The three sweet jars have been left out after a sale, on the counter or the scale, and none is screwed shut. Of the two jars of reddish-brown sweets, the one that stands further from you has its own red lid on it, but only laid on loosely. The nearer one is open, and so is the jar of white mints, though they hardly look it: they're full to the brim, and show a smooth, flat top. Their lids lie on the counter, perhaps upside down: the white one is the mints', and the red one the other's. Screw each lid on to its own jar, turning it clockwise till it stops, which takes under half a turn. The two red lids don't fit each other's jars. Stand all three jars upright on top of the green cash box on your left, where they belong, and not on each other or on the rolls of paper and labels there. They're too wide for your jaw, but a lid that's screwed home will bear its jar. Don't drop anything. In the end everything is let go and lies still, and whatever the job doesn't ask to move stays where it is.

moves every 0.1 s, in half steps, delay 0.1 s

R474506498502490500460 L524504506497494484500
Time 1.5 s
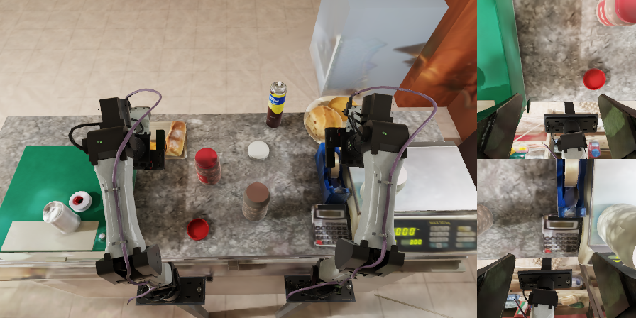C559 R572687359497590544600502503087 L435685359500589546600500499087

R450510498504482498460 L547506512495488467500
R413510505516472497460 L595504520487472435500
R391498513530466497483 L635498523480460406500
R367492507540460499490 L662486530469454387500
R355492504542454502500 L674472531460452378500
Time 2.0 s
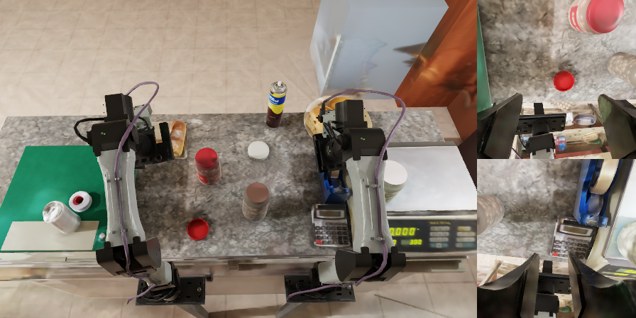C559 R554692359487588546597501526032 L448688364523588541593467517087

R346500499542450504500 L666468532450458383500
R342504499542450505500 L656464533443464391500
R340508497542450507500 L643462536436470398500
R340508495543448510500 L635458537432474402500
R340516495543452514500 L628460535427480410500
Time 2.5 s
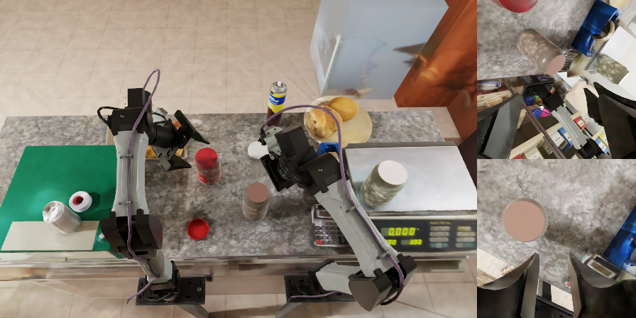C559 R520699354465579550577493564032 L473689372566572523553434554087

R342520493541454515500 L622458532427486414500
R340530491534456521500 L608466525430492426500
R338538488528456524500 L595472520435496434500
R340560491518462526500 L571484510446498451500
R341578487508464527500 L554494505455500464500
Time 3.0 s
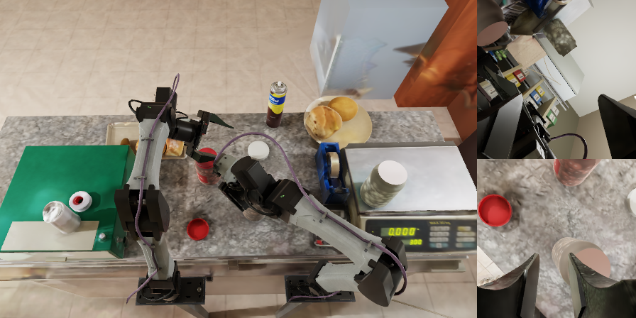C559 R490713347445570545554489583032 L493689377588548506524445580087

R354590490500472526500 L530502497472502480500
R362594490494476530500 L515508491483504493500
R386592494490482525500 L509508489486504495500
R404590494486484523500 L507504491488504495500
R442580497487490511500 L507504493490504495500
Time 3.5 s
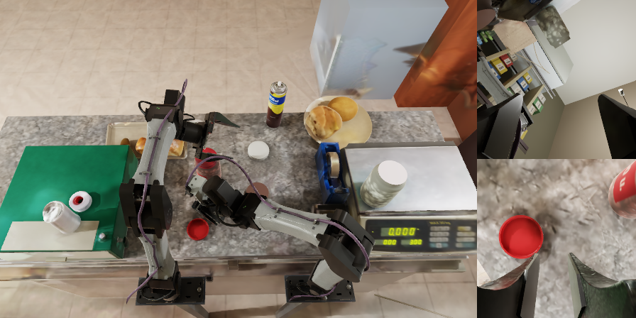C559 R470738345437571532543497590032 L495690378590544503522449583087

R472574498490494499500 L507502491490504495500
R486542497494496498500 L507502491490504495500
R490518497 L507500491490504495500
R488502497 L507500491490504495500
R488500499 L507496491492504495500
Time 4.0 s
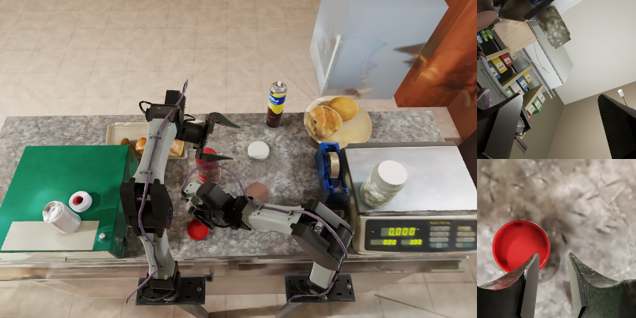C559 R469748345439574528542500591032 L496691378590544501523451584087

R488500499 L505492492496502496500
R488500499 L502490494
R490500497 L500490498
R494500498 L500492498
R496500498 L500494498
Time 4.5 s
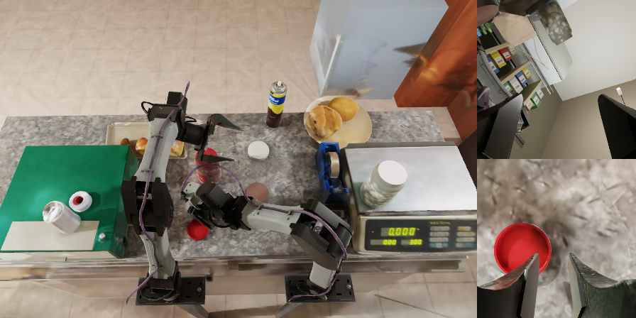C559 R467748345437573528541501591032 L497691377591542499522453585087

L500494500
L500496500
L500496500
L500496500
L500496500
L500496500
L500496500
L500496500
L500496500
hold
R496512500500500500490
R492522499500500500490
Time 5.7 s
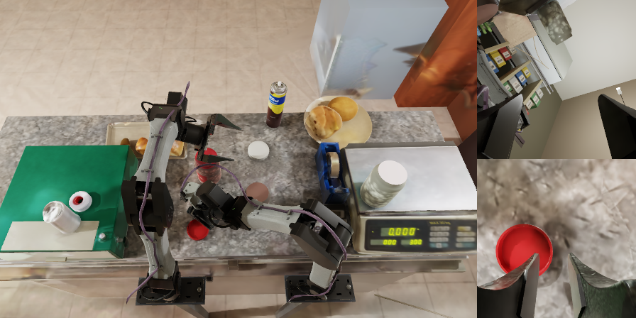C559 R467748345437572527540501591028 L497691377591542499522453585087

R492522499500500500493
R496522498
R498518498
R498520498
R500522498
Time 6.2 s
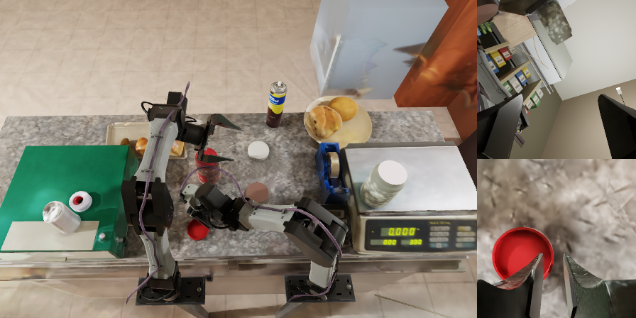C559 R466752345437573527540501592022 L497691377591542499522453585087

R500522498
R500520498
R500514498
R500510498
R502504500
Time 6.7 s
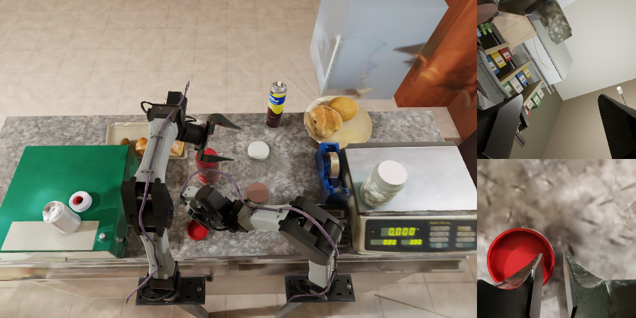C559 R466755345437573527540501592022 L497691377591542500522452585087

R502504498
R502506498
R504506498
R504506498
R502504498
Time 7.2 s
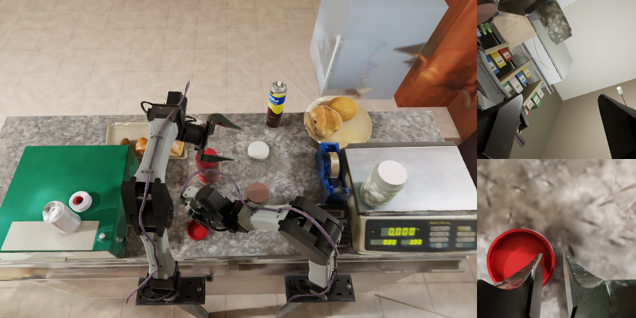C559 R466755344436572527540501592022 L497691377591542500522452585087

hold
hold
hold
hold
hold
R502500502502502500478
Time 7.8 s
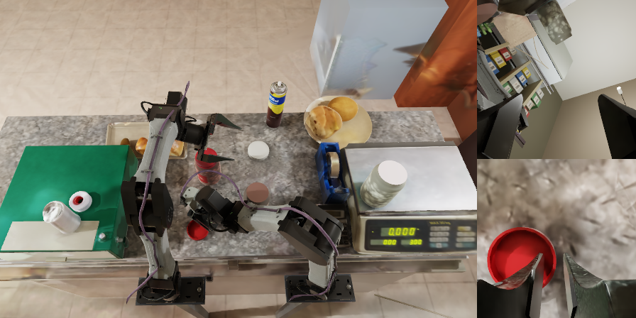C559 R466755344436572527540502592022 L497691377591542500522452585087

R502500502502502500478
R500500500500500500490
hold
hold
hold
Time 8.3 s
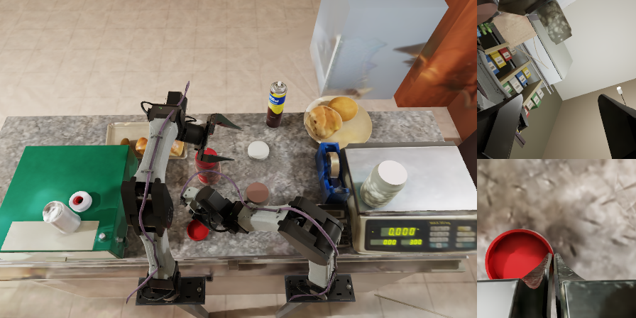C559 R466755344436572527540501592003 L497691377591542500522452585087

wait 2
R504488500502502500497
R508474503504504502497
R519440514509520513497
R530406523514536523497
R545356542518556546497
R545316560525572566497
R556306569519576584497
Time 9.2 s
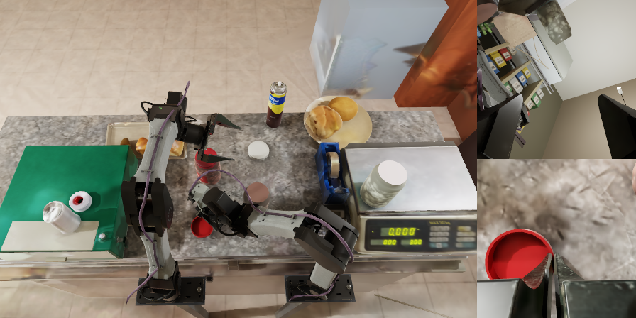C559 R472746345436566540554502584003 L497691377591542500522452585087

R566314574512574591497
R574334578498564598497
R572346574489554603497
R576362579485546607497
R578372579485540611497
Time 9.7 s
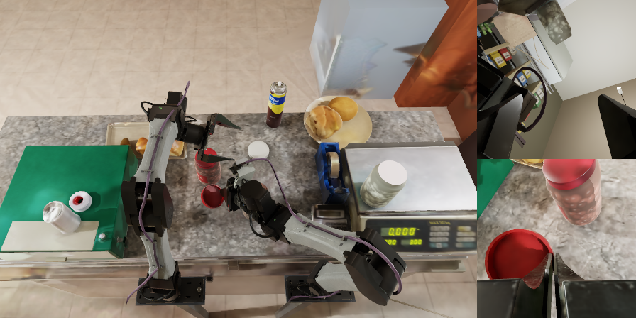C559 R489719360439529573577540549003 L497691377591542500522452585087

R574382576487532611497
R570386570489526611497
R558384551495514606497
R549390540500506600497
R532404521505498589497
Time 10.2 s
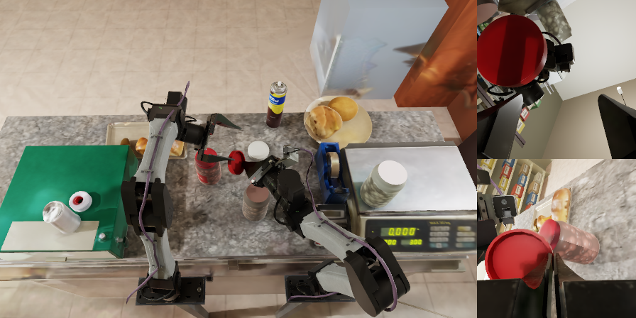C559 R507708376450505587549584523003 L497691377591542500522452585087

R521416508505492579497
R510424497511490563497
R509430493512492551497
R506456495509496531497
R508480499507500513497
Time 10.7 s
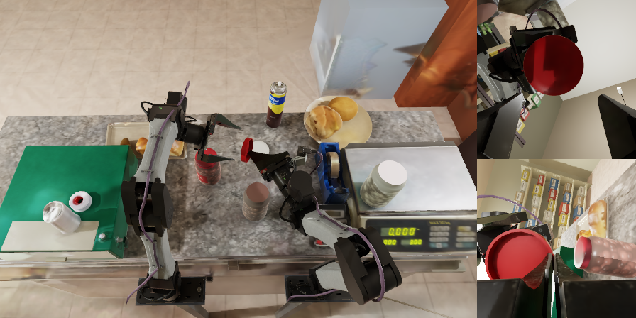C559 R509702378452490587517596521003 L497691377591542500522452585087

R508488499506500504497
R508486499508500503497
R508482499508500503497
R506480499510500505497
R506480499508500505497
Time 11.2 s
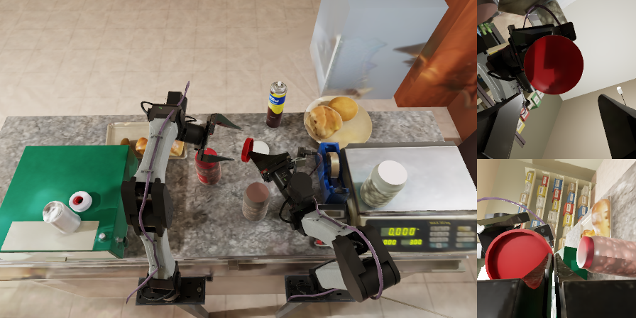C559 R509703378452490587516597520003 L497691377591542500522452585087

R506480499508500503497
R506480499508500503497
R502482496506498502497
R500486496
R498490496
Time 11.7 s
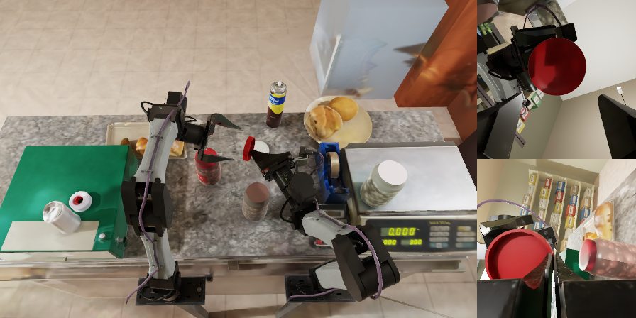C559 R510702379452488587515596522003 L497691377591542500522452585087

R500492496
R500492498
R500494498
R500494498
R500494498
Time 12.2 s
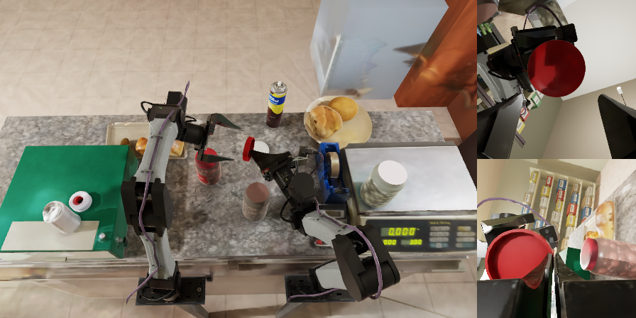C559 R510701379451487586515596523003 L497691377591542500522452585087

R500496498
hold
hold
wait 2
L510504499
L518510498498502498500
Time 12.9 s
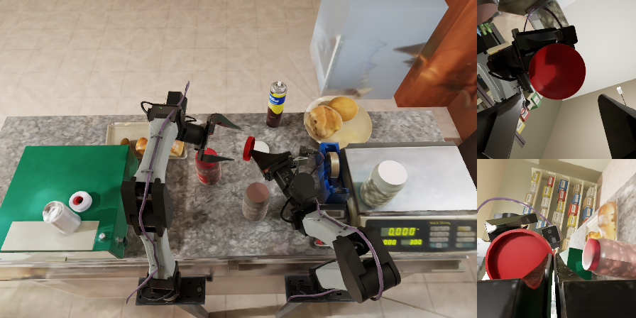C559 R510700378451486586514596523003 L497691377591542500522452585087

L528516496
L531520495498504498500
L525522494
L518518498
L514518499
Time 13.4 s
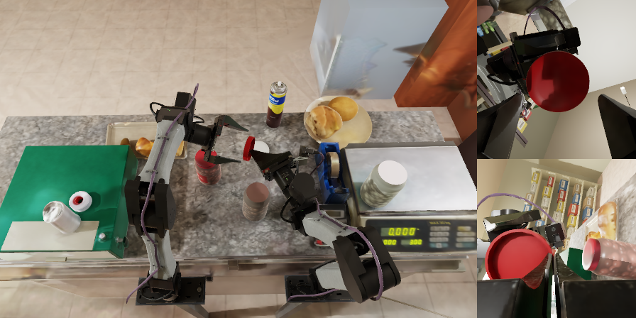C559 R510700378451486586514596523003 L502693376591542497525452584087

L514518501
L512516499
L512516499
L510518499
L506514499
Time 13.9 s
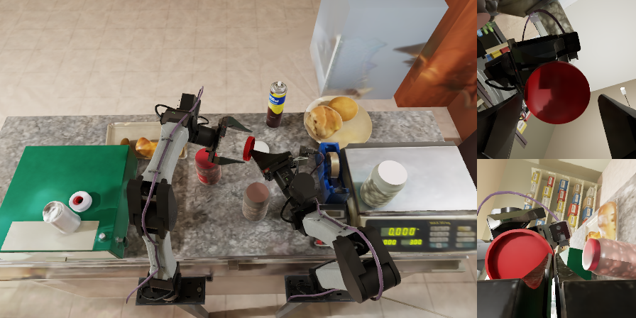C559 R510700378451486586514596523003 L505694377591541497524452584087

L504512496
L500510496
L500510496
L499510494
L499510494
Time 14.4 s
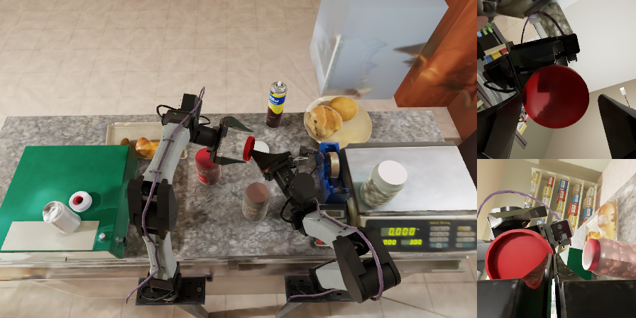C559 R510700378451486586514596523003 L505695377591541498524452584087

L500508496
L500504498
hold
hold
hold
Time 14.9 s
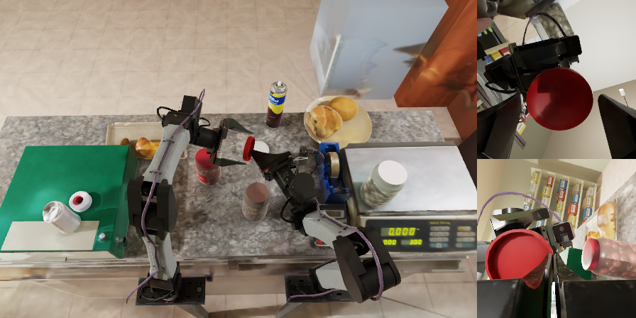C559 R510701378451486586514596523003 L505696376591541498524453585087

hold
L500500500498500500460
L500500500498500500460
L500500500498500500460
L500500500498500500460
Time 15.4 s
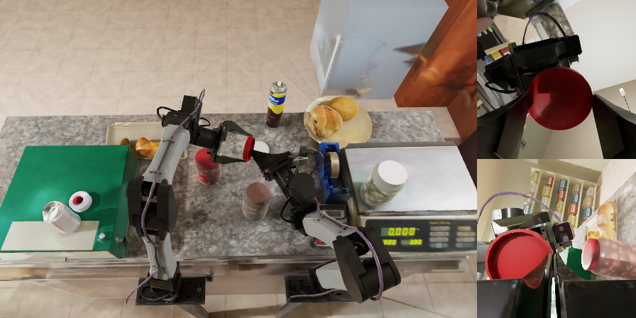C559 R510701378451487586514596523003 L505696376591541498524453585072

L500500500498500500460
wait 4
R500500502500500500540
R500500500500500500540
R500500500500500500540
R500500500500500500540
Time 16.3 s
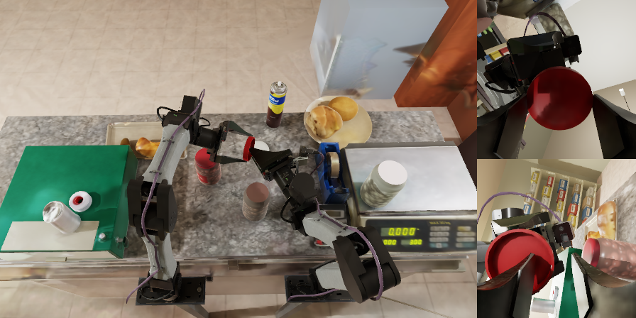C559 R510701378451487586514596523046 L505696376591541498524453585072

R500500502500502500540
R500500500500500500523
R500500500500500500505
hold
hold
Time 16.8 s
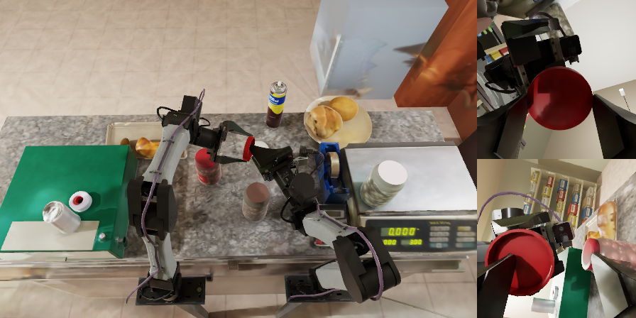C559 R510701378452487586514596523086 L505696376591541498524453585072

hold
R516498495
R531498491
R544508480492496501500
R547516468484488501500
R536534459465480505500 L501506490505500514490
R522550454447474508500 L504512480510498529490
R507566444429470514500 L499530464515496557490
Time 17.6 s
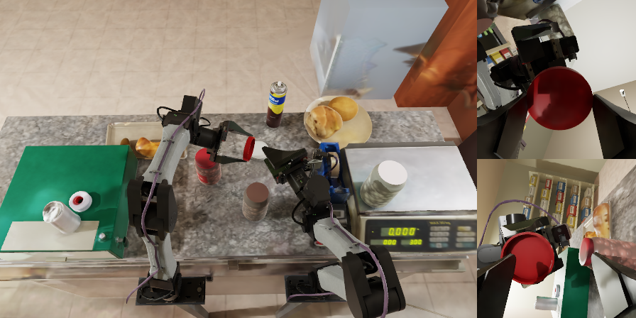C559 R521701374451493587512598515086 L506697376589545498525453585072

R501574436414470519500 L492540449520494578490
R502558434412474523500 L469548439525490604490
R504538432414478525500 L447556439530486623490
R505520436422484526500 L428558444535484631490
R507514438426488526500 L414556449539482636490
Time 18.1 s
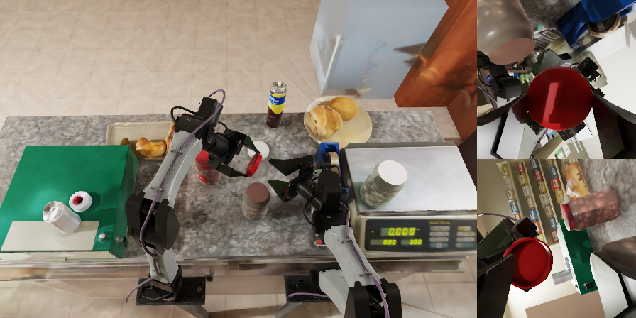C559 R524710364441525577501595470086 L506703364552585509551461577072

R507514440430490524500 L415544455544488626490
R507510444434492523500 L421526459548494618490
R505510446436494521500 L435516462551502607490
R503510446438494521500 L445508463552508597490
R503514446434496521500 L455508468545510582490
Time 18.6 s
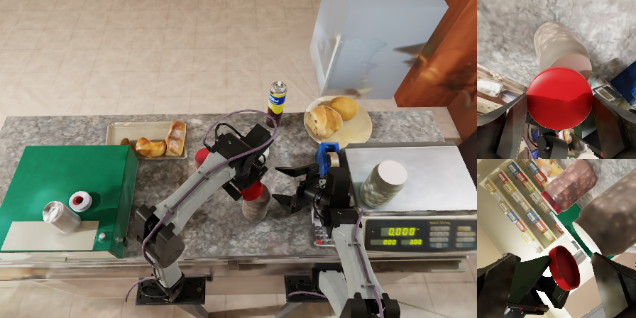C559 R528712355437545564491577437086 L505709350494595531575484564072

R502520448430498522500 L460516473536510571490
R498532452422498524500 L465526483525508558490
R494540451418496523500 L471536488516508550490
R489552459416492521500 L476536496507508535490
R485558467418486519500 L480528498500506522490
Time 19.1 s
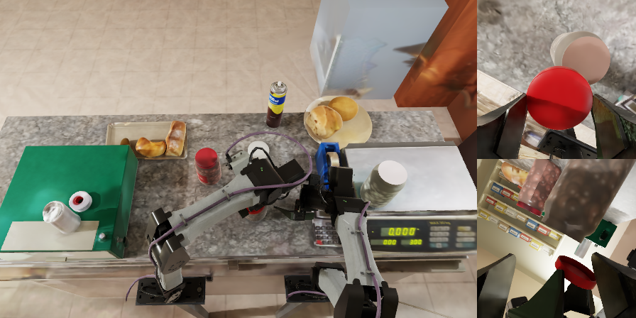C559 R529720349433562541484542411086 L507710343477586545584493555072

R477566482427480514500 L480520504500504518490
R472568494439472509500 L479518506500504518490
R471552508457476506500 L479518506500502518490
R473538516471480506500 L479518506500502518490
R481514508483488507500 L479518506500502518490
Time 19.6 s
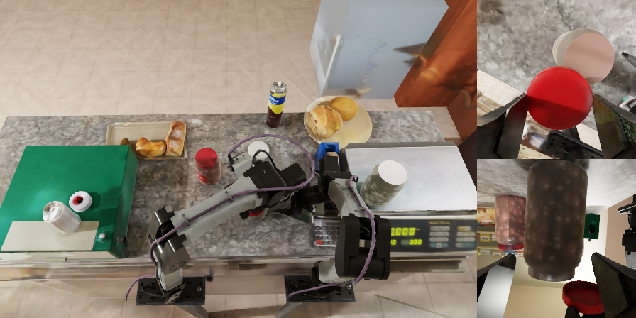C559 R526734351429570512492508401086 L507711343477586545584494554072

R488502501490492505500 L479518506500502518490
R491496493492494505500 L479516506501502516490
R493494491494494505500 L480510504503502514490
R493494491494494505500 L484504505503502510490
R493494491494494505500 L488500503501502506490
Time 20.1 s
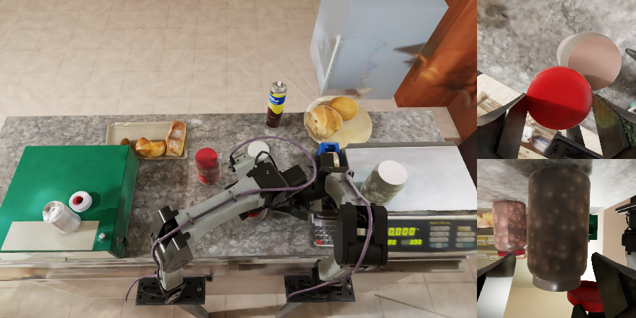C559 R525735352429570508494506400086 L505713344472585545584499554072

R493496489492496505500 L492498501
R493496489492498505500 L494498499
R495496490494498505500 L496498498
R496496496
hold
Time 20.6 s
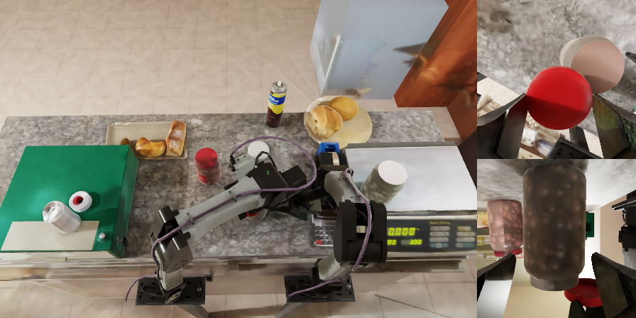C559 R525735351428569504496502400086 L505713344471584546585500553072

hold
hold
hold
hold
L509504517500496498504
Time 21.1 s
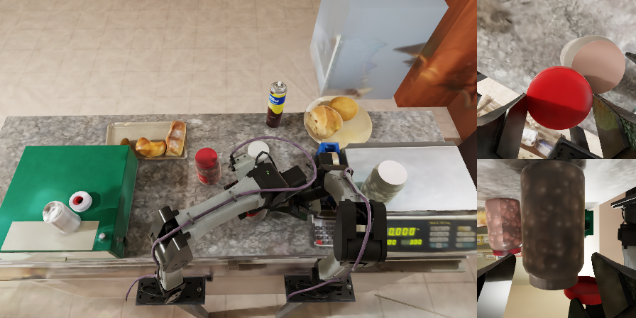C559 R524735351427568504496502400086 L504713344471584546585501553072

L517508534500492498500
L530514553500488498500
L537514565502486498500
L531510559502486496500
L524508546502486496500
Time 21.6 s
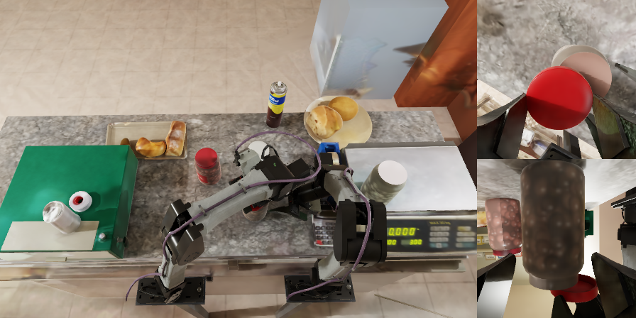C559 R524735351427568504496502400086 L509717351467584543582502557072

L519508540502486496500
L517508534502486496500
L512514525502486494500
L507518517502486496500
L503520512502486496500
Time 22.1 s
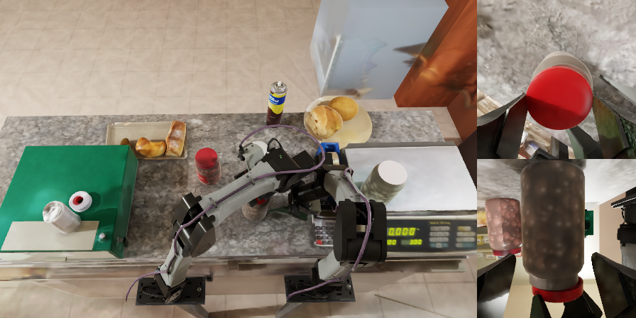C559 R524735351427568504496502400086 L511718355466584542580502560072

L505524510502486496500
L503530510500486498500
L503534508500486498500
L503536506498488498500
L502534504496490500500
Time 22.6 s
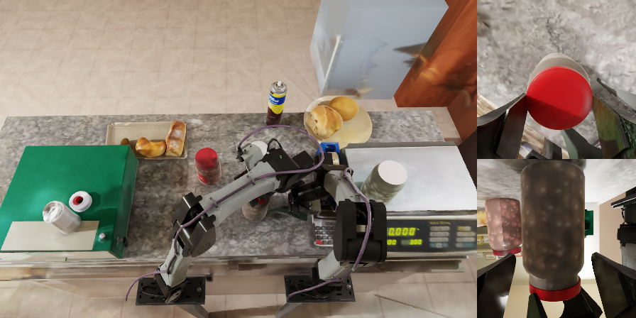C559 R524735351427568504496502400086 L510720356465583543577500564072

L505526506496492498500
L507518509498492496500
L507514507501492494500
L507514507499492494500
L507514507499492494500
L507514507500492496500
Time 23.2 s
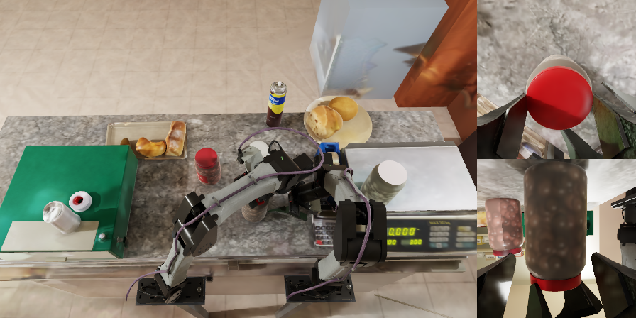C559 R524735351427568504496502400086 L510721355463583542577502564073

L507514507498494496500
L507512507498494496500
L505512506
L505512506
L505512506
L507512507
L507512507
L505512506
L505512506
R492506497500504502500 L505512506
R482514497500506504500 L507512507
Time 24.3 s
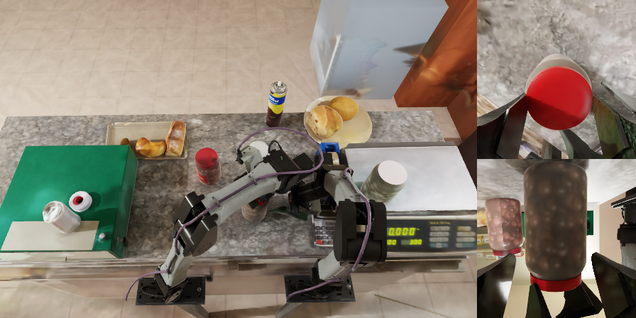C559 R524735351427568505496503400086 L510721355464583541576501565073

R475518492499506506500 L507512507
R471520486497506508500 L507512507
R473512490499508510500 L507512507
R478504494501508508500 L507512507
R478496496501506508500 L507512507
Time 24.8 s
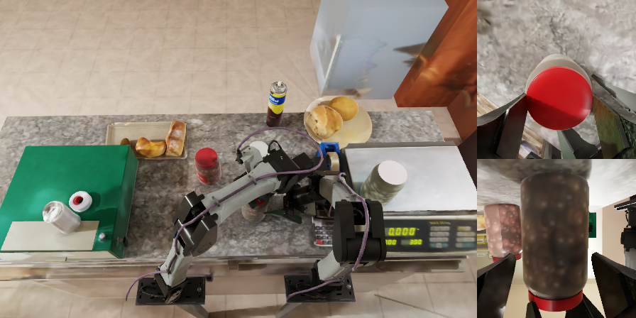C559 R520739351426567506494501400086 L510721355464584541576501565073

R478492496503504506500 L507512507
R478492494501504506500 L507512507
R479490492501504506500 L510512505
R483490493501502506500 L510512505
R487488493503502506500 L510512505
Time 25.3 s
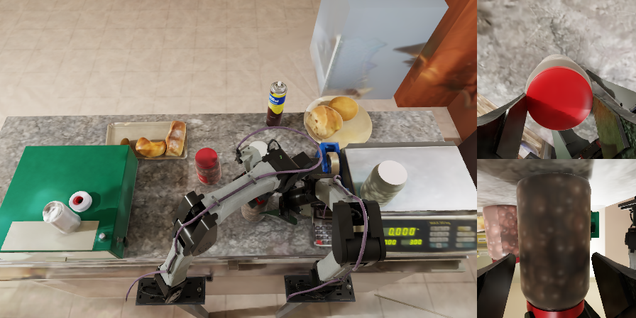C559 R517740351426567506493501400086 L509721356463584541575501566073

R491490493504502504500 L510512503
R493490493 L510512503
R495488494 L510512503
R495490494 L510512503
R495490494 L512512503
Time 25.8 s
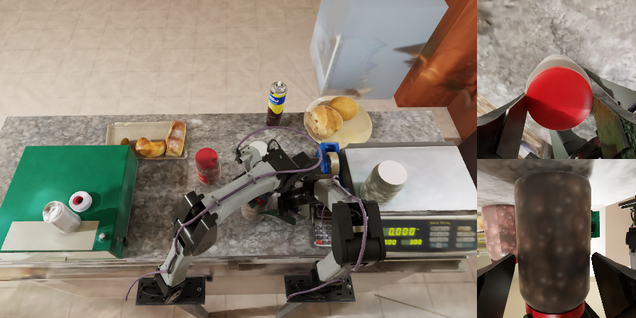C559 R517740351425566507492501400086 L509721356463584541575501566073

R497490494 L510512503
R498494496 L512510503
R498498496 L512510503
R498502496 L510512503
R500502496 L510512503
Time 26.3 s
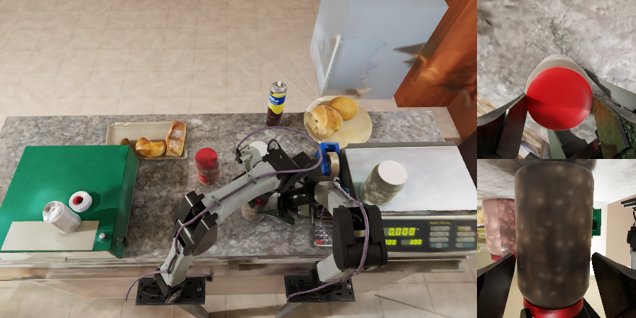C559 R516738351424565509491503400086 L509721356463584541575501566073

L512512503
L510512503
L510510503
R500500498498500500494 L510510503
R500500498498500500494 L510510503
R500500498498500500489 L510510503
R500500498498500500489 L510510503
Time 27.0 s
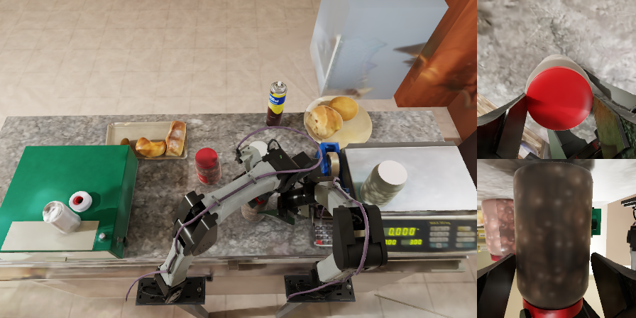C559 R516738351424565509491503400084 L509721356463584541575501566073

R500500498498500500494 L510510503
R500500498498500500494 L510510503
R500500498498500500494 L510510503
R500500498498500500504 L510510503
L510510503
L510510503
L510510503
L510510503
L510510503
L510510503
L510510503
L510510503
L510510503
L510510503
L510510503
L510506503500500498509
L510500503
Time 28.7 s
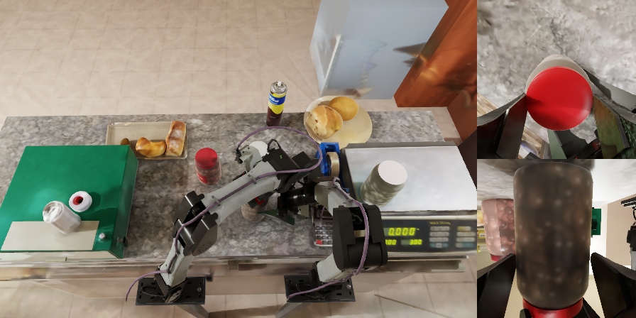C559 R516738351424565509491503400084 L509721356463584541575501566073

L512500503500514498500
L512500505500526498500
L514502505500550496500
L514500505500568498500
L517494507500582496500
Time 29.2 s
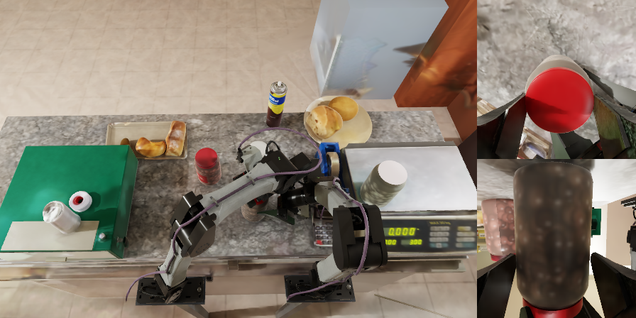C559 R516738350424565508491502400084 L510723356469584545584502555073

L521492508500588496500
L522492506500592496500
L522492506502594498500
L522492504506596499500
L522492504508598499500
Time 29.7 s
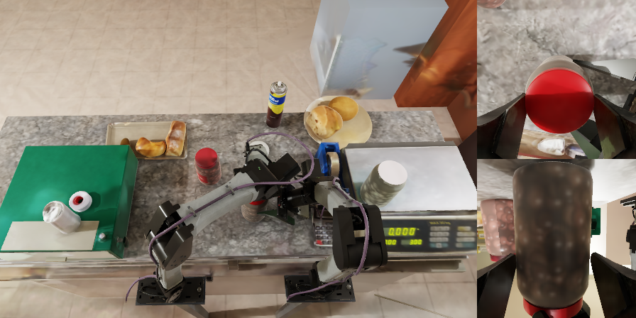C559 R516738350424565508491502400084 L511723357494585553599500510073

L520492500512600499500
L520492500514600499500
L520492498516598497500
L520492496518596496500
L518492496516584495500
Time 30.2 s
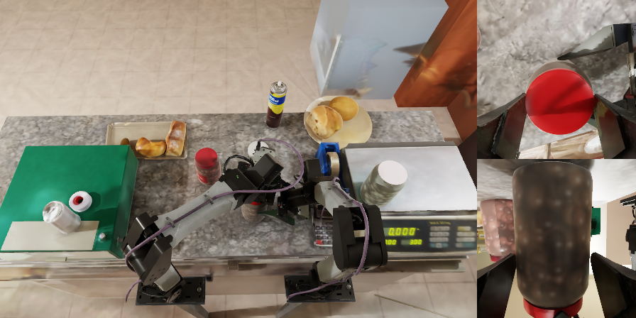C559 R516738350424565508491501400084 L513722357524582552592497461073

L517492493516572497500
L515492493514554499500
L513492493512540501500
L509494493510530501500
L509494493510524501500
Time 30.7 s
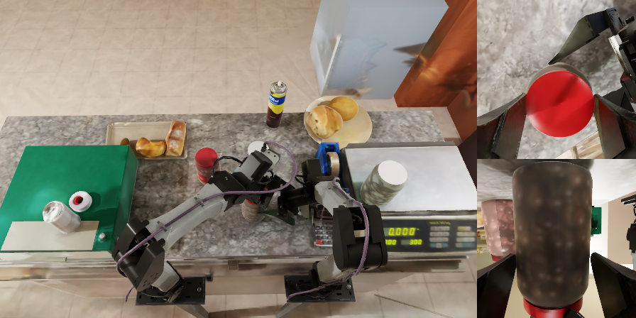C559 R516738350424565508490501400084 L515722357537579548582497442074

L507494493510520501500
L507494493508518501500
L507494493508518501500
L505494492508518501500
L505494492508516503500
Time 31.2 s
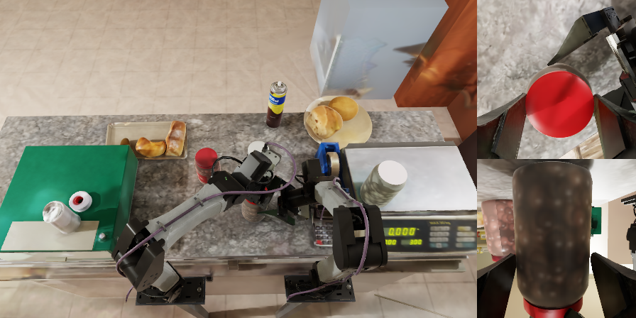C559 R516738350424565508491501400084 L515722357539579548580497440074

L505494492506514502500
L502494494504512502500
L498494496504508502500
L498494496
L498496496
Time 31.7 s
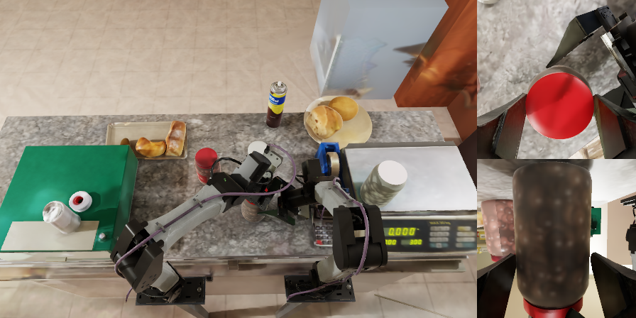C559 R516738350424565508491501400084 L516722357541578547576499435074

L496496496
L496496496
L496496496
L496496498
L498496498
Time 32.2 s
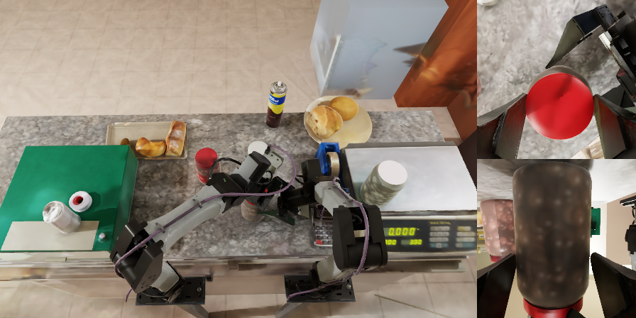C559 R516738350424565508492502400084 L516722356542578547575500434074

L498496498
L498496498
L498496498498496500490
L498496498
L500496498
L502494500
L502494500
L502496498500506498490
L504500498500514498490
L504500496500526498490
L504502496500538498490
L507502493500546498490
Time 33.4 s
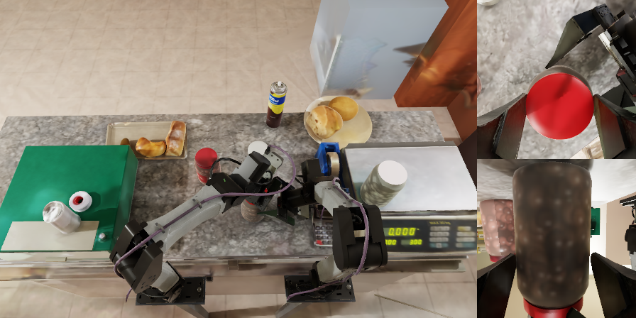C559 R516738350424565507491501400084 L516722356542578546574500433073

L509502491500548500490
L511502491500538500490
L511502491500528498490
L513500493498520496490
R502502500502498500504 L510500497498516496490
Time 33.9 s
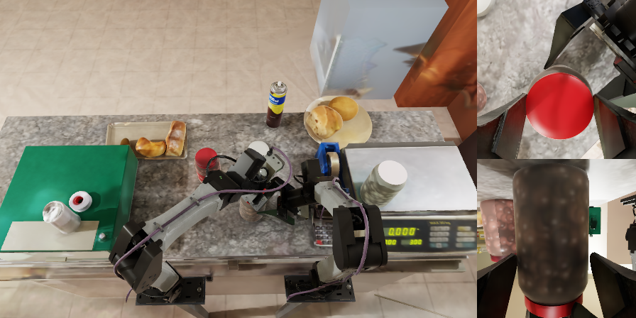C559 R516738350424565508491501400082 L515722356548578540563501422073

L510500497498514496490
L510500497498514496490
L510500497498512496490
L510502497496508496490
L508502497496504496490
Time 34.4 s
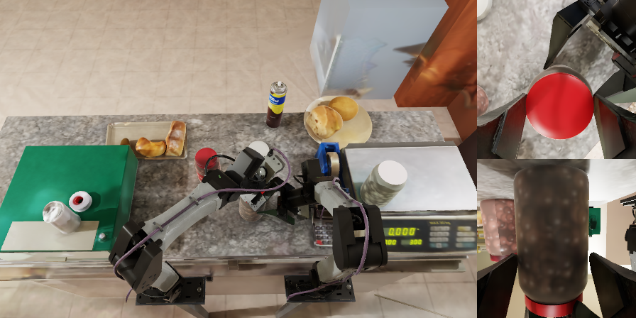C559 R516738350424565508491502400080 L515722356550578538559501419073

R498502498500500500504 L508502497
R498500500 L508502497
L508502499
R500502500 L508502499
L508502499
R514494497498500500514 L508502499
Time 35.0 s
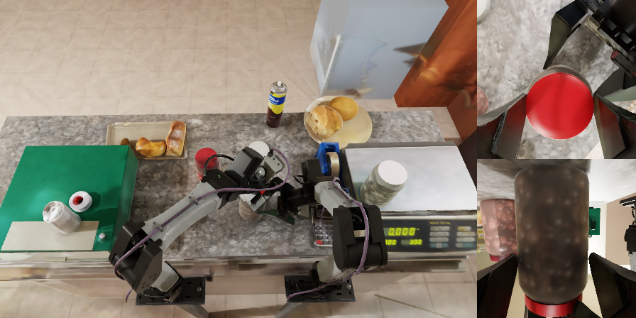C559 R516738350424565508492502400080 L515722355550578537558501419073

R528488496498500500507 L508502499
R537482495498500500506 L506494499
R538476497 L499488506
R524476498 L493474507502494502490
R510480497 L487462507504492504490
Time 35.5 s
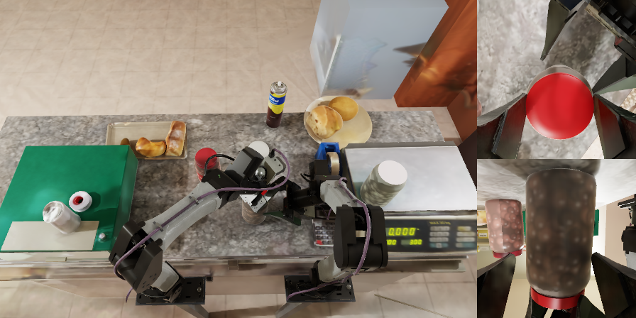C559 R521738350425565509492504400086 L517722353554578532555497416073

R502484496494500501500 L478456504506490504490
R502484500 L473450508510490503490
R502484502 L475446512514490499490
R502484504 L473442514516488497490
R501486506 L475440514518488498490
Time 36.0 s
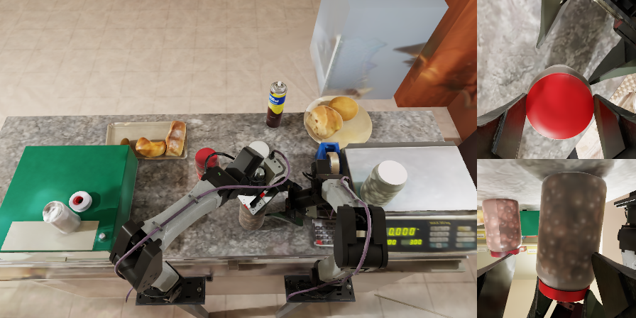C559 R522737349425565507493503400086 L515722350552582526554493416073

R500488504 L477438516520490496490
R500494500 L478434522525488494490
L480430526527488492490
L480430528527488492490
L483436531527488494490
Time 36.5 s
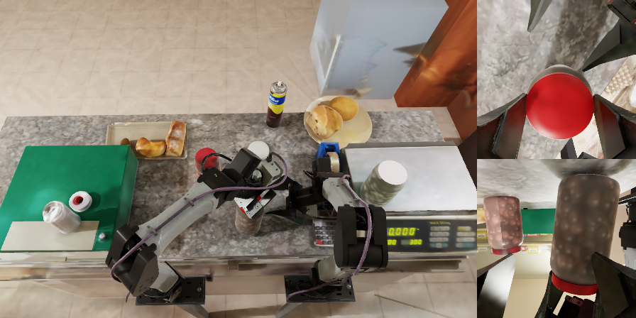C559 R522736349424565507493502400086 L513720346551583524553491416073

L485442535527488494490
L487444537527488494490
L489442539527488494490
L489442539527488494490
L489442541527488492490
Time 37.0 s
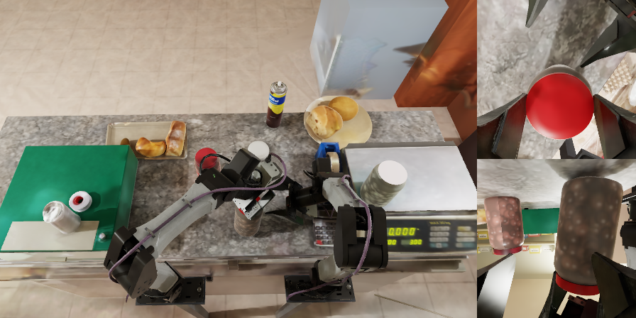C559 R522736349424565507492501400086 L512719345551583523553491416073

L491446539527488494490
L491458537522488496490
L495476532518490500490
L498494524510494501490
L500502518506496501490
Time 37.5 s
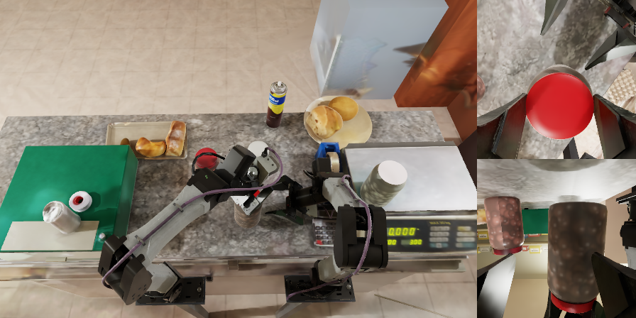C559 R522736349424565507492501400086 L510712348552579533556497417073

L503502512
L505502508
L504504504
L502506500
L502506498
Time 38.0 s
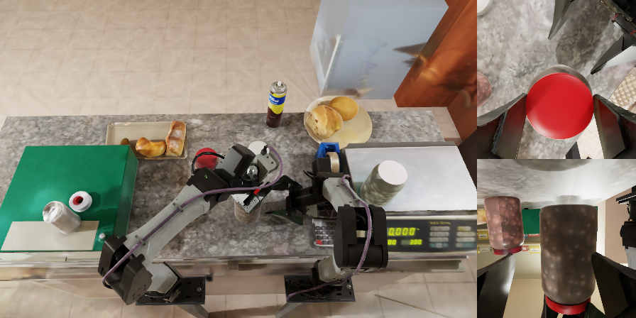C559 R522736349424565507492501400086 L511712350552578535557499418073

L500508498
L500508498
L500508498
L500508498
L500508500
L500506500
L500506500
L498504498
hold
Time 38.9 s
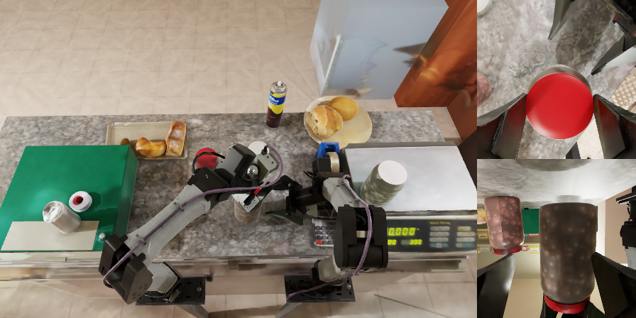C559 R522736349424565507492502400086 L511712350552578535557499418073

hold
R487498515500494500500 L476496504500494502490
R475498532498488498500 L453488508500486504490
R457500553494480496500 L413482507495474508490
R445514558485476493500 L384476496489466509490
R435524563481472490500 L360462490489456509490
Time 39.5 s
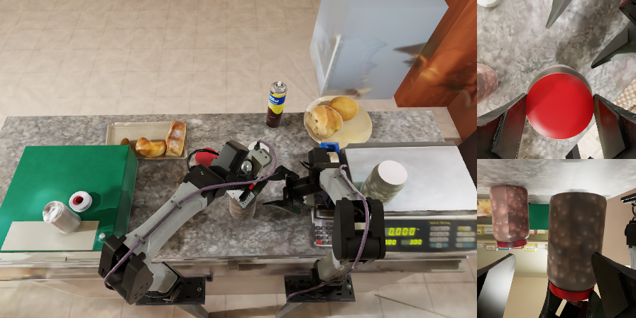C559 R517732359424565505499506400086 L502712355547579539566498425073

R430526564481472488500 L352450490489452507490
R430530566481474488500 L358442494492450503490
R431536560483474487500 L363438501494448499490
R433540553483476487500 L367440501494446498490
R432544544485476487500 L369442501494446498490
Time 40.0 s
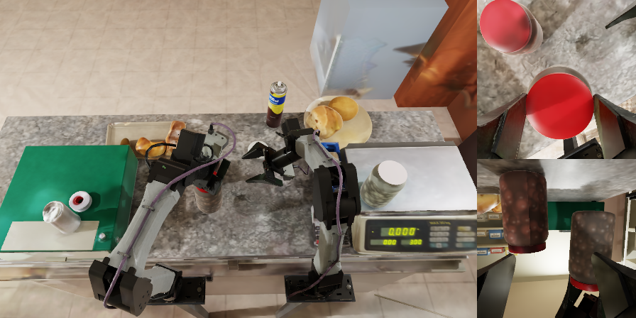C559 R502730379425566492515504401086 L472703361529581551588499453073

R431546534487478487500 L372444499494446498490
R429550528489478487500 L371448501494446499490
R436552517489478487500 L371456505492444499490
R443554507491480487500 L371466507490444499490
R460556495489484487500 L371470507490444497490
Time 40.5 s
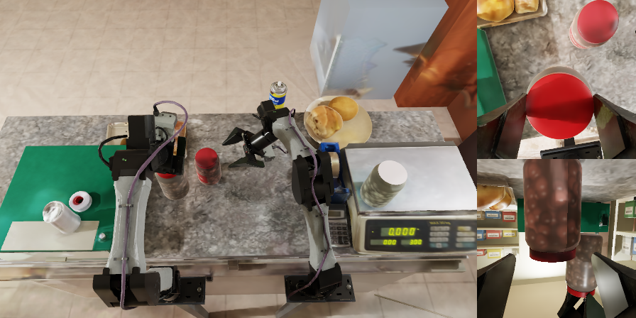C559 R487730390427567485527508404086 L443692368507579561599499489073

R471556488489486487500 L371470507490446497490
R485556485489490487500 L371468505492448497490
R495556486489492487500 L373470505494448498490
R499556484489494487500 L374476499496450498490
R499556486491494489500 L374478497496450496490
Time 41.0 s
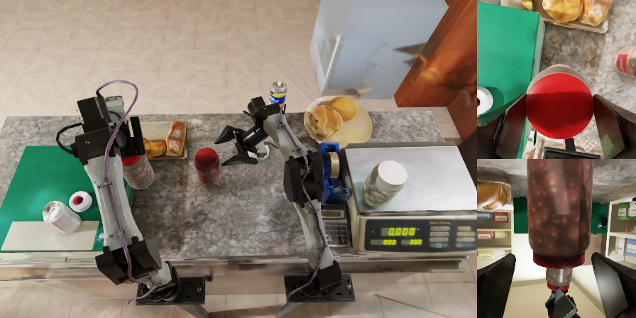C559 R483730391428567482530507405086 L413685373485579560597500525073

R499558486491494489500 L372482493496452496490
R499558486491494489500 L372486493496452496490
R499552486491494489500 L373494485496452496490
R499534490493496493500 L373502479496452496490
R501512494 L374510467497452494490
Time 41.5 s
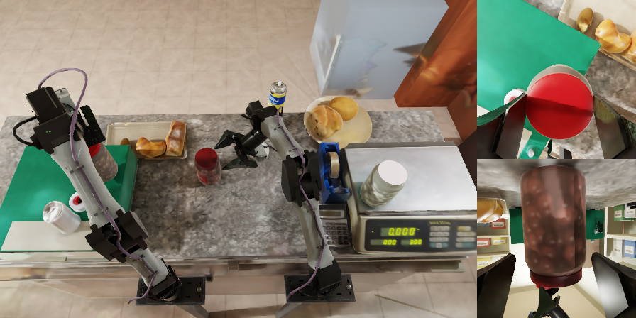C559 R483736389431569478532502405086 L386682375468577555586500550073

R502496500 L375516461497452494490
R502490502 L391522459497456494490
R500490504 L405522460496462496490
R500492504 L436520471496474496490
R500494502 L455512482498486496490
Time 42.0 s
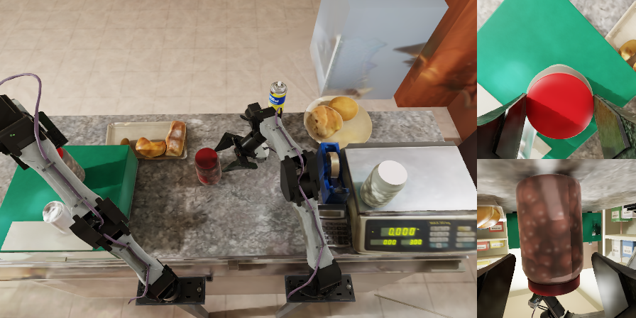C559 R483737388432570477533501406086 L359686369455578544570500572073

L483506489500492496490
L501500492
L511500493
L512500495
L512500495
L512500495
L512500495
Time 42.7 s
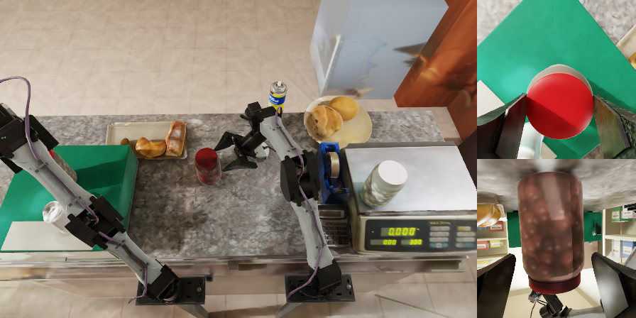C559 R483737389432570477533502406086 L353687367453577542566500575073

L510500495
L510500495
L508498495
L506498497
L504496498
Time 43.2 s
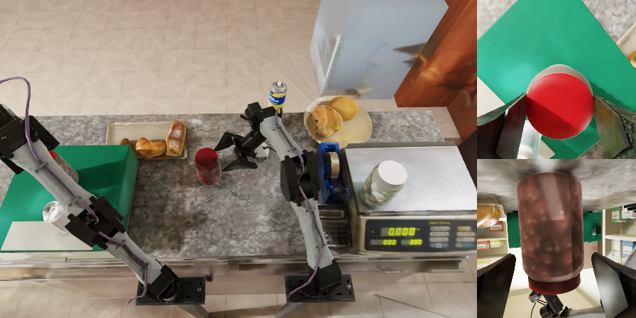C559 R483737388432570477533501406086 L354688367454579541566499576073

L502494498
R500496502 L502494500
R500496502 L502494500
R500496502 L502494500
R500496500 L502494500
R500496500 L500494500
R500496500 L502494500
L502494500
R498496500 L500494500
L500500502
L500506502
R500496502 L498512502
L491512507
L485508513503500506490
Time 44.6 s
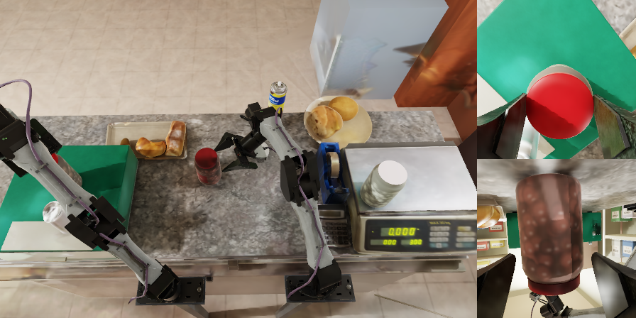C559 R483737388432570477533501406086 L356691365456581539565499576073

L483504515505500508490
L485508515505500506490
L485508511504500504490
L487508511
L487508513
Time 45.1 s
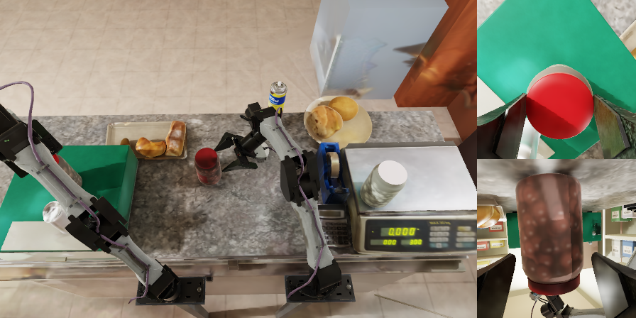C559 R483737388432570477533501406086 L356691366455580540565499576073

L487508513
L487508511
L487508511
L489508511
L491508509
L494508505
L494508503
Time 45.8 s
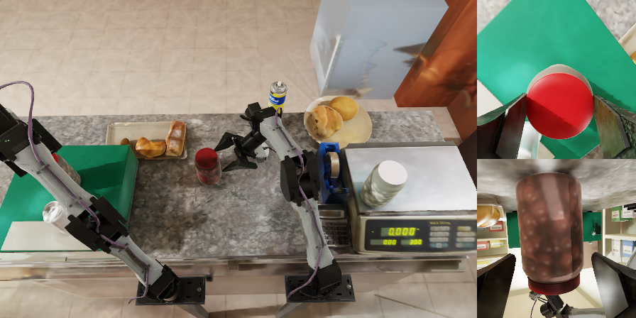C559 R483737388432570477533501406086 L355691367453578541565499576073

L496508502
L498508502
L498508502
L498508502
L498508502
L498508502
L498506502
L498504500
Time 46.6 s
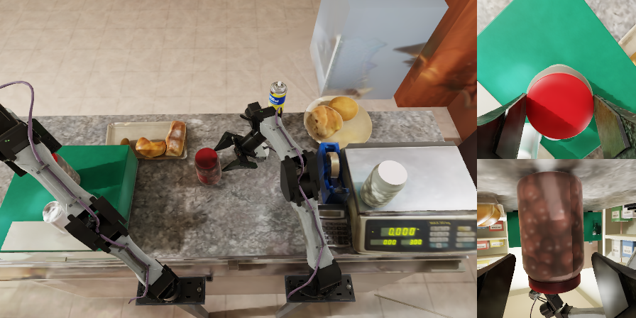C559 R483737389432569477533502406086 L354691367453578542565499576073

L500506502
L500504502
L500504500
L498504500
L500504500
L502504500
L502504498
L502504498
L502504498
R488508495 L502504498498500500514
R477516492 L500504496498500500514
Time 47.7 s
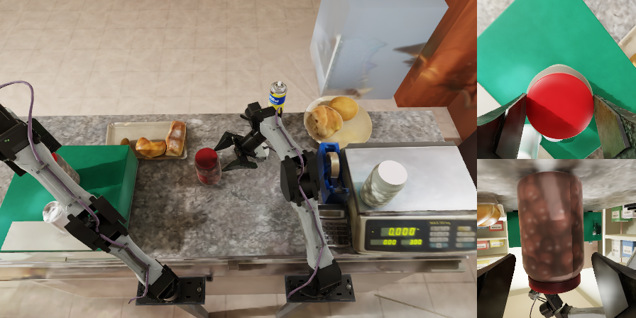C559 R483737389432569477533502406086 L354691367453578542565499576075

R467520489 L500504496498500500511
R457524486 L502506496
R461518489 L509498493
R470510494 L513490487
R484506501 L522478476
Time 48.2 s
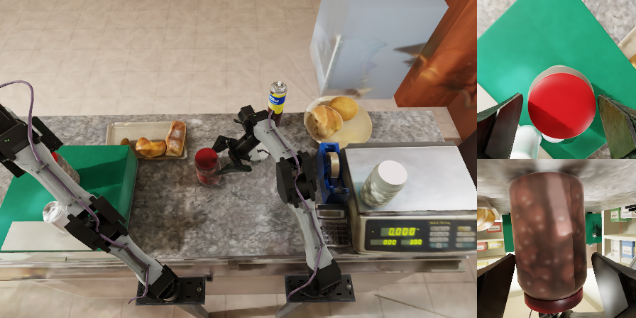C559 R477739386432570476534500406086 L353691368453577542565499576086

R492504501 L533464467
R494502501 L550450458496498498500
R496502500 L564434451496496500500
R496502500 L582432461500494504500
R496502500 L597434474501494506500
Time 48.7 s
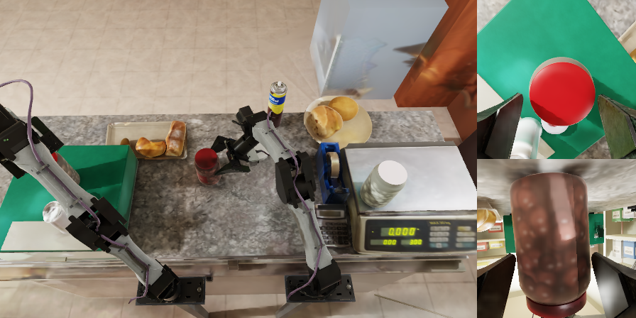C559 R477740386432569476533500406086 L357687365453579540565500576086

R496498500 L624458500501500506500
R496494502 L639486518498506502500
R496492502 L648518530494510498500
R498494502 L645526538498512500500
L645530536500512500500
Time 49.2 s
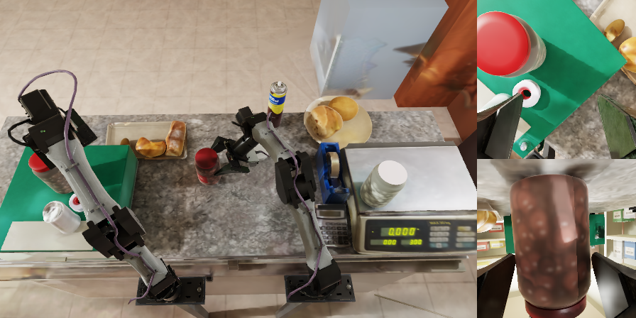C559 R476740386432569477533501406086 L382686371457580542571502570086

L646526532504514502500
L644518532510514505500
L642520530514514505500
L642522530518514505500
L642524530520516504500
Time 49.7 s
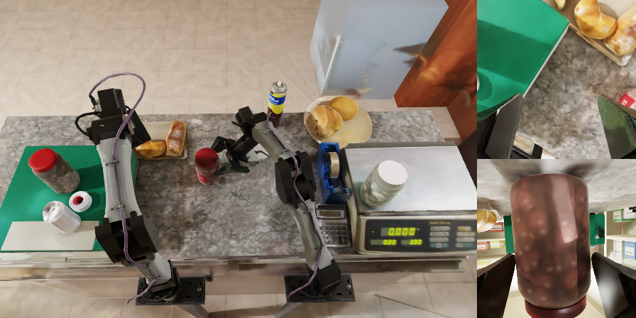C559 R476740386432569477533501406086 L415698381466582547583502556086

L642524530522516504500
L642522530524516502500
L642522526526516502500
L643522522526516500500
L627520513524514500500
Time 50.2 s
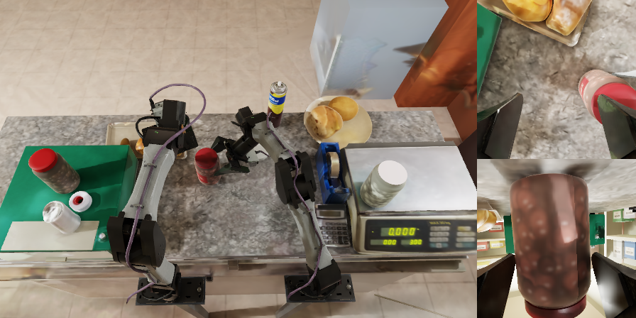C559 R476740386432569477533501406086 L452710388477578558593500537086

L612520509522514500500
L579524493510514503500
L558532477498516506500
L528522478496508506500
L507516485496502506500
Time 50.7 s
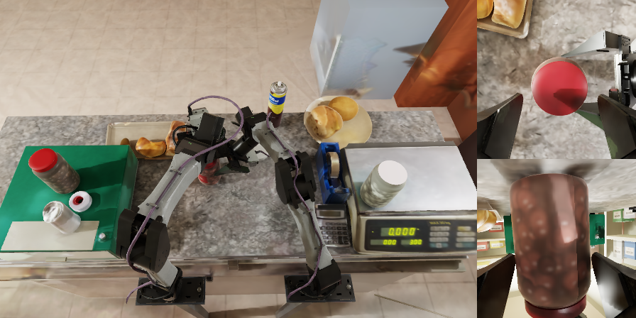C559 R476740386432569477533501406086 L472715387486575565597498523086

L495512490498498506500
L491512491498498506500
L491512491498498506500
L491512489498498506500
L493508491
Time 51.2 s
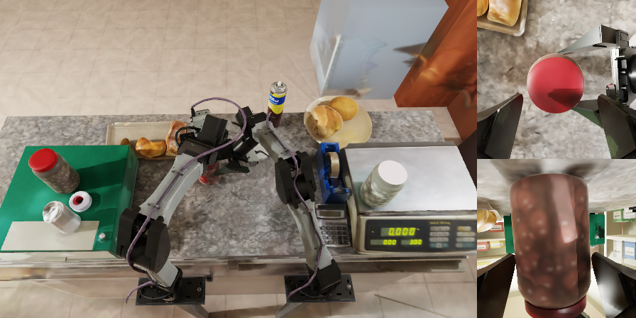C559 R476740386432569477533501406086 L472716387485575564597499523086

L497502494
L498498496
L498498496
hold
hold
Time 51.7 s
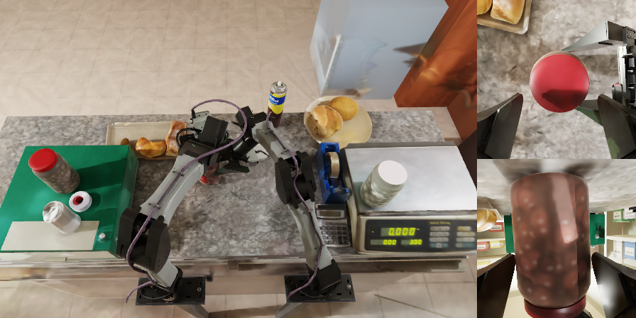C559 R476740386432569477533501406086 L471717386484575564597501524086

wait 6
R500500500500500498494 L496506506
R500500500500500500494 L493514511
R500500498500500500494 L493514515
R500500498500500500504 L496516520
L498516524
L496522524
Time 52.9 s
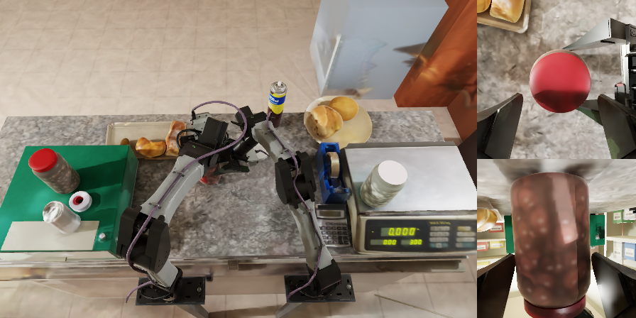C559 R476740386432570477533502406086 L471719386484575564597501524086

L494524524
L494530526
L494532526
L496530522
L498524518
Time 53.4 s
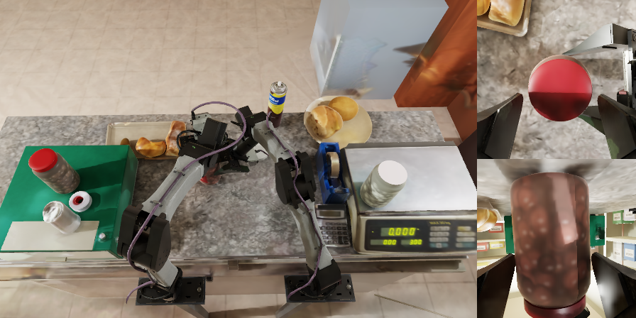C559 R476740386432570478533502406086 L470720388484575564597501524086

L499518516
L499516516
L499516514
L499518514
L501514512
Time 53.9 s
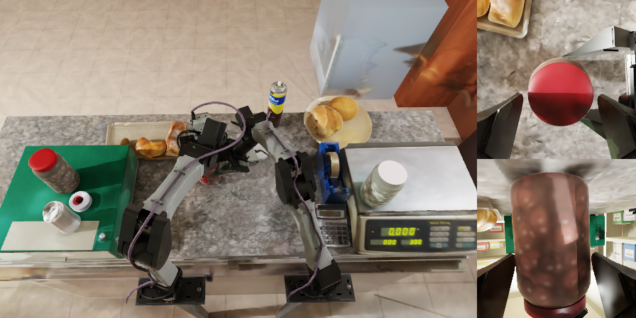C559 R476740386432570478533502406086 L470722389483575564597501524086

L501508508
L504502504
L502498502
hold
hold
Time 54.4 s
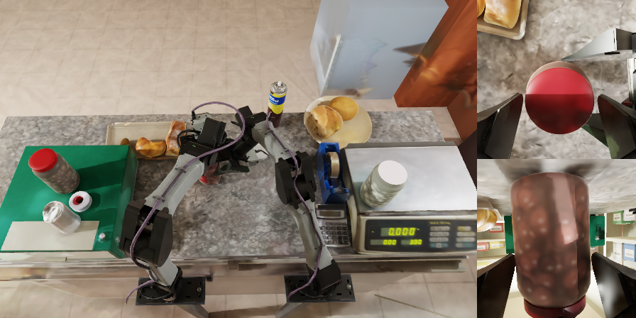C559 R476740386432570478533502406086 L470723390485575564597501523086

hold
L498498500500500500495
L498498500500500500495
L498498500500500500495
L500498500500500500495
L500498498500500500495
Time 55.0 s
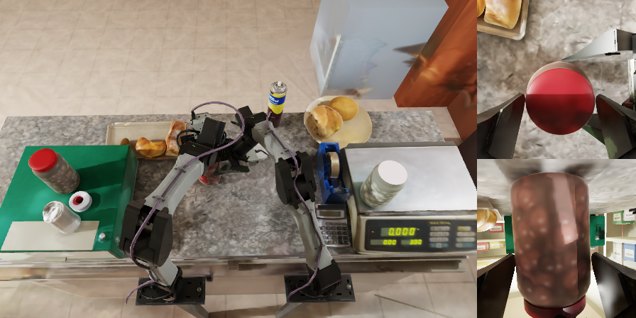C559 R476740386432570478533502406086 L470723390485575564597500523080

L500498498500500500495
L500500500500514500495
L502500500500526500495
L502500500500548500495
L504500498500564500495
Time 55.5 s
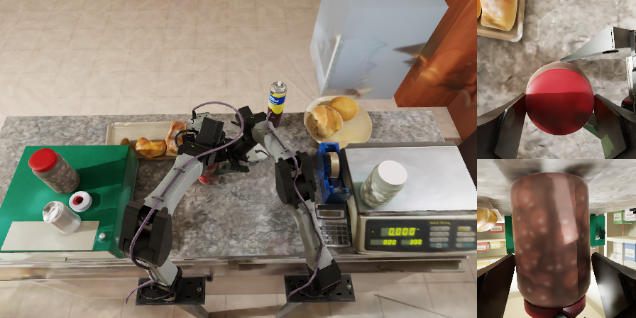C559 R476740386432570478533502406086 L470724391491576564599500513075

L506500497500576500495
L506500497502582500509
L506500495502584502500
L506500495504586502500
L507500493504588504500
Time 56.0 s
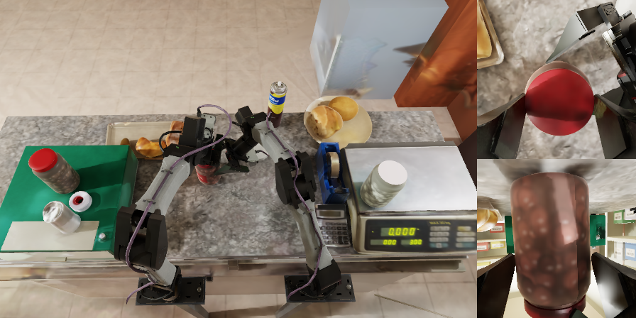C559 R476740386432570478533501405086 L472723390524576560594497467075

L509500493504588504500
L511500491502590504500
L509500491502588504500
L509500489502588502500
L507500489502586502500
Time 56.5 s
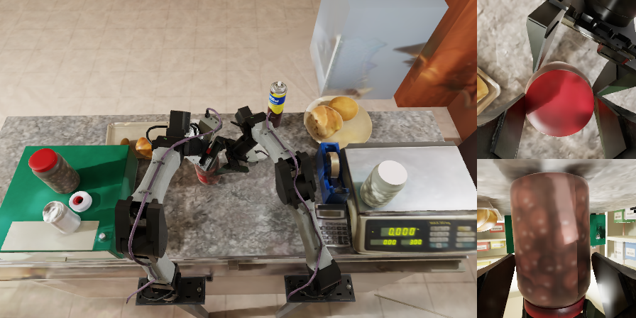C559 R475740386432570478533501405086 L474724389549576544570497428075

L505500488502572500500
L503498488502560500500
L499498490502538500500
L499498492502524500500
L497500492502514500500
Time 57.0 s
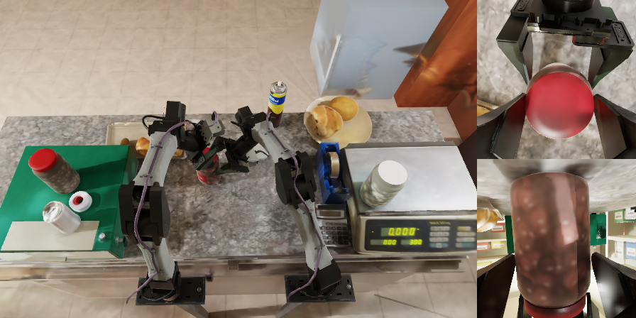C559 R476740386432570478533501405086 L476724388562575524538497408075

L497498494500508500500
L496498496
L494498496
L496498496
L496498498
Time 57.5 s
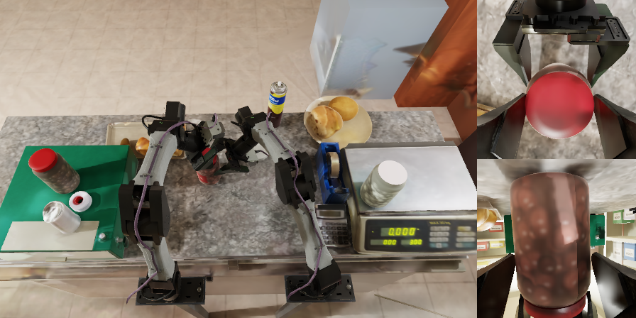C559 R476740386432570478533502406086 L476724388563575522535498406075

L496498498
hold
hold
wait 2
L498498502500498500490
hold
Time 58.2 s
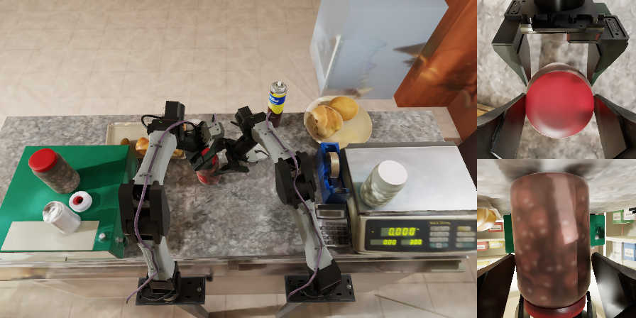C559 R475740386432570478533502406086 L475724388563575521534498406074

hold
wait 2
L500500500500508500490
L500502498500516500490
L500504498500526500490
L502504494502536500490
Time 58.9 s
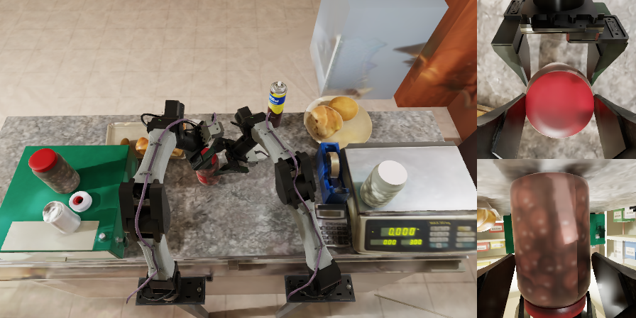C559 R475740386432570477532500405086 L475723387564575517531496405074

L502504494504538500490
L503504492504536500490
R502502500506496501500 L503506492506526501490
R502502500504496500500 L502504494506518501490
L504506496506514501490
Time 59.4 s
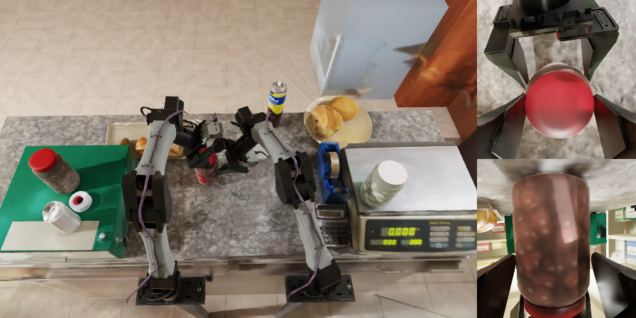C559 R475740386432570477532500405085 L475723387565575508518495402074

L504504498506514501490
L504504498506512501490
L504504500506510501490
L504504502506508501490
L506504504504504498490
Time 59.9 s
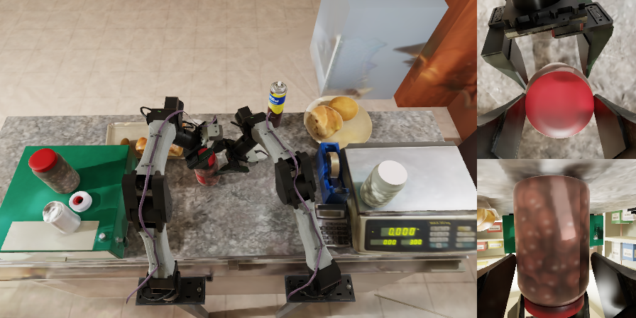C559 R476740386432570477535503406084 L475723386565575506513496401074

R498500502496504500504 L506504504
L506504504
L506504504
L504504504
L504504504
L504504504
L504504504
L504504504
L504504504
L504504502
L504504502500506500490
L504504500500514500490
L502502500500520500490
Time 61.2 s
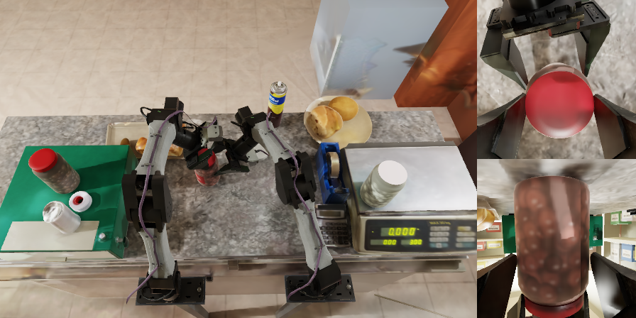C559 R476740386432570477534503406083 L475723386566575506512497401074

L502502498500526500490
L502504496502524500490
L503504492504520500490
L503504492504518502490
L503504492504516502490
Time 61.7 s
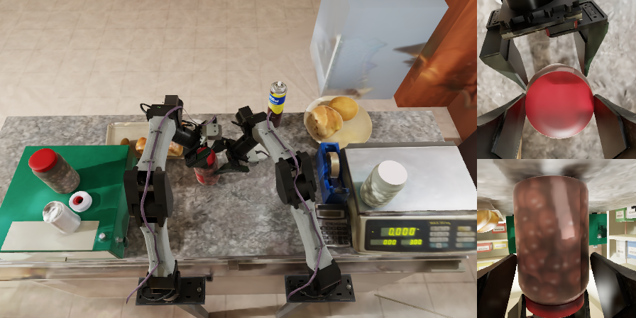C559 R476740387432570478531500405083 L475723387567574502507496400074

R500502498504496500500 L503504492502514502490
R500502498504496500500 L503504492502514502490
L502504494502510502490
L501504494502508502490
R498500498504496500504 L500502496500506502490
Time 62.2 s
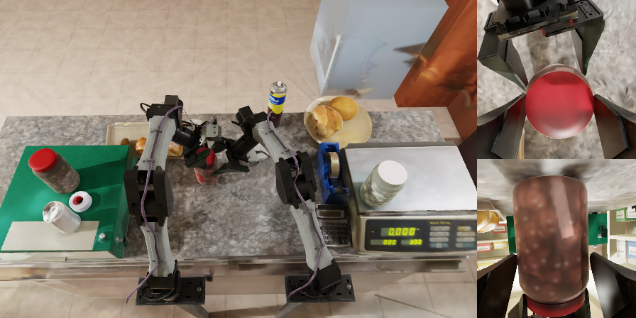C559 R476740387432570478531500405082 L475723386567574500504497400074

L500502496
L500502496
hold
hold
R512498503504496500514
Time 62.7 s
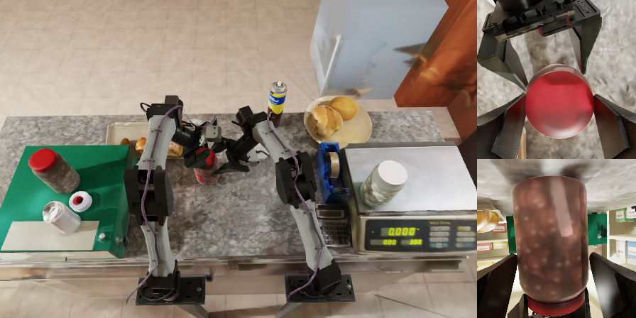C559 R476740387432570478531500405081 L475724386567575499501498400074

R525494508504496500506
R545488516500498500505 L500494500
R562488523 L500486500
R564496521492504497500 L496472500496494500490
R563512519488508495500 L490460497496490500490
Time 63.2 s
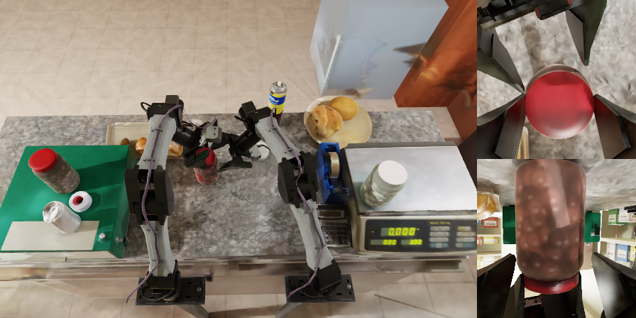C559 R480734388431569479536508407086 L475724386566575498499499400074

R543528510485506493500 L480452496498486500490
R526532504484506495500 L475448490496484500490
R516534503486506495500 L475444484496482498490
R514536505484506495500 L473440482494482496490
R512538505485508493500 L476442478493482493490
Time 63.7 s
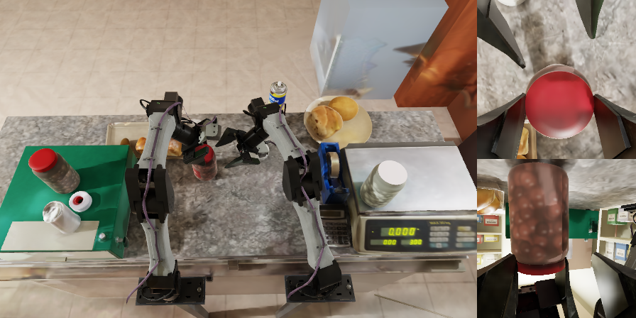C559 R485732389431569479536509407086 L472723389564577501500501400074

R512538505485508493500 L480440476493482493490
R512534505486508495500 L482442474491482493490
R512526505488508495500 L482440472491480493490
R510516505492506495500 L482440472491480493490
R506510501494504496500 L486444473491482493490
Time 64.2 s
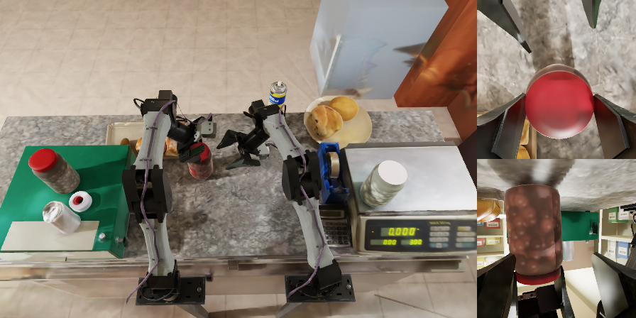C559 R486736390431569478535504406086 L469721390564577503503502400074

R502508498 L490444471491482493490
R500506498 L494444471493484491490
R500504498 L496446472493484491490
R500504498 L496446472491484491490
L496446472491484491490
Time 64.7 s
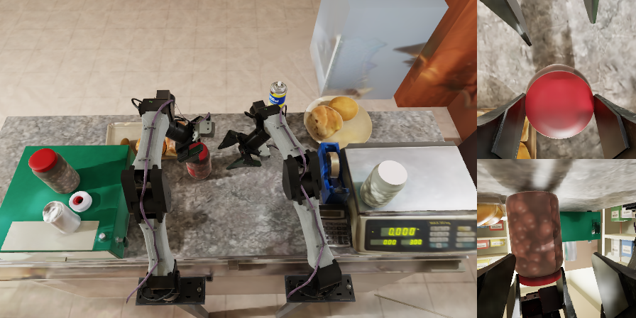C559 R486736390432569477533502406086 L468721390563577504504502400074

L498448474493486491490
L504452476497488492490
L510458481499494494490
L511470489501496494490
L508488495
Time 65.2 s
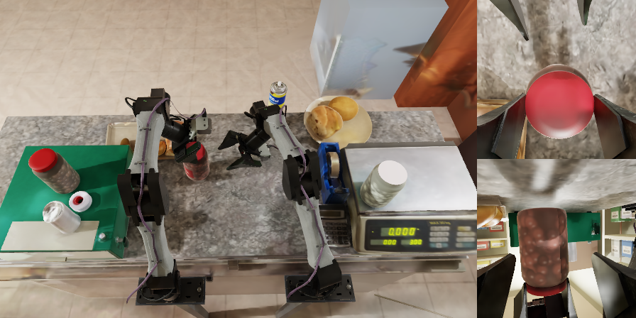C559 R487737390432570477533501406086 L467714387565576506511498401074

L504504502
L502510504
L502510504
L502510504
L502510504
L502510504
L500510504
L500510504
L500510504
L500508504
R508502505514494499500 L482494504500488500490
R515506507528486498500 L462478503500474502490
R529514516555474495500 L431456506496446504490
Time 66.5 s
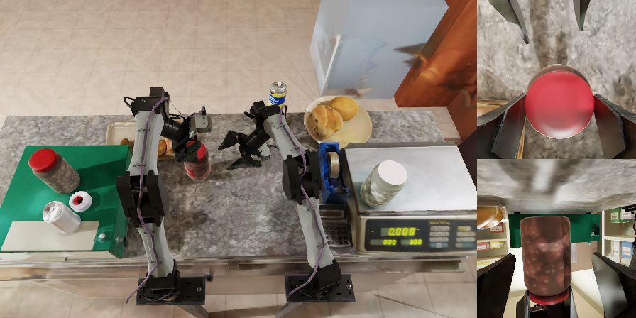C559 R487737390433571477534502406086 L467713387566575507513497401074

R540514527577462492500 L403432508494424505490
R552502549607450487500 L377406508497406508490
R560480571632438487500 L365392507499398508490
R563466588644430480500 L357390510503396508490
R564466600649426474500 L352392514507398511490
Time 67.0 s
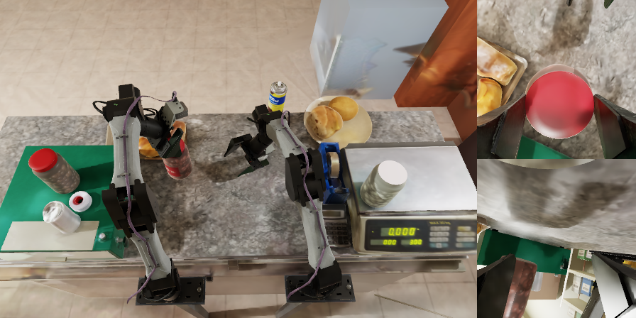C559 R496748392445583494561536430086 L445702388555577533562489422074

R566468604643428468500 L346400519511398513490
R568468604638430461500 L342408519513396513490
R564460600628436461500 L334418516515396513490
R562448596622440460500 L326422516515394515490
R557438591614444459500 L320430515517394517490
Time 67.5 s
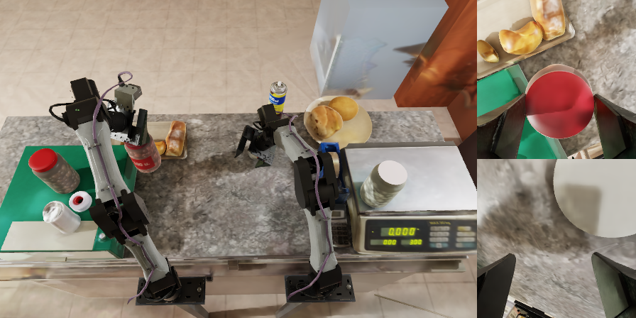C559 R508752401457586527588547492086 L417691389525579556595490472074

R555432589610448457500 L316440519517392517490
R553428585606452457500 L314470521515396517490
R551426581602456456500 L310490520511398515490
R546428572594462460500 L326504518509410515490
R541426566585468465500 L340500517509422517490
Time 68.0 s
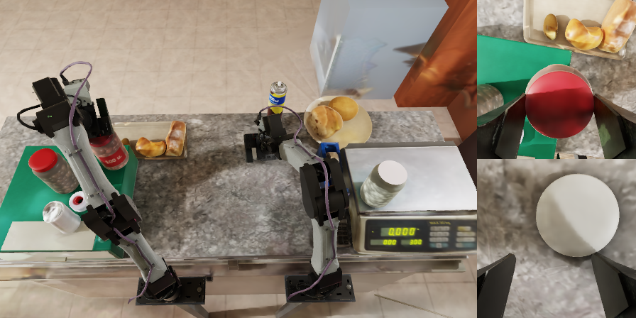C559 R518754405464579549591519537086 L389689388489580559596493528074

R531438543562478479500 L378494516508448519490
R518448522541486491500 L408486516508468519490
R510444523532494499500 L435480515510480519490
R508444527528498500500 L447476514510486519490
R508442529526500502500 L453476512508486519490
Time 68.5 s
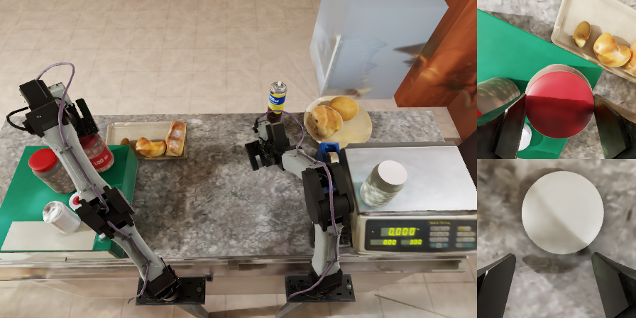C559 R521755405465576555587506548086 L379692389479580556590494542074

R507442531526502502500 L453476512508486519490
R506442529526502502500 L453474512508486519490
R506442529526502502500 L453474512508486519490
R501444530526500502500 L457478510509488517490
R499450530522500504500 L463484507507490515490
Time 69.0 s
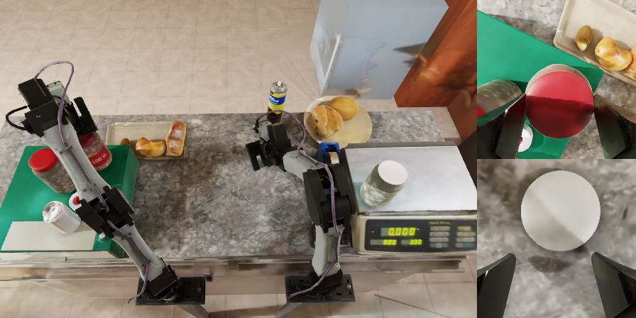C559 R522753405465574557587504548086 L377691390476579556590495544074

R498470524516500503500 L473490508505494510490
R499490512506500501500 L485494507503496506490
L496498506
R500506498
R498506498
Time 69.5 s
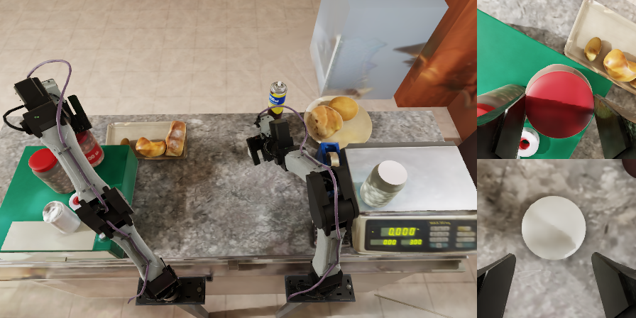C559 R522747409464568563587501549086 L373689390469576557588499548074

R498506498
R498506498 L504502500
R498504498 L504502500
R498506498 L504502500
R498504498
R498504498 L504502500
R498504498
R500504500
R498514502 L502508502
R496524506 L500514502
R491536511 L500522504
R489548517 L500524504
R491542517 L500506500
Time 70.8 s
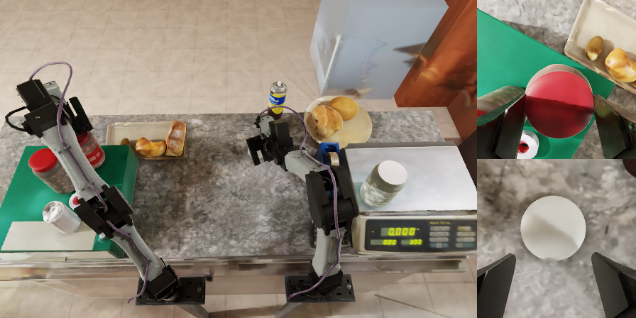C559 R522750409464569563587501548086 L372692391470577556588499548074

R486526525 L500504500
R481510531 L500508502
R481502533506502502500 L500508502
R480504528 L500508502
R482506527 L498508502
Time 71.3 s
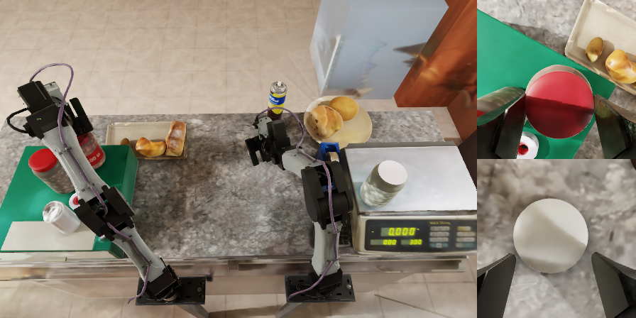C559 R521753412465570563588501548086 L372692391470576557588499548074

R482506529 L500508502
R482508525 L500508502
R482510521 L500508500
R482512519 L498508500
R485512515 L500508500
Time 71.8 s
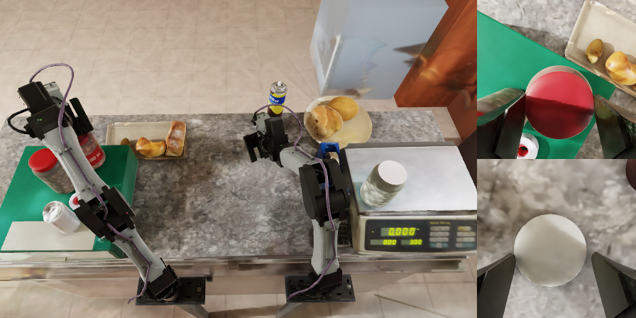C559 R519752416465568564588500548086 L372692391469575558588499548074

R489514509 L500508500
R492516503 L500508500
R492518501 L500508498
R492518501 L500508498
R492516497 L500508498
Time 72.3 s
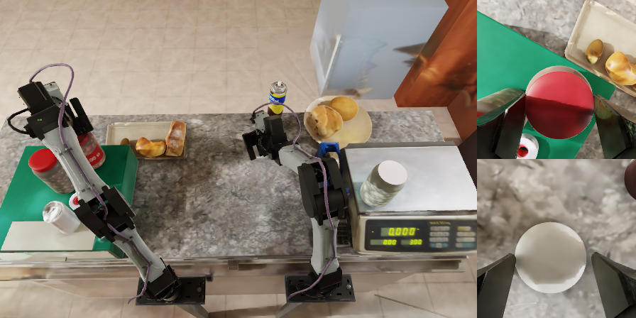C559 R518752417465567565588500548086 L372692391469575558588499548074

R496516496 L500508498
R497516494 L502508500
R498508496 L502508498
R500496500 L502508498
R502490502 L500508498
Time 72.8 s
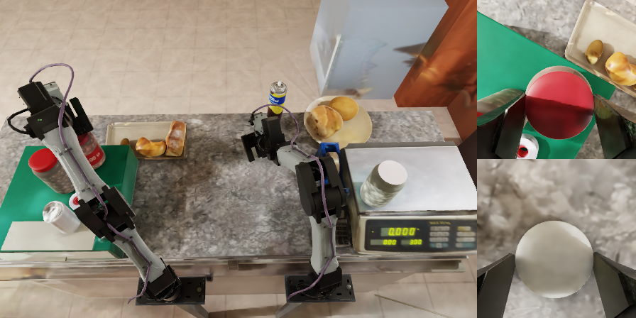C559 R517755417465569563588501548086 L372692391469575558588499548074

R502490502 L500508498
R500490502 L502508498
R502490502 L502508498
R502492502 L502508498
R500490502 L500508496
R502492502 L502508498
R502492502 L502506498
R500492502502500502460 L502508498498500498514
R500492502502500502460 L502506496498500498514
R500492502502498500460 L502506496498500498511
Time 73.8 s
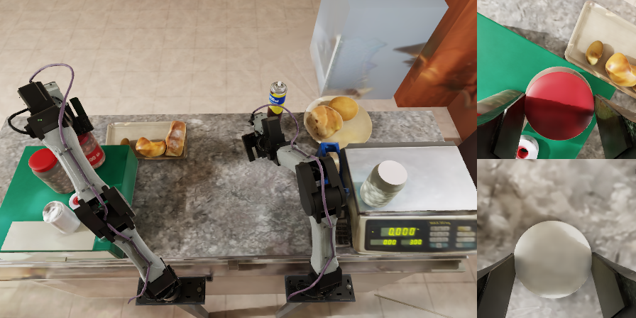C559 R517755417465569563588501548081 L371693391468575557587500549086

R500492502502500500460 L508500497
R498492502502500500460 L508498497
R500492502 L508498497
R500492502 L506498497
R500492502 L506498497
R500484500 L511492491
R502476500 L513484485
R509464493498498500490 L520472476
R513456487496496500490 L527460464
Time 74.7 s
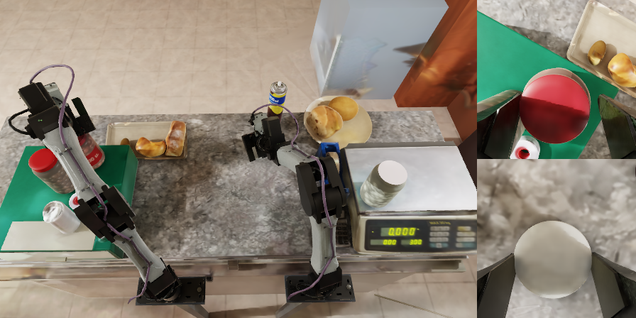C559 R518755416465570563588501548081 L371693391468575558587500549087

R525450468490492499490 L542442453500504498500
R536450451484488497490 L553426444502504498500
R552444428478482496490 L570410454510506503500
R562440411474476496490 L583394471521508510500
R570424404476478498490 L612398485527516510500
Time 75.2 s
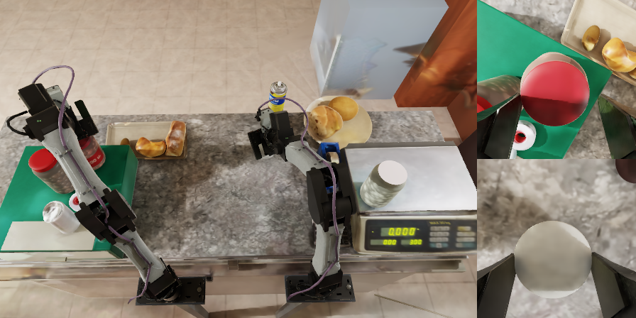C559 R525742409464574557587504549081 L379689386473578557589497546087

R574412404480480498490 L643416500528522506500
R576404406486482499490 L657436513528528502500
R574400410490482501490 L657450519528530500500
R574402408492484501490 L655458519530530501500
R574406408494486501490 L655456517534530501500
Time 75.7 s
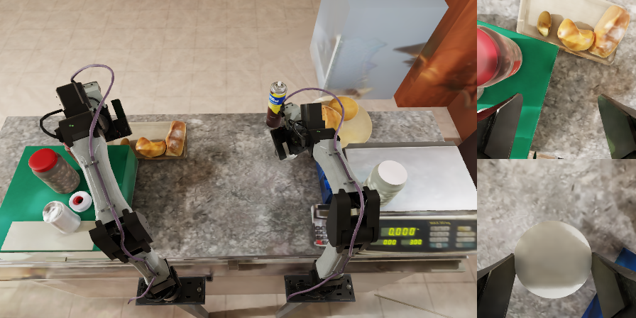C559 R543719395463576554585505552081 L412686386489575565596492525087

R570410404496488500490 L655450515538532501500
R568412401496490502490 L653444515542532500500
R569416399498492502490 L649442514546530498500
R569418399498492502490 L649446514547530496500
R567428397500494502490 L649446513549530494500
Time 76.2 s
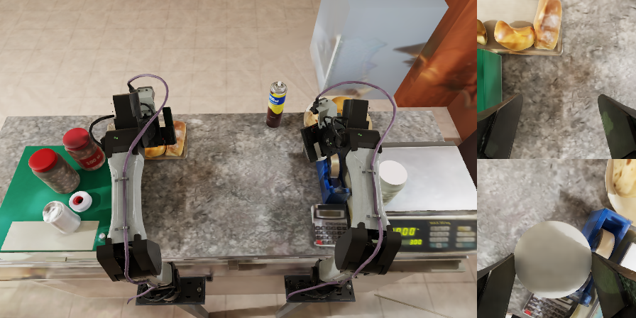C559 R560699382466574558587502549081 L443688386508569572599488500087

R565432395500496504490 L649444513551530492500
R565444393501500506490 L648440508555528489500
R565452395503500508490 L648436508557528487500
R567468399503504510490 L648432504558526483500
R566480405503508512490 L648426504560526479500
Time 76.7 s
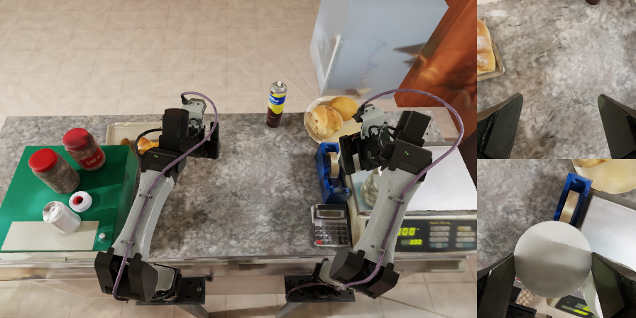C559 R583682361476570567593497536081 L481692382536556575593485466087

R561496419503510512490 L648424500560524477500
R554506430503510512490 L647420496560524473500
R540510449503506512490 L645416492561524469500
R531512462503506510490 L645416490559524465500
R517512483501502508490 L646422486557522463500
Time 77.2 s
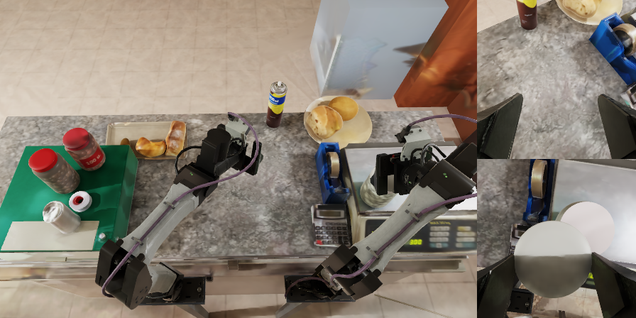C559 R599681346487569572598499519081 L514693376561535571578488439087

R510510499499502508490 L648430484555522460500
R499510506499498508490 L644434478554520458500
R499510506499496508490 L641430474554518454500
R499510506499496508490 L637424467554516450500
R499510506499496508490 L634420463555514446500
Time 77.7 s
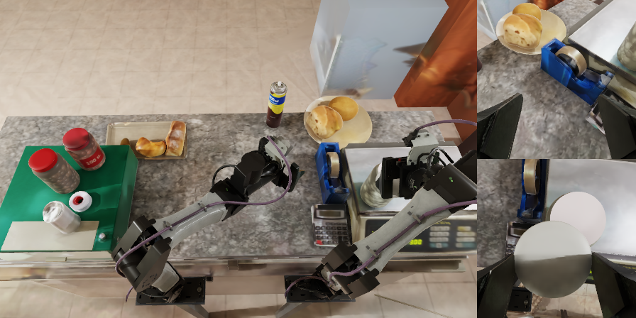C559 R600681345489568572599498517081 L542697367579515560562490422087

R498510506499496508490 L626424458553512442500
R498510506499496508490 L620426454551510440500
R498510506499496508490 L616432452549508440500
R498510506499496508490 L617430450547508440500
R498508504499498506490 L612424461543506439500
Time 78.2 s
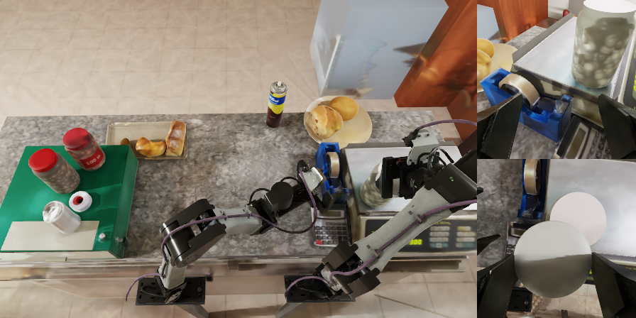C559 R601682345487569572598500518081 L575707353589489544544497410087

R496504502 L603426470537506443500
R496502500 L581432489526502450500
L564442499517498459500
L544446508511496469500
L533452513508496477500
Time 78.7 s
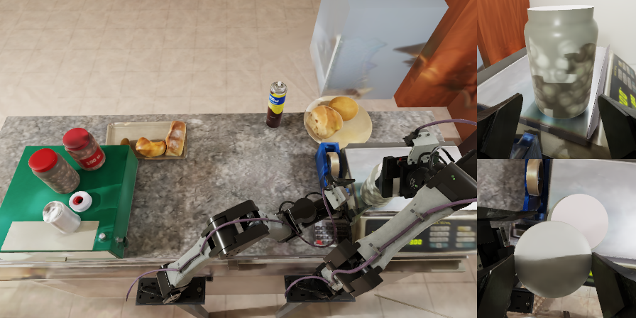C559 R600682346486568572598502518081 L594711349589470535537500407087

L515450511506494480500
L505450508505494482500
L499452506503494484500
L499452506503494484500
L499452506503494484500
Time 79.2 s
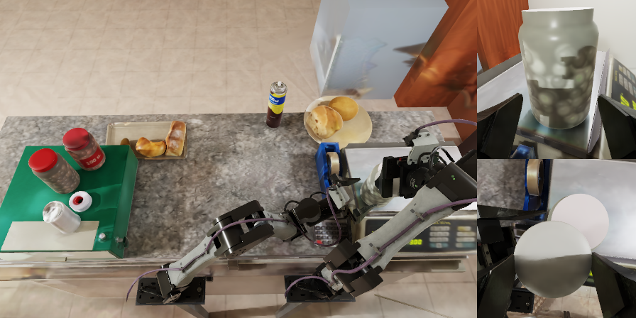C559 R600683346485568572598502518081 L596711350588469535537500407087

L499452506505494484500
L499456506503494484500
L498468504503494488500
L498482502501496492500
L498496500
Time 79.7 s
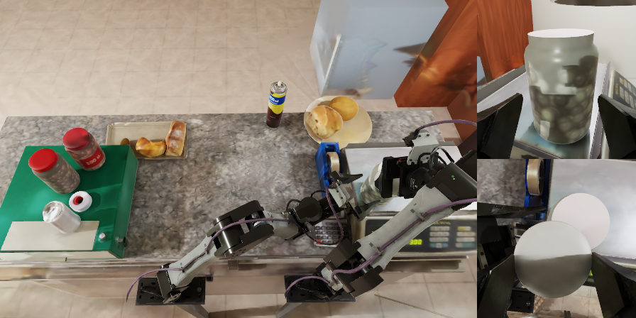C559 R600683346485568572598502518081 L596705351585462536539499408087

hold
hold
L502504500
L502504500
hold
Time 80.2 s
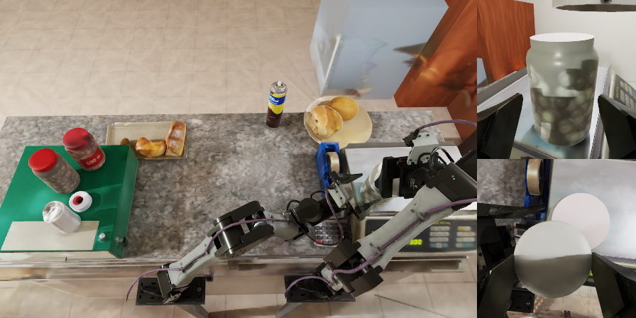C559 R600683346485568572598502518081 L595705351585461537539499408087

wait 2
R509504515500492500490
R520510530500486500490
R532518549498478500490
R541520562498474500490
R531514557498474500490
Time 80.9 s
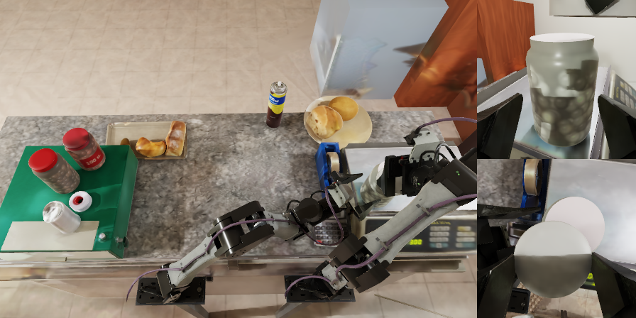C559 R604686350481570569597503524081 L595704351585461537539499408087

R522514546500476498490
R515512535502478498490
R510512529502480500490
R506516525502482502490
R502518518502486502490
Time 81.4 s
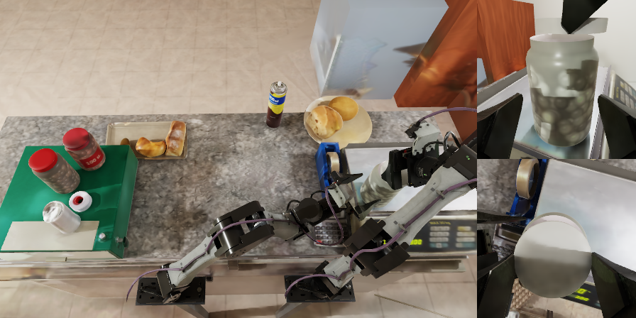C559 R608689356475570566594501535081 L595704351585461537539499408087

R499520514502486502490
R497522512500488504490
R497528512500488504490
R499530512498490504490
R501530510498492504490
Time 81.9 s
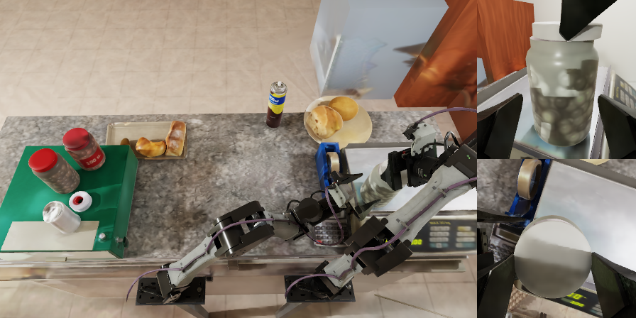C559 R608690357471569567592500540081 L596705351585461537539499408087

R505526506496494502490
R508524503494496501490
R508520503494498501490
R508520503494498501490
R508520503494498501490
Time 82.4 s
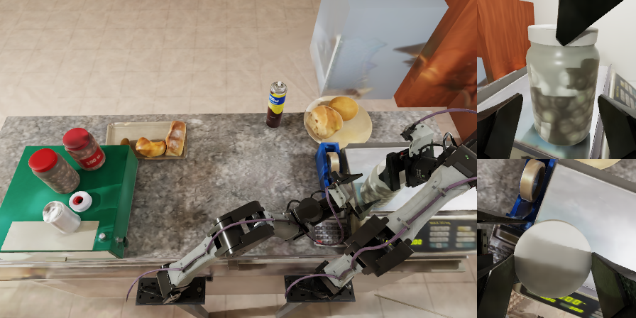C559 R607691357469568567591500542081 L596705351585462537539499408087

R508518503494500501490
R506516501494500501490
R504510500
R502508500
R502508500
R502506500
R504506500
R502506500
R502506500
R504506500
R504506500
R502506500
R502506500
R504506500 L510500501
R504506500 L518500503
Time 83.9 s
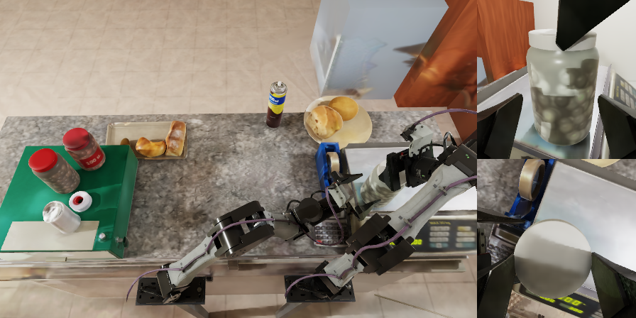C559 R608692358469569566590501543081 L596705351585462537539499408087

R504506500 L520502504
R504506500 L520510502
R504506500 L520514502
R504506500 L520512504
R504506500 L518512505
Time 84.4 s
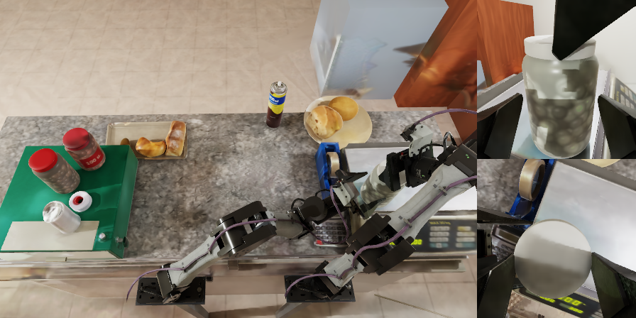C559 R608692358469569566590501543081 L600703352584460536539499408087

R504506500 L516512505
R504506500 L516512505
R504506500 L512512505
R504506500 L506512502
R502506498 L504512500
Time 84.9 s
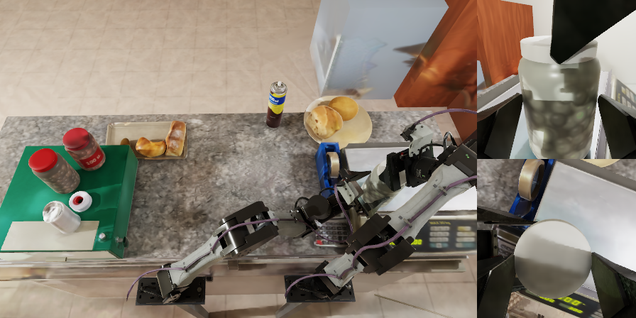C559 R608692358469569566590500543081 L602703352584460536539499408087

R502506498 L504512500
R502506498 L504512500
R502506498 L504512500
R502506498 L504512500
R502506498 L504512500
R502506498 L502512500
R502506498 L502512500
R500506498 L502512500
R500506498 L502510500
R500506498 L502510500
R500506498 L502510500
R500506498 L502510500
R500506498 L502510500
R500506498 L502510500
R500506498 L502510500
R500506498 L502508500
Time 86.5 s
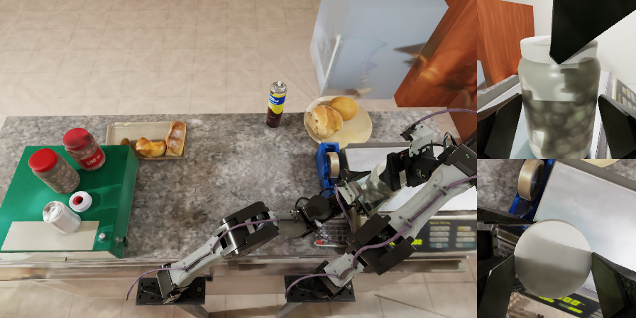C559 R608692358469569566590500543081 L602704353584460536539499408087

R500506498 L500508500
R500506498 L500508500
R500506498 L500508500
R500506498 L500508500
R500506498 L500506500
R500506498 L500506500
R500506498 L500506500
R500506498 L500504500
R500506498 L500504500
R500506498 L500504500
R500506498 L500504500
R500506498 L500504500
R500506498 L500504500
R500506498
R500506498
R500506498 L500504500500500502487
R500506498 L500504500500500502487
R500506498 L500504500500500502487
R500506498
R500506498 L500504500
R500506498
R500506498
R500506498
R500506498
R502506498
R500506498 L500504500
R500506498
R500506498
R502506498
R500506498
R500506498
R500506498
R500506498
R502502498498500502509
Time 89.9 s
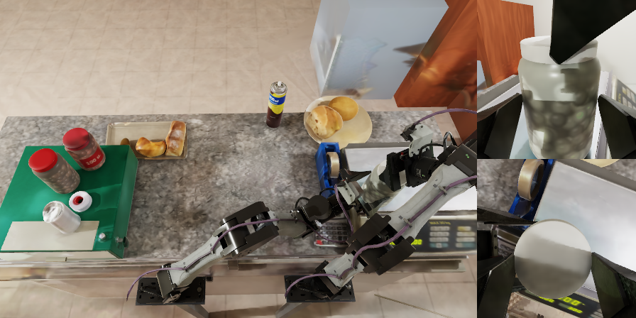C559 R608692358469569566590500543081 L602704353584460536539499408087

R500500498
R502500498498512502500
R502500498498522500500
R502500498498542500500
R502498498498558500500
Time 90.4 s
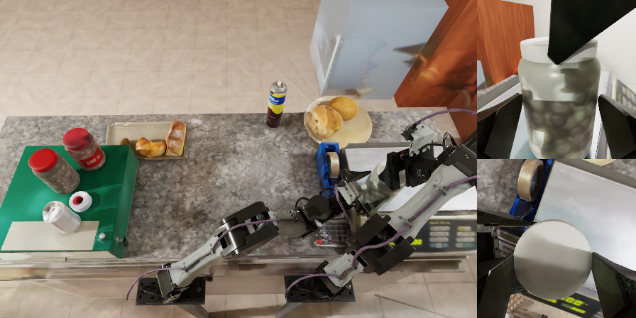C559 R608693358472569567593501537082 L602704353584460536539499408087

R506496501498570500500
R508496501500578502500
R508494499502584504500
R510494499501586506500
R510494497503588506500
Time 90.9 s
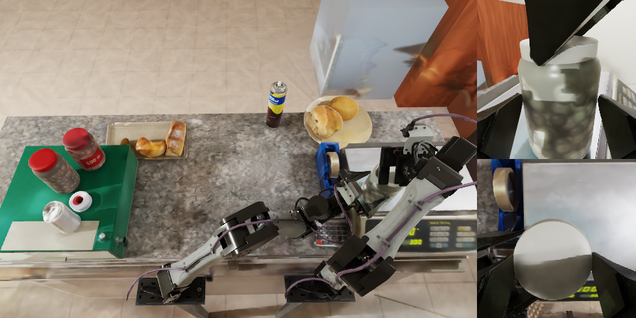C559 R608693358504571571600498497082 L602704353584460537540499408087

R510496495503590506500
R509494493505590506500
R509494493507590507500
R509494491510590505500
R509494489512588503500
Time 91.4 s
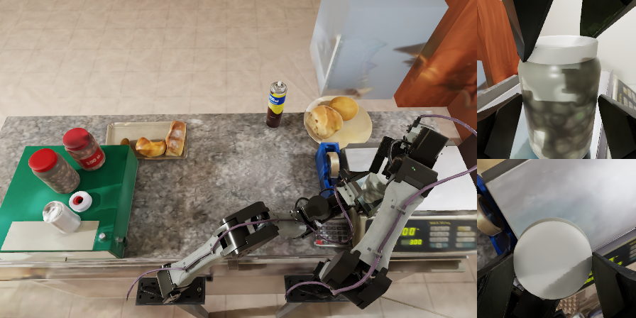C559 R609693357537572558586496449082 L602704353584460537540499408087

R509494489512588503500
R509494489512586503500
R507494489510574503500
R507494489510562503500
R505494490510542503500
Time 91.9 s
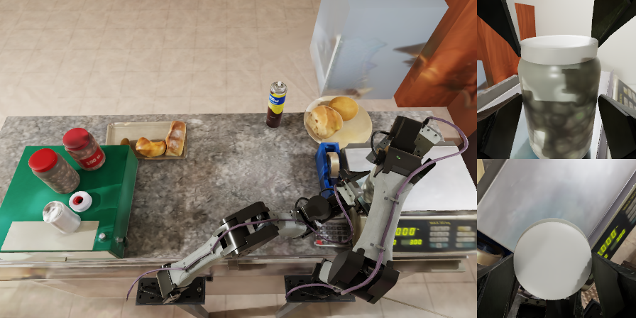C559 R610693356560571538557496418082 L602704353584460537540499408087

R503494490510528503500
R503494492510520503500
R501494492508516503500
R501494492508514505500
R501494492508512505500
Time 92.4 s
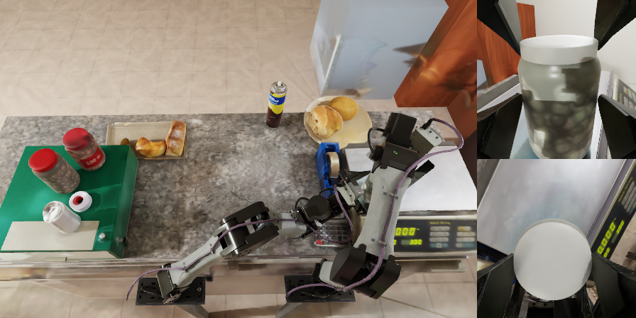C559 R610693356563570534550497414082 L602704353584460537540499408087

R501494494508510503500
R498492498506506502500
R498492498506504502500
R498492500506502502500
R498492500506502501500
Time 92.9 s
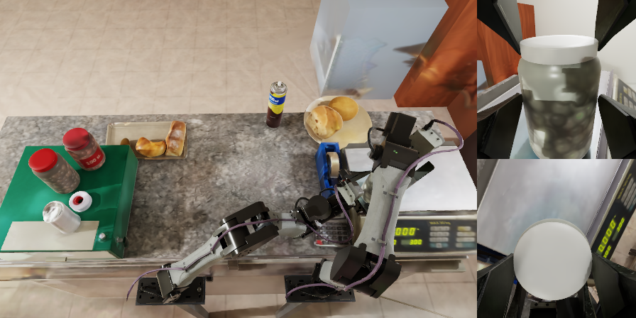C559 R610693355564570533548498412082 L602704353584460537540499408087

R498492500
R498492500
R498492500
R498494500
R498494500
R496494500
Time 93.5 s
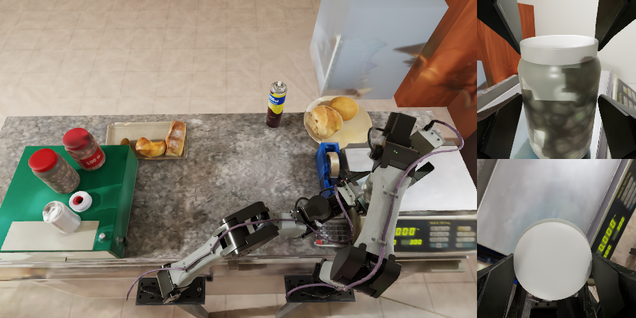C559 R610693355564570532547498412082 L602704353584460537540500408087

R496496500
R496496500
R496496500
R496496500
R496496500
R496496500
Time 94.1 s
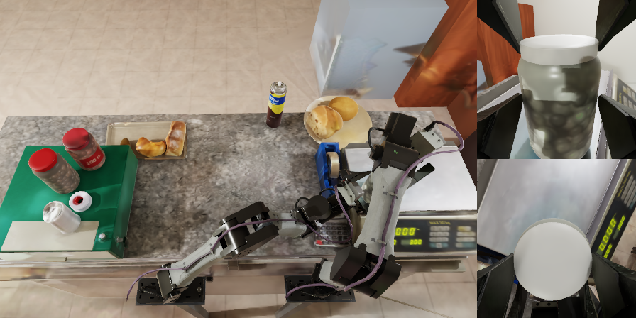C559 R610693355564570532546499411082 L602704352584460536539500408087

R498496500
R498496500
hold
R500496500
R500496500500498500490
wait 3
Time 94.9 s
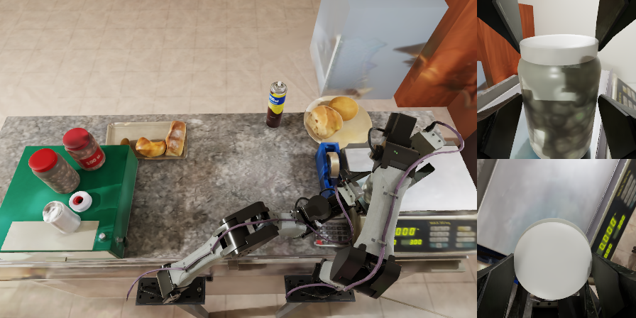C559 R610693355564570532545500411082 L602704352585460536539500408087

hold
R500498500500506500490
R500500498500516498490
R502502496500530500490
R502502498502544500490
R502502502502544500490 L498502506
R502502504500540498490 L497500508500496498489
R500504504500528498490 L497498508500494498490
R499504506502522498490 L495496508500494498490
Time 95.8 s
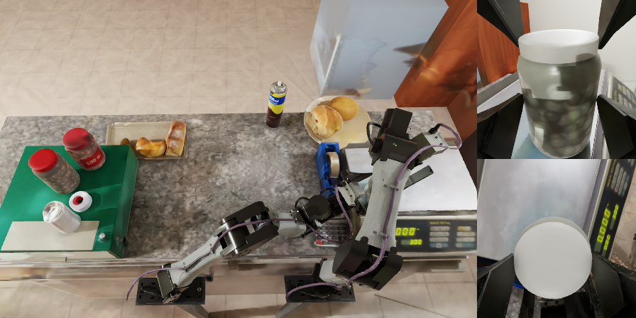C559 R611692353569570520528500404082 L603704351586462534536499407084

R499504508500514500490 L495496510502494496490
R499506510500510500490 L495496510500494496490
R499506510498508500490 L495494510500492496490
R499506512498506500490 L495494510500492496490
R499506512 L495494510500492496490
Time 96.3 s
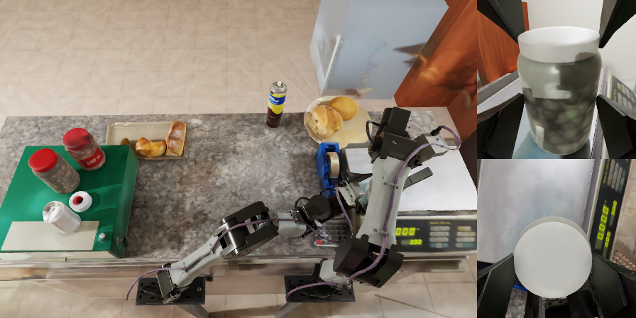C559 R611692353570569518524501403082 L603705351586462533536499407083

R499506512 L495494510500492496490
R499506512 L495494510500492496490
R499506512 L495494510500492496490
R499506512 L495494510500492496490
R499506512 L495494510500492496490
R499506512 L495494510500492496490
R499506512498504500514 L495494510500492496514
R499506510498504500506 L495494510502492496505
R499506512 L493494509502492496500
R507512507492500497500 L487458507507494483500
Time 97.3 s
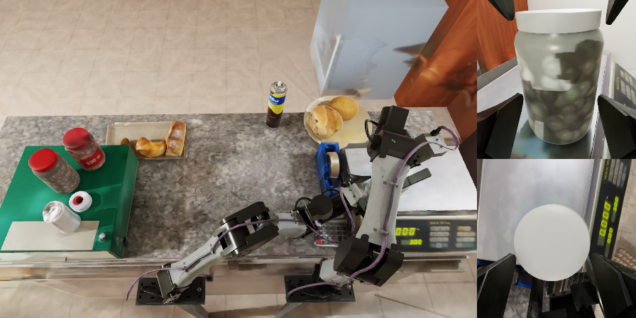C559 R609691353569570518521504402086 L604712352589472535537500407086

R512516503488500497500 L484422505510496471500
R512514501490498497500 L484414503513496467500
R510508497492498495500 L484414503513496469500
R508502497496498496500 L484416503513498469500
R500496496496498496500 L474416498511498469500
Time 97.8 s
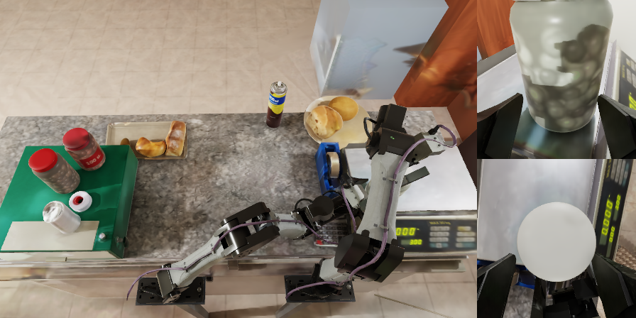C559 R609693354569571516521502402086 L604716352590476537538500408086

R492490495 L467418491511498469500
R480476494500500496500 L459422485508500477500
R469462491504500494500 L455422480505502484500
R465444489513500491500 L465402483502504494500
R467434485519504490500 L477388484500504500500
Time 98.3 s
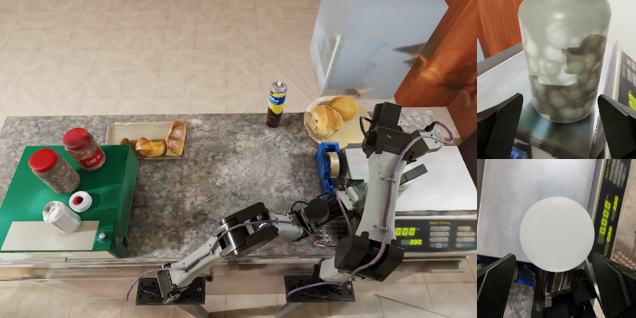C559 R606690355570569518524500403086 L600715352589475539540499408086

R484426479521504490500 L487386487498504506500
R498416474523504490500 L491402487495504514500
R523422468515500493500 L495420490493504517500
R539430467506498497500 L499430490490504521500
R557448463498494502500 L501422490492504519500
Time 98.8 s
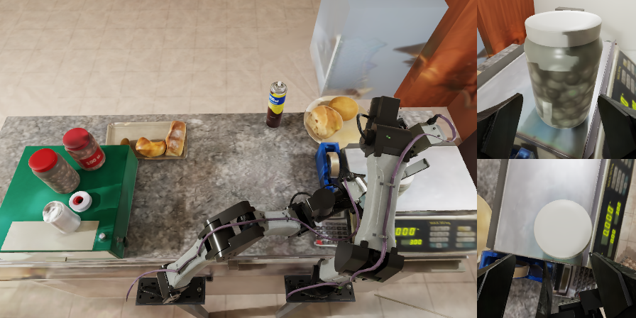C559 R605679354574563523524508403086 L599706351591488540540499408086

R563464467493488507500 L499412488493506517500
R566484473489482511500 L499406488493506511500
R568492482487476513500 L499406488495506510500
R557492491491474511500 L499414488496506506500
R550488498495472508500 L501420488498506502500
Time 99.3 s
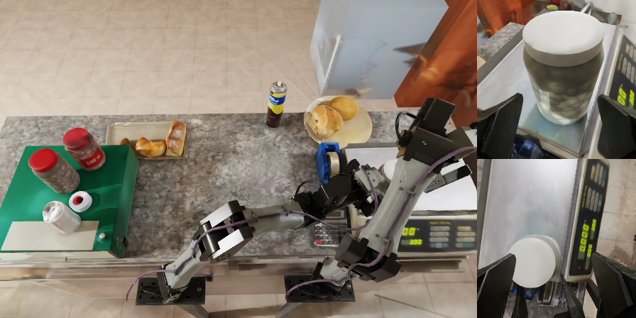C559 R623673344571568518523502403086 L601702352591509540540500408086

R542486504500472504500 L503420488498506500500
R540484505502474502500 L505418488500506496500
R535482509504478500500 L505420488501506492500
R529482514506480501500 L505432488501506492500
R525482516508482499500 L505440488501506492500
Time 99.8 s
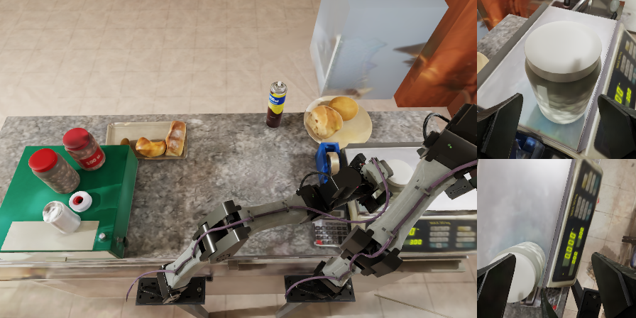C559 R631673341567571520530498405086 L601699352590515540540500408086

R521484514508484499500 L507440491503506490500
R519484514508486499500 L509440491503506488500
R521482514508488497500 L509444491503506488500
R521482514508488497500 L511446491503506488500
R521484512508488499500 L513448491503506488500
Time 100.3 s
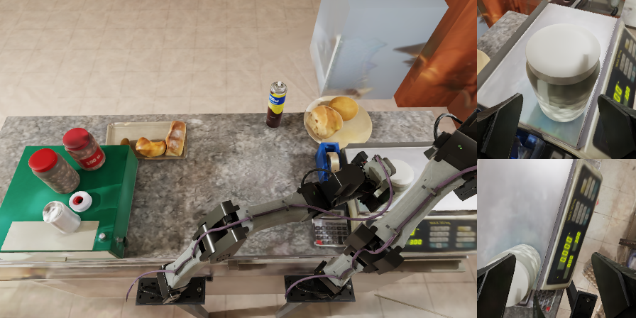C559 R635673339565573522535497406086 L601697352590518539540500408086

R517482513510490497500 L513452491503506488500
R509484517510490497500 L513456491503506488500
R502486518510492497500 L511464491503506488500
R502486518510492497500 L511466491503506488500
R503486516510492497500 L513464493503506488500
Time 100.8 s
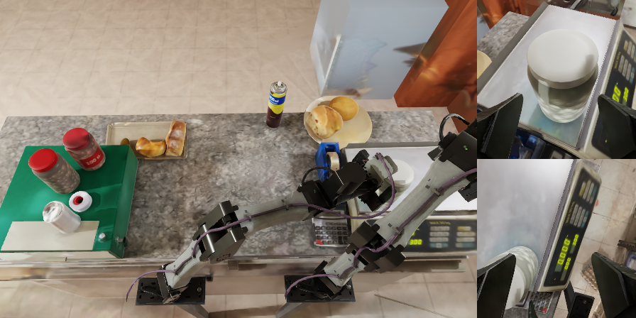C559 R636673339565573523536497407086 L601695352590519539540500408086

R503486516510492497500 L511464493503506488500
R503486514508494497500 L511470493503504488500
R503488508506498497500 L509484493501504492500
R502488504 L507490493501504494500
R502492502 L504494494
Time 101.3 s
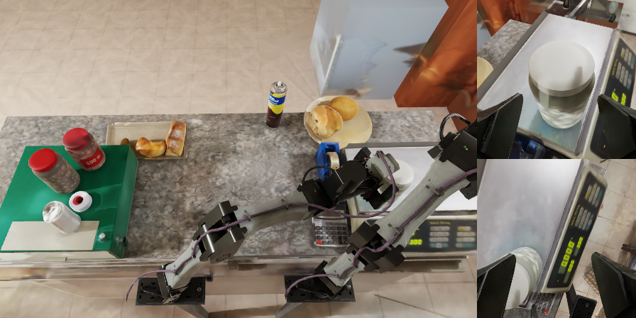C559 R636672341564571527539500408086 L602691352591514539539500408086

R502494500 L504496496
hold
hold
hold
L500504500
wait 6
L505506508498496502500
L509506517500492502500
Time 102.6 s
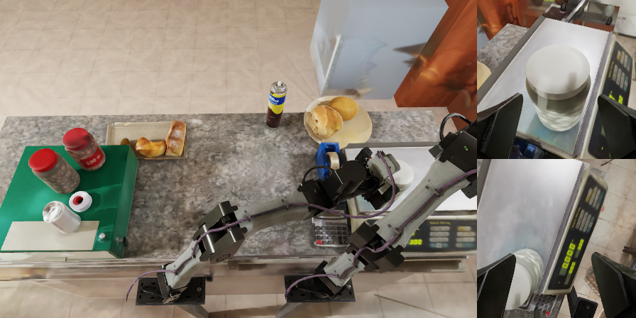C559 R637671341565571528539500408086 L603690351592513538538500408086

L518506520500492502500
L522506520500494502500
L524506522498494504500
L520510520498494506500
L511516517497494508500
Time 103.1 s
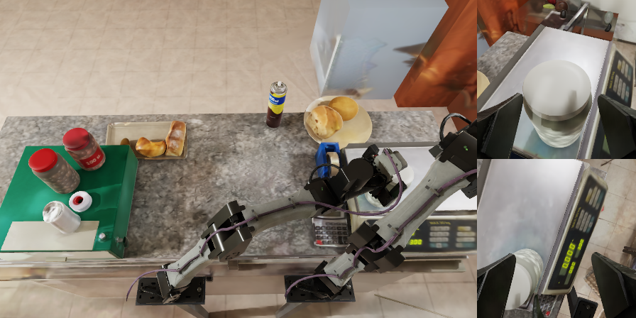C559 R637671341565571528539500408086 L609688354592509538538499408086

L507520515497494508500
L507520515497494508500
L509520515497494508500
L507522515497494510500
L507522511495496510500
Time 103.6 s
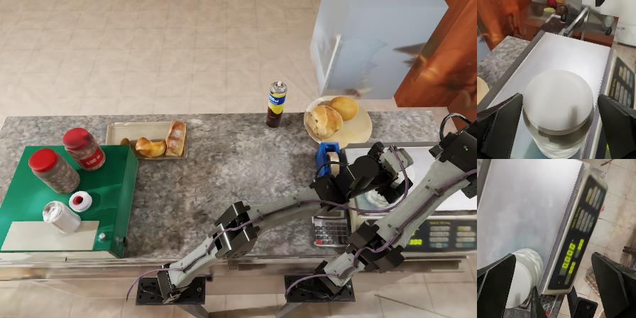C559 R637671341565571528539500408086 L612688355592508539539499408086

L507518507497498508500
L506518504497498508500
L502518504497498508500
L498518502497498508500
L496520502495498510500
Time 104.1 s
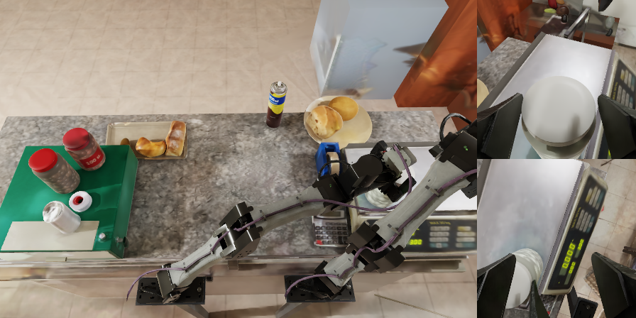C559 R637671341565571528539500408086 L614688356592507539539499408086

L496518502497498508500
L496518502497498508500
L496518502497498508500
L496518502497500508500
L498514502498500506500
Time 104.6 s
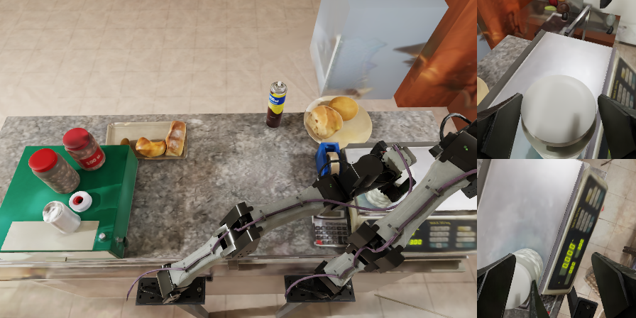C559 R637671341565571528539500408086 L614689356591510539539499408086

L500506500
L500498502
L500494502
L500494500
L500494500
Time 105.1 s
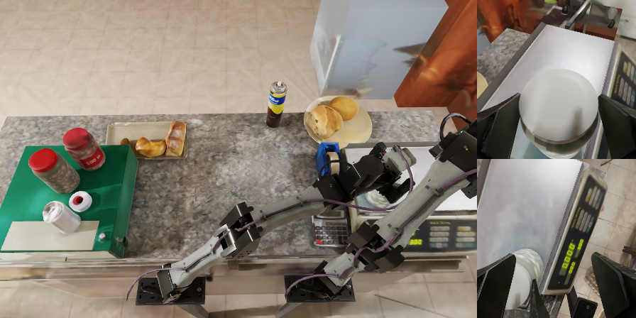C559 R637671341565571528539500408086 L614691356591513539539499408086

L500494500
L500494500
L500494502
L500494502
L500494502
L500494502500500498460
L500494502500498498460
L500494502500498498460
L500496502500500498460
L500496500500500498460
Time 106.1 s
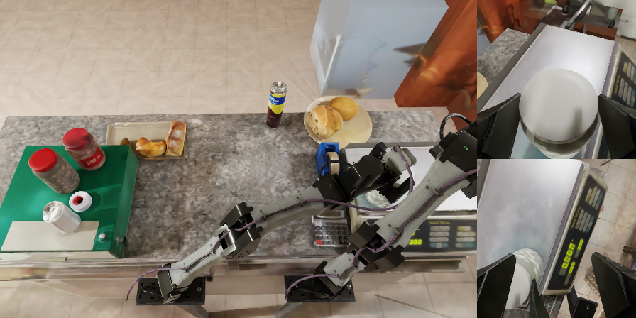C559 R637671341565571528539500408086 L614691356591513539540500408085

L500496500
L500496500
L500488500
L500480500
L494464501
L486452501
L468438501
L452426500
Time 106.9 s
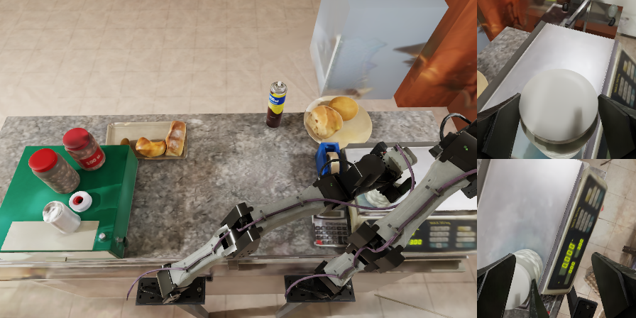C559 R637671341565571528539500408086 L614691356591514539540499408085

L446420495
L440412497502500494490
L450414502503500492490
L459414505505500490490
L465414505505500488490
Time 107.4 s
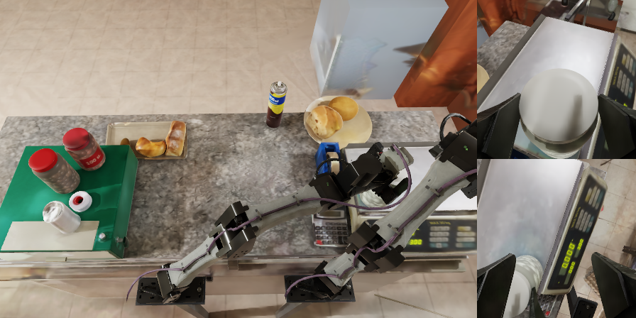C559 R637671341565571528539500408086 L610691355591518538539499408085

L466414503505498488490
L466414503505498488490
L466414503507498489490
L470414503507498489490
L478416502507500487490
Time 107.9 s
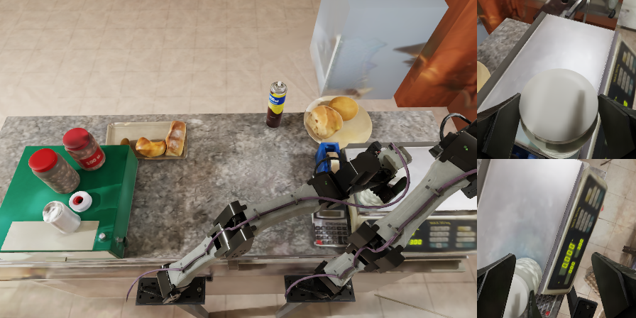C559 R637671341565571528539500408086 L608691356590520539540499408085

L486420499507500485490
L495426494509502483490
L501438492507502485490
L505456492507502489490
L508476497505502490490
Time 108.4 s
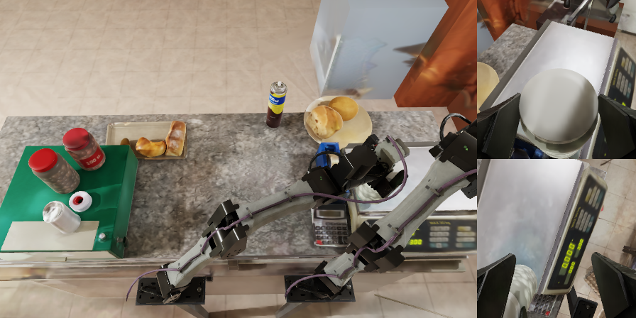C559 R637671341565571528539500408086 L605683356590517539540499408085

L510488497504502494490
L510490497504502494490
L508494499
L506498501
L504502502
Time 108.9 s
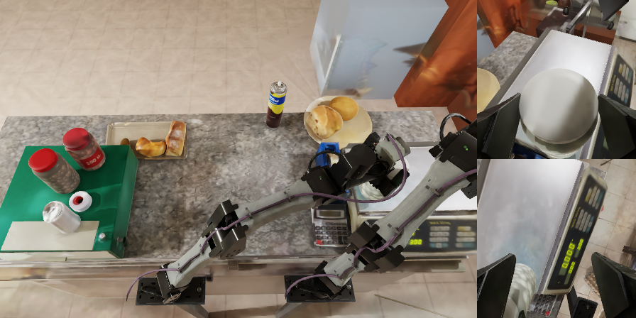C559 R637671341565571528539500408086 L605680356591512539540499408085

L504506502
L502508502
L502508500
L502508500
L502508500
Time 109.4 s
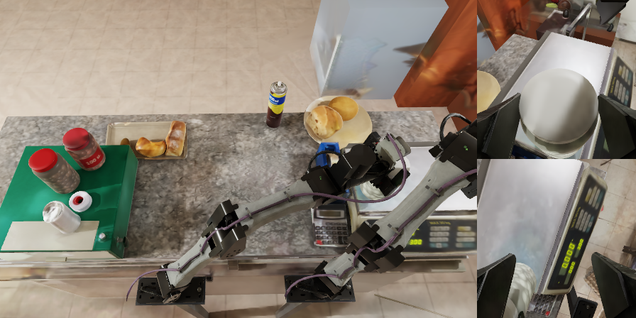C559 R637671341565571528539500408086 L605679356591512539540499408085

L502508502
L502508502
L481504506498498502490
L461500511
L435498515498496504490
L408486522498494504490
L407462526500492498490
L403444530505490492490
L404442524505490490490
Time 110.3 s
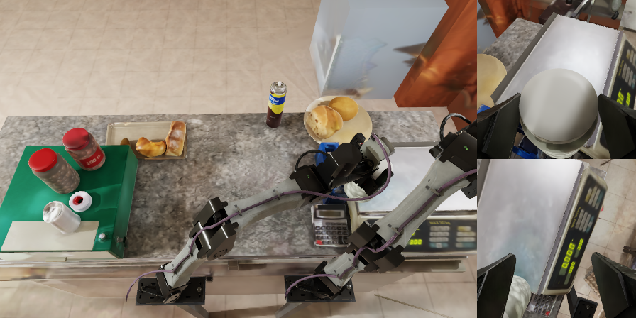C559 R637671341565571528539500408086 L595683359590518541541499409085

L400458518502492494490
L425476512
L425488514
L420498515500496500490
L406506514498494502490
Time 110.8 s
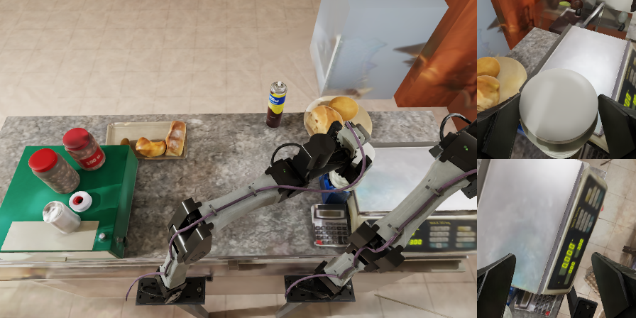C559 R637671341565571528539500408086 L579675363588512545545499411085

L423502514498494502490
L421490513500492500490
L417488509500494498490
L405498508500492500490
L423502510498494502490
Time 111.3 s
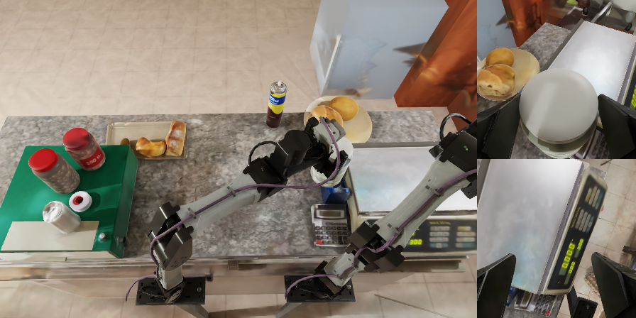C559 R637671341565571528539500408086 L565673366586512549549499413085

L423504512498492502490
L419510509498492502490
L405520506496490504490
L425520506496492504490
L423514508496490504490
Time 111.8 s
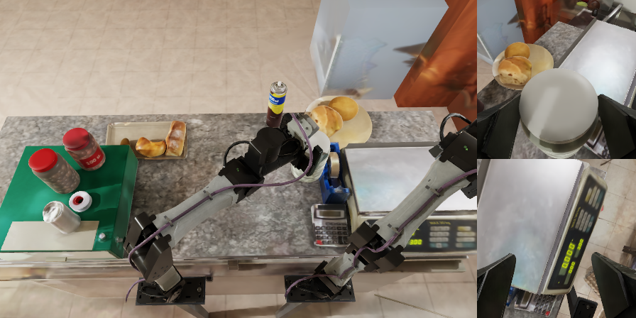C559 R637671341565571528539500408086 L548670369583510555556499417085

L421518505496490504490
L407528506494490505490
L425530506494490505490
L423530506494490505490
L422538501491490507490
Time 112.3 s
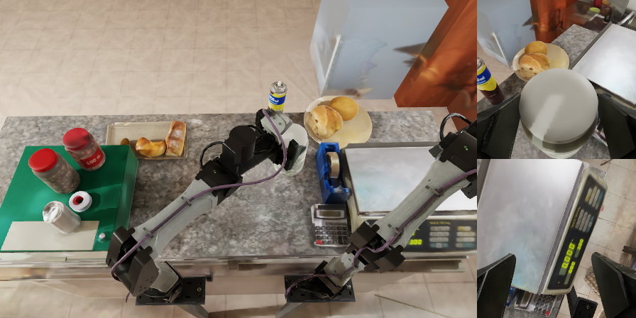C559 R637671341565571528539500408086 L534667371579507561561500421085

L409544502489488507490
L425542504489488507490
L426544502489486507490
L424550500487486509490
L409558502485484509490
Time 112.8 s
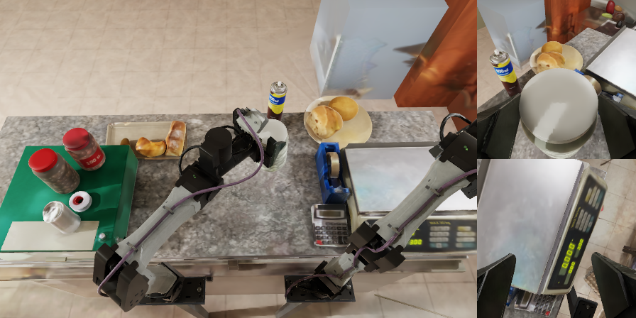C559 R637671341565571528539500408086 L519665372574505567567500426085

L427556504485486509490
L428554502485486509490
L426558498485486509490
L412564499483482509490
L428564500483484509490
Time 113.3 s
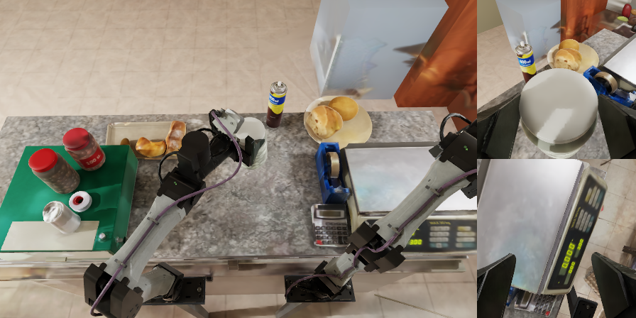C559 R637671341565571528539500408086 L503665374566504575575500434085

L430562500483484509490
L428564500481484506490
L412570501479480506490
L430568500479484506490
L432568496481484506490
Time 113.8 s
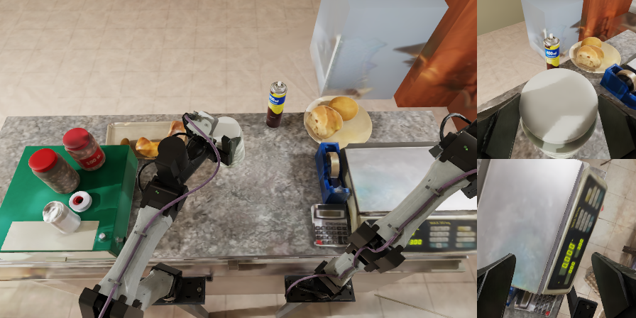C559 R637671341565571528539500408086 L487665375555503584584501445085

L432568496482482504490
L416572497480478504490
L432568498480482504490
L432568498480482504490
L430572496480482502490
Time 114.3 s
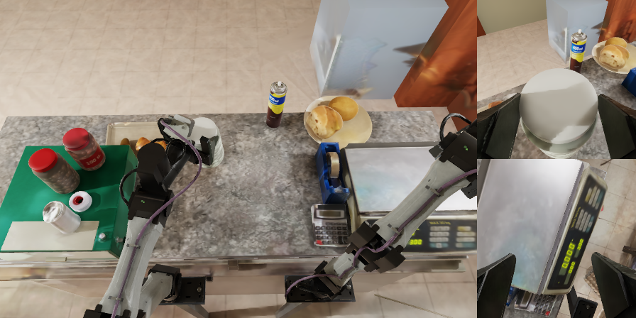C559 R637671341565571528539500408086 L474665374545502589589501455085

L416576497478476502490
L434574498478482502490
L436572497478482500490
L432572496478480498490
L414576495478476498490
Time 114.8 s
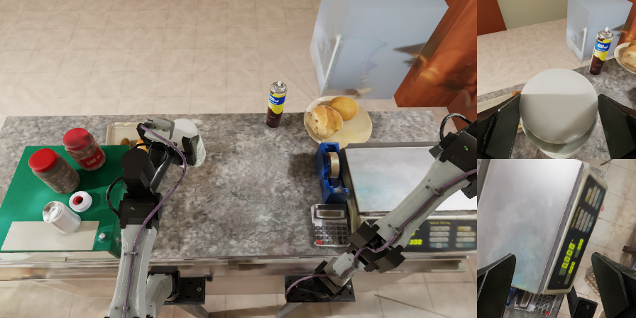C559 R637671341565571528539500408086 L458667374531502595595502469085

L434572494478480498490
L434572494478480496490
L432574494478480496490
L416576493478476494490
L430574494480478494490
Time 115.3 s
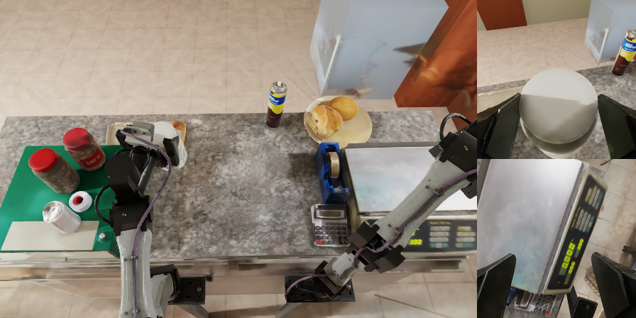C559 R637671341565571528539500408086 L442668373514503599599502485085

L434572493480480494490
L432568492483480493490
L414564491483474493490
L430562492485480493490
L432564494485480493490
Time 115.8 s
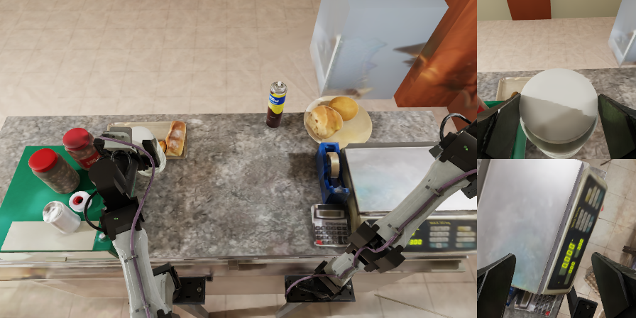C559 R637671341565571528539500408086 L427671371498505600600501502085

L428568496485480491490
L414568495485476491490
L430564500485480491490
L430566500485482491490
L424566500485482491490
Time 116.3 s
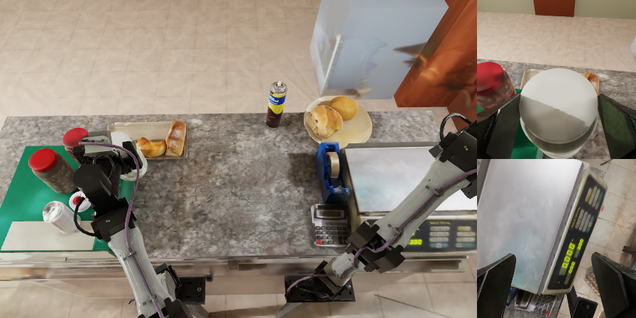C559 R637671341565571528539500408086 L415673369485506599599501515085

L408566494485476491490
L426560498487480491490
L440554497487484491490
L446548497489486491490
L442546495491486491490
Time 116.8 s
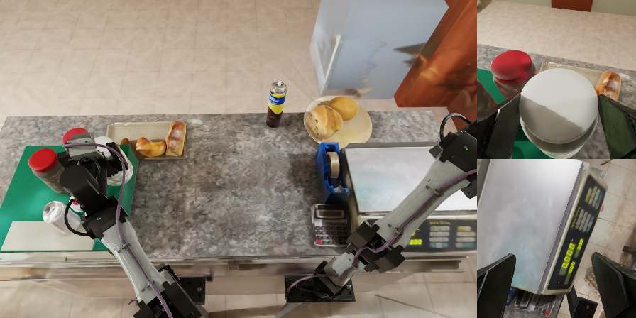C559 R637671341565571528539500408086 L403677367474510596597500526085

L446542495491488493490
L456538498491490493490
L466534499493492493490
L470530501493494493490
L470528499495494494490
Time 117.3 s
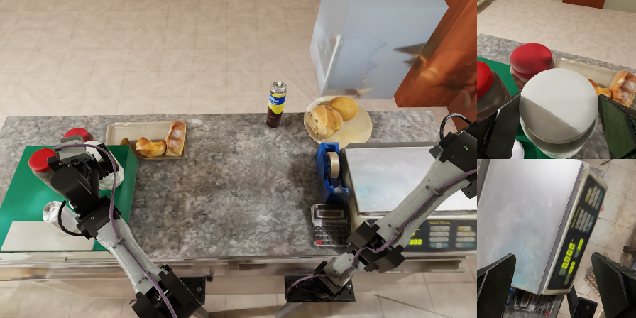C559 R637671341565571528539500408086 L395680366468512594595500533085

L468526499495494494490
L470524499495494494490
L474524500495494494490
L482522502495496494490
L486518503494498496490
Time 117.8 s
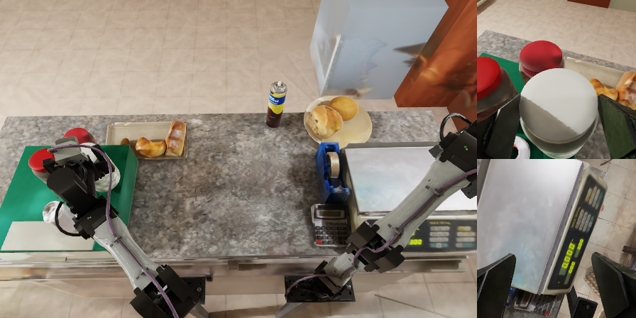C559 R637671341565571528539500408086 L391681365465513593594499535085

L486518503494498496490
L486518503494498496490
L486520501495498494490
L490520501495498494490
L496514500496498496490
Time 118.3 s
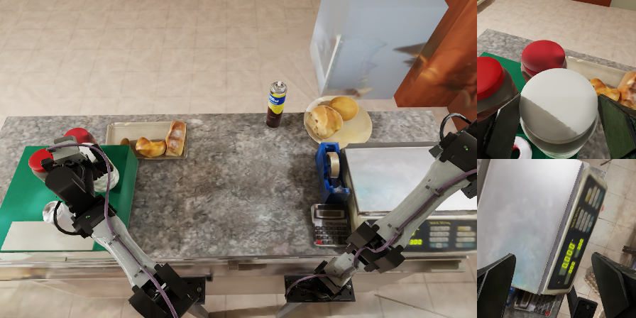C559 R637671341565571528539500408086 L389682366464515592593499536085

L500508500
L502506498
L502506498
L502506498
L502506498
L502506498
L502506498
L502506498
L502504500
hold
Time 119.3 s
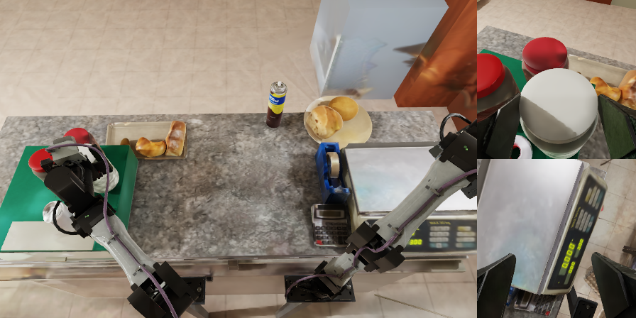C559 R637671341565571528539500408086 L389683366464515592593498536085

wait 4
L498506500
L498512500
L498518500
L500524500
L500530500
L500530502
L498530502
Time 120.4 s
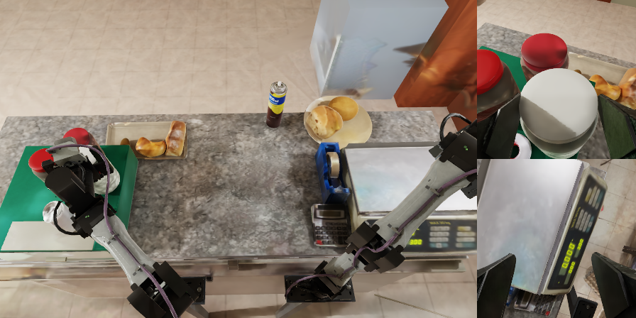C559 R637671341565571528539500408086 L390686366465517592593498536085

L498524502
L496520502
L498516502
L498512502
L498512502
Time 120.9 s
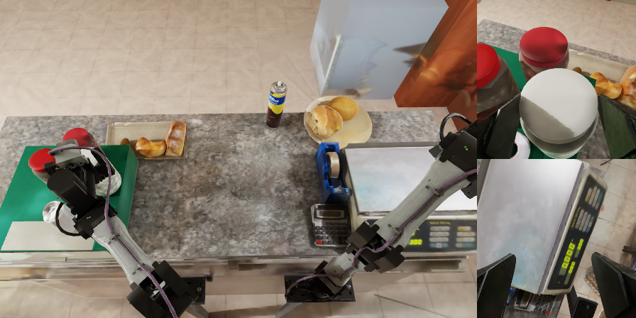C559 R637671341565571528539500408086 L390687366465517592593498536085

L498514502
L500514502
L500512502
L500506502
hold
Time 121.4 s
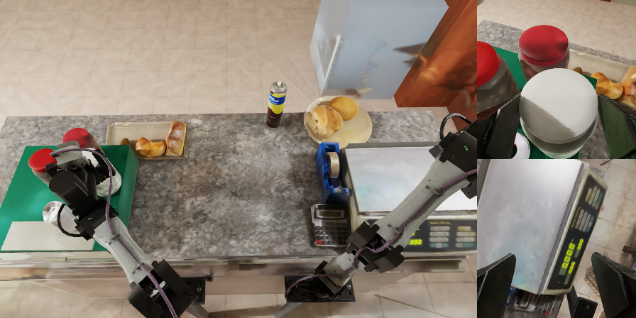C559 R637671341565571528539500408086 L389689366464516592593498536085

hold
hold
hold
L500502500500500498514
hold
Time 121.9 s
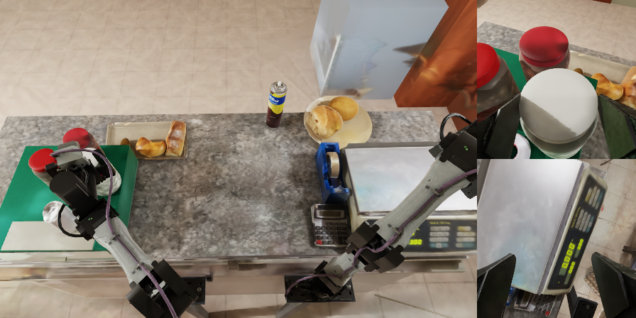C559 R637671341565571528539500408086 L389688366464515592593498536085

hold
L504518496495500494500
L504532494489500489500
L506534495489500487500
L506534495489500487500
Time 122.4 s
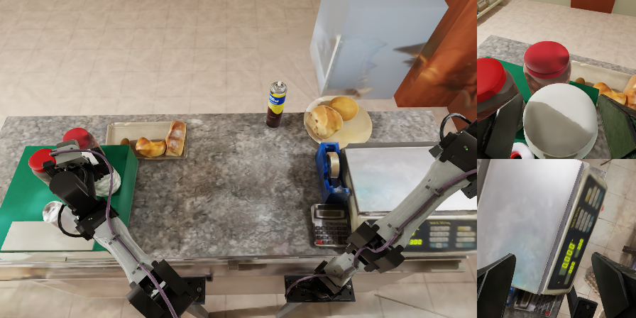C559 R637671341565571528539500408086 L389684366464509593593502536086

L506534495489500487500
L505522492491500489500
L505508490493500491500
L507486487494502496500
L508468481
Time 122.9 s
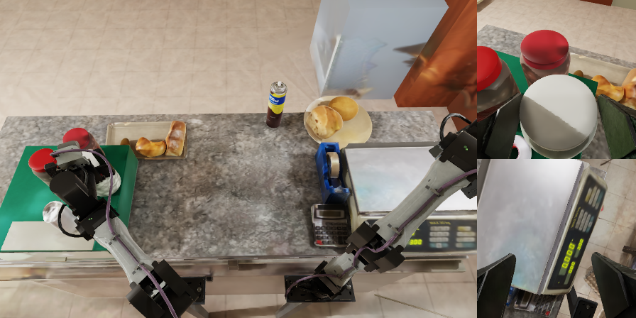C559 R637671341565571528539500408086 L389687366464514592593499537086

L510450471
L515442463
L522442456
L526446452
L523460460496504496500
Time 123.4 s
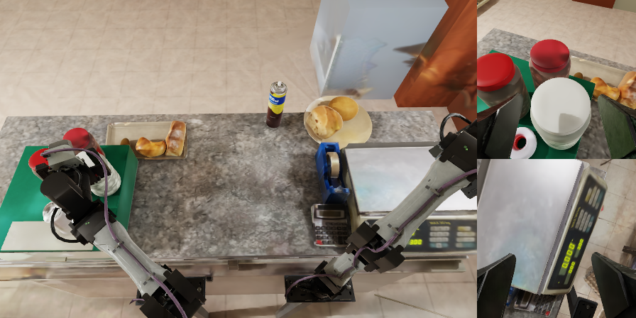C559 R637671341565571528539500408086 L391675358462513592592499538086

L521474470496506496500
L515494483494506496500
L509504493494506496500
L506504497496504498500
L504498498
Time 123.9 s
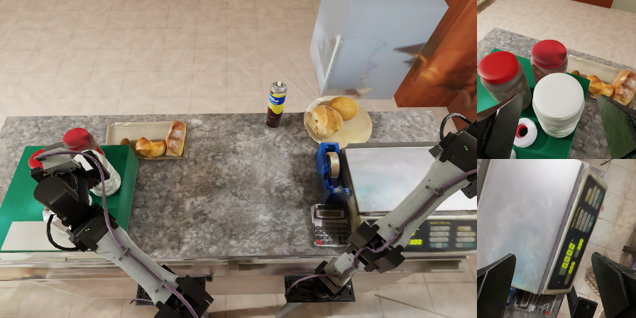C559 R637671341565571528539500408086 L393672354463515592593497538086

L502494498
L502494498
L500494498
L500496500
hold
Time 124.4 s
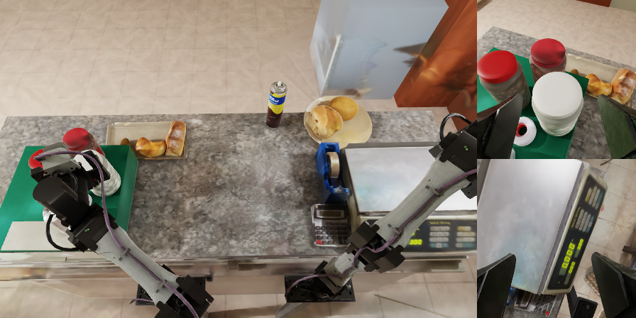C559 R637671341565571528539500408086 L394672354464515592593497537086

hold
hold
hold
hold
hold
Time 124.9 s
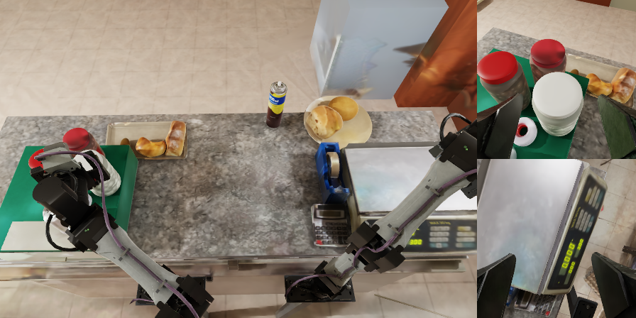C559 R637671341565571528539500408086 L394672354464515592593498537086

hold
hold
hold
hold
hold
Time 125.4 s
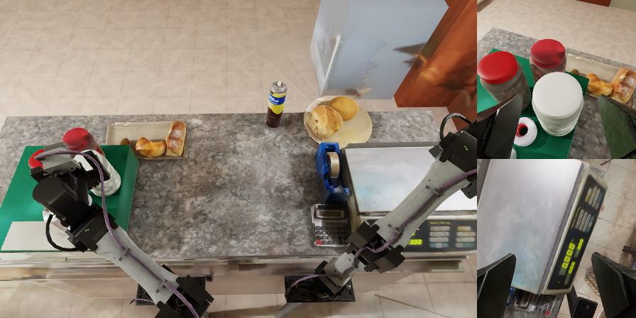C559 R637671341565571528539500408086 L394672354464515592593498537086

hold
hold
hold
hold
hold
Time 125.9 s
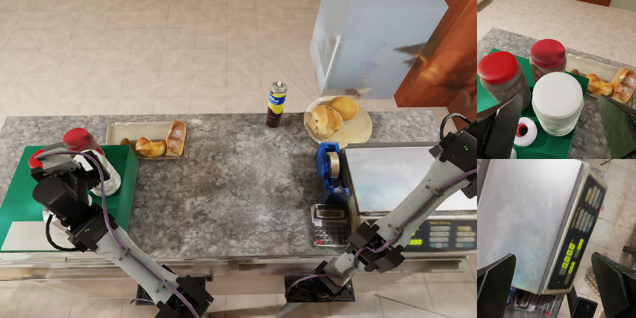C559 R637671341565571528539500408086 L394672354464515592593498537086

done
